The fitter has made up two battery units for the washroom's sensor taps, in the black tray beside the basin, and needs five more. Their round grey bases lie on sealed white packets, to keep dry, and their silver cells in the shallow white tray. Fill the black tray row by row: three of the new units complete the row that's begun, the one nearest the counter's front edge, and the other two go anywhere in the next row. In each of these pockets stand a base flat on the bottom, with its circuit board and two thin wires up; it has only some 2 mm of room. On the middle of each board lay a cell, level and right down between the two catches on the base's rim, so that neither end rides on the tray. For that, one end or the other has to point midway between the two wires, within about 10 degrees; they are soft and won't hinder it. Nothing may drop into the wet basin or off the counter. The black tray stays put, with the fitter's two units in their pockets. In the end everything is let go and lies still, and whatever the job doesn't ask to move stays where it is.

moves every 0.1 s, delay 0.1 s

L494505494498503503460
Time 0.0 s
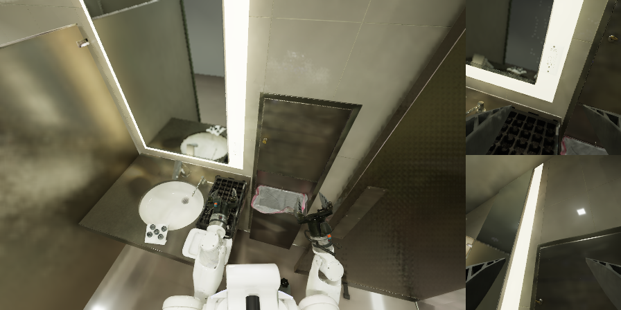C546 R575669360475430567596491527085e567752243 L490714397515513598597477488086e462754263

L488511487495505505460
L481514483492507509463
L481514481491510511482
L478512481491511512493e406478510
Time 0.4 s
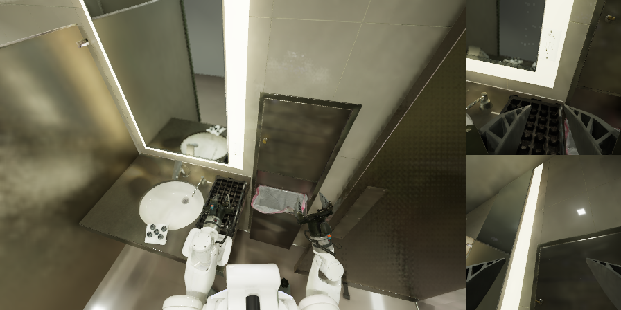C546 R575669360475430567596491527085e567752243 L485720390525526593596486478037e447751263

L478512482491511513500e395461509
L478514481489512514500e404449505
L476513481490511514500
L477512482490511513500
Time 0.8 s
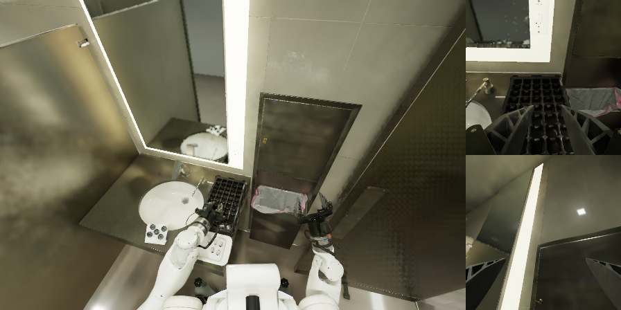C546 R575669360475430567596491527085e567752243 L479726383534542584593497464036e417738265

L479516482489511512500e449439493
L478515483490510513500
L479517482490511513500
L479516482489511512500e476443494
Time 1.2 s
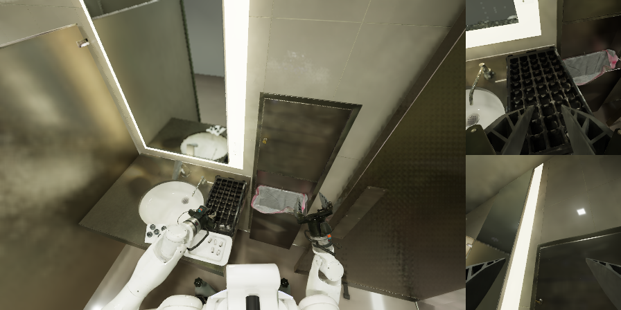C546 R575669360475430567596491527085e567752243 L471732375538560570585507448036e397715264

L477516482489510512500e482445497
L479515482490511512500
L480515483490511512500
L487509491494506507500
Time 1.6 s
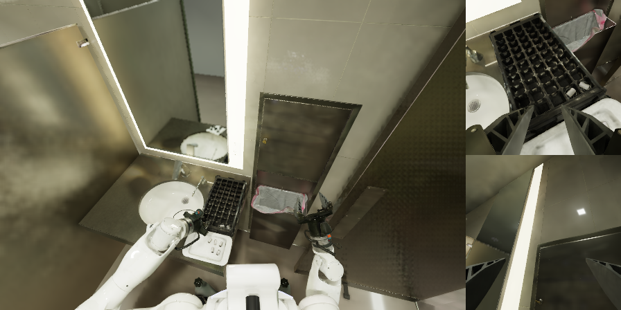C546 R575669360475430567596491527085e567752243 L463739366536576553573512433036e391695263

L489507494494506507500
L489509490491509510500
L491505495494506508500
L493504496494506507500
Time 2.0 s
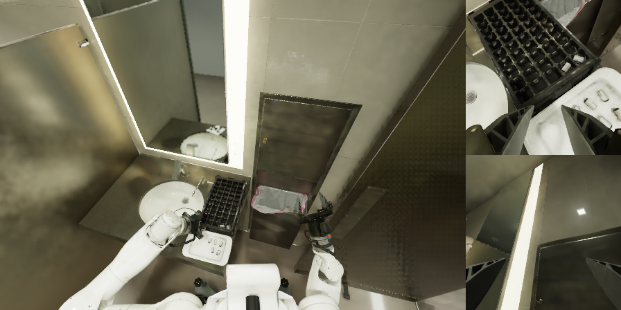C546 R575669360475430567596491527085e567752243 L459742362531586541563514423036e390680268

L493506493491510510500
L493504497494506507500
L493504497493506507500
L494506495490509510500e520446525
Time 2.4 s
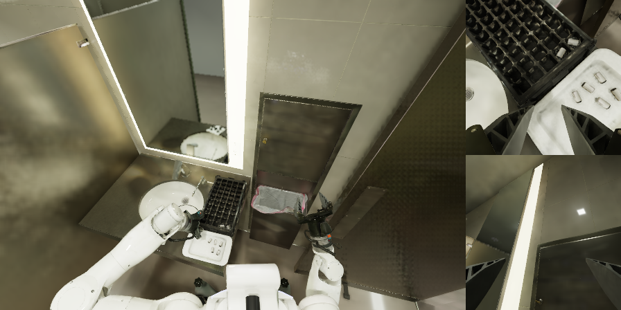C546 R575669360475430567596491527085e567752243 L457744360526592530553512416036e392668274

L495503499494506508500e519455518
L493503498494506508500
L494503496491510510500
L494503497490512512500e538458532
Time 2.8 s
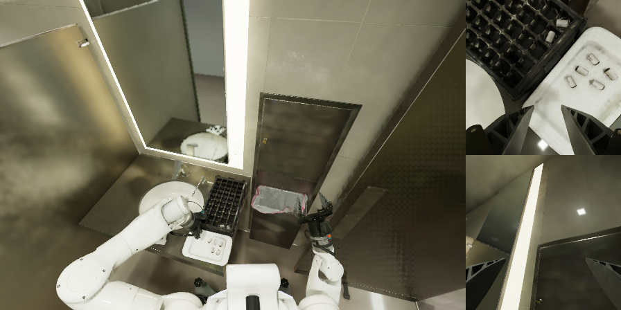C546 R575669360475430567596491527085e567752243 L455746358516597516541508409036e401652283

L494503498490512512500e541463532
L494503498491508510500
L495502500493506508500
L498500501497503504500
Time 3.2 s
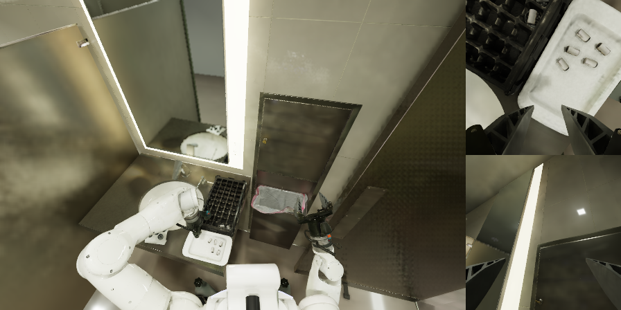C546 R575669360475430567596491527085e567752243 L454747357502600501526501404036e414639293

L500500502
hold
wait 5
L494500501
L488500503
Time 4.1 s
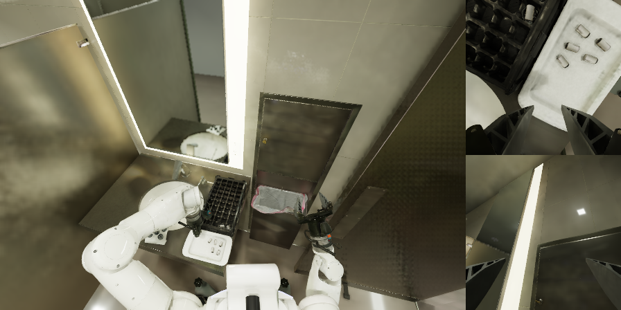C546 R575669360475430567596491527085e567752243 L453747357500600500525500403036e417638295

L476500505
L467500507
L466500508
L466499508
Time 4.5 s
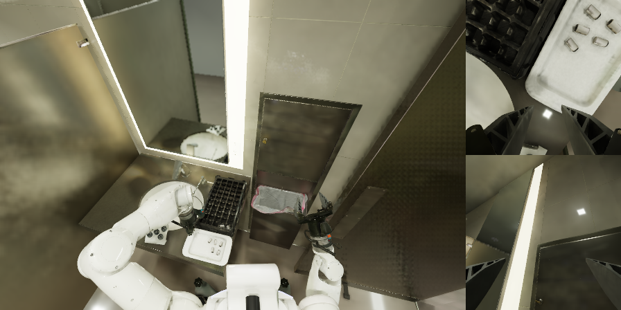C546 R575669360475430567596491527085e567752243 L444747359500600500524500403036e414639294

L464499508
L463500508
L464500508
L463500508
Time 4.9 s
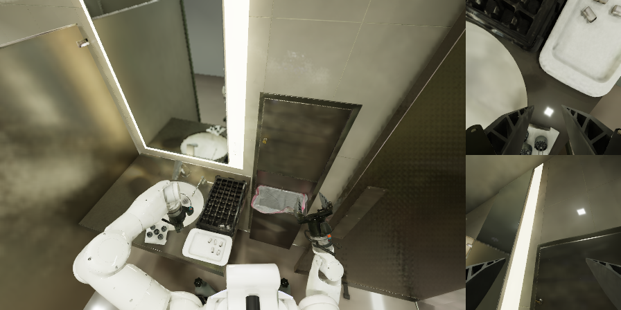C546 R575669360475430567596491527085e567752243 L430747363500600500524500403036e412641292

L463501507
L463503507
L463505508
L465506507
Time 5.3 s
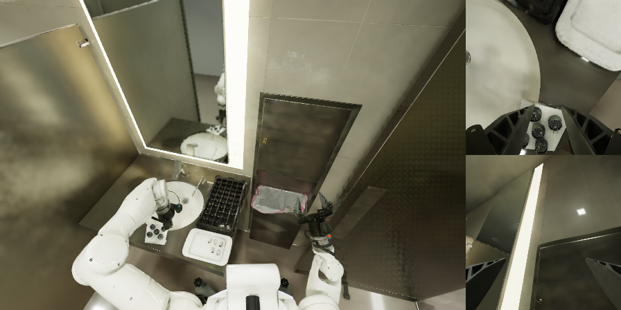C546 R575669360475430567596491527085e567752243 L416747367500600500524500403036e410643293

L472512505
L480517503500500500500
L485517501
L490514500
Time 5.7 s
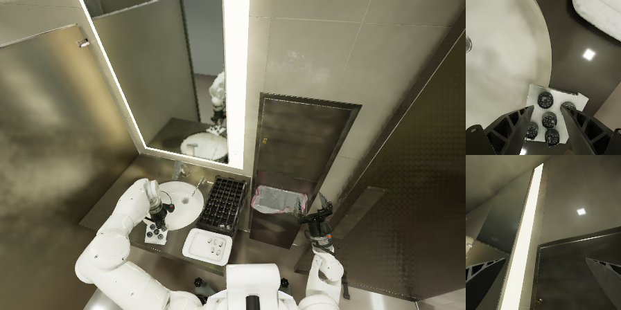C546 R575669360475430567596491527085e567752243 L406752369500600500524500403036e409647295

L494513500
L497511499
L498509499
L498508500
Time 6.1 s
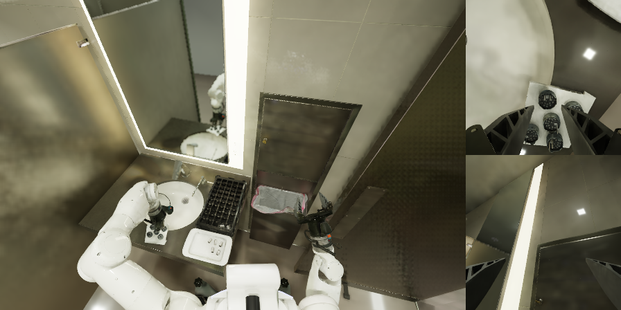C546 R575669360475430567596491527085e567752243 L404757369500600500525500403036e408649297

L499507500
L499506500
L499507500
L499505500
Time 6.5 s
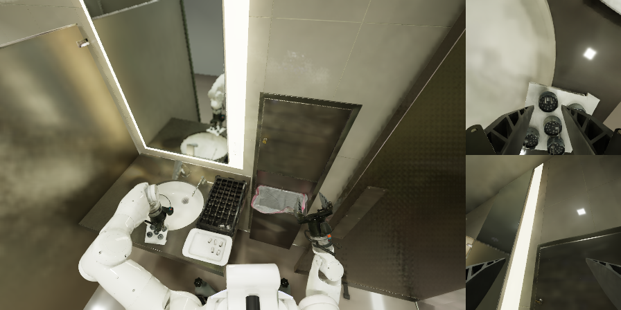C546 R575669360475430567596491527085e567752243 L404759369500600500524500403036e408651297

L500502499
hold
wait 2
L500504500
L499507500
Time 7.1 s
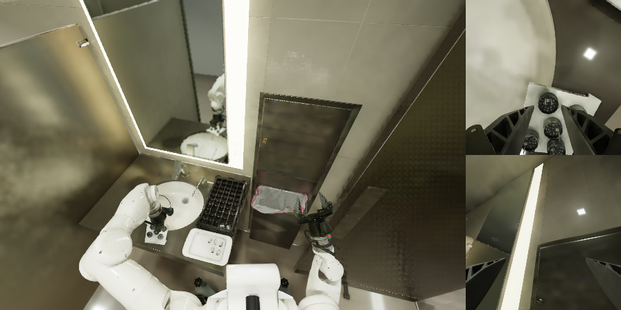C546 R575669360475430567596491527085e567752243 L403760369500600500524500403036e408651298

L499509499
L499508499
L499507499
L500508499
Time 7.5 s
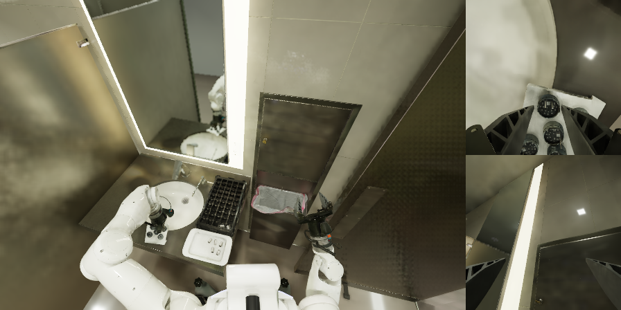C546 R575669360475430567596491527085e567752243 L403763369500600500524500403036e408652298

L500505500
L500502500
hold
hold
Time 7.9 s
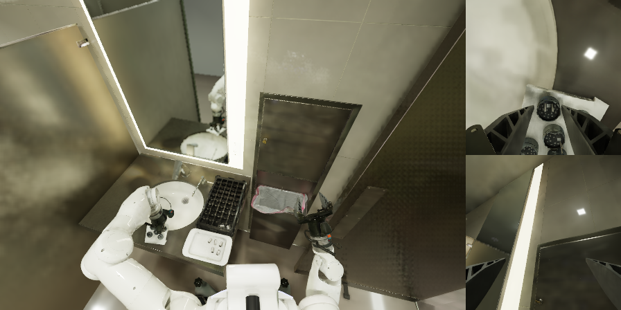C546 R575669360475430567596491527085e567752243 L403765369500600500524500403036e408653299

hold
L500500500500501500478
L500501499500501500478
L500500499500500500488
L500500499500500500490
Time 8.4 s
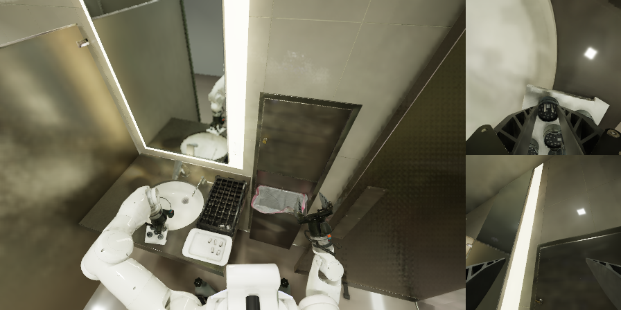C546 R575669360475430567596491527085e567752243 L403765369500600500524500403025e408653299

L500494500500500500490
L500488500500500500490
L514480495500499500490
L528476490500497501490
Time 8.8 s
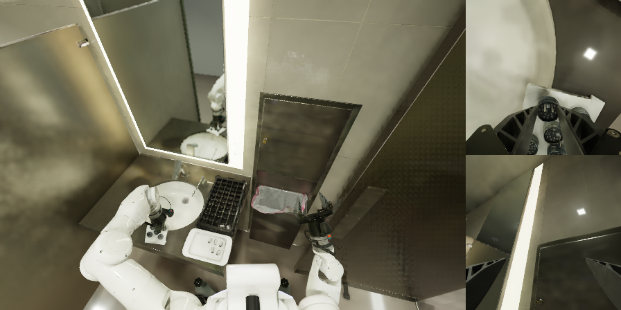C546 R575669360475430567596491527085e567752243 L404762369500600500525500403025e408652298

L537484488500497500490
L537495488500496500490
L536500488499495500490
L537499493500495500490
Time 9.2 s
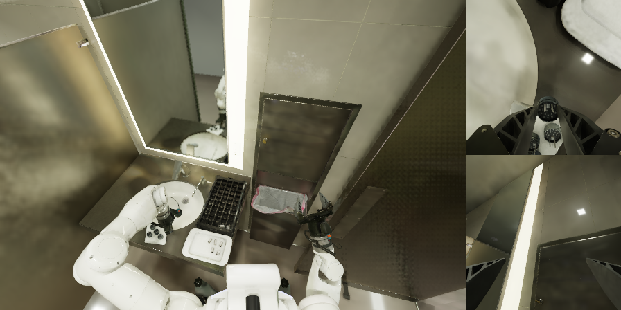C546 R575669360475430567596491527085e567752243 L417757364500600500531500405025e408647294

L538499498500495500490
L538499499500496500490
L537500502500496500490
L537500505500495500490
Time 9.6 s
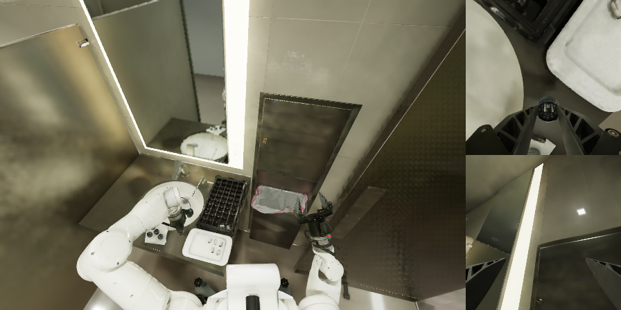C546 R575669360475430567596491527085e567752243 L432757363500600500539500408025e411645296

L536500507500495500490
L535500509500495500490
L535501510500495500490
L534500512500495500490
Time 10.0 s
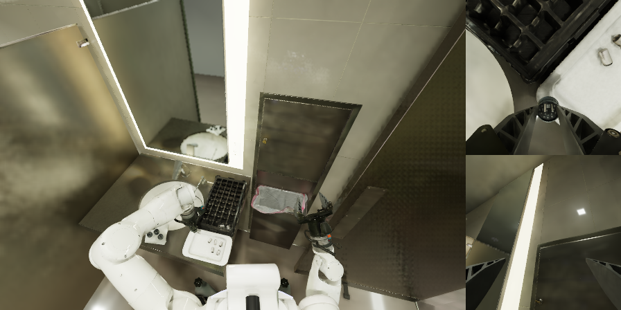C546 R575669360475430567596491527085e567752243 L446757366500600500547500412025e416645302

L534500513500495500490e528492520
L535499514501495500490e532489519
L529499512501495501490
L524501510500494500490
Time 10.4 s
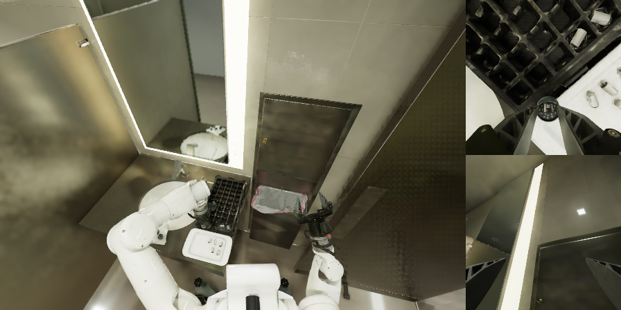C546 R575669360475430567596491527085e567752243 L461756370500600500554500416025e426643310

L522501509500494500490
L518501508500494500490e526491509
L510500504e526486504
L502500505501496502490
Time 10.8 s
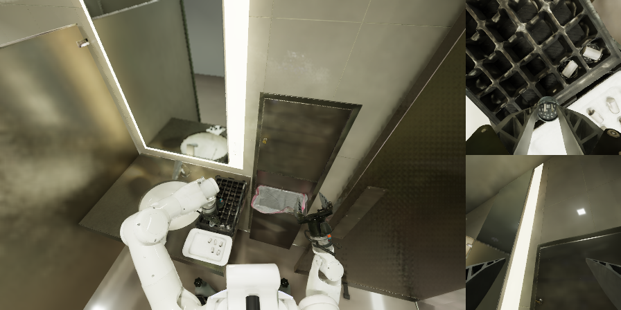C546 R575669360475430567596491527085e567752243 L470757372501600499560499420025e433643314

L505502504501494501490
L509502503500495500490
L505501502e522490501
L504501503500497500490e527487501
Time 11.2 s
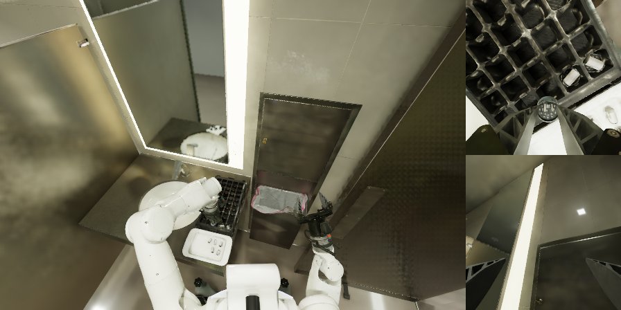C546 R575669360475430567596491527085e567752243 L472758373501600500566499424025e438642315

L501501504501494502490
L501502504501494501490
L502504502500496500490
L502505502500497500490e522495502
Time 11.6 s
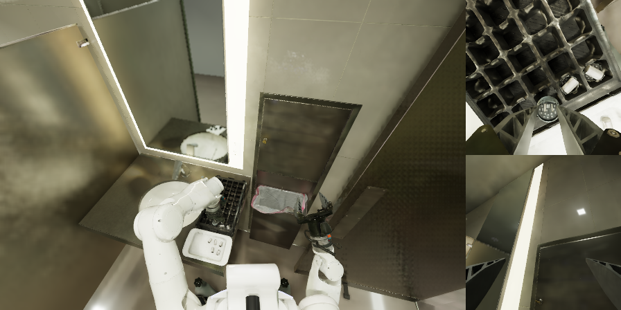C546 R575669360475430567596491527085e567752243 L474758375500600500571500429025e445639316

L501504501e521493500
L497499502
L497499501
hold
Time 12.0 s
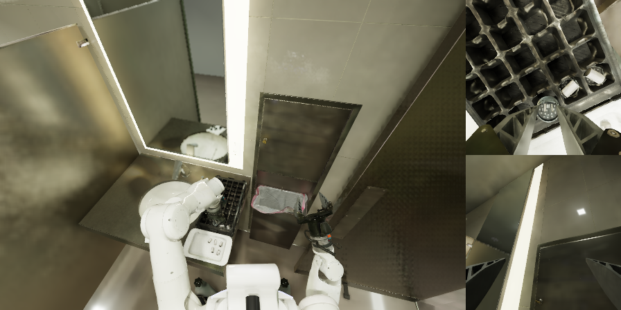C546 R575669360475430567596491527085e567752243 L474760375500600500572500430025e450638316

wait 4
L500503501
L499506501
L499508500
L500508500e515499502
L500508500e518499502
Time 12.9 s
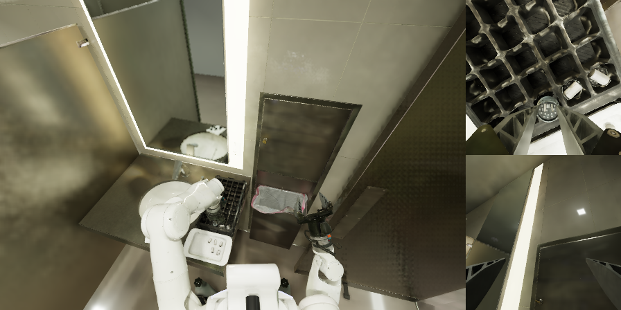C546 R575669360475430567596491527085e567752243 L474762375501600500572500431025e450638316

L498507501
L498508501
L500508499
L500504500
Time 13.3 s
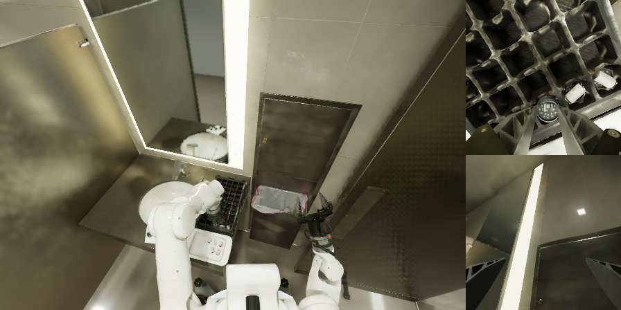C546 R575669360475430567596491527085e567752243 L474765375500600500572500431025e454638317

L500502500e506500501
Le506500501
hold
hold
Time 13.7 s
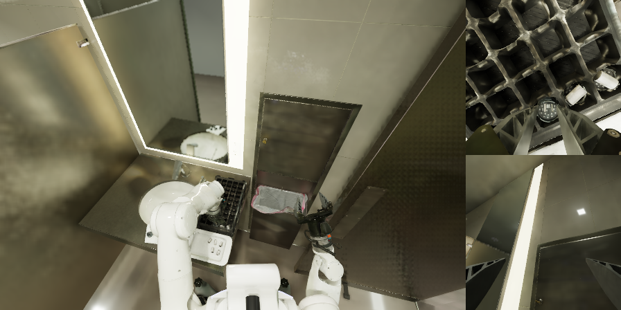C546 R575669360475430567596491527085e567752243 L474766375500600500572500431025e456639318

hold
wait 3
L500500500500500500514
L500500500500500500505
L500494500
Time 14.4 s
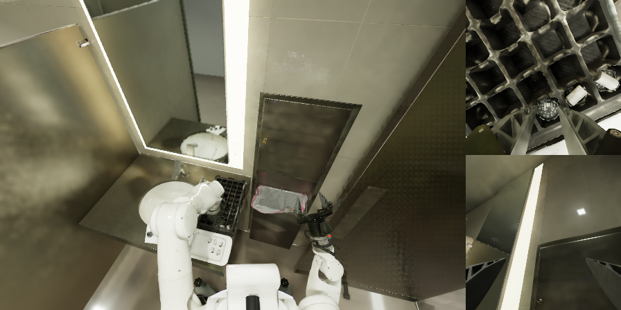C546 R575669360475430567596491527085e567752243 L474765375500600500572500431030e456638317

L500488500
L484481498500499501500e499487489
L469478494500498500500e491484484
L461486494500496501500
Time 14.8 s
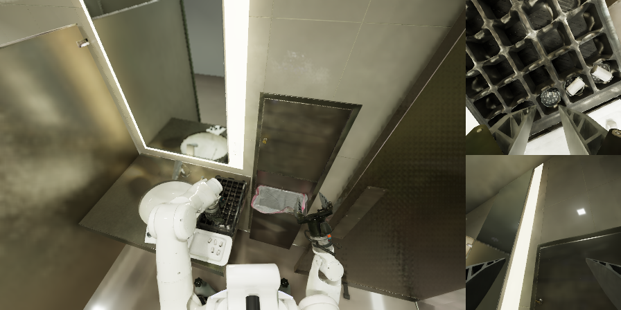C546 R575669360475430567596491527085e567752243 L471760374500600500572500431030e455636315

L462496493500495500500
L465501492500496500500
L464501492500495500500
L465501492499495499500
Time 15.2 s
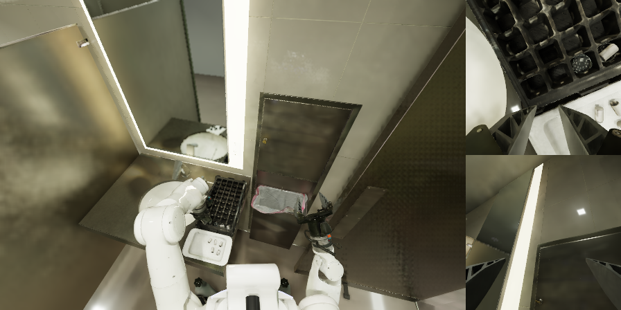C546 R575669360475430567596491527085e567752243 L455757373500600501577501436030e448632311

L464501492499496500500
L464500494500496500500
L465500494500495500500
L464501493500495500500
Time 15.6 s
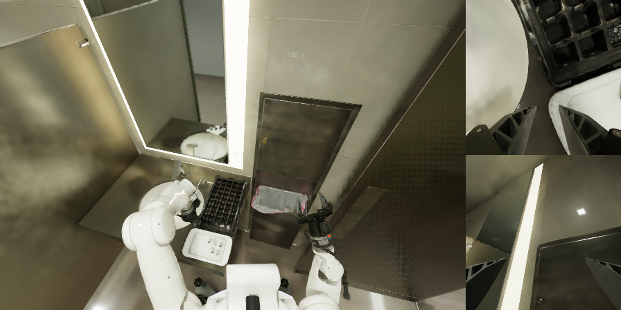C546 R575669360475430567596491527085e567752243 L439757370500600500581500441030e441632308

L464500494500496500500
L464500494500495500500
L464500495501495499500e477505492
L464501494501495499500e476506491
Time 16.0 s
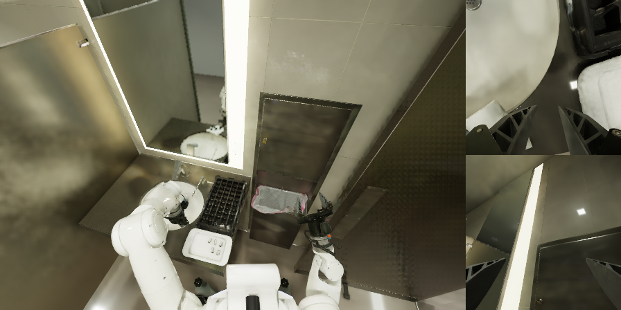C546 R575669360475430567596491527085e567752243 L426757368500600500584500446030e435633306

L464501494500495500500
L465500495500496500500
L464500495500496500500
L463501494500495500500
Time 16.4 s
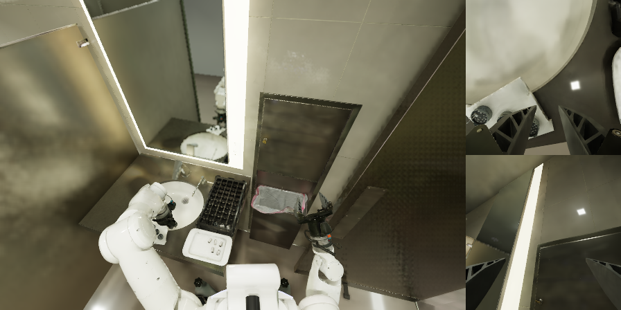C546 R575669360475430567596491527085e567752243 L411757366500600500587500451030e427635303

L464501494500495500500e481509494
L465502494500495500500e481510493
L471502495500495500500
L475501496500496500500
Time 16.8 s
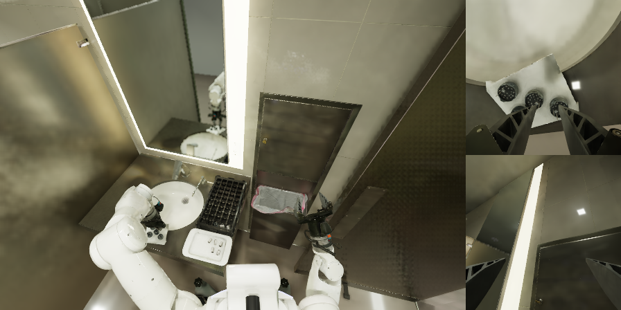C546 R575669360475430567596491527085e567752243 L397757364500600500590500457030e421639302

L486502497
L488503498500497500500
L488503498500496500500
L487504496500495500500
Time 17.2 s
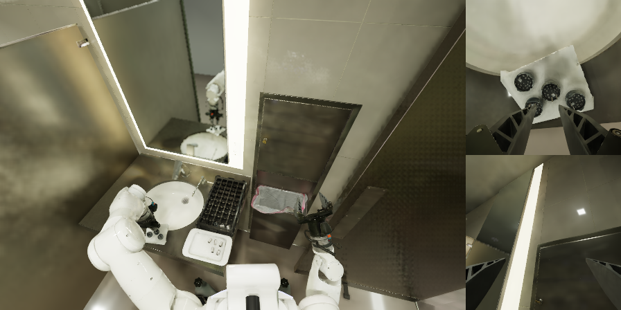C546 R575669360475430567596491527085e567752243 L391757363500600500592500461030e419640301

L493503497
L494503498500497500500
L494504498500496500500
L493505497500496500500
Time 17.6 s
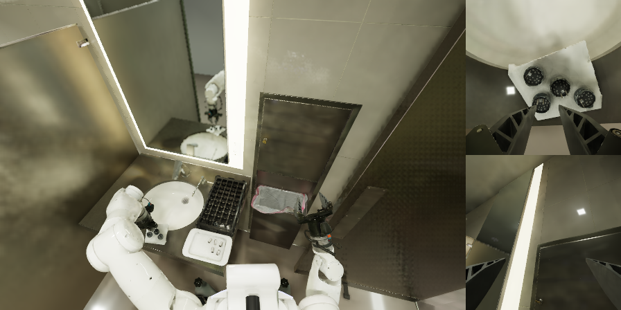C546 R575669360475430567596491527085e567752243 L388758362500600500594500466030e418642301

L494506498500497500500
L495507498499497500500
L496507498
L498504499
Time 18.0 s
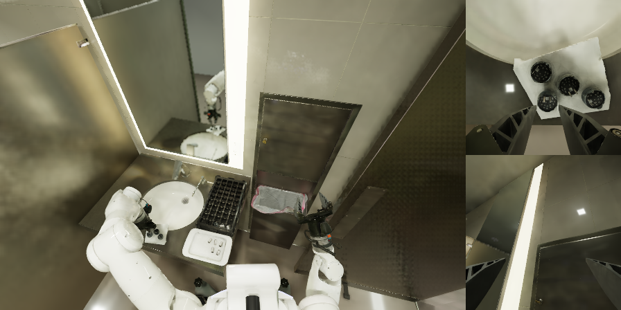C546 R575669360475430567596491527085e567752243 L385760362499600500595501470030e417643302

L500502500
L501502500
L501502500
L501502500
L501502500
hold
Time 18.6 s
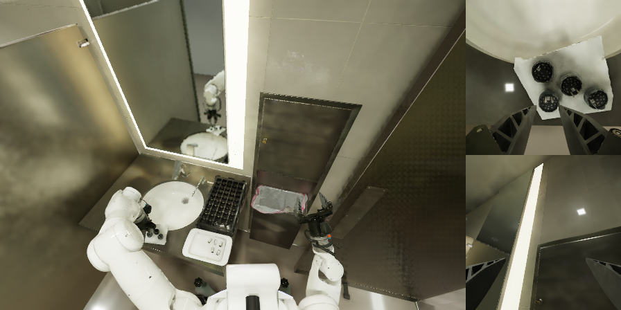C546 R575669360475430567596491527085e567752243 L385760362500600499595500470030e417644302

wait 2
L500504500501499500506
L500507500501499500506
L502508499
L502508499
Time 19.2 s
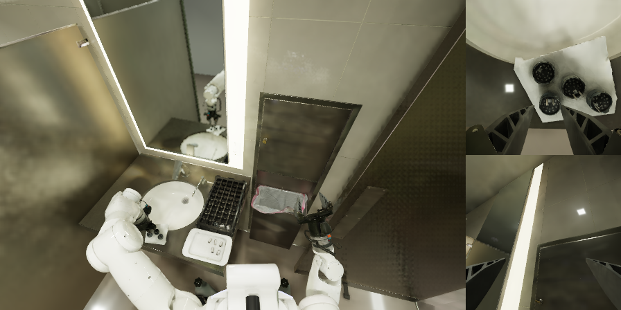C546 R575669360475430567596491527085e567752243 L385762362499600501596501471035e416644302

L501508499
L501508499
L501505500
hold
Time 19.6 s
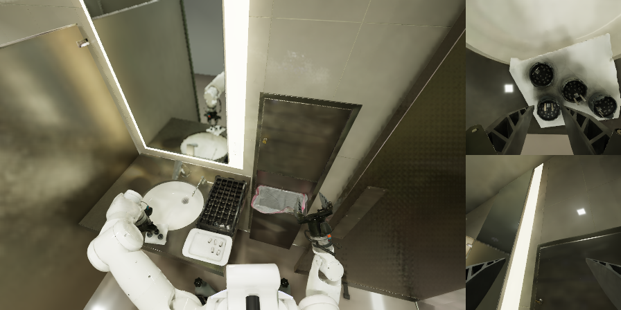C546 R575669360475430567596491527085e567752243 L385765362500600500596500471035e416646303

hold
hold
hold
L500500500500499500479
L500500500500499500479
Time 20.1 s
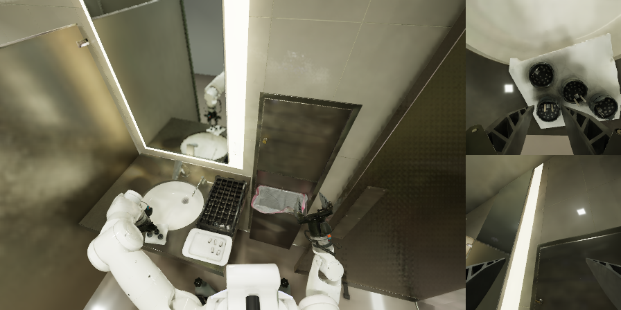C546 R575669360475430567596491527085e567752243 L385765362500600501596500471027e416646303

L500500499499500500488
L500500499499500500490
L500494499500500500490
L500488500500500500490
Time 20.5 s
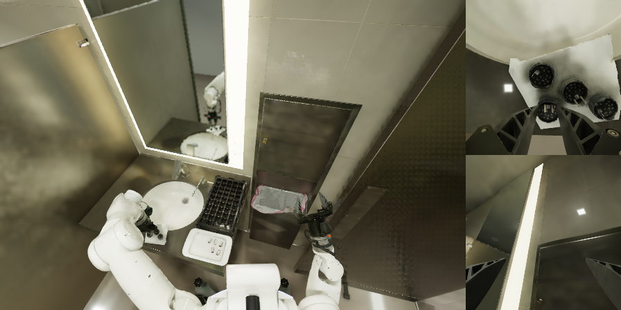C546 R575669360475430567596491527085e567752243 L385765362500600500596500471025e416645303

L515480499500501500490
L530475498500502500490
L539483497500504500490
L538495496499505500490
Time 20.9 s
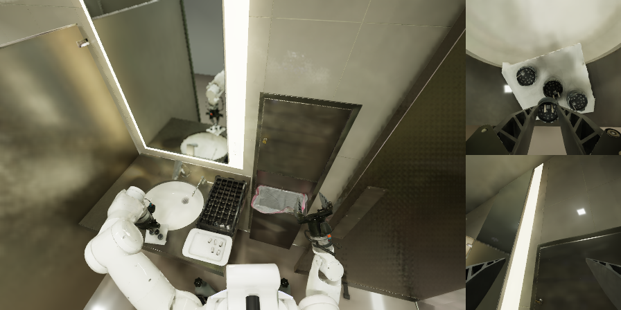C546 R575669360475430567596491527085e567752243 L393757362499600501595501470025e419640300

L539501495499505499490
L538500497500505499490
L538499497500505500490
L538499497499505500490
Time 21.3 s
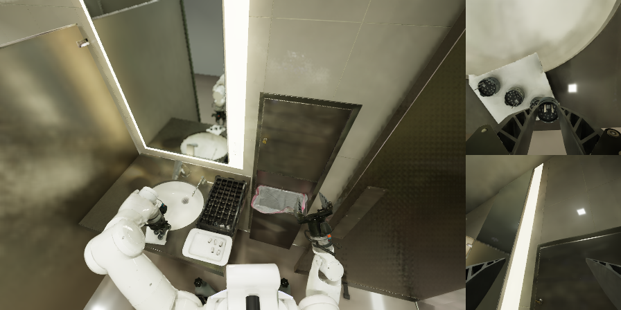C546 R575669360475430567596491527085e567752243 L407757360500600501593501463025e423635298

L539500499499505499490
L538500501500504500490
L537500503500504500490
L537500505499505500490
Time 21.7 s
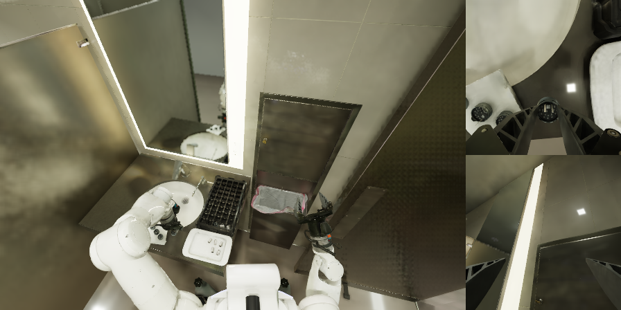C546 R575669360475430567596491527085e567752243 L422757360500600501591501458025e427632299

L536501507499505500490
L536501509500505500490
L534501511500505500490e525498514
L533501513499505500490e527500516
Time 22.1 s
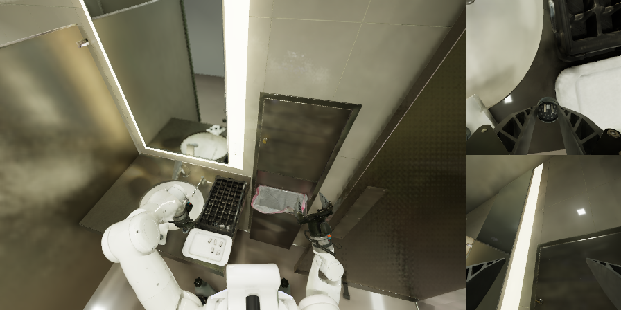C546 R575669360475430567596491527085e567752243 L439757364500600500587500451025e435631303

L532500516499505500490
L532500517500505500490
L533500517500505499490
L529500515500504500490
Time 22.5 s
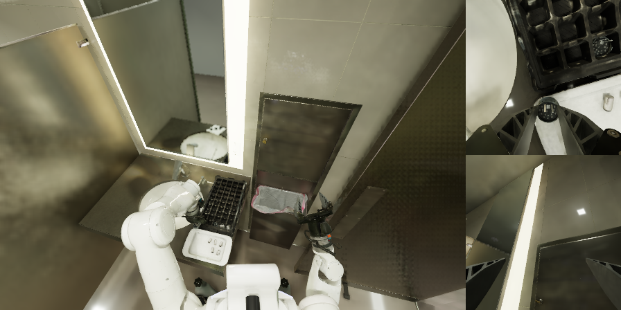C546 R575669360475430567596491527085e567752243 L450757370500600500584500446025e443632308

L525500513500504500490e523503511
L520501511500505500490e522503509
L514501509500504500490
L506501505
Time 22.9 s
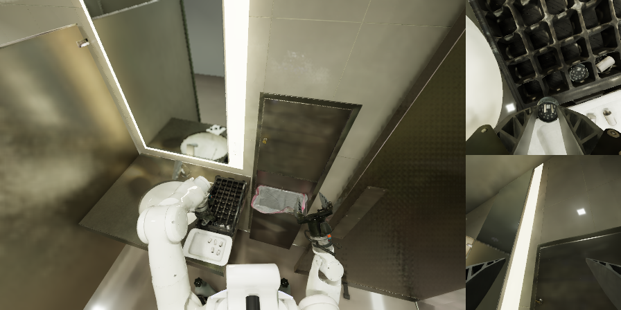C546 R575669360475430567596491527085e567752243 L460757375500600500580500440025e451633312

L507501504500503500490
L508502504500505500490e513502504
L510502504500505500490e514502504
L502502502
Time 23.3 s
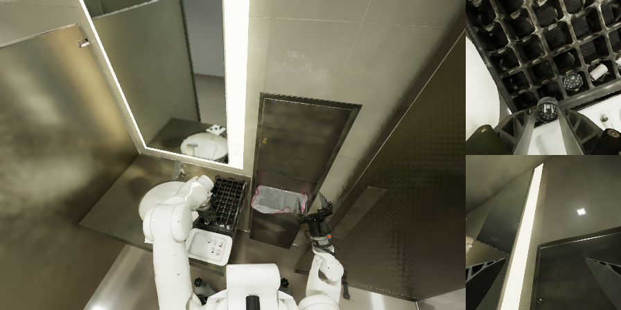C546 R575669360475430567596491527085e567752243 L464758376500600500577500436025e454634314

L502503502500503500490
L504503503500505500490
L505503503500504500490
L505503502500503500490
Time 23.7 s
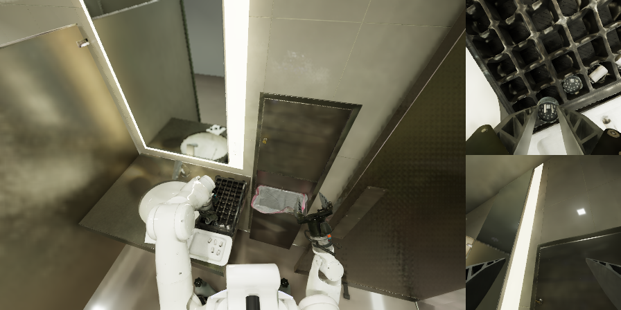C546 R575669360475430567596491527085e567752243 L464758377500600500574500433025e455635314

L504505501500503500490e508502503
L503503501e508502502
hold
hold
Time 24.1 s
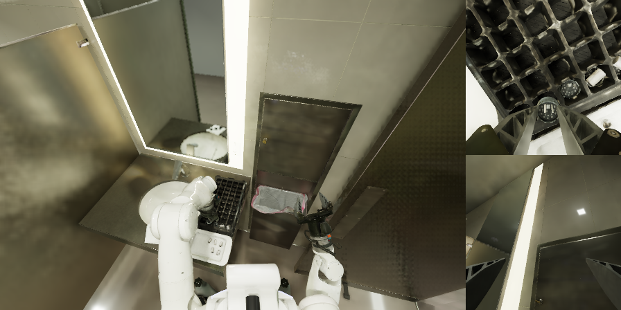C546 R575669360475430567596491527085e567752243 L466760377500600500572500431025e457636315

hold
hold
L500503500
L500507500
L499507500
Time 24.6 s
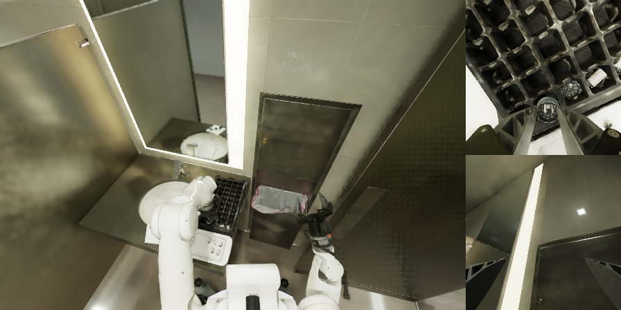C546 R575669360475430567596491527085e567752243 L466760377500600500572500431025e457636316

L499506500
L500506500
L500506500
L500507499
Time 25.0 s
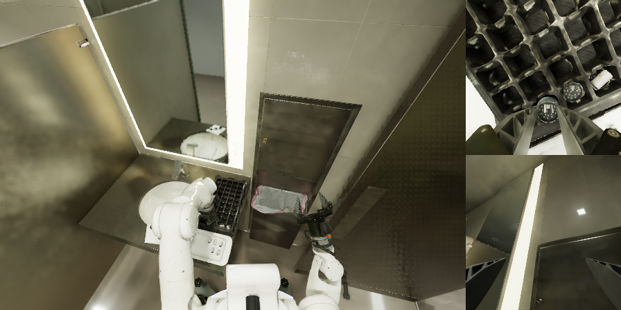C546 R575669360475430567596491527085e567752243 L466763377500600500572500431025e458637317

L500507500
L500507500
L500504500
hold
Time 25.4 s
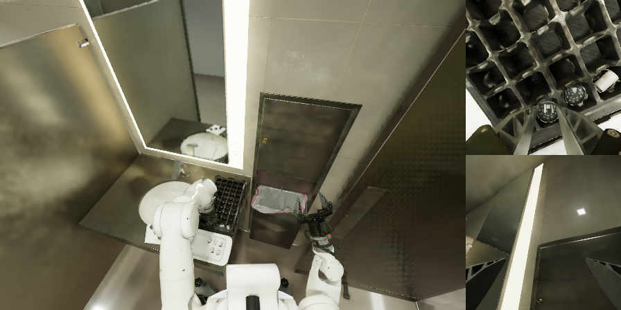C546 R575669360475430567596491527085e567752243 L465766377500600500572500431025e458638318

hold
hold
L500499500500500500514
L500499500500500500506
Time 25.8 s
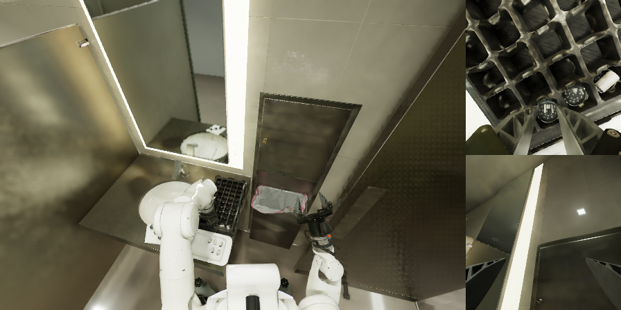C546 R575669360475430567596491527085e567752243 L465766377500600500572500431026e458638318

L500493500
L500488500
L484481497500497500500
L469477493500495500500
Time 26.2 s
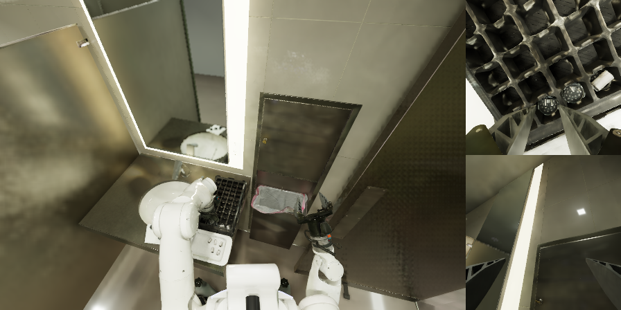C546 R575669360475430567596491527085e567752243 L465762377500600500572500431031e457637316

L460484493500491500500
L463495492500490500500
L463500491500489500500
L464500492500489500500
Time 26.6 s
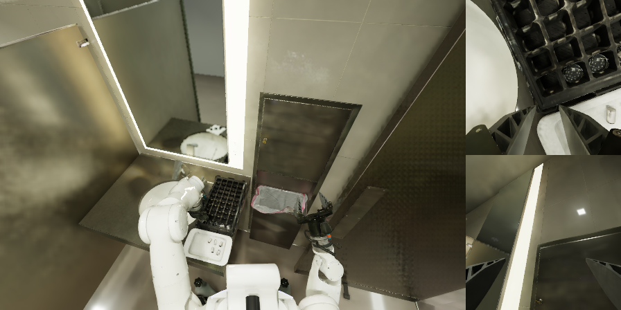C546 R575669360475430567596491527085e567752243 L450757375500600501580500440031e450633312

L464500492500489500500
L464500492500490500500e478501493
L464500492500490500500e478502493
L463500493500489500500
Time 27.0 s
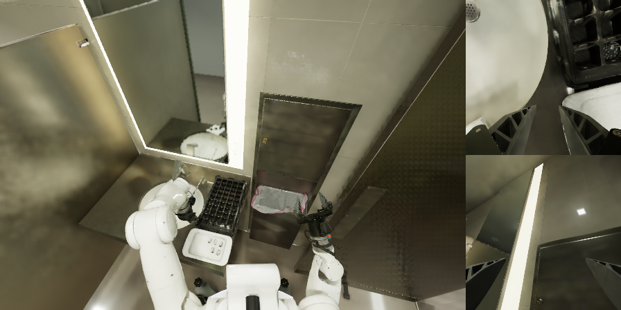C546 R575669360475430567596491527085e567752243 L434757372500600501589500454031e442633309

L463499494500489500500
L463499494501489500500
L464499494501489500500
L463499494500489500500
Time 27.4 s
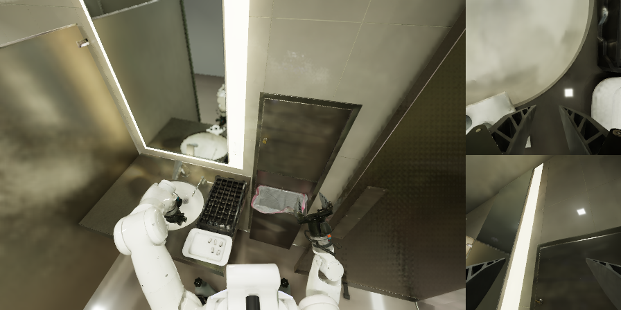C546 R575669360475430567596491527085e567752243 L421757370500600502594500467031e436634307

L463499494500489500500
L464500493500489500500
L468501493500490500500
L473501495500489500500
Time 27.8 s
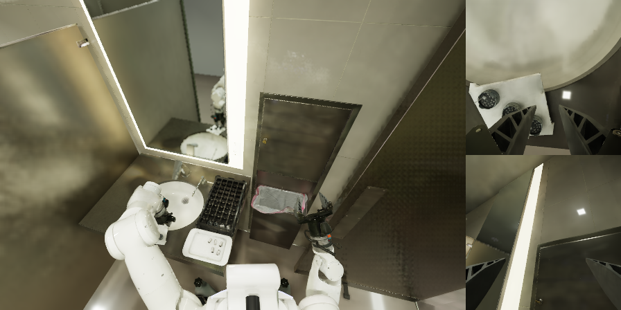C546 R575669360475430567596491527085e567752243 L407757368500600502598500481031e430636306

L478502496500488500500
L481502496500490501500
L489501497500495500500e504500504
L492502498500493500500e506500505
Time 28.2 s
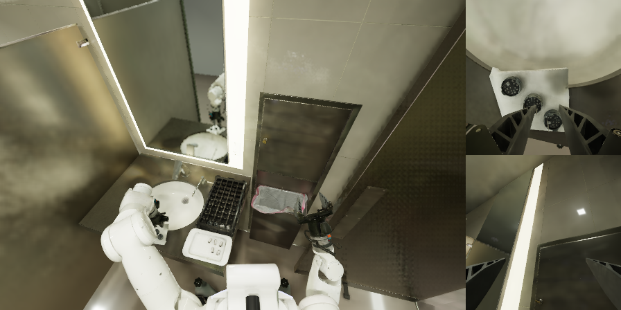C546 R575669360475430567596491527085e567752243 L399758367500600502600500495031e428638306

L490502498500490501500
L489502496500491501500
L494501498500495500500
L495503498500493500500
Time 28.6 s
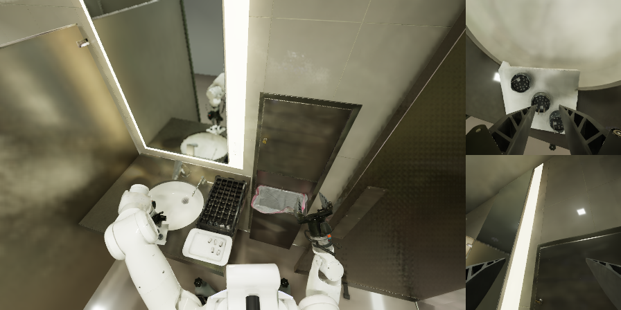C546 R575669360475430567596491527085e567752243 L396758366499600503600501506031e429638307

L494504498500489500500e508502508
L494504497500490500500e510502509
L495503498500493500500
L496505498500494500500
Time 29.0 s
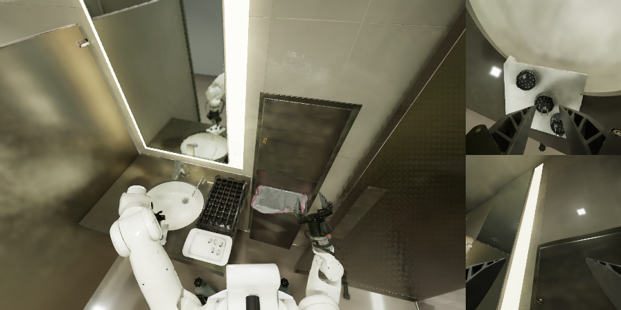C546 R575669360475430567596491527085e567752243 L395759366500600504598500519031e431639309

L497503499499497500500
L498501499
hold
hold
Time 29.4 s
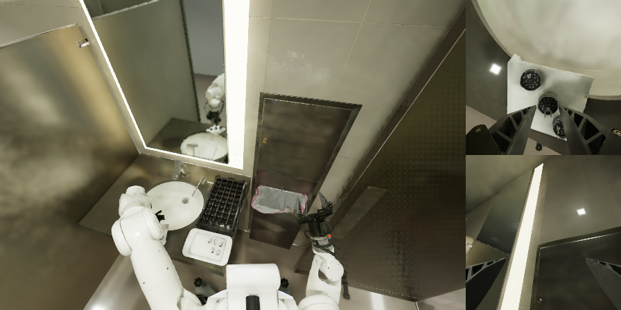C546 R575669360475430567596491527085e567752243 L394760366499600503597500523031e431640310

hold
L501505499500500500505
L501507499500500500505
L501509498
L500508499
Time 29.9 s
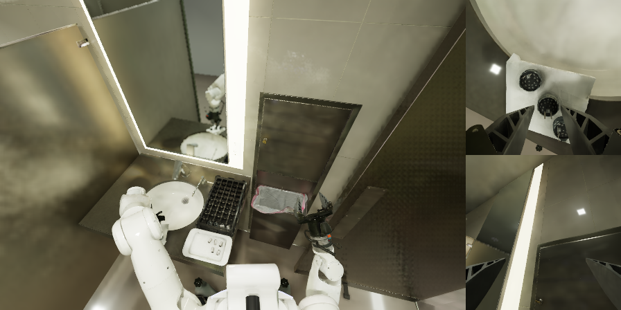C546 R575669360475430567596491527085e567752243 L394762366499600503597500523035e431640311

L500508499
L500508500e506504507
L501505500e507502506
L499502500
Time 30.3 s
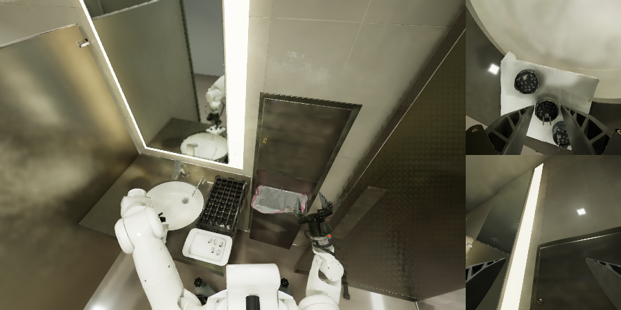C546 R575669360475430567596491527085e567752243 L394765365500600503597499523035e431642312

L499500500
hold
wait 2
L499500500500499501479
L499500500500499500479
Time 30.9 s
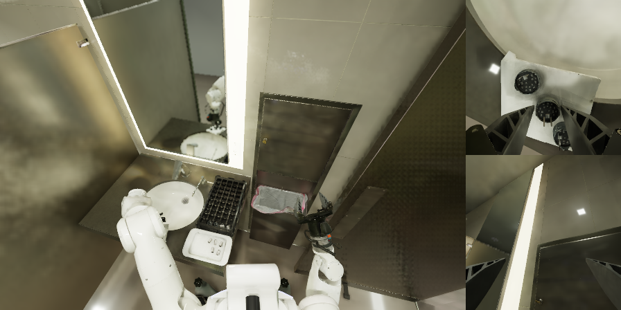C546 R575669360475430567596491527085e567752243 L394765365499600503597500523031e432642313

L500500499500500500488
L499500499500500500490
L500494500500500500490
L500488500500500500490e507494499
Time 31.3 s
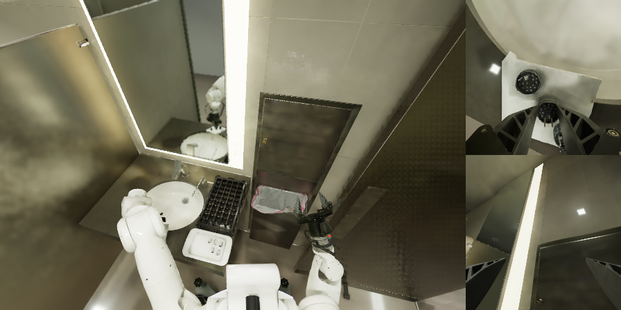C546 R575669360475430567596491527085e567752243 L394765365499600503597500523025e433641312

L515480499500503500490e516483494
L531476495500506500490
L539485495500510500490
L538496494500513500490
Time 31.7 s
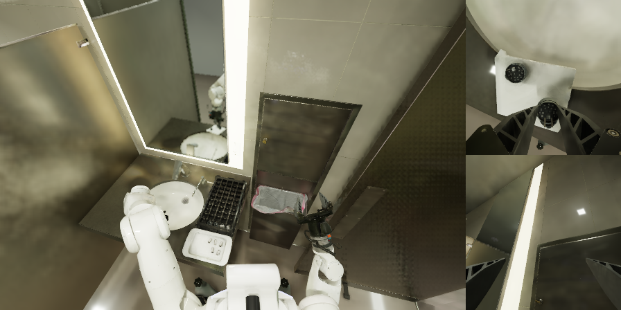C546 R575669360475430567596491527085e567752243 L401757365499600503599500517025e438635310

L538501493500514499490
L538500497500514499490
L540500499500514499490
L539500501500513500490
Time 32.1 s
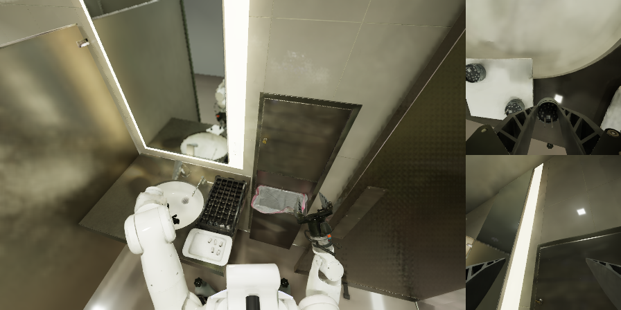C546 R575669360475430567596491527085e567752243 L418757363500600504600500495025e445630307

L538500504500513500490e506495496
L537500508500514500490e503497498
L537500510500514499490
L535500514500514500490
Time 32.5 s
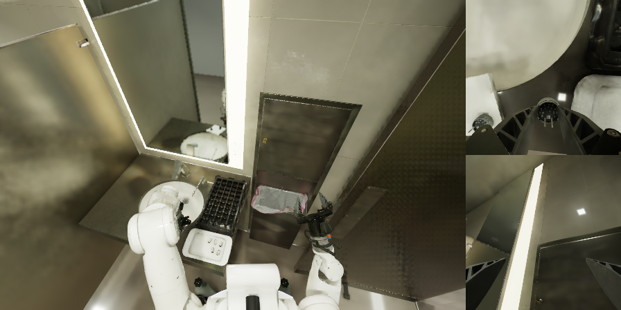C546 R575669360475430567596491527085e567752243 L430757365500600504598500479025e448628306

L534500517500514500490
L533500520500513499490
L530500520500514499490
L526500518500515500490
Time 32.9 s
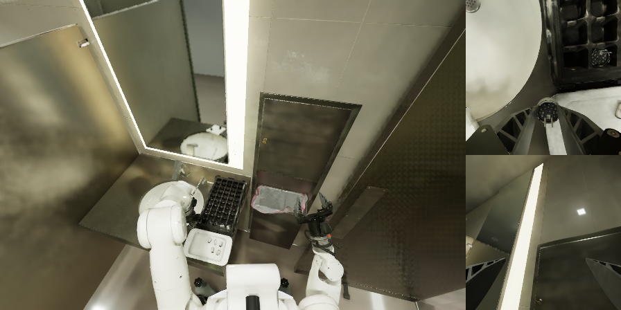C546 R575669360475430567596491527085e567752243 L445757371502600503591500458025e452630309

L522500517501513500490e500507507
L513500510501507500490e496504504
L510501507500508500490
L511502508500512500490
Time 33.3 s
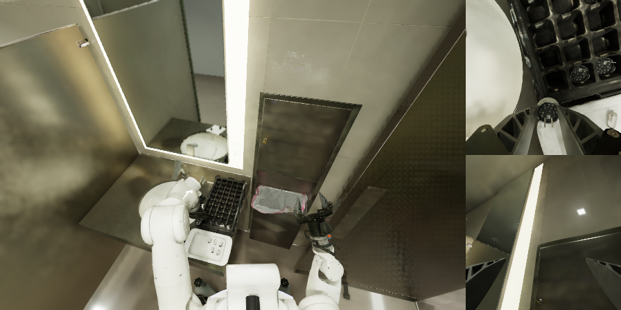C546 R575669360475430567596491527085e567752243 L451757376501600503584500446025e453632312

L513502509500512499490
L508500505500507500490
L506501504500509500490
L507502505500513500490
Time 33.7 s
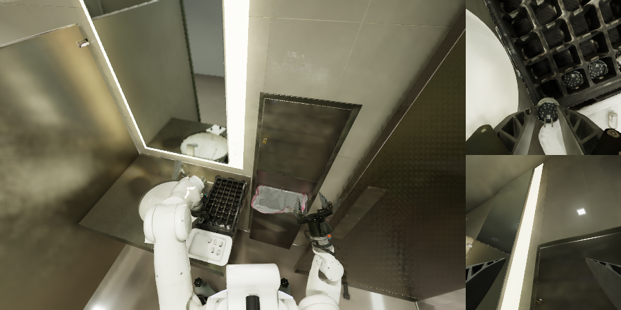C546 R575669360475430567596491527085e567752243 L454758378502600502576500434025e454634313

L507502505500512499490
L506503504500509499490e496504503
L505505504501507500490
L506506503500505500490
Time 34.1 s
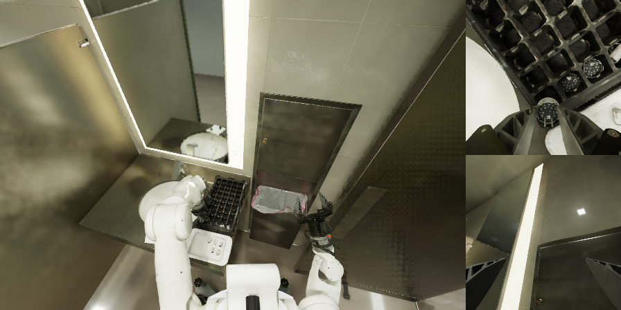C546 R575669360475430567596491527085e567752243 L456759379502600502564500423025e454636315

L504503501
L503501501
L502499501
hold
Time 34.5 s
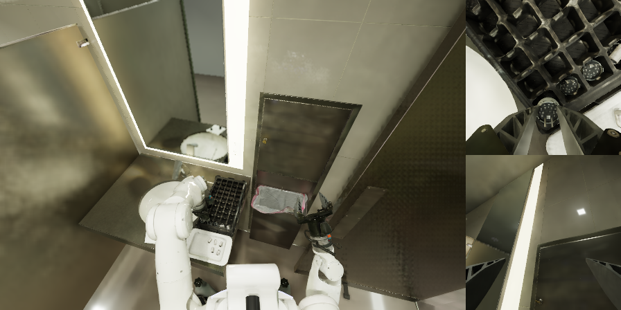C546 R575669360475430567596491527085e567752243 L457760380502600502562500422025e454636316

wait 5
L500503501
L501506501
L501507501
L501507501
L500507501
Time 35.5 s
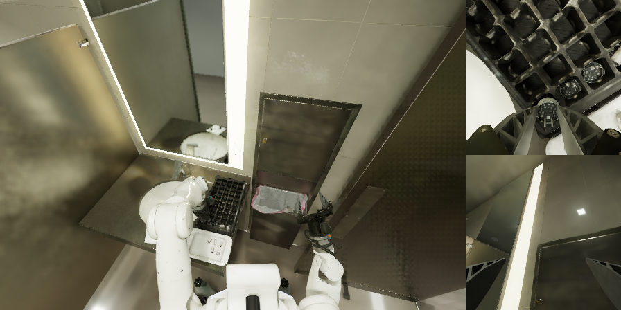C546 R575669360475430567596491527085e567752243 L457762380502600502562500422025e454637316

L500506500
L500506500
L500508500
L500507500
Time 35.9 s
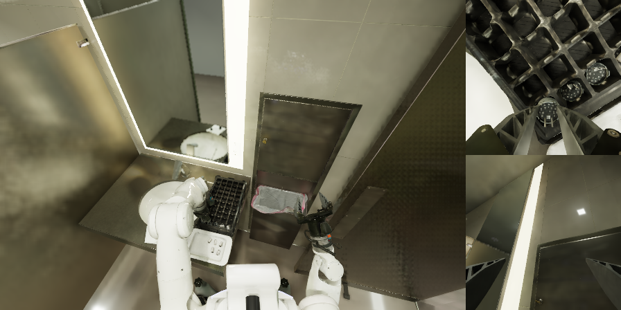C546 R575669360475430567596491527085e567752243 L457764380502600502562500421025e454638317

L500504500
hold
hold
hold
L500500500501500499514
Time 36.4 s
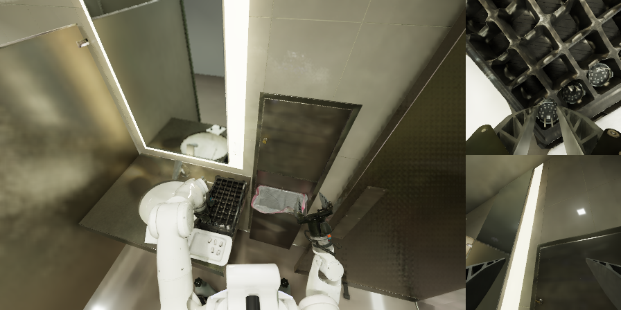C546 R575669360475430567596491527085e567752243 L457765380502600502562500422025e454639318

L500500500500500499506
L500494499
L499488500
L484480495501502501500
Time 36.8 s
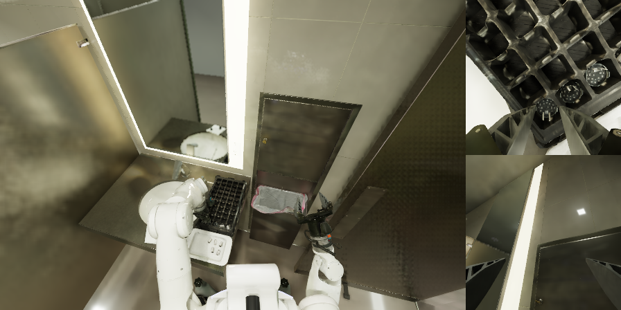C546 R575669360475430567596491527085e567752243 L457763380504600501562499422031e452638316

L469476488501504501500
L463486484500504501500
L465496485499505500500
L467500484499505500500e477497490
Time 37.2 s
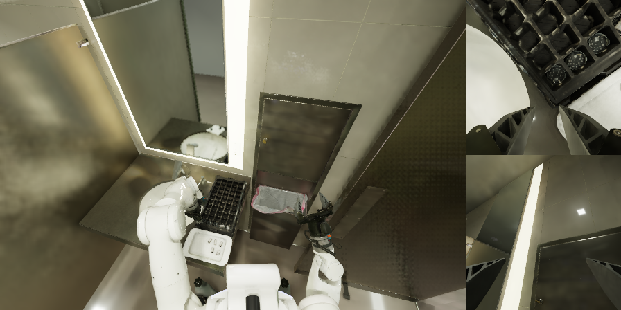C546 R575669360475430567596491527085e567752243 L446757376502600502557500418031e449633312

L465499485500505501500e476497488
L467500485500506500500
L467500484499506500500
L467500484499505500500
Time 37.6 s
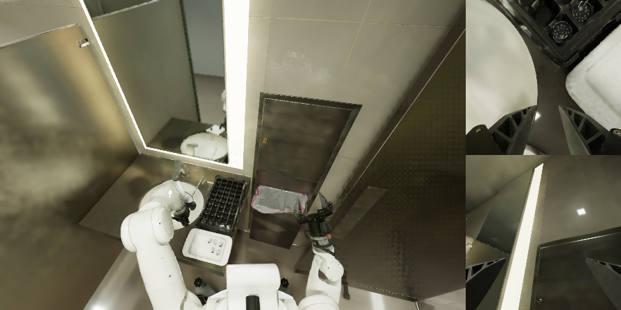C546 R575669360475430567596491527085e567752243 L430757370502600501549500413031e440632308

L467500485500505500500
L466500484500505500500
L466500484499506500500
L468501485499506500500
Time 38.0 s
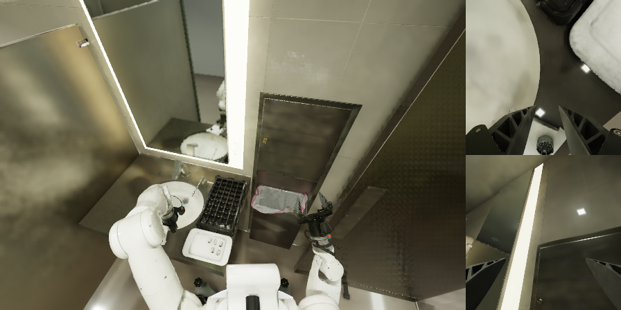C546 R575669360475430567596491527085e567752243 L418757365501600501542500409031e434632305

L472500488500505501500e482502489
L485499493e487501491
L490500495500503499500
L488501494500506500500
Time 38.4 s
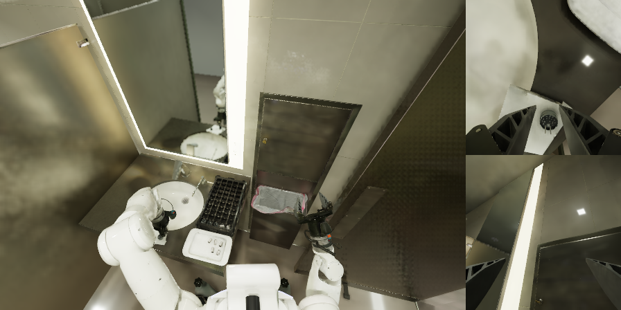C546 R575669360475430567596491527085e567752243 L409757361501600501536500407031e429633302

L484502493500505501500
L492501497
L493501497500503500500
L493502497500506500500
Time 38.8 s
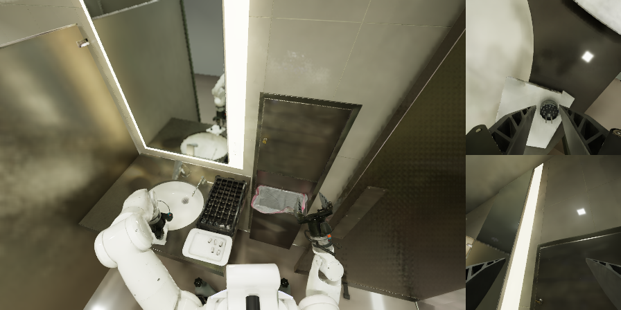C546 R575669360475430567596491527085e567752243 L405758360500600500530500405031e427633301

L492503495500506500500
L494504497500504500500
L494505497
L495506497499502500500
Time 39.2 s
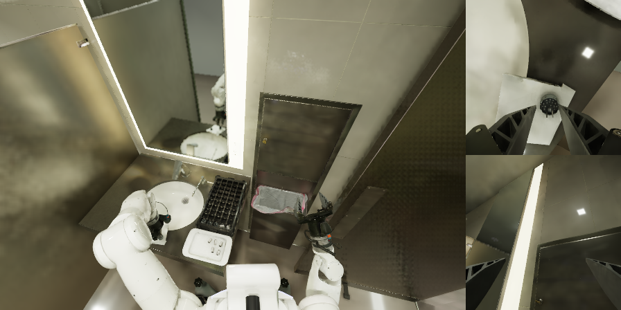C546 R575669360475430567596491527085e567752243 L402759359500600500524500403031e426634301

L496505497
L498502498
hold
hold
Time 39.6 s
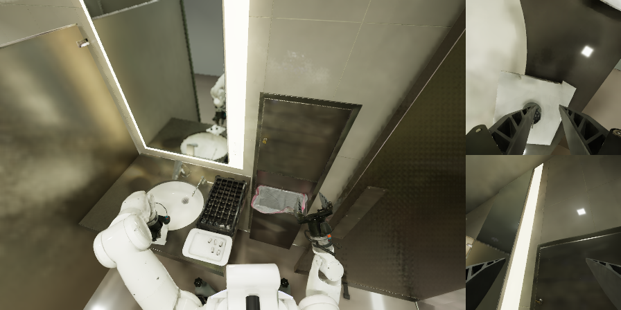C546 R575669360475430567596491527085e567752243 L401760358500600500523500403031e426635302

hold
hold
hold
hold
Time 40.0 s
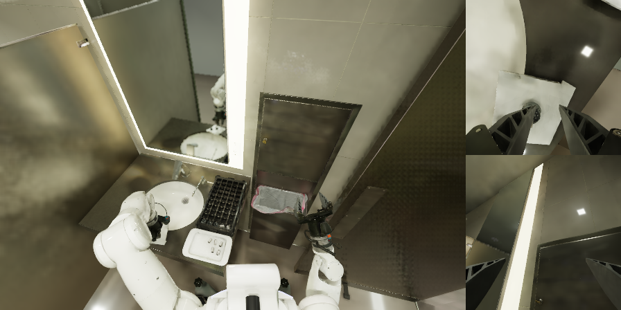C546 R575669360475430567596491527085e567752243 L401760358500600500523500403031e426635301

hold
L500494500500500500505
L500488500500500500505
L494491506
L490496510501502500500
L490500510
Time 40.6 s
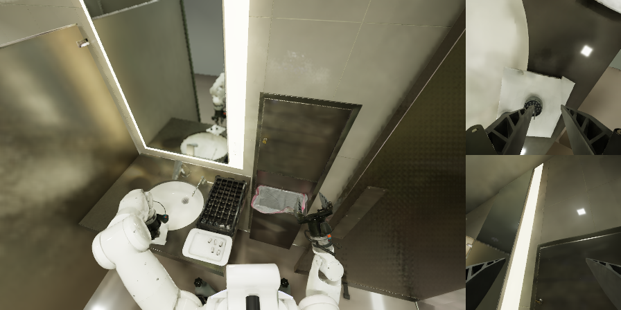C546 R575669360475430567596491527085e567752243 L399757359500600500522500402035e426635301

L493501508500503500500
L494503507500504500500
L495503506500503500500
L497505504
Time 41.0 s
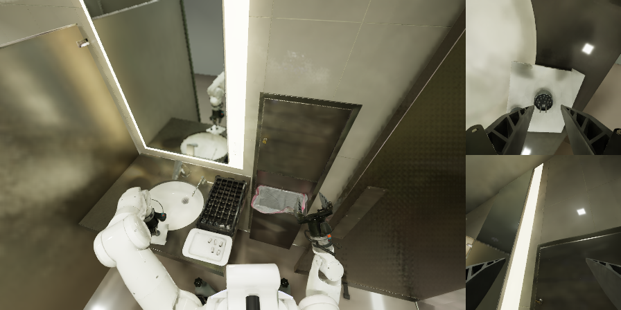C546 R575669360475430567596491527085e567752243 L396758362500600500518500402035e424637303

L499506503500502500500
L499507502
L500505503
L501503502
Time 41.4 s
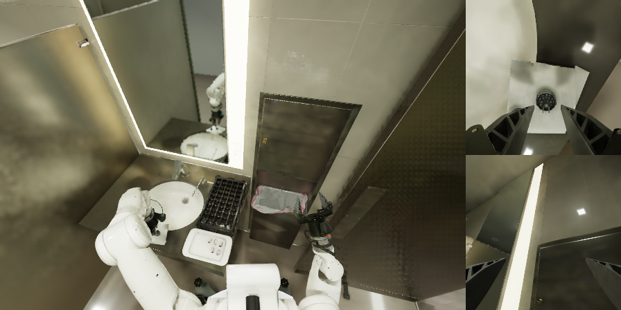C546 R575669360475430567596491527085e567752243 L395760362500600499516499401035e424639304

L501501502
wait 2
L501504501
L501507501
L500509500500501500500
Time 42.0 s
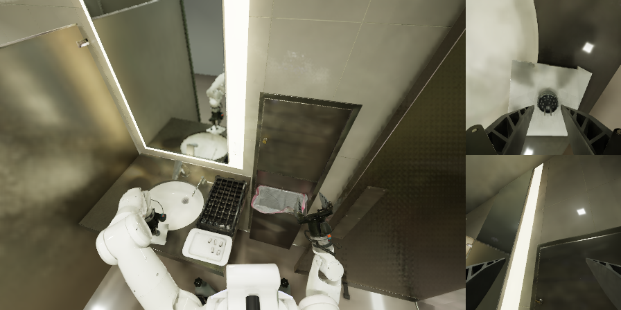C546 R575669360475430567596491527085e567752243 L395762363500600500516500401035e424640305

L500508500
L500507500
L501507501
L500505500
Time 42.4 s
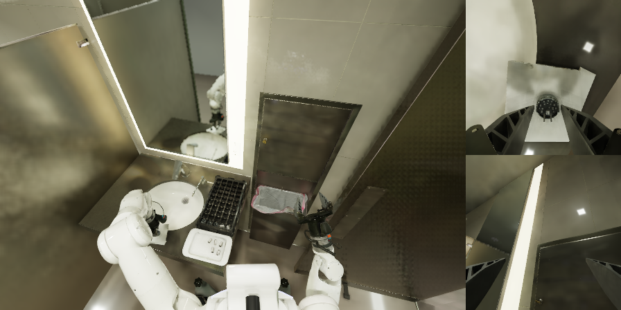C546 R575669360475430567596491527085e567752243 L395764363500600500515500401035e423641306

L500502500
hold
hold
hold
L500501500500500500479
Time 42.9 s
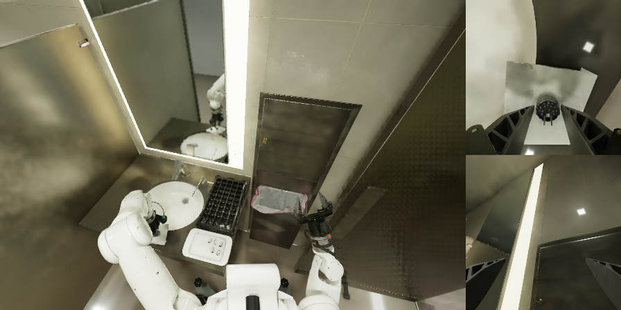C546 R575669360475430567596491527085e567752243 L395765363500600500515500401035e423642306

L500501500500500500479
L500500500500500500488
L500500500500500500490
L500494500500500500490
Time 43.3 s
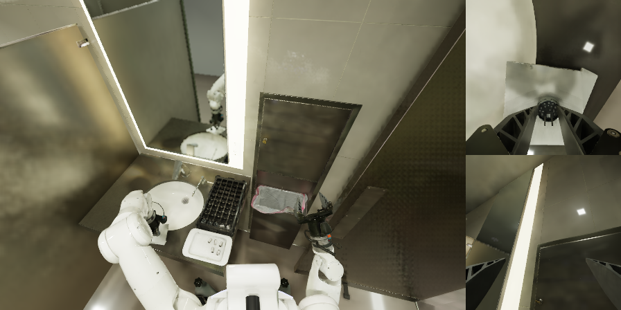C546 R575669360475430567596491527085e567752243 L395765363500600500515500401025e423641306

L500488500500500500490
L515479499
L531475498
L539483498
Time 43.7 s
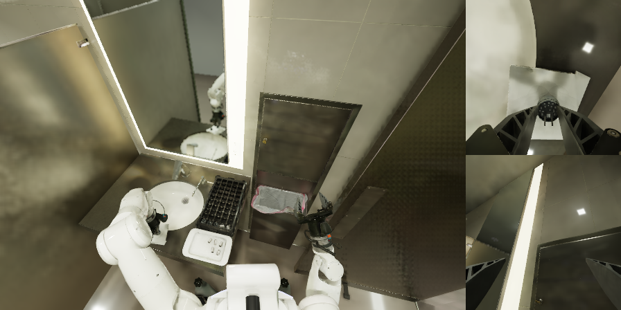C546 R575669360475430567596491527085e567752243 L399760363500600500515500401025e425638304

L539495496
L537500495e506490493
L537499498e505493495
L539499502
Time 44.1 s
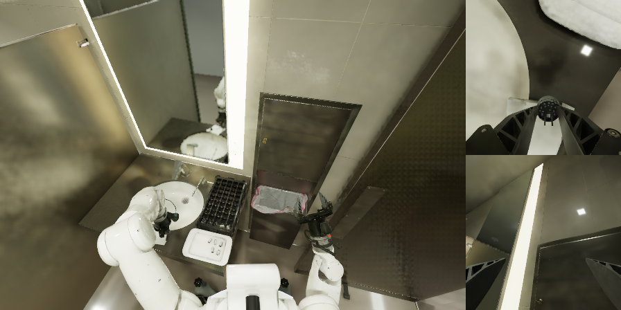C546 R575669360475430567596491527085e567752243 L415757361500600500515500401025e431632302

L539499503500500500490
L537500506
L536500510
L535500511500500499490
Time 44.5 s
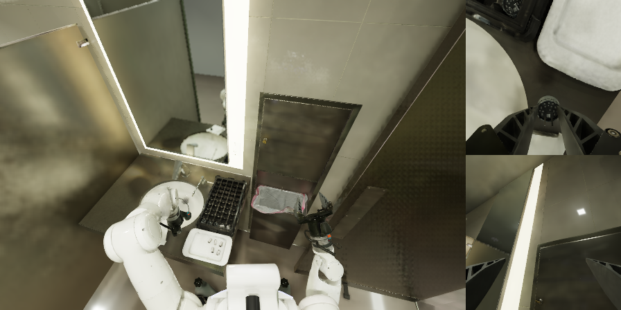C546 R575669360475430567596491527085e567752243 L429757363500600500516500401025e435630303

L533500514e508504509
L531500518e508506512
L533500519500499500490
L532499520
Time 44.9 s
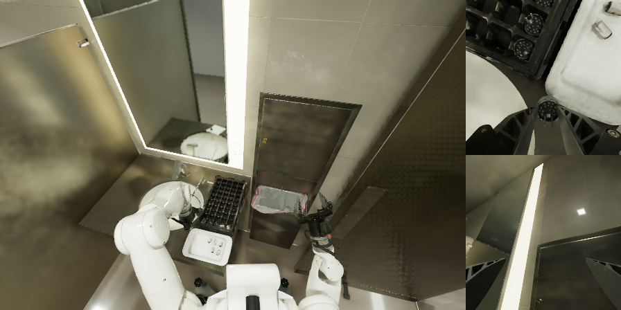C546 R575669360475430567596491527085e567752243 L442757369500600500517500401025e439632307

L531499520
L530500521
L529500520
L526500517
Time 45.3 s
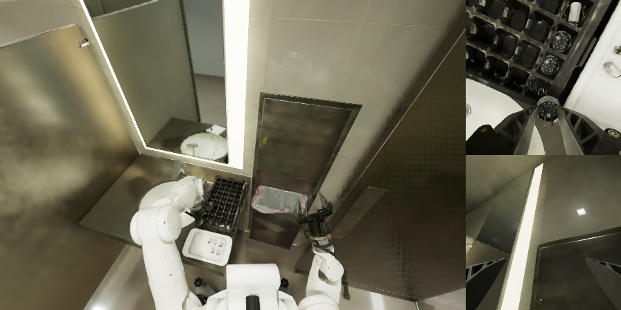C546 R575669360475430567596491527085e567752243 L455757376500600500517500402025e446635313

L522500514
L512500508e502506505
L509501507500499500490e500506505
L510501507
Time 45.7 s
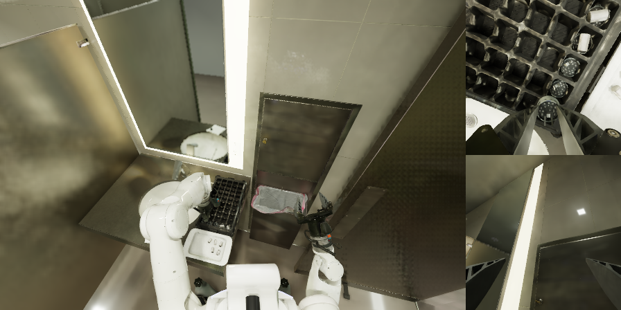C546 R575669360475430567596491527085e567752243 L462757381500600500518500402025e450638316

L512501507
L508500504
L506502503
L506502504
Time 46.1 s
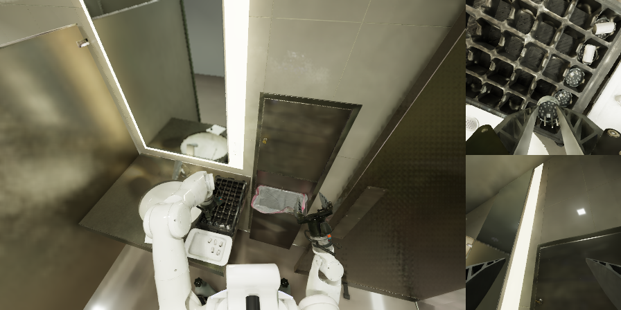C546 R575669360475430567596491527085e567752243 L465757383500600500518500402025e451640318

L506502504
L505503503500499500490
L506505502
L505505502
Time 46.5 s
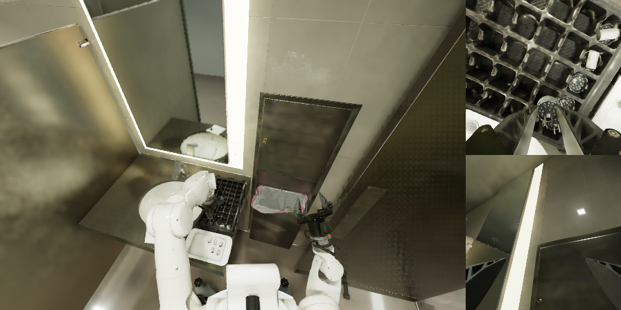C546 R575669360475430567596491527085e567752243 L467759384500600500519500402025e452641319

L503503502
L501501501
hold
hold
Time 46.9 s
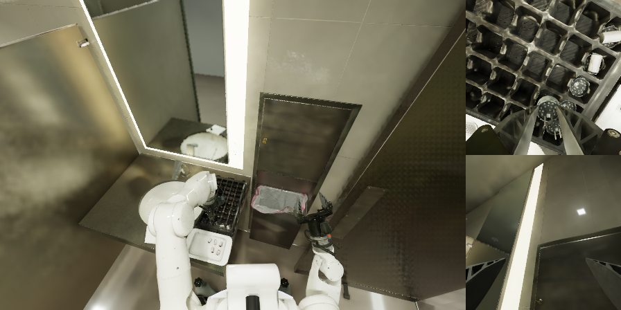C546 R575669360475430567596491527085e567752243 L467760385500600500519500402025e453642320

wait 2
L501503501
L500505501
L500506500
L500506500
L501507500
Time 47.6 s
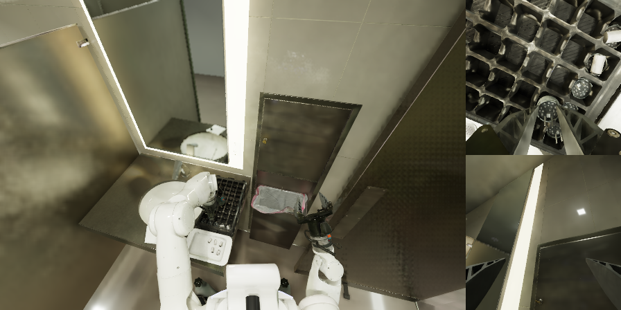C546 R575669360475430567596491527085e567752243 L467762385500600500519500402025e453643320

L501505500
L501505500
L500506501
L500506500
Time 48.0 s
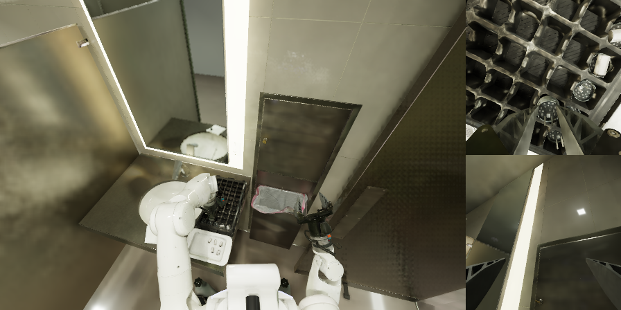C546 R575669360475430567596491527085e567752243 L467764385500600500519500402025e453644321

L500506500
L501507500
L501506500
L501503500
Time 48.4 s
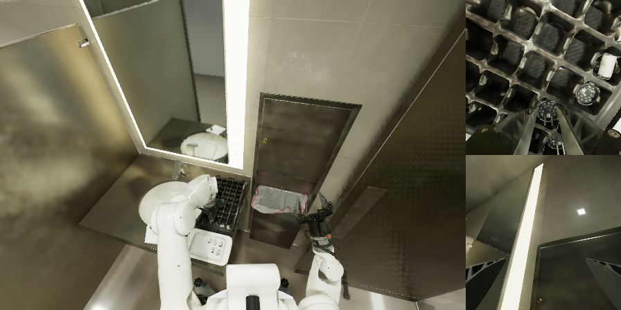C546 R575669360475430567596491527085e567752243 L467766385500600500519500402025e453645322

L500500500
hold
hold
L500500500500500500514
L500499500500500500506
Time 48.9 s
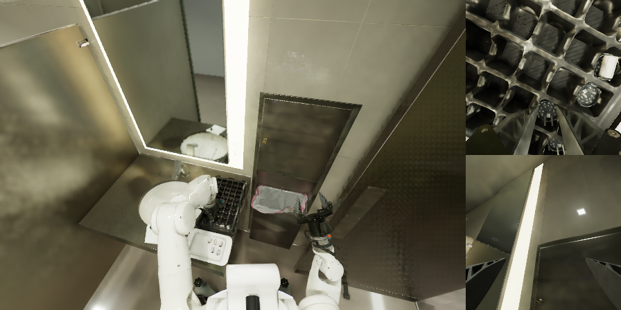C546 R575669360475430567596491527085e567752243 L467767385500600500519500402026e453645322

L500494500
L500488500
L486479498500503500500
L471473495500505500500
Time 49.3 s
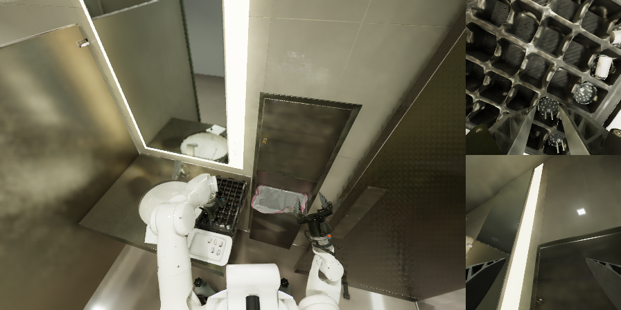C546 R575669360475430567596491527085e567752243 L467763385500600500518500402031e452644321

L461482494500507501500
L463494493500510501500
L464500491500511500500
L463500492500510500500e476499491
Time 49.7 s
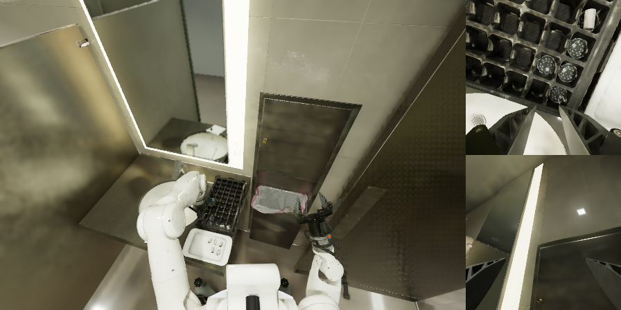C546 R575669360475430567596491527085e567752243 L454757383500600500505500400031e446640316

L462501492499510500500
L464501492499510500500
L463500494500510501500
L463499494500510501500
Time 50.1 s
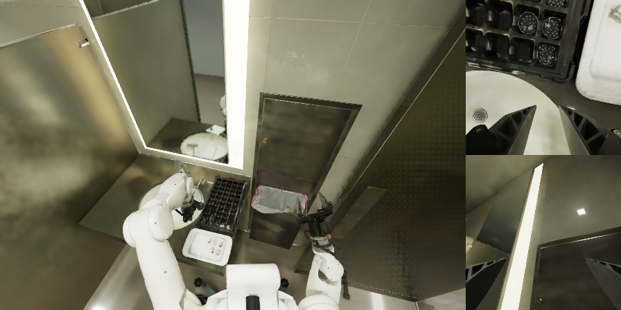C546 R575669360475430567596491527085e567752243 L439757380500600500489500401031e437640313

L463500494500510500500
L462499494501510500500
L462500494501510500500
L463500494500510500500
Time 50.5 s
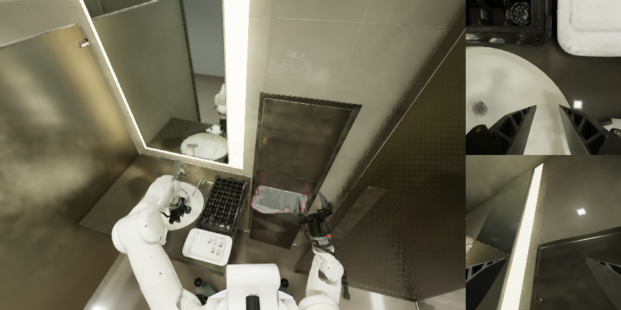C546 R575669360475430567596491527085e567752243 L424757378500600500473500404031e430640310

L462500494500510501500
L461500495500510501500e480509492
L463499494500510500500e479510491
L464500495500511500500
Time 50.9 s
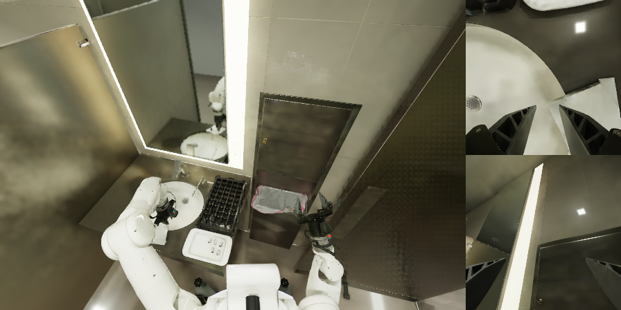C546 R575669360475430567596491527085e567752243 L409757375500600500458500409031e424643308

L465500495500511500500
L467501494500509501500
L472502495501510501500
L478502496500511500500
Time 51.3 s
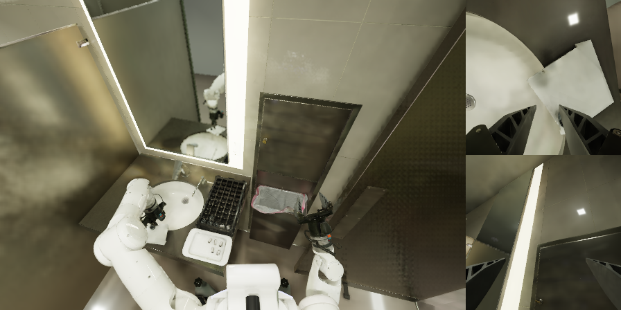C546 R575669360475430567596491527085e567752243 L397757373500600500443500418031e418646305

L482502496500509500500
L490501499500505500500e489509494
L493502500500507500500e488510494
L493502501500510500500
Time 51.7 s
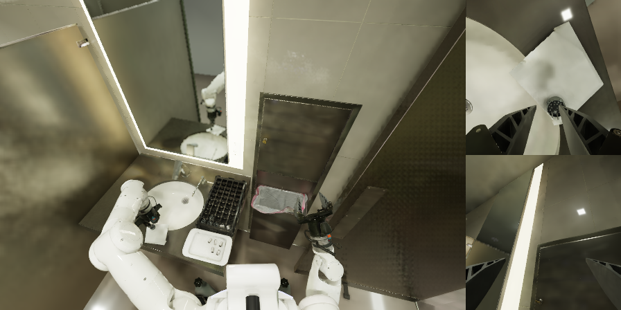C546 R575669360475430567596491527085e567752243 L390758372500600500432500426031e413650304

L492502499500510500500
L493503499500511500500
L494505499500512500500
L496504500500509500500
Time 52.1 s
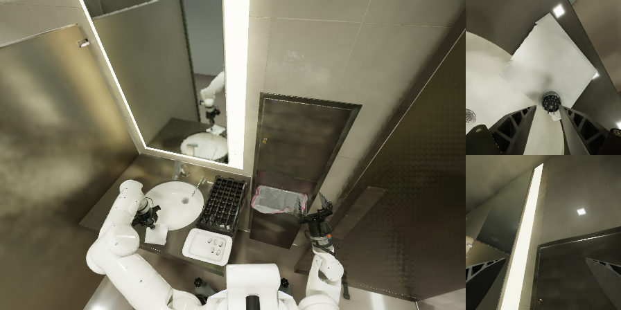C546 R575669360475430567596491527085e567752243 L388759372500600500422499437031e411652302

L497504500501507500500
L498504501501507499500e495502495
L501503499499504499500
L499501498
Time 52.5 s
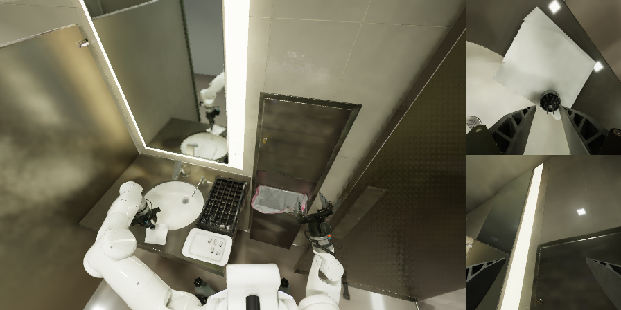C546 R575669360475430567596491527085e567752243 L387760372500600501416500446031e409653301

L498500499e493506495
L496501498e488509491
L497500499e486510490
L498500500e486510490
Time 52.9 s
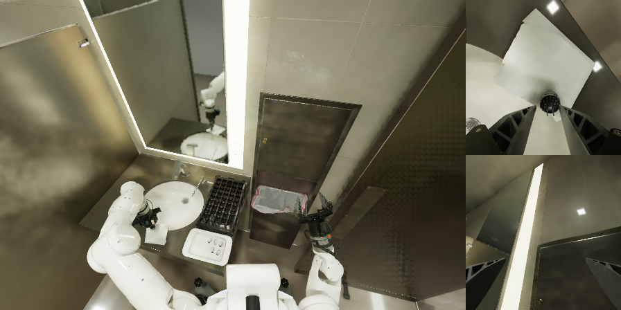C546 R575669360475430567596491527085e567752243 L387761372499600501416500446031e412652303

Le486510490
Le486510490
L499504500500500500505
L499507500500500500505
L500508500
L500507500
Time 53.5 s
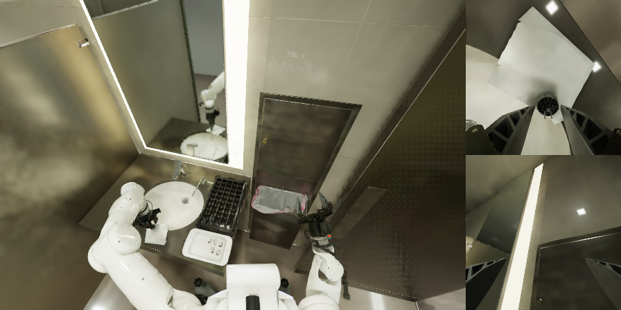C546 R575669360475430567596491527085e567752243 L386762371499600500416499446035e412653304

L500508500
L501508500
L501505500
L501502501
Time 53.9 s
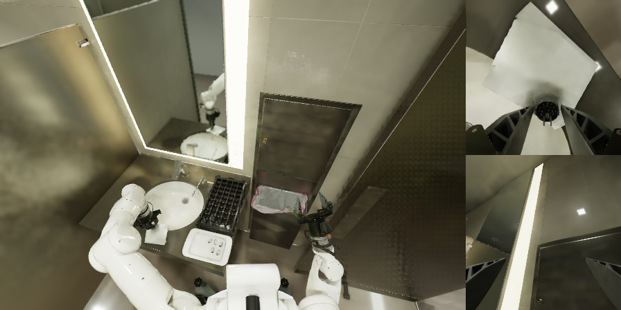C546 R575669360475430567596491527085e567752243 L386765371499600500416499446035e411654304

hold
hold
hold
hold
hold
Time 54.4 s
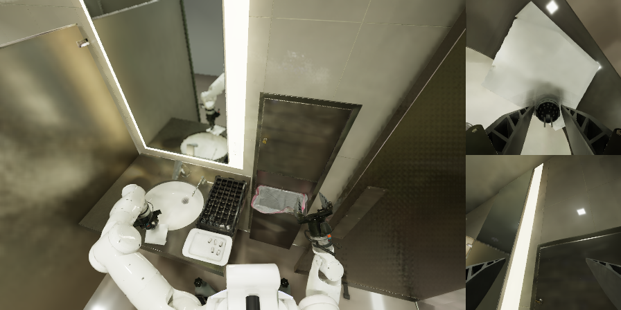C546 R575669360475430567596491527085e567752243 L386765371499600500416499446035e411654304

hold
hold
L500500500500500500479
L500500500500500500479
L500500500500500500488
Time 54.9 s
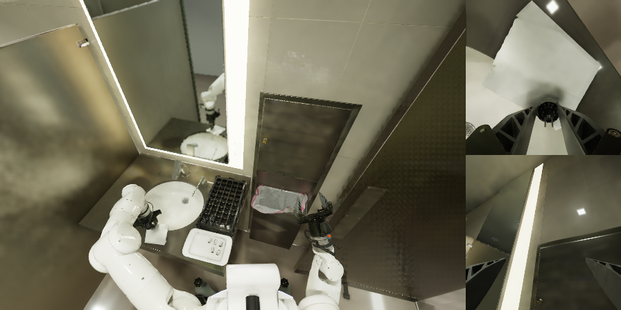C546 R575669360475430567596491527085e567752243 L386765372499600501416499446026e411654304

L500500500500500500490
L500494500500500500490
L500488500500500500490
L515480495500497500490
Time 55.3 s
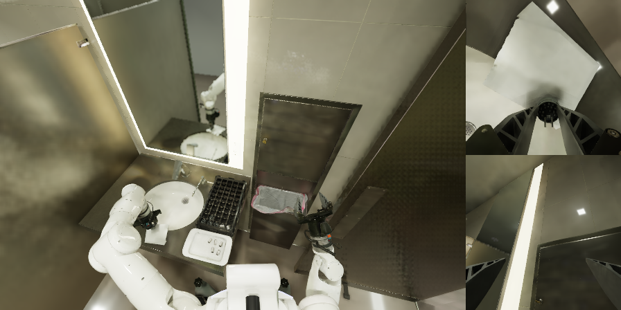C546 R575669360475430567596491527085e567752243 L386763372499600501416500445025e412651303

L530476491500495500490
L537484489499493500490
L535496487499491500490
L535501486499491500490
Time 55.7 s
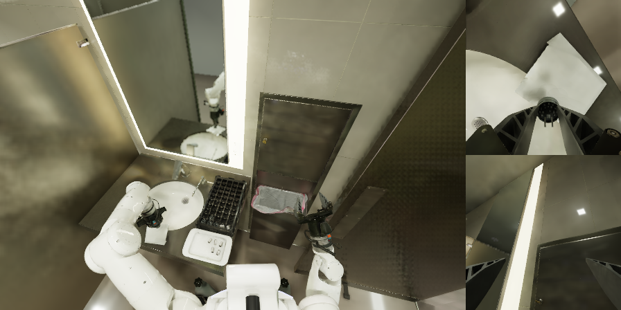C546 R575669360475430567596491527085e567752243 L398757369499600502422500438025e416643301

L535500487499491500490
L535500488499491501490
L534500488499491501490
L536500490499491500490e510490497
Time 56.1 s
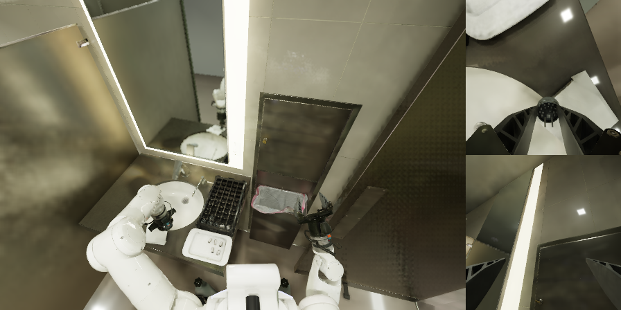C546 R575669360475430567596491527085e567752243 L412757365499600501432500427025e422636300

L537500494499491500490e509493499
L538499496499491499490
L537499500499491500490
L536499503500491500490
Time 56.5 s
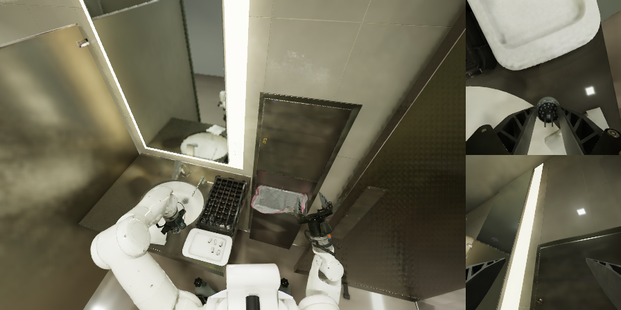C546 R575669360475430567596491527085e567752243 L426757363499600500443500418025e427633300

L537500504500491500490
L534501507499491500490
L534501511499491500490
L532500514500491500490
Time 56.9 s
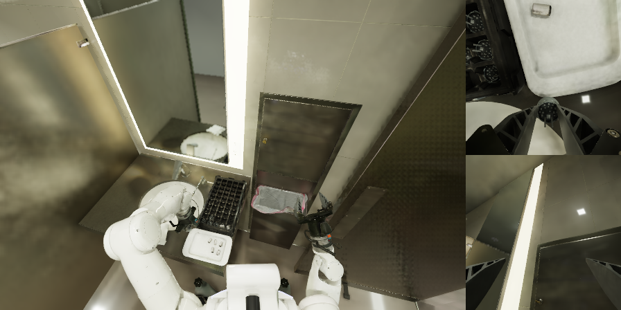C546 R575669360475430567596491527085e567752243 L443757366499600500457499410025e435632305

L533499515500491500490
L533500516500491501490
L533500517500491501490e513509515
L533500516500490500490e512510515
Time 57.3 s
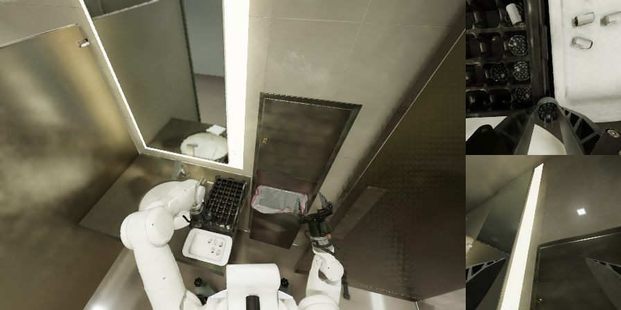C546 R575669360475430567596491527085e567752243 L454757372498600500469499405025e441634310

L533500516500490499490
L530499515500491500490
L525500513500490500490
L521501510500490500490
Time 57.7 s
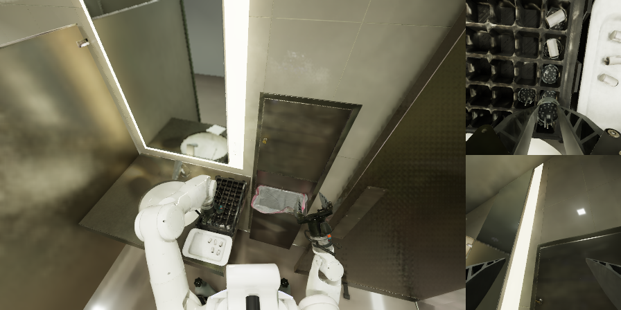C546 R575669360475430567596491527085e567752243 L467757378499600500484499401025e447638315

L516501508500491500490
L509500504500496500490
L507501503500494500490
L509502503500491500490
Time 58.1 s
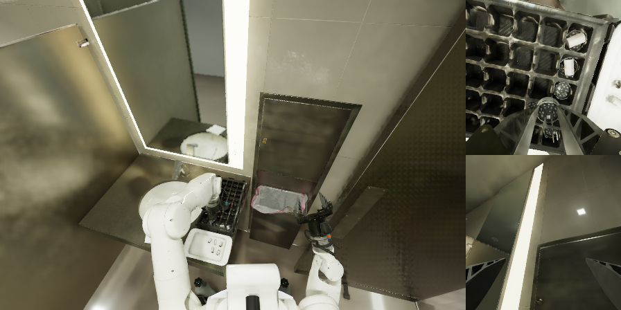C546 R575669360475430567596491527085e567752243 L472758380499600500495500400025e450640318

L510502504500491500490
L505501503500495500490
L504501503500494500490
L506502503500490500490
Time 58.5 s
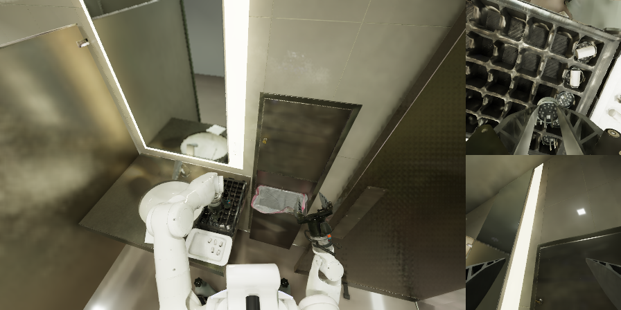C546 R575669360475430567596491527085e567752243 L475758381499600499506499400025e452641319

L506503502500491500490
L504504501500494500490
L504505501500495500490
L503503501500497500490
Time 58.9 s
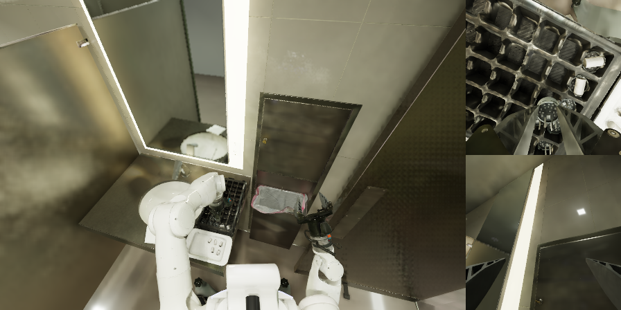C546 R575669360475430567596491527085e567752243 L476760382499600499518499402025e453642320

hold
hold
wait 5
L500503500
L500506500
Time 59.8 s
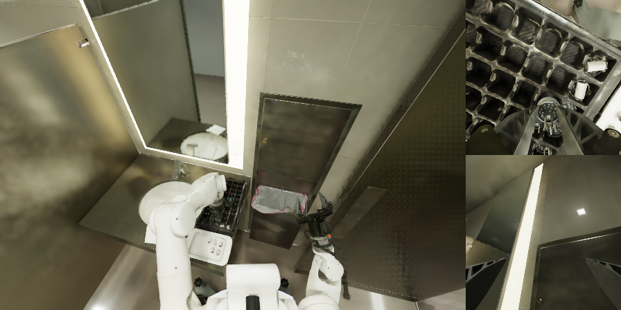C546 R575669360475430567596491527085e567752243 L477760383499600499519500402025e453643321

L500506499
L500506499
L500507499
L500506499
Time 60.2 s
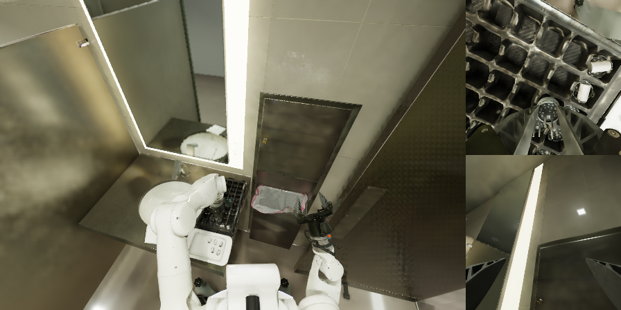C546 R575669360475430567596491527085e567752243 L477762383499600500520500402025e453644321

L500506499
L500507500
L500505499
L500505500
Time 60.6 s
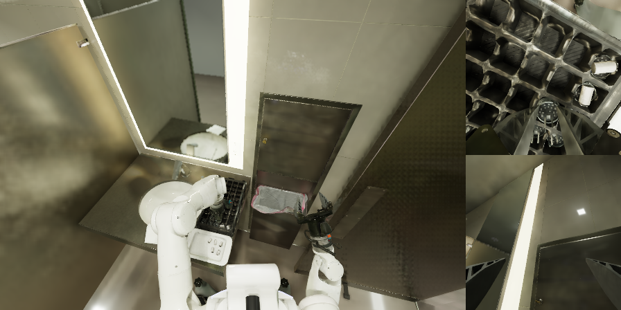C546 R575669360475430567596491527085e567752243 L477765382499600499520500402025e453645322

L500507500
L500506499
L500503499
hold
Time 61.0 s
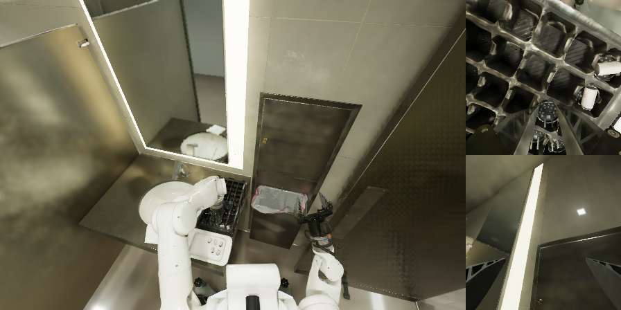C546 R575669360475430567596491527085e567752243 L477767383499600499520500402025e453646323

hold
hold
L500501499500500500514
L500500499500500500506
L500494499
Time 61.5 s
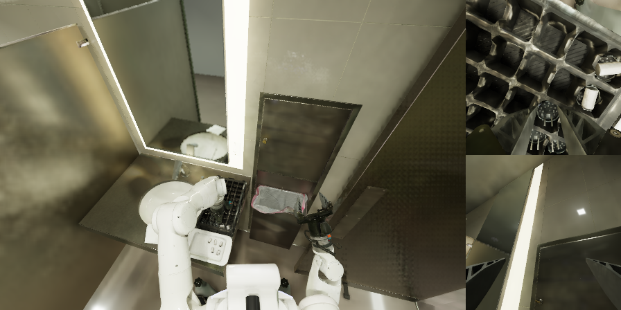C546 R575669360475430567596491527085e567752243 L477767382499600499519500402030e453646322

L500488500
L498479495500497500500
L495474489500495500500
L493480478501492499500
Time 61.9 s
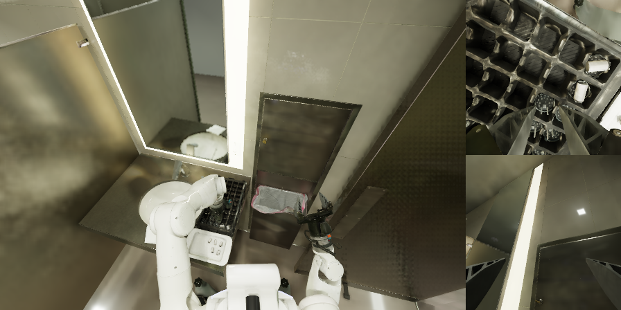C546 R575669360475430567596491527085e567752243 L476761381499600499522499402031e452643320

L491489469501489499500
L490496463499489500500
L490498463500489500500
L490501465500488499500e475490480
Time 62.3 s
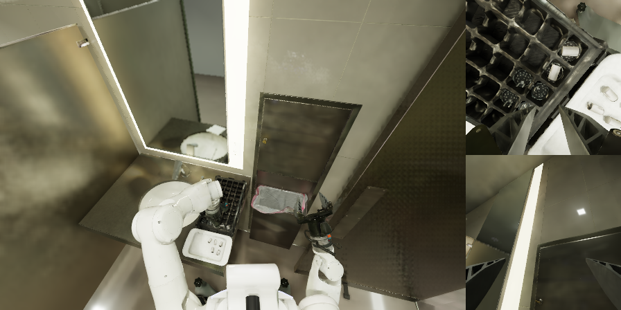C546 R575669360475430567596491527085e567752243 L473757369500600500537500407031e444635312

L490502467500488499500e479492482
L495501480500493500500
L495502484500493500500
L494504485500490500500
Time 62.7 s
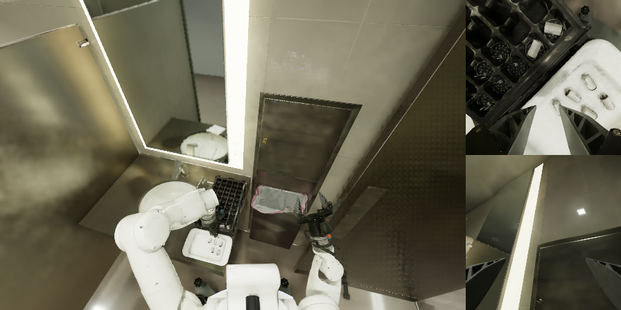C546 R575669360475430567596491527085e567752243 L470758359501600501550500413031e437632306

L495504488500493500500
L497504491500493500500e506494496
L497506492500490500500e508493496
L495504494500494501500
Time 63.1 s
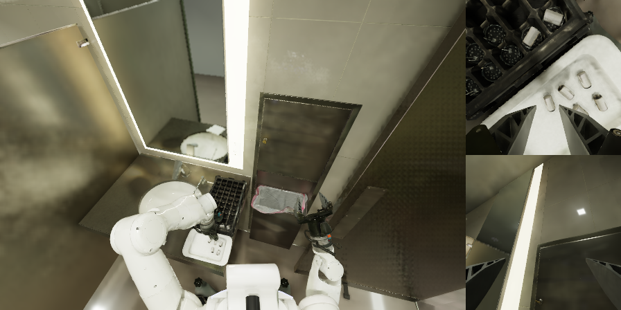C546 R575669360475430567596491527085e567752243 L468759355502600501561500420031e436631304

L497504495500493500500
L498505497501490499500
L498504497501493500500
L498503498500493500500e507497500
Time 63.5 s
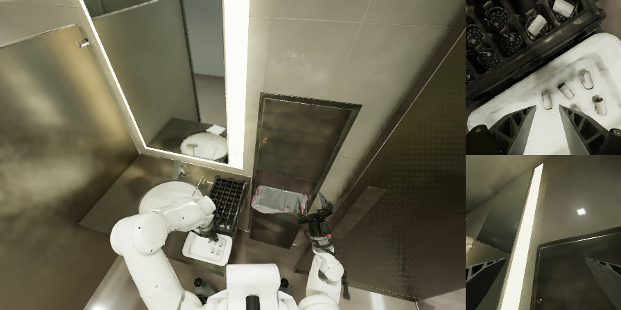C546 R575669360475430567596491527085e567752243 L467762353502600502570500429031e438630304

L499504499500490500500e509497501
L497506500501488500500
L498506499501488500500
L498505497500491500500
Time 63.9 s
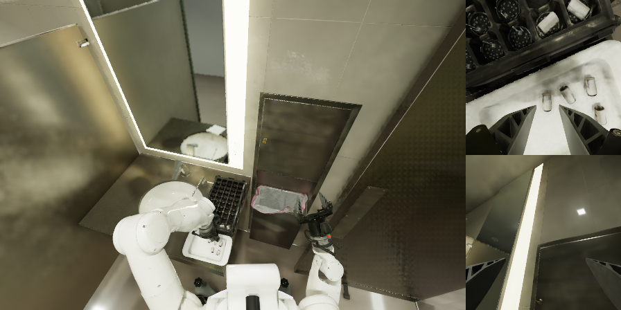C546 R575669360475430567596491527085e567752243 L468763353503600503580499439031e439629304

L499504498500494500500
L498502499
hold
hold
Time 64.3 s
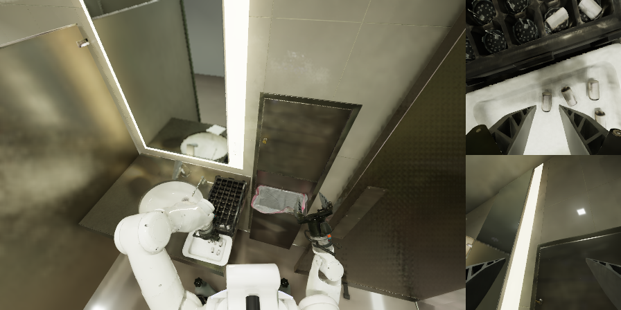C546 R575669360475430567596491527085e567752243 L467764352503600503584499446031e440629304

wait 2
L500504501500502500493
L501507502500503500493
L502508502
L503507503500502500500
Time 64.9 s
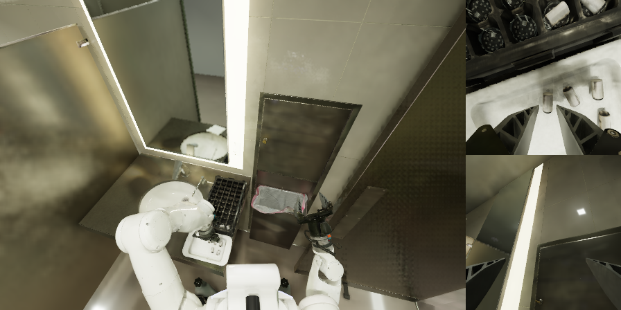C546 R575669360475430567596491527085e567752243 L467767352503600503583499444024e440631306

L502507503
L503506503500502500500
L502504503
L502501502
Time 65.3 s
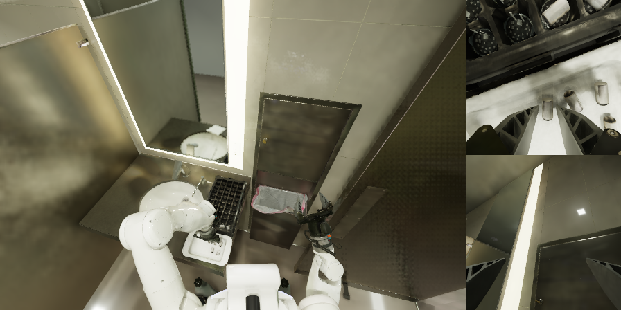C546 R575669360475430567596491527085e567752243 L467769353502600502581499442024e440632308

L501500502
L501500502
L501500502
L501500501
L501499501
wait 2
L500500500500500500482
L500500500500500500482
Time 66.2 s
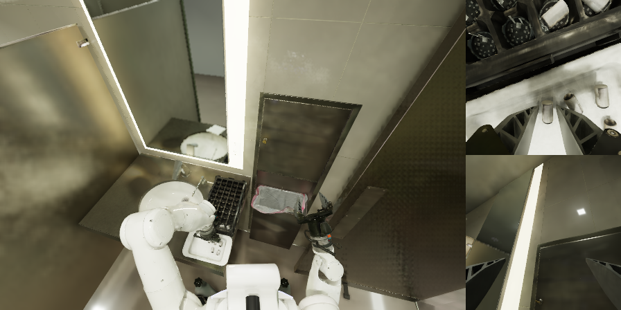C546 R575669360475430567596491527085e567752243 L468769353503600503581499442015e441632308

L500500500500500500491
L500500500500500500495
L500494500500500500495
L500488500500500500495
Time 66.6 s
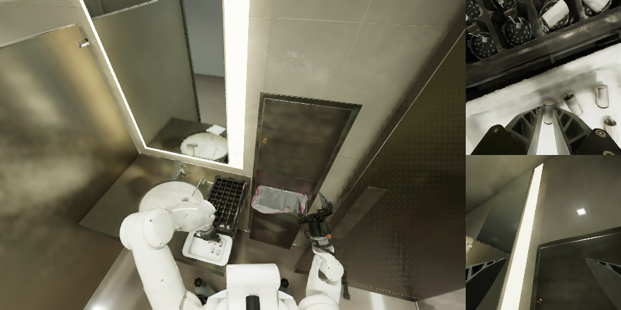C546 R575669360475430567596491527085e567752243 L468769353503600502581499442011e441632308

L504477513501501500490
L507469523500502500490
L509478534501503500490
L508491533502503500490
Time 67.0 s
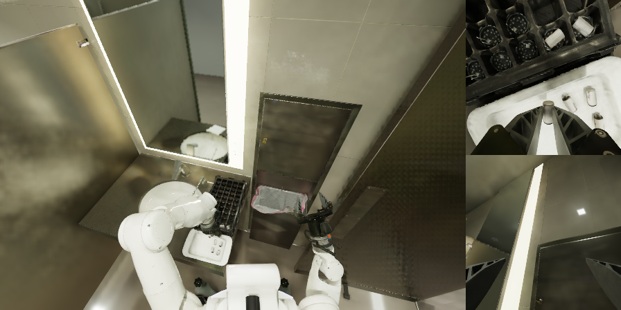C546 R575669360475430567596491527085e567752243 L470760359503600502580499440011e442630306

L507500525500503500490
L504500513
L503501511500502499490
L503501512500503500490e514501506
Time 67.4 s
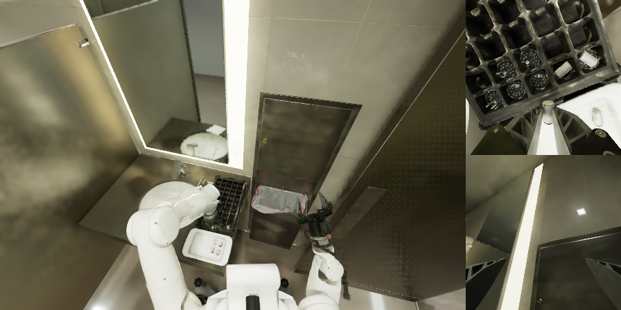C546 R575669360475430567596491527085e567752243 L472759367503600503577499437011e445633310

L503502513500503500490e518501507
L500501508
L498502506500501500490
L500503506500503500490
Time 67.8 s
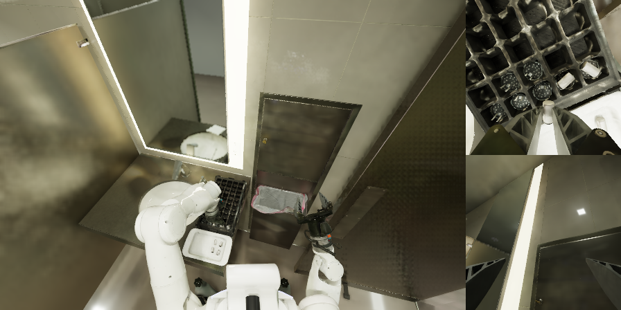C546 R575669360475430567596491527085e567752243 L473759372503600502575499434011e449634312

L501503506500503500490
L503504506500502500490e512501504
L502505506500502500490e513501504
L499505504
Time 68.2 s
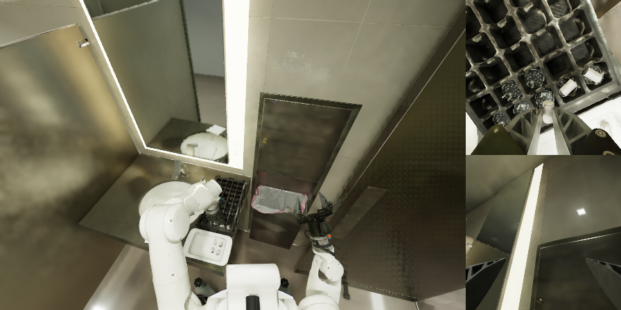C546 R575669360475430567596491527085e567752243 L475760374503600502572499431011e451635314

L498503502
L499502501
hold
hold
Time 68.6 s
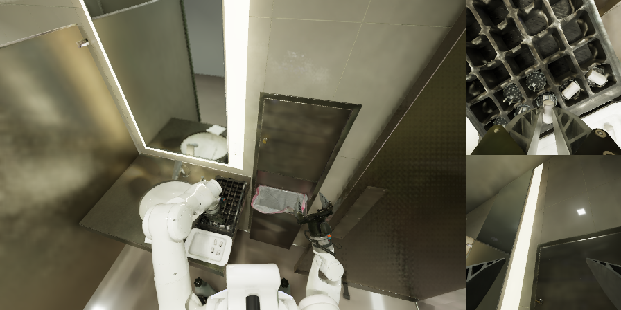C546 R575669360475430567596491527085e567752243 L474761375503600502572499430011e452636315

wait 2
L500504500
L500506501
L500505500
L500505501
L500507500
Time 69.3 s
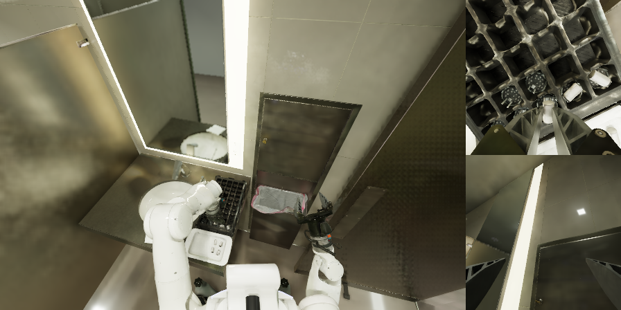C546 R575669360475430567596491527085e567752243 L474763375503600502572499430011e453637316

L500506500
L500506500
L500507500e506501502
L499505500e506500501
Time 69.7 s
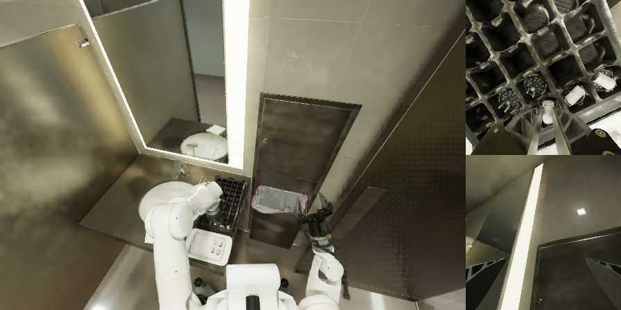C546 R575669360475430567596491527085e567752243 L474765375503600502572499430011e453638317

L499504499
L500504500
L500504500
L500503500
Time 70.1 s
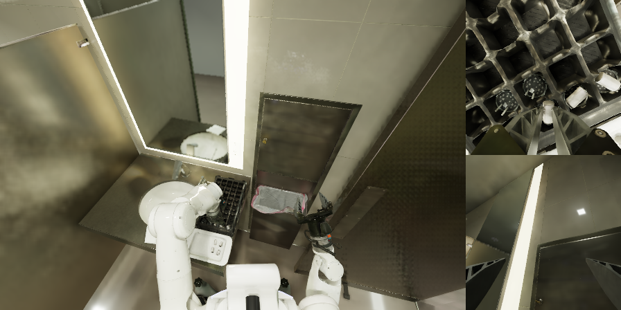C546 R575669360475430567596491527085e567752243 L474767375503600502572499430011e454638317

L500500500
hold
L500499500
L500498499
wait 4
L500500499500500500514
L500500500500500500506
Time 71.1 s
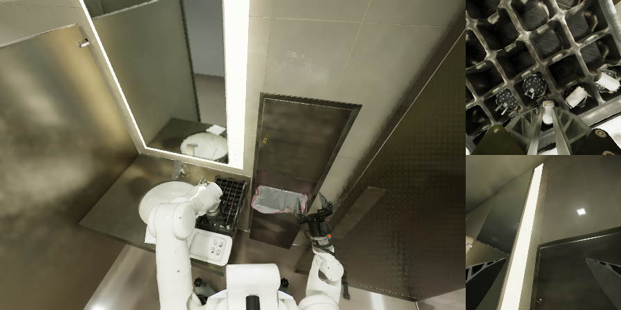C546 R575669360475430567596491527085e567752243 L474767375503600502572499430012e454638317

L500494500
L500488500
L500477488500497500500
L500471474500494500500
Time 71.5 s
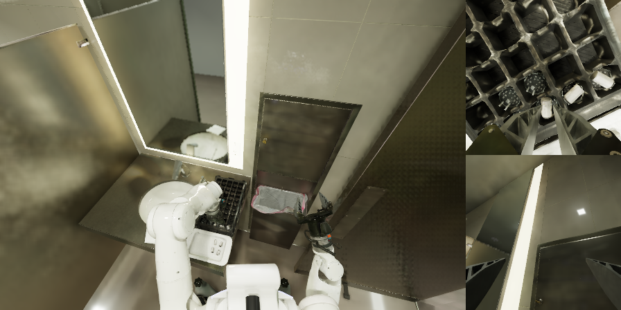C546 R575669360475430567596491527085e567752243 L474763374503600502573499431017e454636315

L501480466500490500500
L501494462500487500500
L499501463500488500500
L499504470500487501500
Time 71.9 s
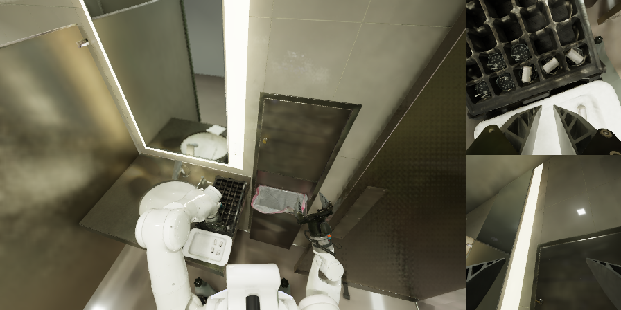C546 R575669360475430567596491527085e567752243 L475757361503600503582499443017e454627305

L499506476500486501500
L499506481500489500500
L499507486500488500500
L499508491500486501500
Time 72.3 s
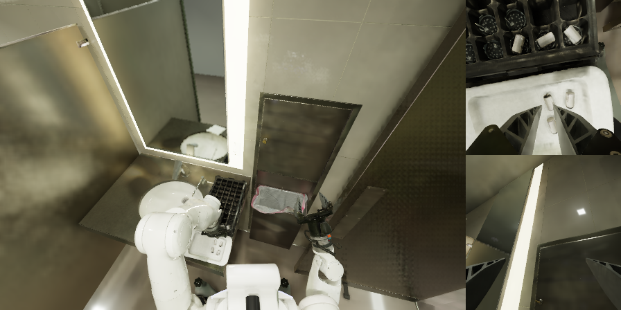C546 R575669360475430567596491527085e567752243 L475759352503600504592499460017e457623301

L499508493500488501500
L499507495500488500500e499502503
L499507496500486500500e478506506
L501507497500488500500
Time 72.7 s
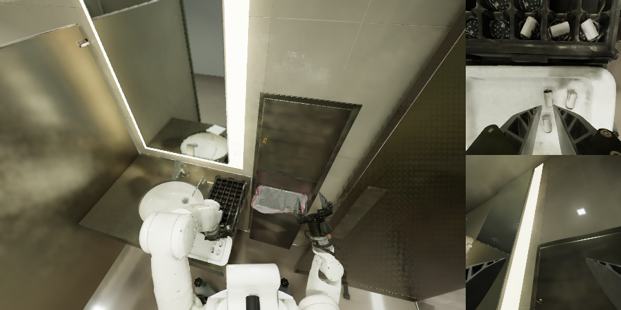C546 R575669360475430567596491527085e567752243 L474761350501600505598500479017e455625301

L503507497500491499500
L507507498500492498500e402570514
L508503498500495498500e451544507
L507501499
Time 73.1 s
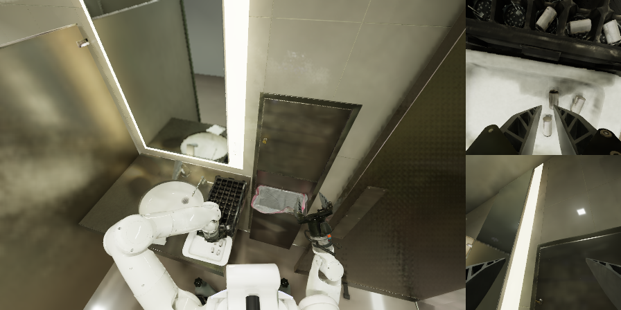C546 R575669360475430567596491527085e567752243 L473764349499600505600501492017e424641306

L503499501
hold
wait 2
L501504502500500500507
L500507503500500500507
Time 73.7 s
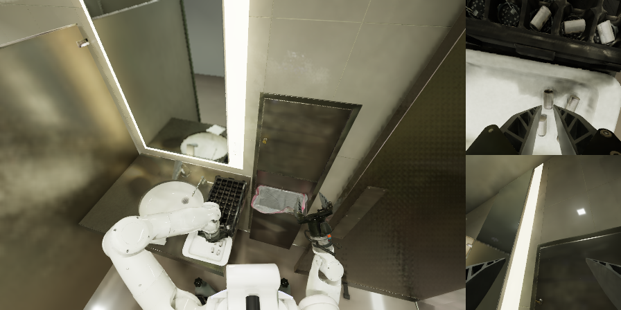C546 R575669360475430567596491527085e567752243 L474765349500600505600500493020e421645307

L500508503
L500507503e496511505
L500508503e495513505
L502507504
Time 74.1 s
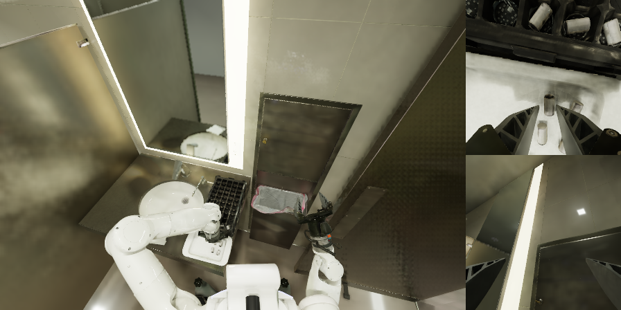C546 R575669360475430567596491527085e567752243 L474767350500600505600500492023e421647309

L501505503
L501502502
Le497505501
Le497504500
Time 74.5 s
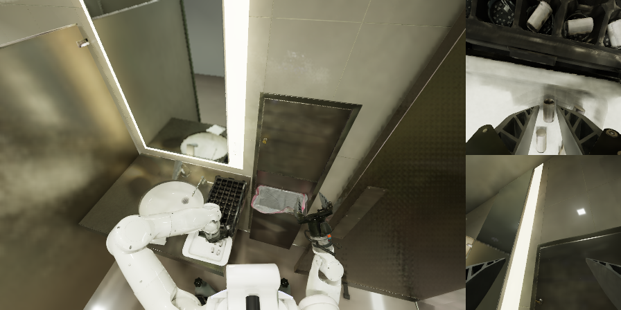C546 R575669360475430567596491527085e567752243 L475769351500600505600500493023e420649310

hold
hold
hold
L499500501500500500482
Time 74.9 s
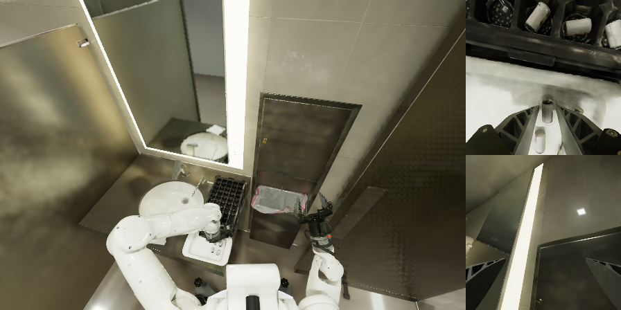C546 R575669360475430567596491527085e567752243 L475769351500600505600500493023e420650310

L499501500500500500482
L500500500500500500492
L500500499500500500495
L500494499500500500495e492507497
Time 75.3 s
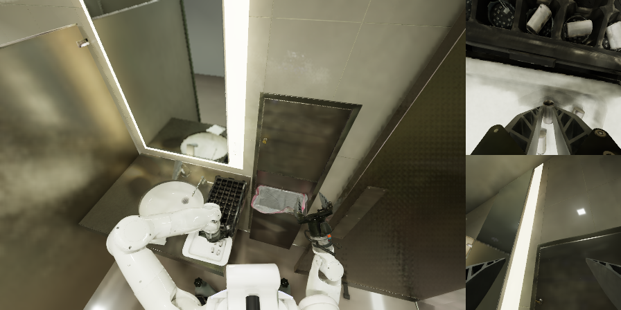C546 R575669360475430567596491527085e567752243 L475769351500600506600500493012e419650310

L500488499500500500495e490506495
L498477511500504499490
L493468523500507499490
L489476535501509500490
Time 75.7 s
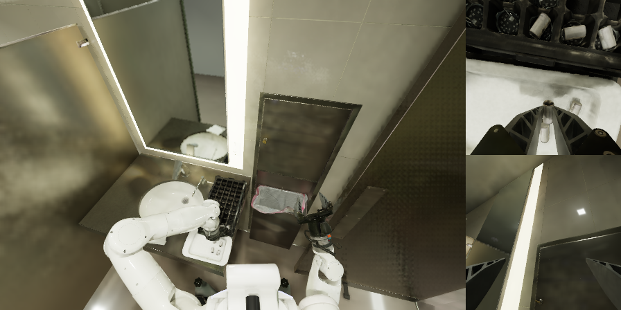C546 R575669360475430567596491527085e567752243 L473763353500600504599500488012e417651309

L488490537501512500490
L488498532500512500490
L490499527500512500490
L493500523500513500490
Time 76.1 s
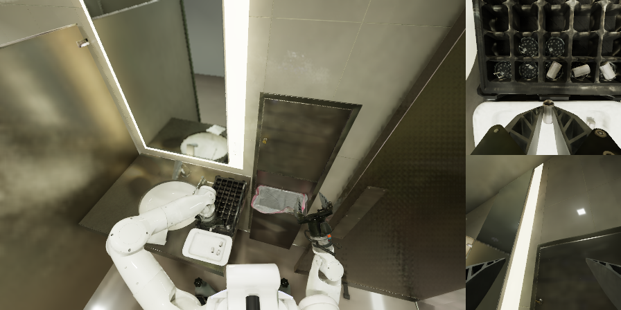C546 R575669360475430567596491527085e567752243 L469758366501600505596500471011e418653310

L495501518500511499490e504505506
L497500510500505499490e505496502
L496500508500508501490
L496501509500512501490
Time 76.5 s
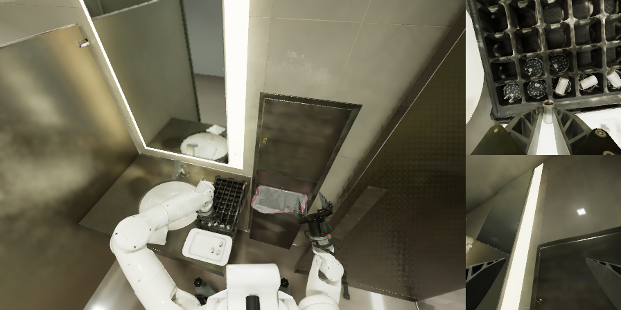C546 R575669360475430567596491527085e567752243 L468759372503600504591499458011e419654312

L493500509500511501490
L493500505500506501490
L496501504500508501490
L497502505500513500490e505498502
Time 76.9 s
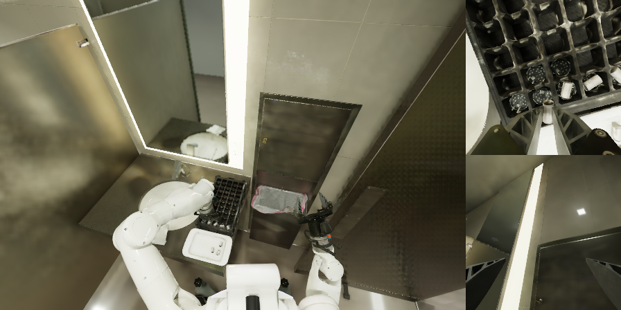C546 R575669360475430567596491527085e567752243 L466759375503600504584500445011e424649313

L497502505500511500490
L497503505500508500490
L499505504500508500490
L500502502500504500490e510492502
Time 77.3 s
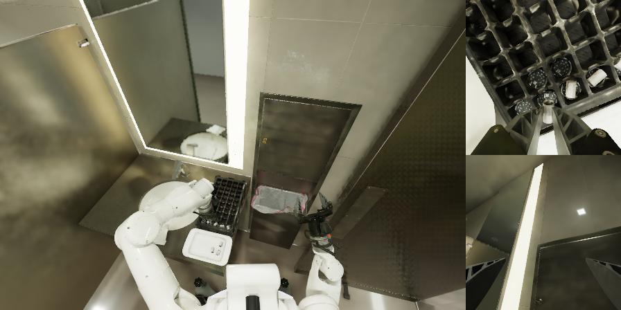C546 R575669360475430567596491527085e567752243 L465760377503600504574500433011e426649314

L501500501e510490500
L498499501
L499500500
hold
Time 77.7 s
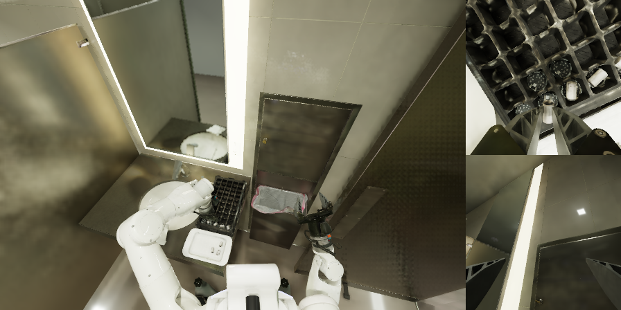C546 R575669360475430567596491527085e567752243 L465761377503600503573500432012e428648314

hold
L500503501
L500506501
L500506500
L500506500e516488502
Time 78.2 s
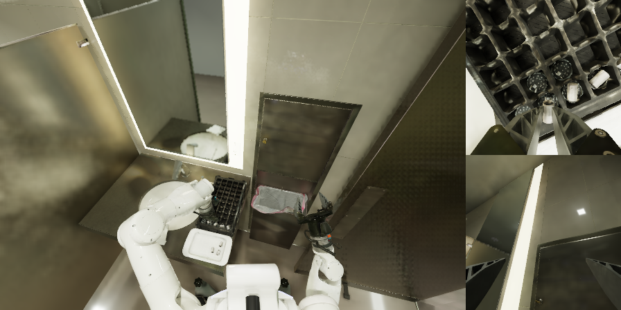C546 R575669360475430567596491527085e567752243 L465762377503600504573500431012e429648315

L500507500e520486502
L496504500
L497505500
L500506500e512494502
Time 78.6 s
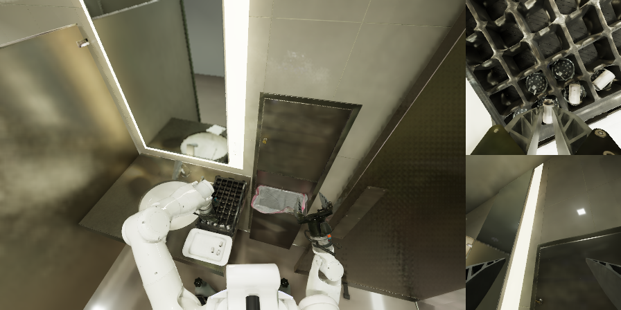C546 R575669360475430567596491527085e567752243 L465764377503600504573500432012e434645316

L500506500e516492502
L498503500
L498503501
L500503501
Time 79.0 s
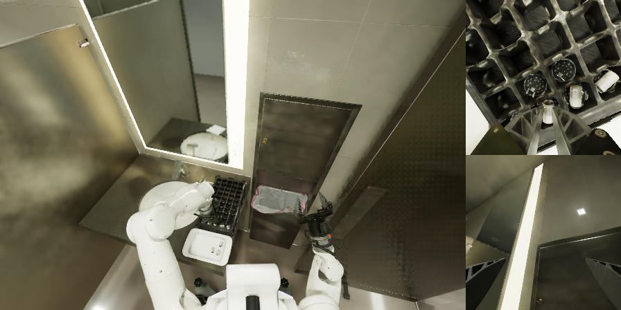C546 R575669360475430567596491527085e567752243 L465766377503600503573500432012e438643316

L500503500e511495501
Le511494500
L498500499
L498501499
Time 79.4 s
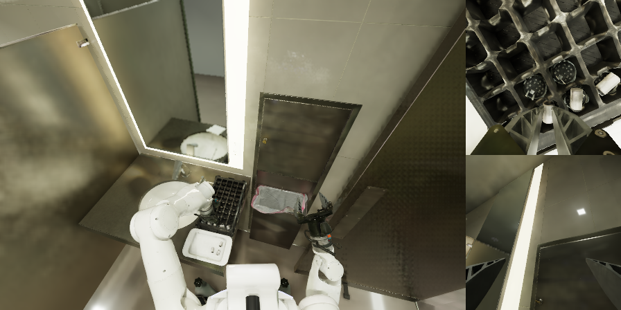C546 R575669360475430567596491527085e567752243 L466767377504600504573500431012e440643317

hold
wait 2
L500500499500500500514
L500500499500500500506
L500494500
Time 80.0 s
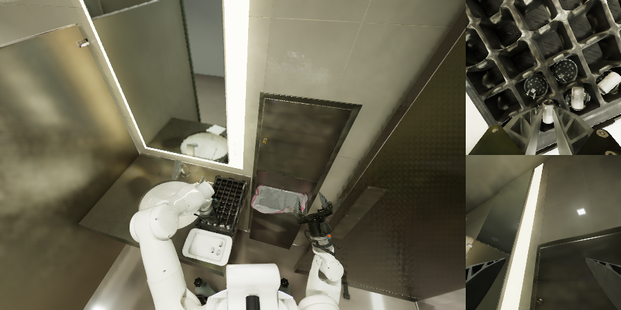C546 R575669360475430567596491527085e567752243 L465767377503600504573500432016e440642316

L500488501
L507476490501499500500e510478486
L513469478500498500500e512469478
L517478472500497501500
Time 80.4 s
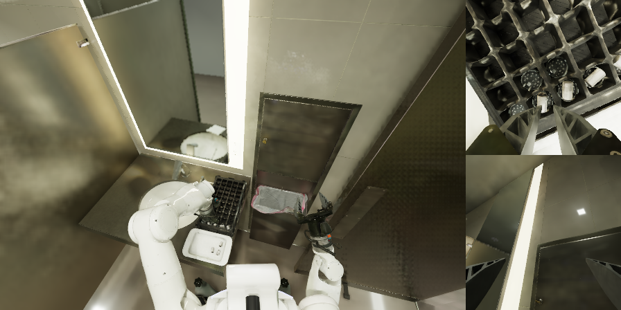C546 R575669360475430567596491527085e567752243 L467761374504600503574500433018e442638313

L516492469500495501500
L519498467499496500500
L520499468499496500500
L519500470499496501500e521484487
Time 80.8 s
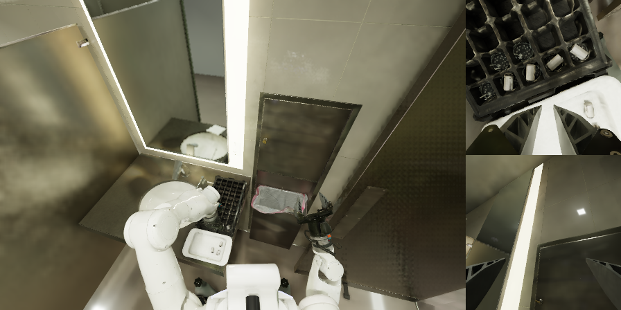C546 R575669360475430567596491527085e567752243 L475757360503600503579500439018e446629306

L516500473499496501500e521486488
L510503479500495501500
L508506484500495501500
L507506487499496501500
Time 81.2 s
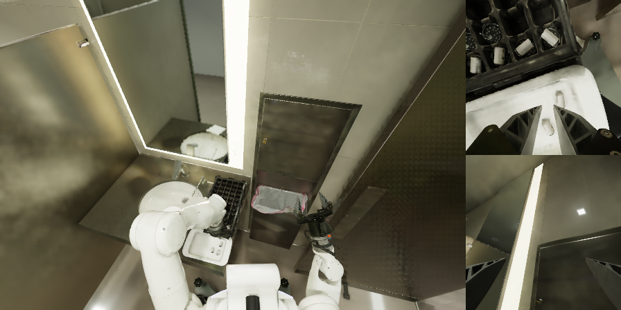C546 R575669360475430567596491527085e567752243 L479758352502600502583500444018e452625303

L506506491500496500500
L505506495500495500500
L503505496499496501500
L502506498499496501500
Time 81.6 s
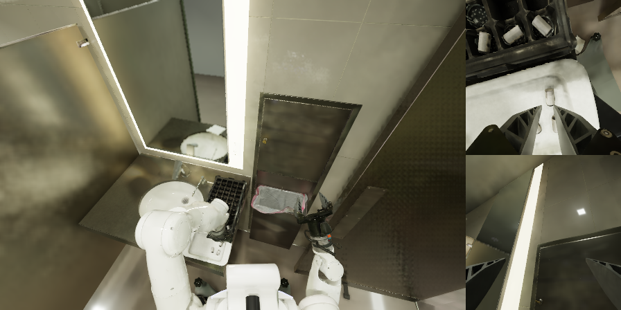C546 R575669360475430567596491527085e567752243 L481761348501600501587500450018e455625303

L502506500500495500500
L501505501500495500500
L500504501500496501500
L500504501500497501500
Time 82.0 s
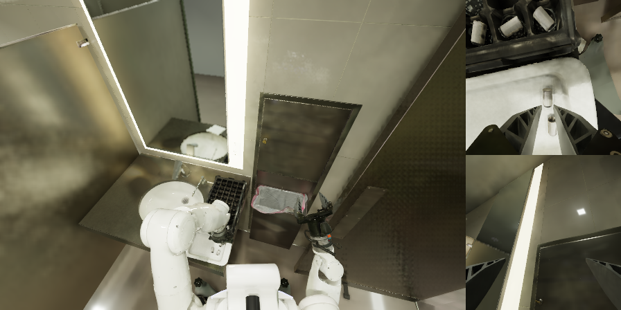C546 R575669360475430567596491527085e567752243 L482764347500600500590500456018e458626304

L501502502
L500501502e496501501
L500499503e495501501
L502499501
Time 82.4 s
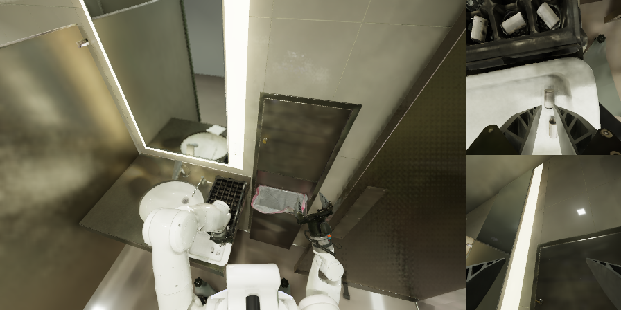C546 R575669360475430567596491527085e567752243 L481765347499600500591501458018e458626305

L502499502
L502499502
L502499501
hold
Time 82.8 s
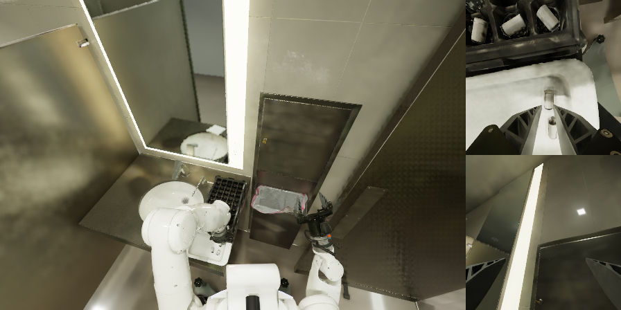C546 R575669360475430567596491527085e567752243 L482764347499600500591500458018e458626306

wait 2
L500504501500501500506
L501507502500501500506
L501508502
L501507503500502500500
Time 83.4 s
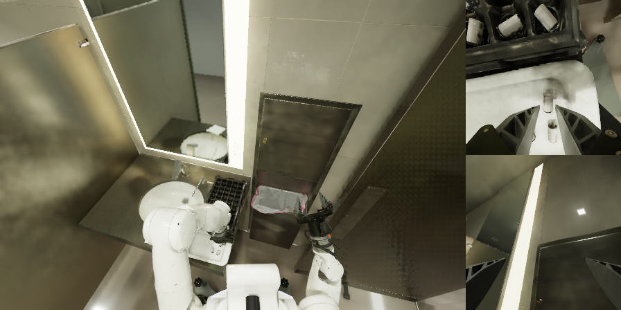C546 R575669360475430567596491527085e567752243 L482766348500600500590500457022e458627307

L501507503
L502507503
L501505502e494505505
L500503501e493503503
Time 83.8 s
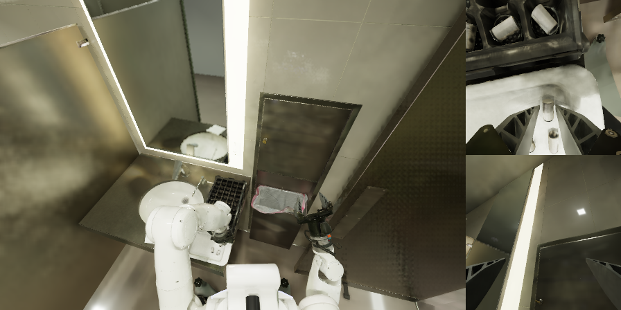C546 R575669360475430567596491527085e567752243 L482769349499600500590500456023e458629309

hold
hold
hold
hold
L500500500500501500483
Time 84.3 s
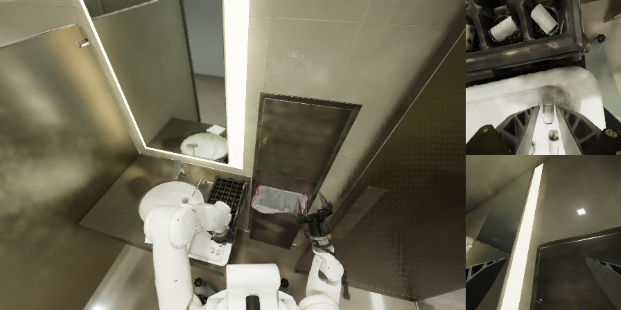C546 R575669360475430567596491527085e567752243 L482769349500600500590500456023e457630310

L500500500500501500483
L501500499500500499492
L501500499500500499495
L500494499500500500495
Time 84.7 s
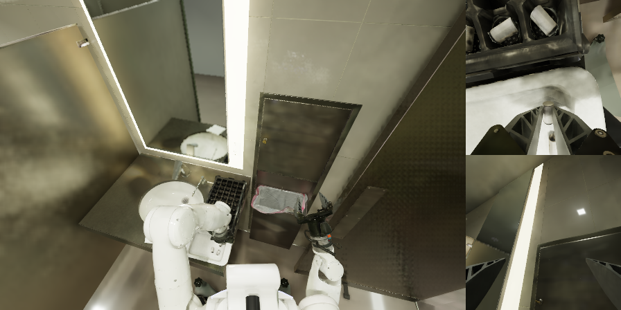C546 R575669360475430567596491527085e567752243 L483769349500600500589500455012e456630309

L499488500500500500495
L492476510500502500490
L485468519500504500490
L479477530502506500490e474502497
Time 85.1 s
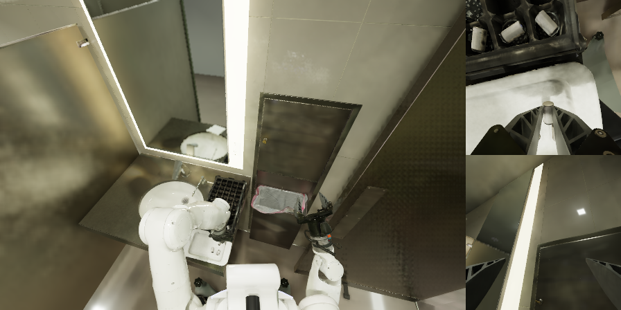C546 R575669360475430567596491527085e567752243 L480763350500600499588500453011e454628307

L477491530501507500490e475510506
L478499527500507499490
L477499528501507499490
L476500529500507499490
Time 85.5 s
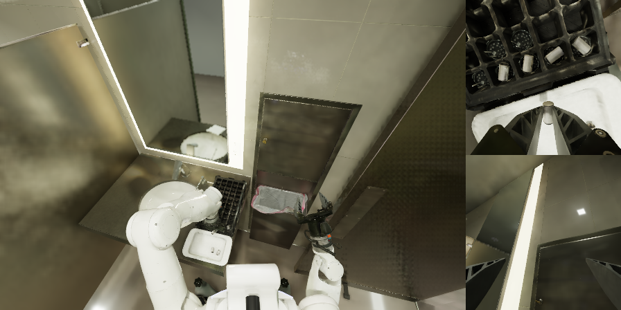C546 R575669360475430567596491527085e567752243 L471758362500600500582500443011e445631309

L479500527500507500490e500510510
L482500525501508500490e508505508
L482500520501508500490
L484501516500507500490
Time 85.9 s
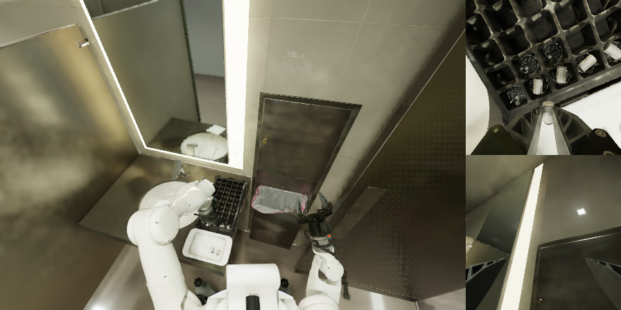C546 R575669360475430567596491527085e567752243 L464758372500600500575500434011e443635312

L492500509500503500490e508501504
L494501508500504500490e511500503
L492501508500508501490
L491501509500507501490
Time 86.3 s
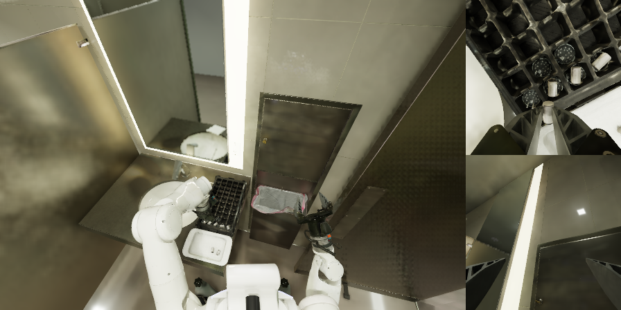C546 R575669360475430567596491527085e567752243 L460759376500600500569500428011e445637314

L496501504500504500490
L496501504501505500490
L495502504500508500490
L495503504500507500490
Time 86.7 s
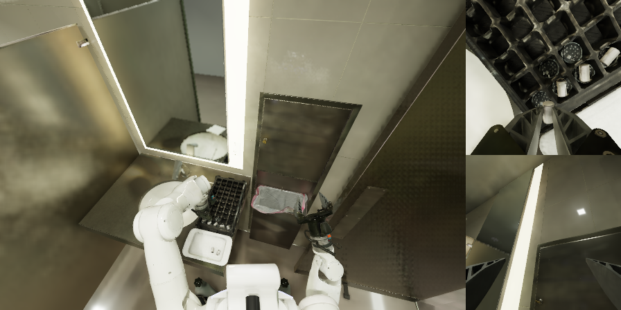C546 R575669360475430567596491527085e567752243 L458759378500600500562500422011e445638315

L495504504500505500490
L496505503500505500490
L497504502
L498501500
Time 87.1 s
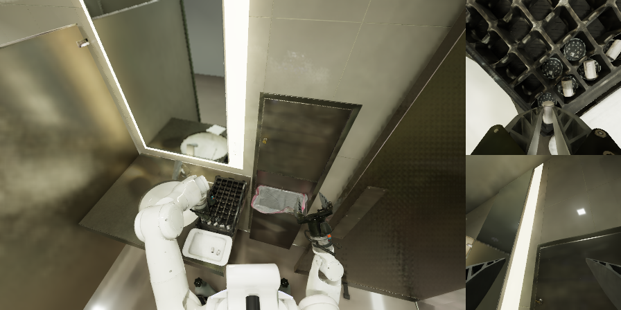C546 R575669360475430567596491527085e567752243 L457761380500600500556500417011e445639316

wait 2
L499503500
L500506501
L500506500
L501506501
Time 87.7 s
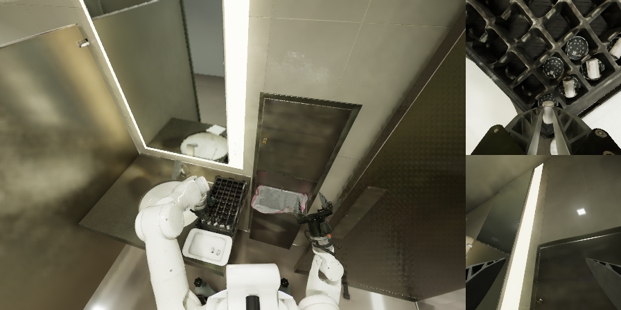C546 R575669360475430567596491527085e567752243 L457762380500600500555500417011e445640317

L501506501
L501505500
L501505500
L501507500
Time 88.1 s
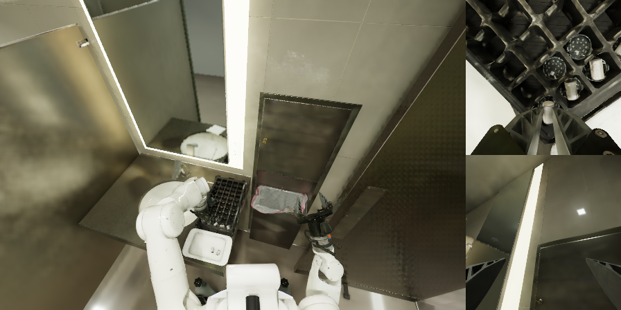C546 R575669360475430567596491527085e567752243 L457764380500600500555500417011e445641318

L501506500
L501504500
L501503501
L501503500
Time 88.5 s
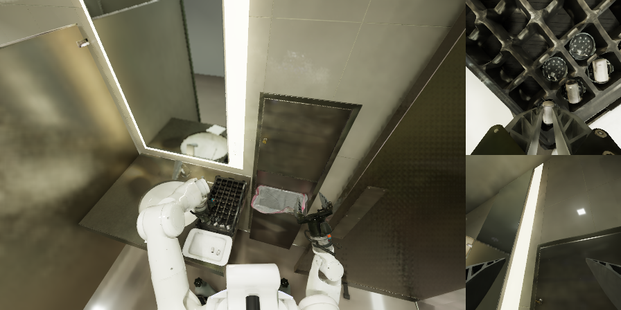C546 R575669360475430567596491527085e567752243 L457766380500600500555500417011e445642318

L501503500
L501502500
hold
hold
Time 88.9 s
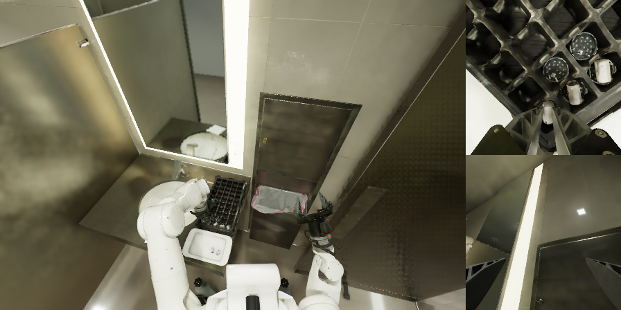C546 R575669360475430567596491527085e567752243 L457767380500600500555500417011e445643318

hold
L501501500500500500514
L501500500500500500506
L501494500
L501489499
L504477488500496500500
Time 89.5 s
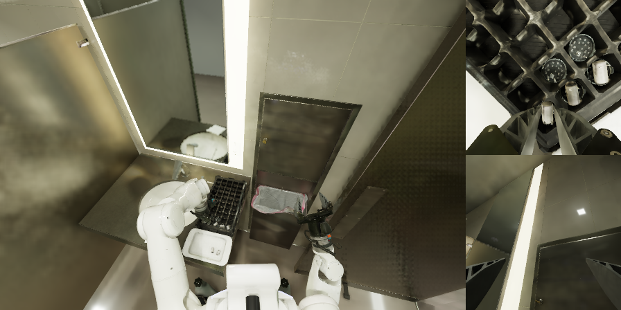C546 R575669360475430567596491527085e567752243 L457766380500600500556500417017e445641317

L508468477500493500500
L512478470500490500500
L513492466500488500500
L512498462499488500500
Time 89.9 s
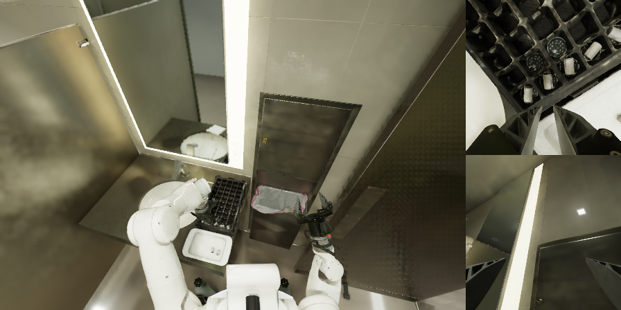C546 R575669360475430567596491527085e567752243 L461757371500600501566500424017e444633310

L512498464499488501500
L513499465499487501500
L512499464500488501500
L511501466500487501500
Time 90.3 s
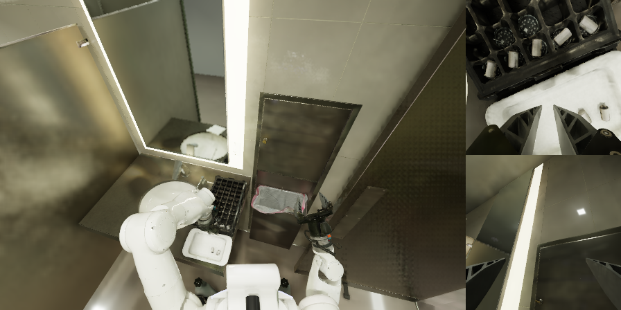C546 R575669360475430567596491527085e567752243 L466757357501600500579500439017e444627304

L508503468499486501500e520485485
L506503473499488501500e518488488
L501501486500494501500
L500504490500492501500
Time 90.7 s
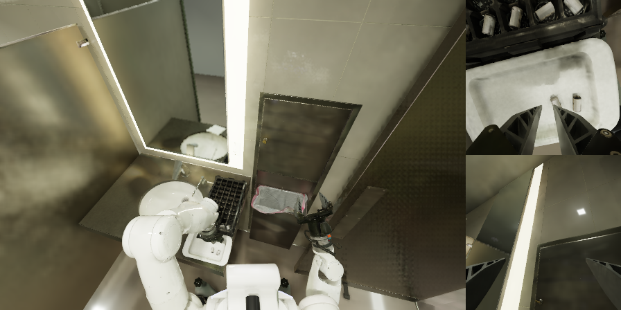C546 R575669360475430567596491527085e567752243 L470758346501600500588499453017e450622298

L502506490501487501500
L501506489500488501500
L499506492500487501500
L499506495500486501500
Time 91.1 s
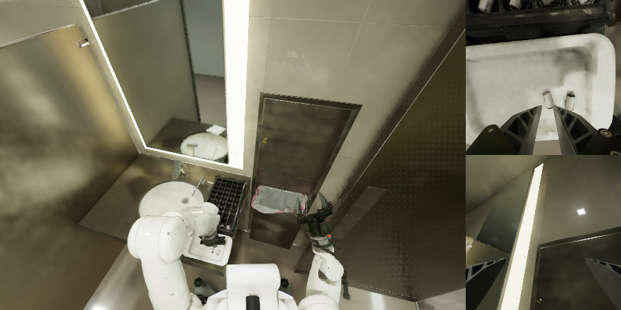C546 R575669360475430567596491527085e567752243 L472760342500600500595500469017e454621298

L498506496500488501500
L498507497500492500500e498503504
L498507498500494500500e462511509
L500507498499494500500
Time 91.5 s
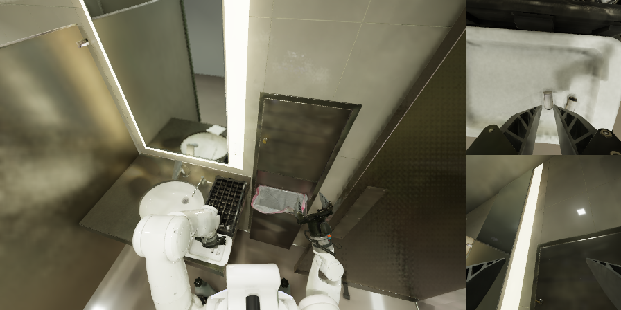C546 R575669360475430567596491527085e567752243 L471763341500600501599500484017e453623299

L504505498499497499500e420540511
L506501499
L505499501
hold
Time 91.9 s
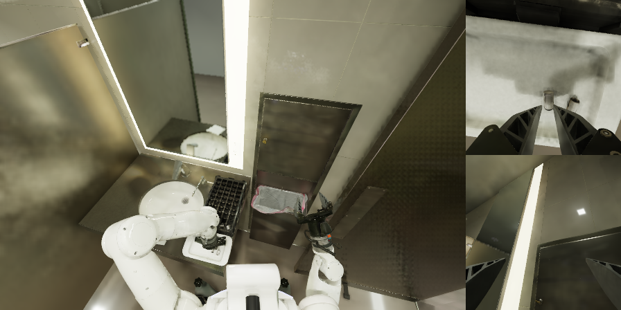C546 R575669360475430567596491527085e567752243 L472765340500600500599500488017e429634303

hold
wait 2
L499503502500500500507e494507503
L500506502500500500507e493510505
L501508502
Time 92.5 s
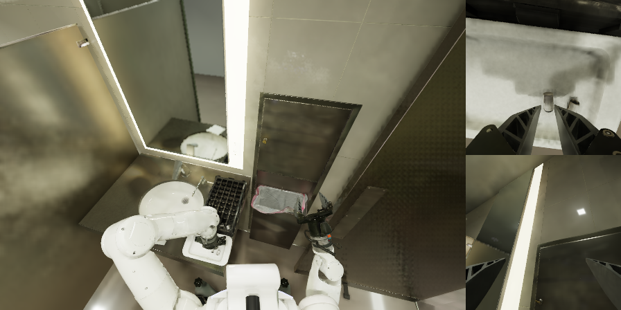C546 R575669360475430567596491527085e567752243 L472765341500600500599500488021e428635303

L501507502
L500507502
L500508502
L500505502e494509504
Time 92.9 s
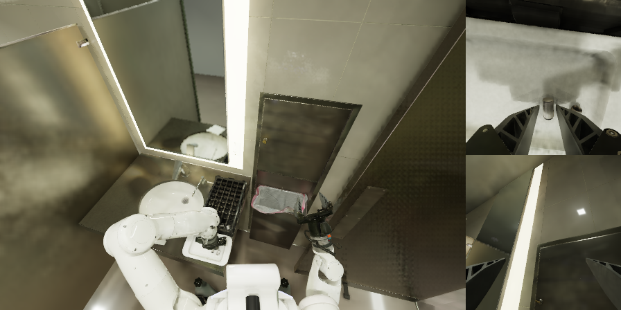C546 R575669360475430567596491527085e567752243 L472768341500600500599500488023e427637305

L500502501e494507502
hold
hold
hold
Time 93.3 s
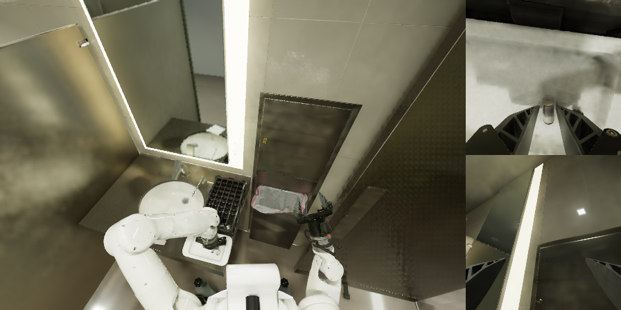C546 R575669360475430567596491527085e567752243 L472769342500600500599500488023e426639306

L500500500500501500482
L500501499500501500482
L500500499500500500492
L500500499500500500495
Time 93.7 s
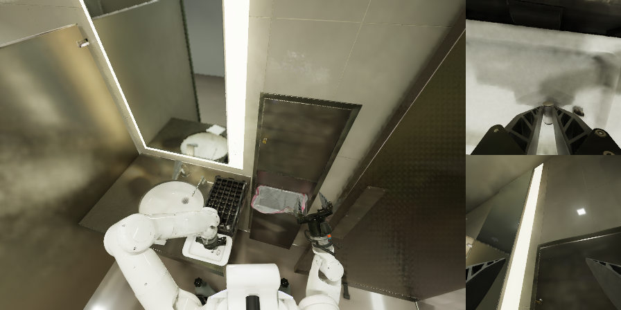C546 R575669360475430567596491527085e567752243 L472769342500600500599500487012e426639306

L500494499500500500495e493503497
L500488500500500500495e491501493
L501479506500503500490
L500474511500506500490
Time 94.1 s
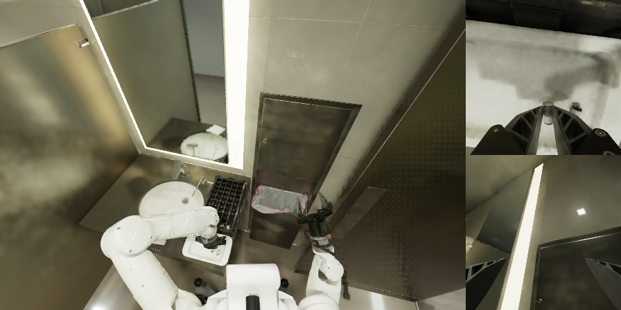C546 R575669360475430567596491527085e567752243 L472766342500600499599500487012e424640305

L498478525501511500490
L496486534501516500490
L496494538501517500490
L496498538501516500490
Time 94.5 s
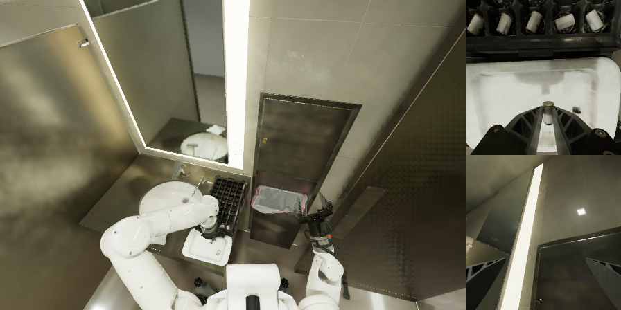C546 R575669360475430567596491527085e567752243 L471759351500600500595500468012e424640305

L497499537500516499490
L497499537500516499490e512508516
L497500537500516499490e529492515
L493499535501516501490
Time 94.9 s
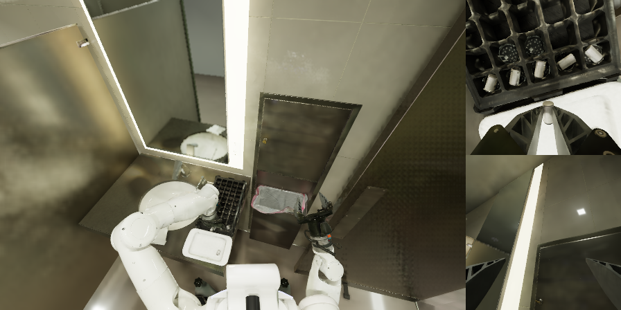C546 R575669360475430567596491527085e567752243 L471758366501600499583499445012e426646312

L492499522501509502490
L496501516500510501490e514500508
L498501518500515500490e518499509
L495501514500509501490
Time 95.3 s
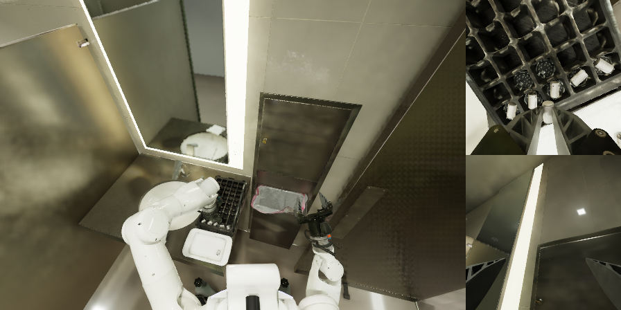C546 R575669360475430567596491527085e567752243 L469758375501600500571500430012e433645315

L495501511500509501490
L497501512500514500490
L498501509500510500490e521493504
L497502508500510501490e523491503
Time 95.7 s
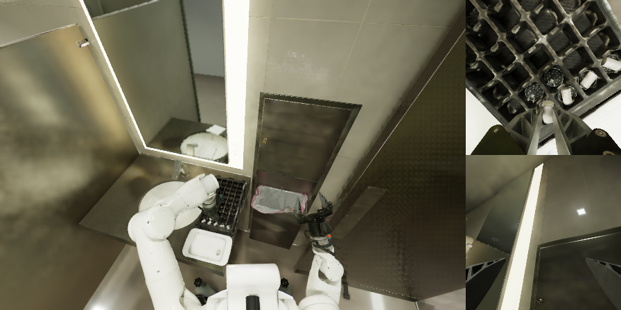C546 R575669360475430567596491527085e567752243 L469759380501600500559499419012e438645318

L495500509500514502490
L495500507501509501490
L498502505500510500490
L497502505500515500490
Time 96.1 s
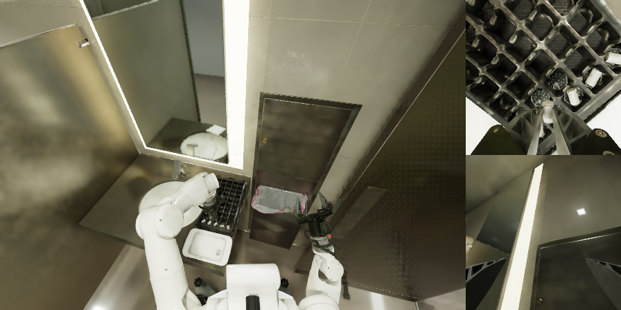C546 R575669360475430567596491527085e567752243 L468759382501600500545500411012e443644319

L497503506500517501490
L498503506500517501490
L498504504500513501490
L497504503500509501490
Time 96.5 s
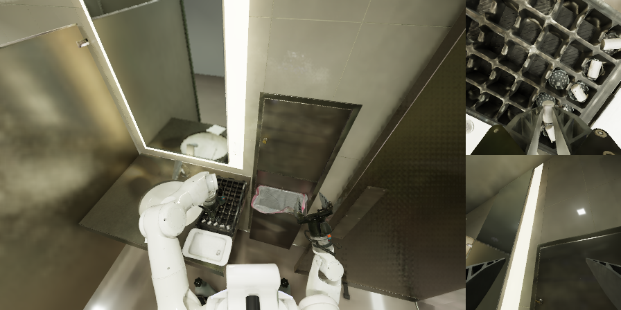C546 R575669360475430567596491527085e567752243 L468760384500600500523500403012e445645320

L498502501500504500490
hold
hold
hold
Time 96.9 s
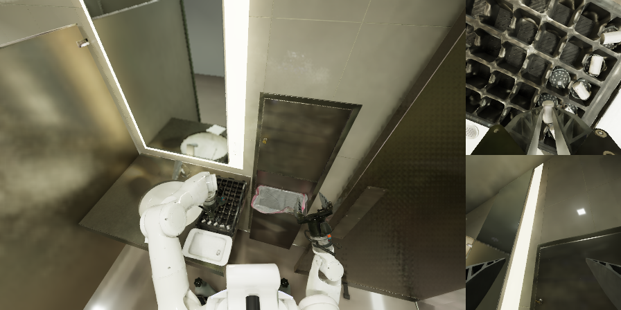C546 R575669360475430567596491527085e567752243 L468761385500600500517500402012e445645320

hold
L499503500
L500506500
L500507499
L500507499
L500507499
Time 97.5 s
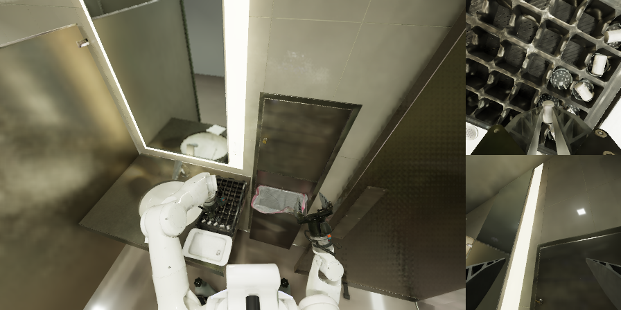C546 R575669360475430567596491527085e567752243 L468763385500600500517500402011e445646321

L500506499
L500506499
L500508499
L500507499
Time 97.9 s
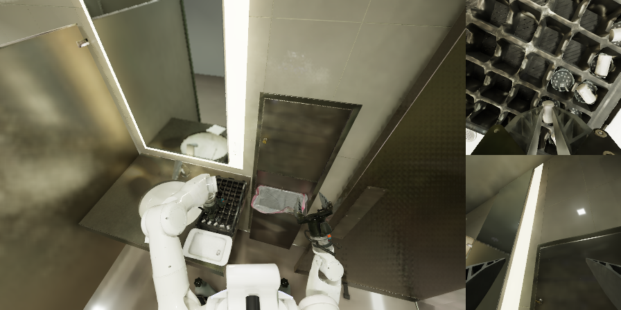C546 R575669360475430567596491527085e567752243 L468765385500600500517500402011e445647321

L500505499
L500504500
L501504500
L501503500
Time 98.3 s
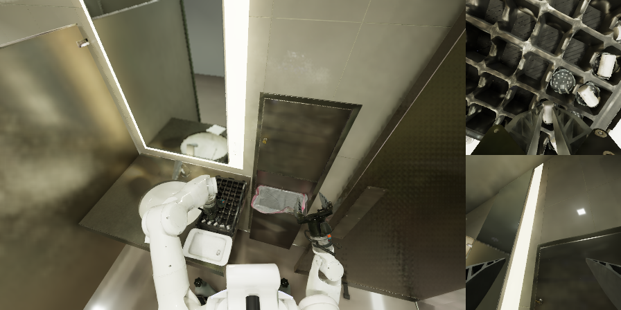C546 R575669360475430567596491527085e567752243 L467767385500600500517500402011e445648322

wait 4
L500500500
hold
hold
hold
L500500500500500500514
L500500500500500500506
L500494500
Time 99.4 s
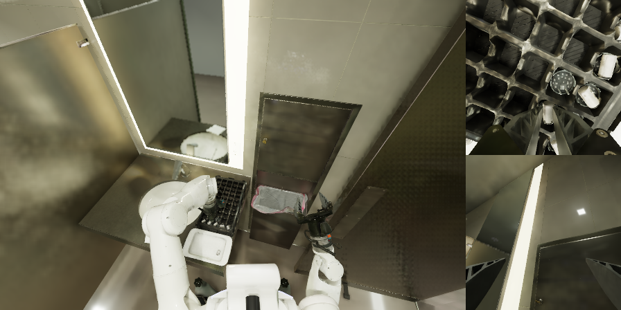C546 R575669360475430567596491527085e567752243 L468767385500600500517500402016e445648322

L500488499
L503476487500497500500
L505469474500494500500
L509479467500491500500
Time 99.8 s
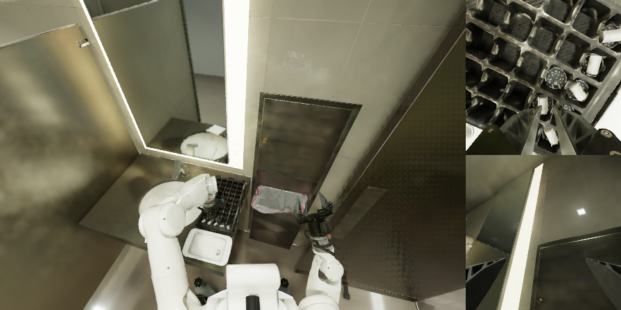C546 R575669360475430567596491527085e567752243 L468759380500600500522500402017e443643318

L510493464500489500500
L510499460499488500500
L510498461499488500500
L510499462499489500500
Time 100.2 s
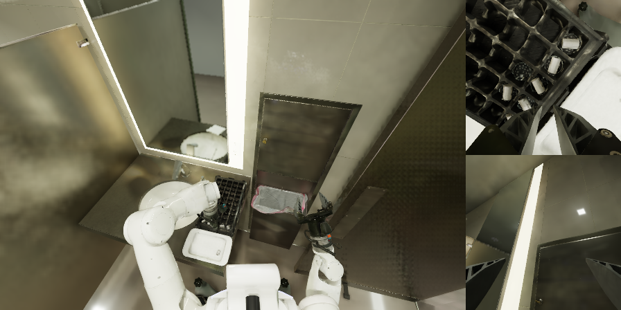C546 R575669360475430567596491527085e567752243 L472757366500600501540501408017e438636311

L509499463499489500500
L509499463499488500500
L509499462499488500500e510480483
L509500463499489500500e518476482
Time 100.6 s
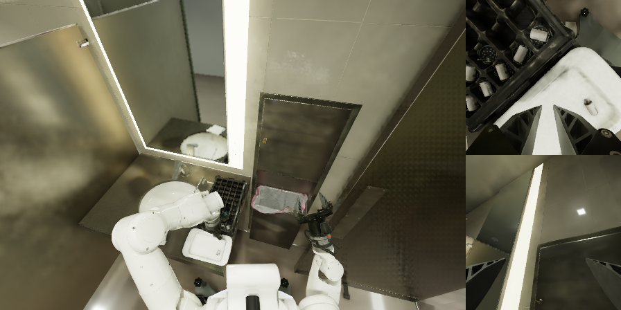C546 R575669360475430567596491527085e567752243 L475757354501600500554500416017e435633306

L504503469500488501500
L503505473500487501500
L502505478500489501500
L500503488500495501500
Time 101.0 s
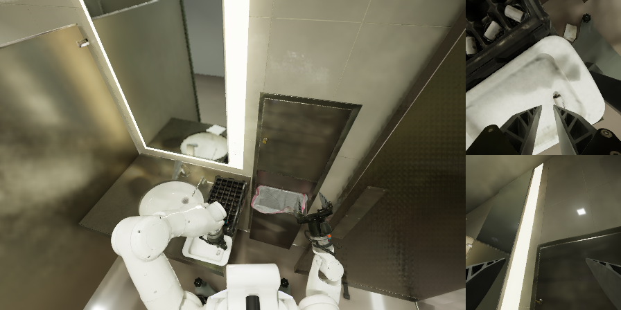C546 R575669360475430567596491527085e567752243 L478758342501600500569500427017e441626300

L500505492499492501500e514494498
L501507492500488500500e517494499
L500507492500489501500
L499506494500488501500
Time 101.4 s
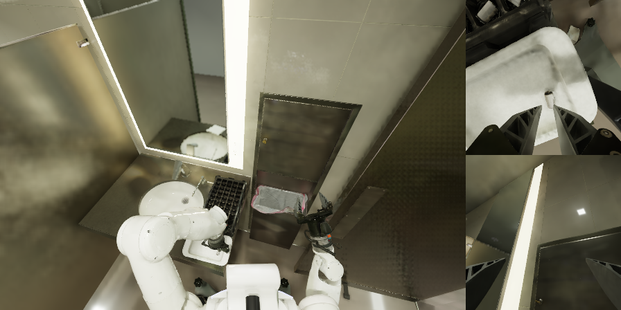C546 R575669360475430567596491527085e567752243 L479760338500600500578500437017e446624299

L500506496500487500500
L498506496499489500500
L498506498500491500500
L499507499500493500500
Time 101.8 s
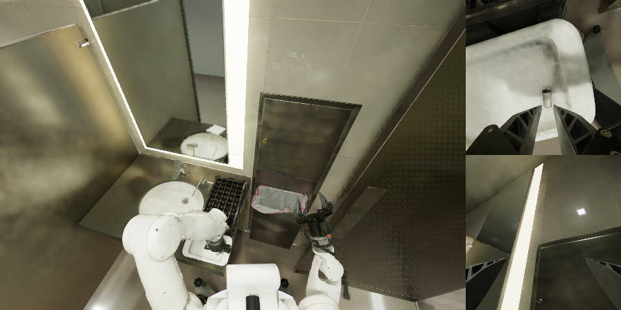C546 R575669360475430567596491527085e567752243 L479763337500600500587500451017e449624300

L499505498499496501500
L499503499
Le497501501
Le496501500
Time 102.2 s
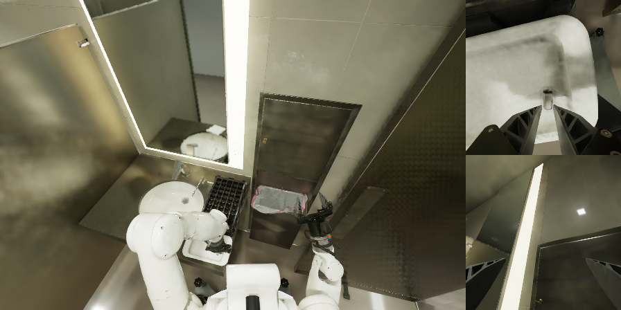C546 R575669360475430567596491527085e567752243 L478765337499600500590500456017e450624301

hold
hold
hold
hold
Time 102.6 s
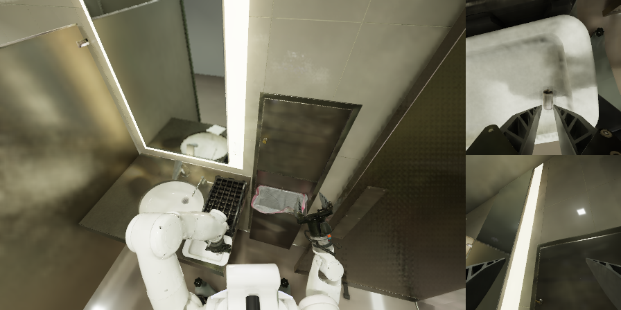C546 R575669360475430567596491527085e567752243 L478765337500600500590500456017e450625302

hold
L501503501501499500506
L502506502501499500506
L501508500
L501508501
L501508502500499500500
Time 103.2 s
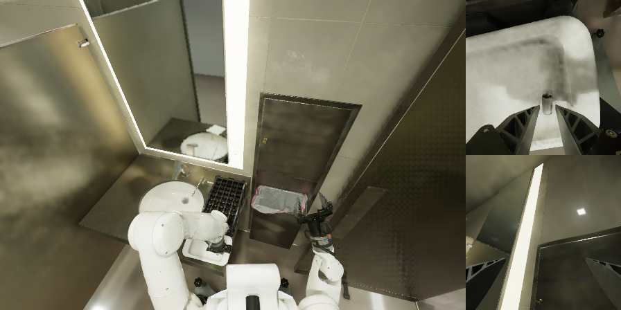C546 R575669360475430567596491527085e567752243 L479767337500600500590500457023e450625303

L501508502
L500505501e495506506
Le494504503
hold
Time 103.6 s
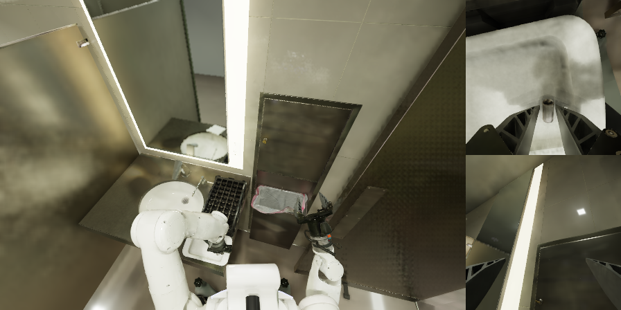C546 R575669360475430567596491527085e567752243 L479769338499600500591501457023e450627305

hold
hold
L500500500500500500483
L500500500500500500483
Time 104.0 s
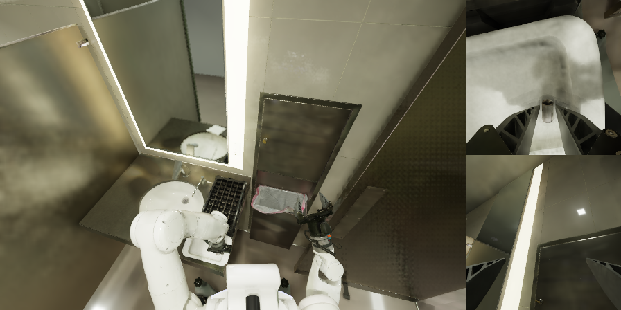C546 R575669360475430567596491527085e567752243 L479769338500600500590501457018e450627305

L500500500500500500492
L500500500500500500495
L500494500500500500495
L500488500500500500495
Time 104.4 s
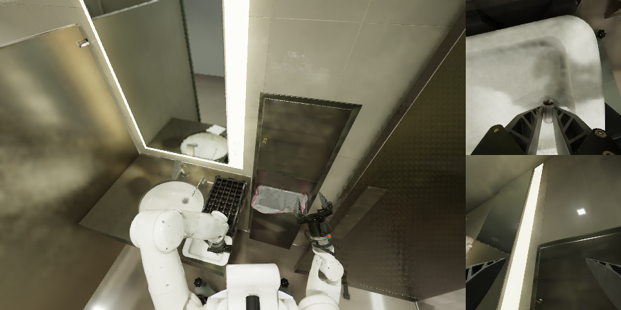C546 R575669360475430567596491527085e567752243 L479769338500600500590501457011e449627305

L501479506500502500490e489494489
L500474510500504499490e487494488
L500478525501508499490
L498486533501511500490
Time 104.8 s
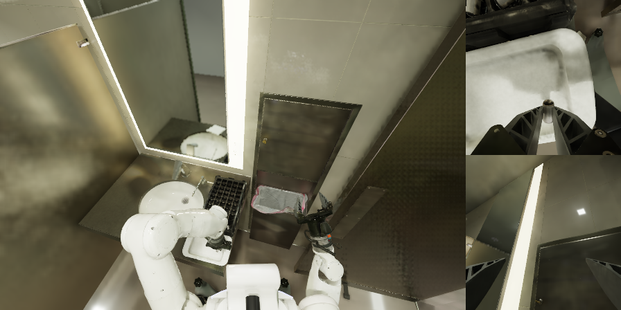C546 R575669360475430567596491527085e567752243 L479761341500600499588500453011e446626302

L498494537501512500490
L499497537500512499490
L499499537500512499490
L499500538500512499490
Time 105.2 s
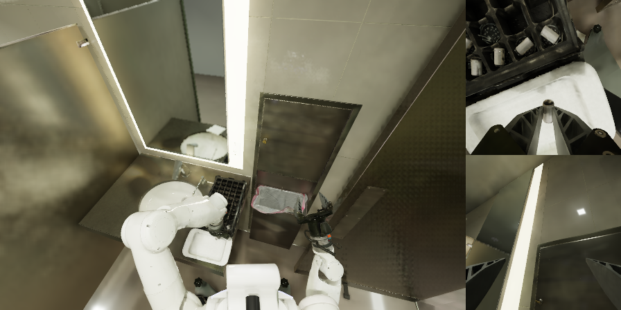C546 R575669360475430567596491527085e567752243 L478758357499600500576501435011e443632308

L499500536500512499490e509513516
L499500536500512499490e517508514
L497499523501507501490
L497500518501507501490
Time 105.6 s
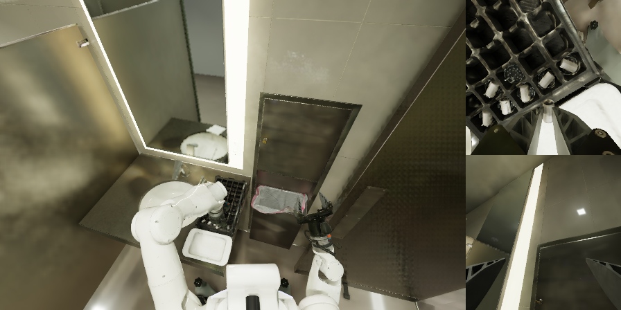C546 R575669360475430567596491527085e567752243 L478758368500600500566500425011e445636313

L499501519500511500490
L500501515500507499490e518500505
L500500512500507500490e521498503
L496500514500510501490
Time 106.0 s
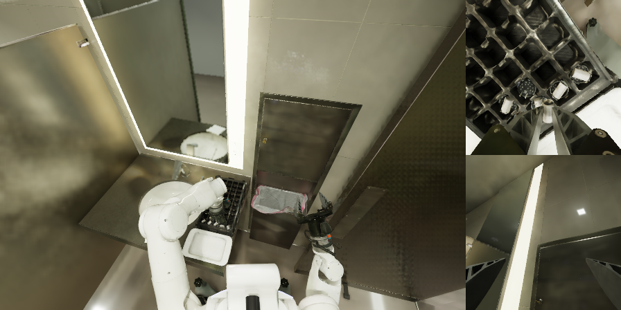C546 R575669360475430567596491527085e567752243 L478758374501600500556499417011e449638316

L497501511501507500490
L499501507500508500490
L499501508500511500490
L499501506500507501490
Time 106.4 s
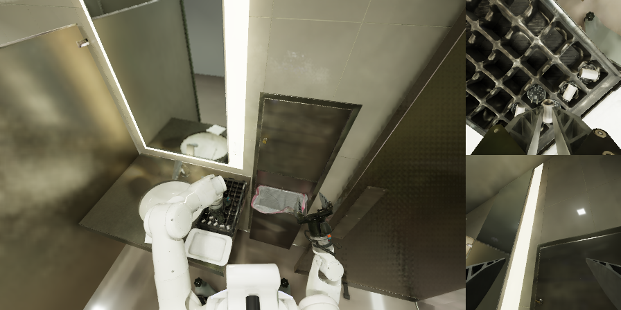C546 R575669360475430567596491527085e567752243 L477758379500600500544500410011e451639317

L499502504500507501490
L500502505500511500490
L499503506500513500490
L498503505500513500490
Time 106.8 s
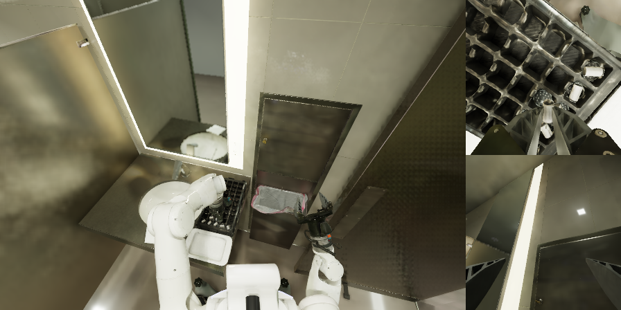C546 R575669360475430567596491527085e567752243 L477759381500600500531500405011e453641319

L499504503500510500490
L499504502500506501490
L500503501
hold
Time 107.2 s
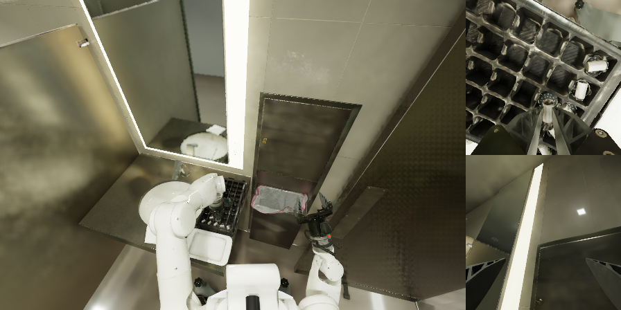C546 R575669360475430567596491527085e567752243 L477760382500600501520501402011e454642320

hold
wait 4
L499503500
L499506500
L499506500
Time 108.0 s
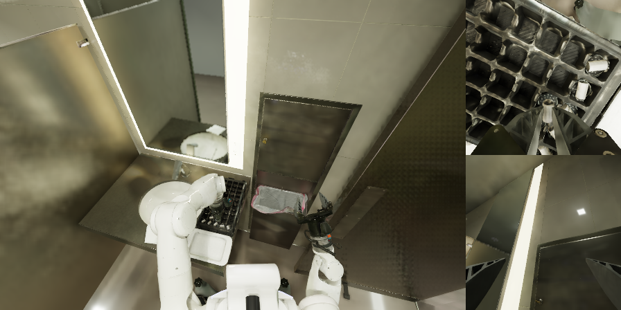C546 R575669360475430567596491527085e567752243 L476762382499600500519500402011e454642320

L499505500
L500506500
L500506500
L500506499
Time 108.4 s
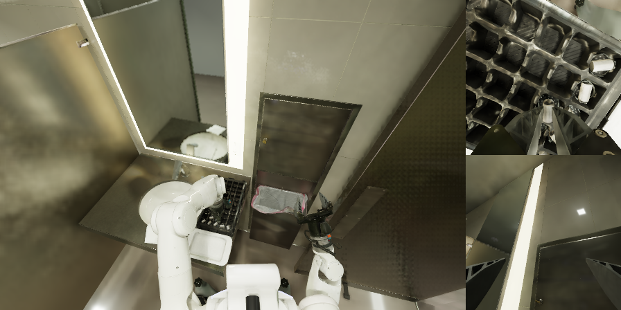C546 R575669360475430567596491527085e567752243 L476764382499600500519501402011e454643321

L500507500
L500506500
L500504499
L500503501
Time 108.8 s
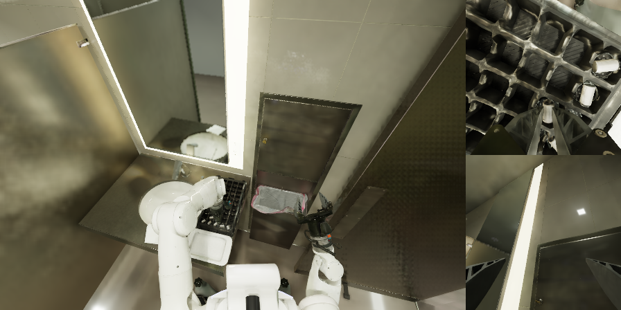C546 R575669360475430567596491527085e567752243 L476766382499600500519500402011e454645322

L500503500
L500503500
hold
hold
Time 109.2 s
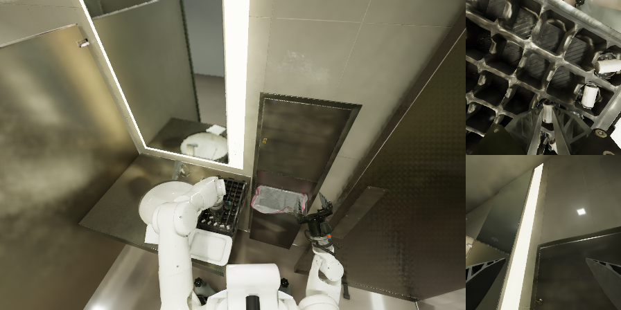C546 R575669360475430567596491527085e567752243 L476767382499600500519501402011e454645322

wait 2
L500501500500499499514
L500500500500500499506
L500494500
L500489499
L500475500
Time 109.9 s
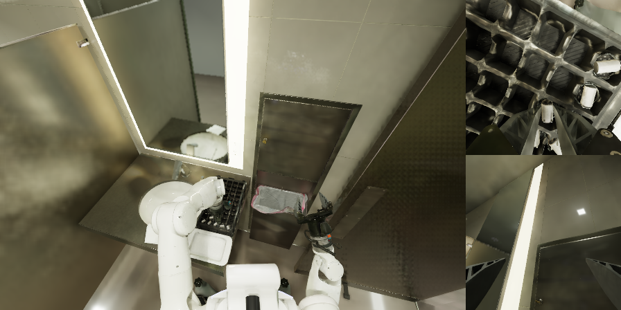C546 R575669360475430567596491527085e567752243 L476766382500600500519500402018e454644321

L500466500
L499462502
L499464502
L499478502
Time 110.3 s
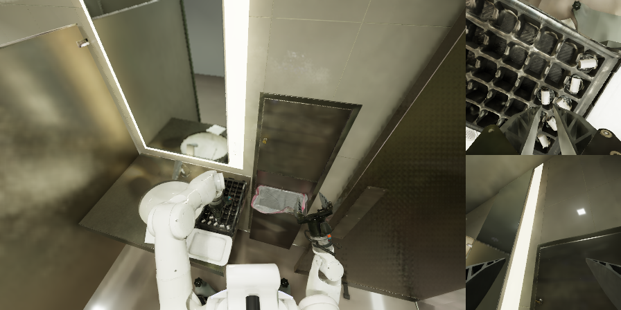C546 R575669360475430567596491527085e567752243 L476753382501600500519500402017e453639318

L500492502
hold
hold
hold
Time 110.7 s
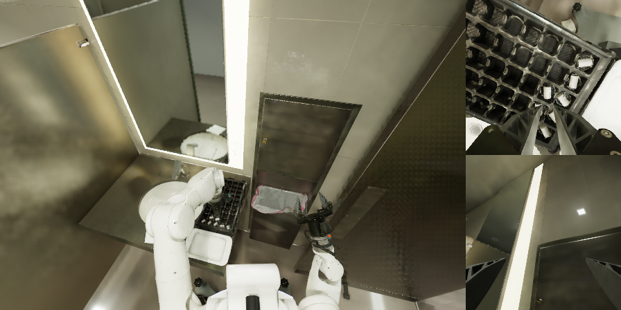C546 R575669360475430567596491527085e567752243 L476750382500600500519500402017e454637316

hold
hold
hold
hold
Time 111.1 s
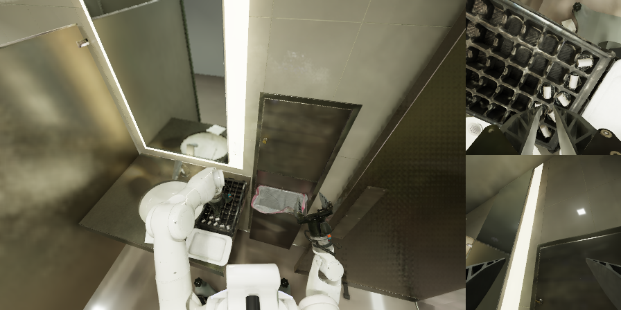C546 R575669360475430567596491527085e567752243 L476750382500600500519500402017e454637316

hold
hold
hold
hold
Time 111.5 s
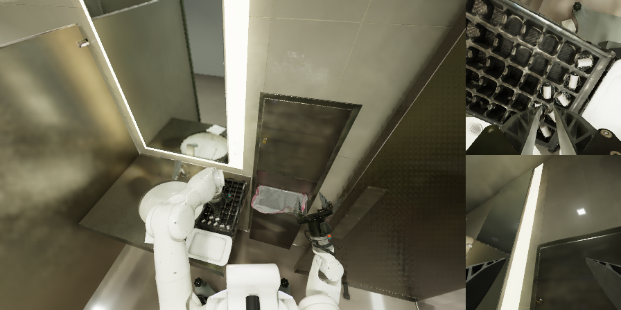C546 R575669360475430567596491527085e567752243 L476750382500600500519500402017e454637316

hold
hold
hold
hold
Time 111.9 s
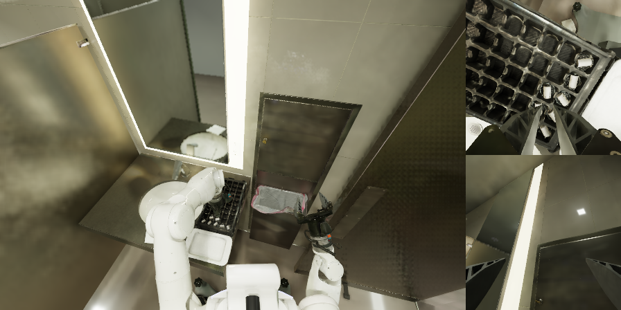C546 R575669360475430567596491527085e567752243 L476750382500600500519500402017e454637316

done
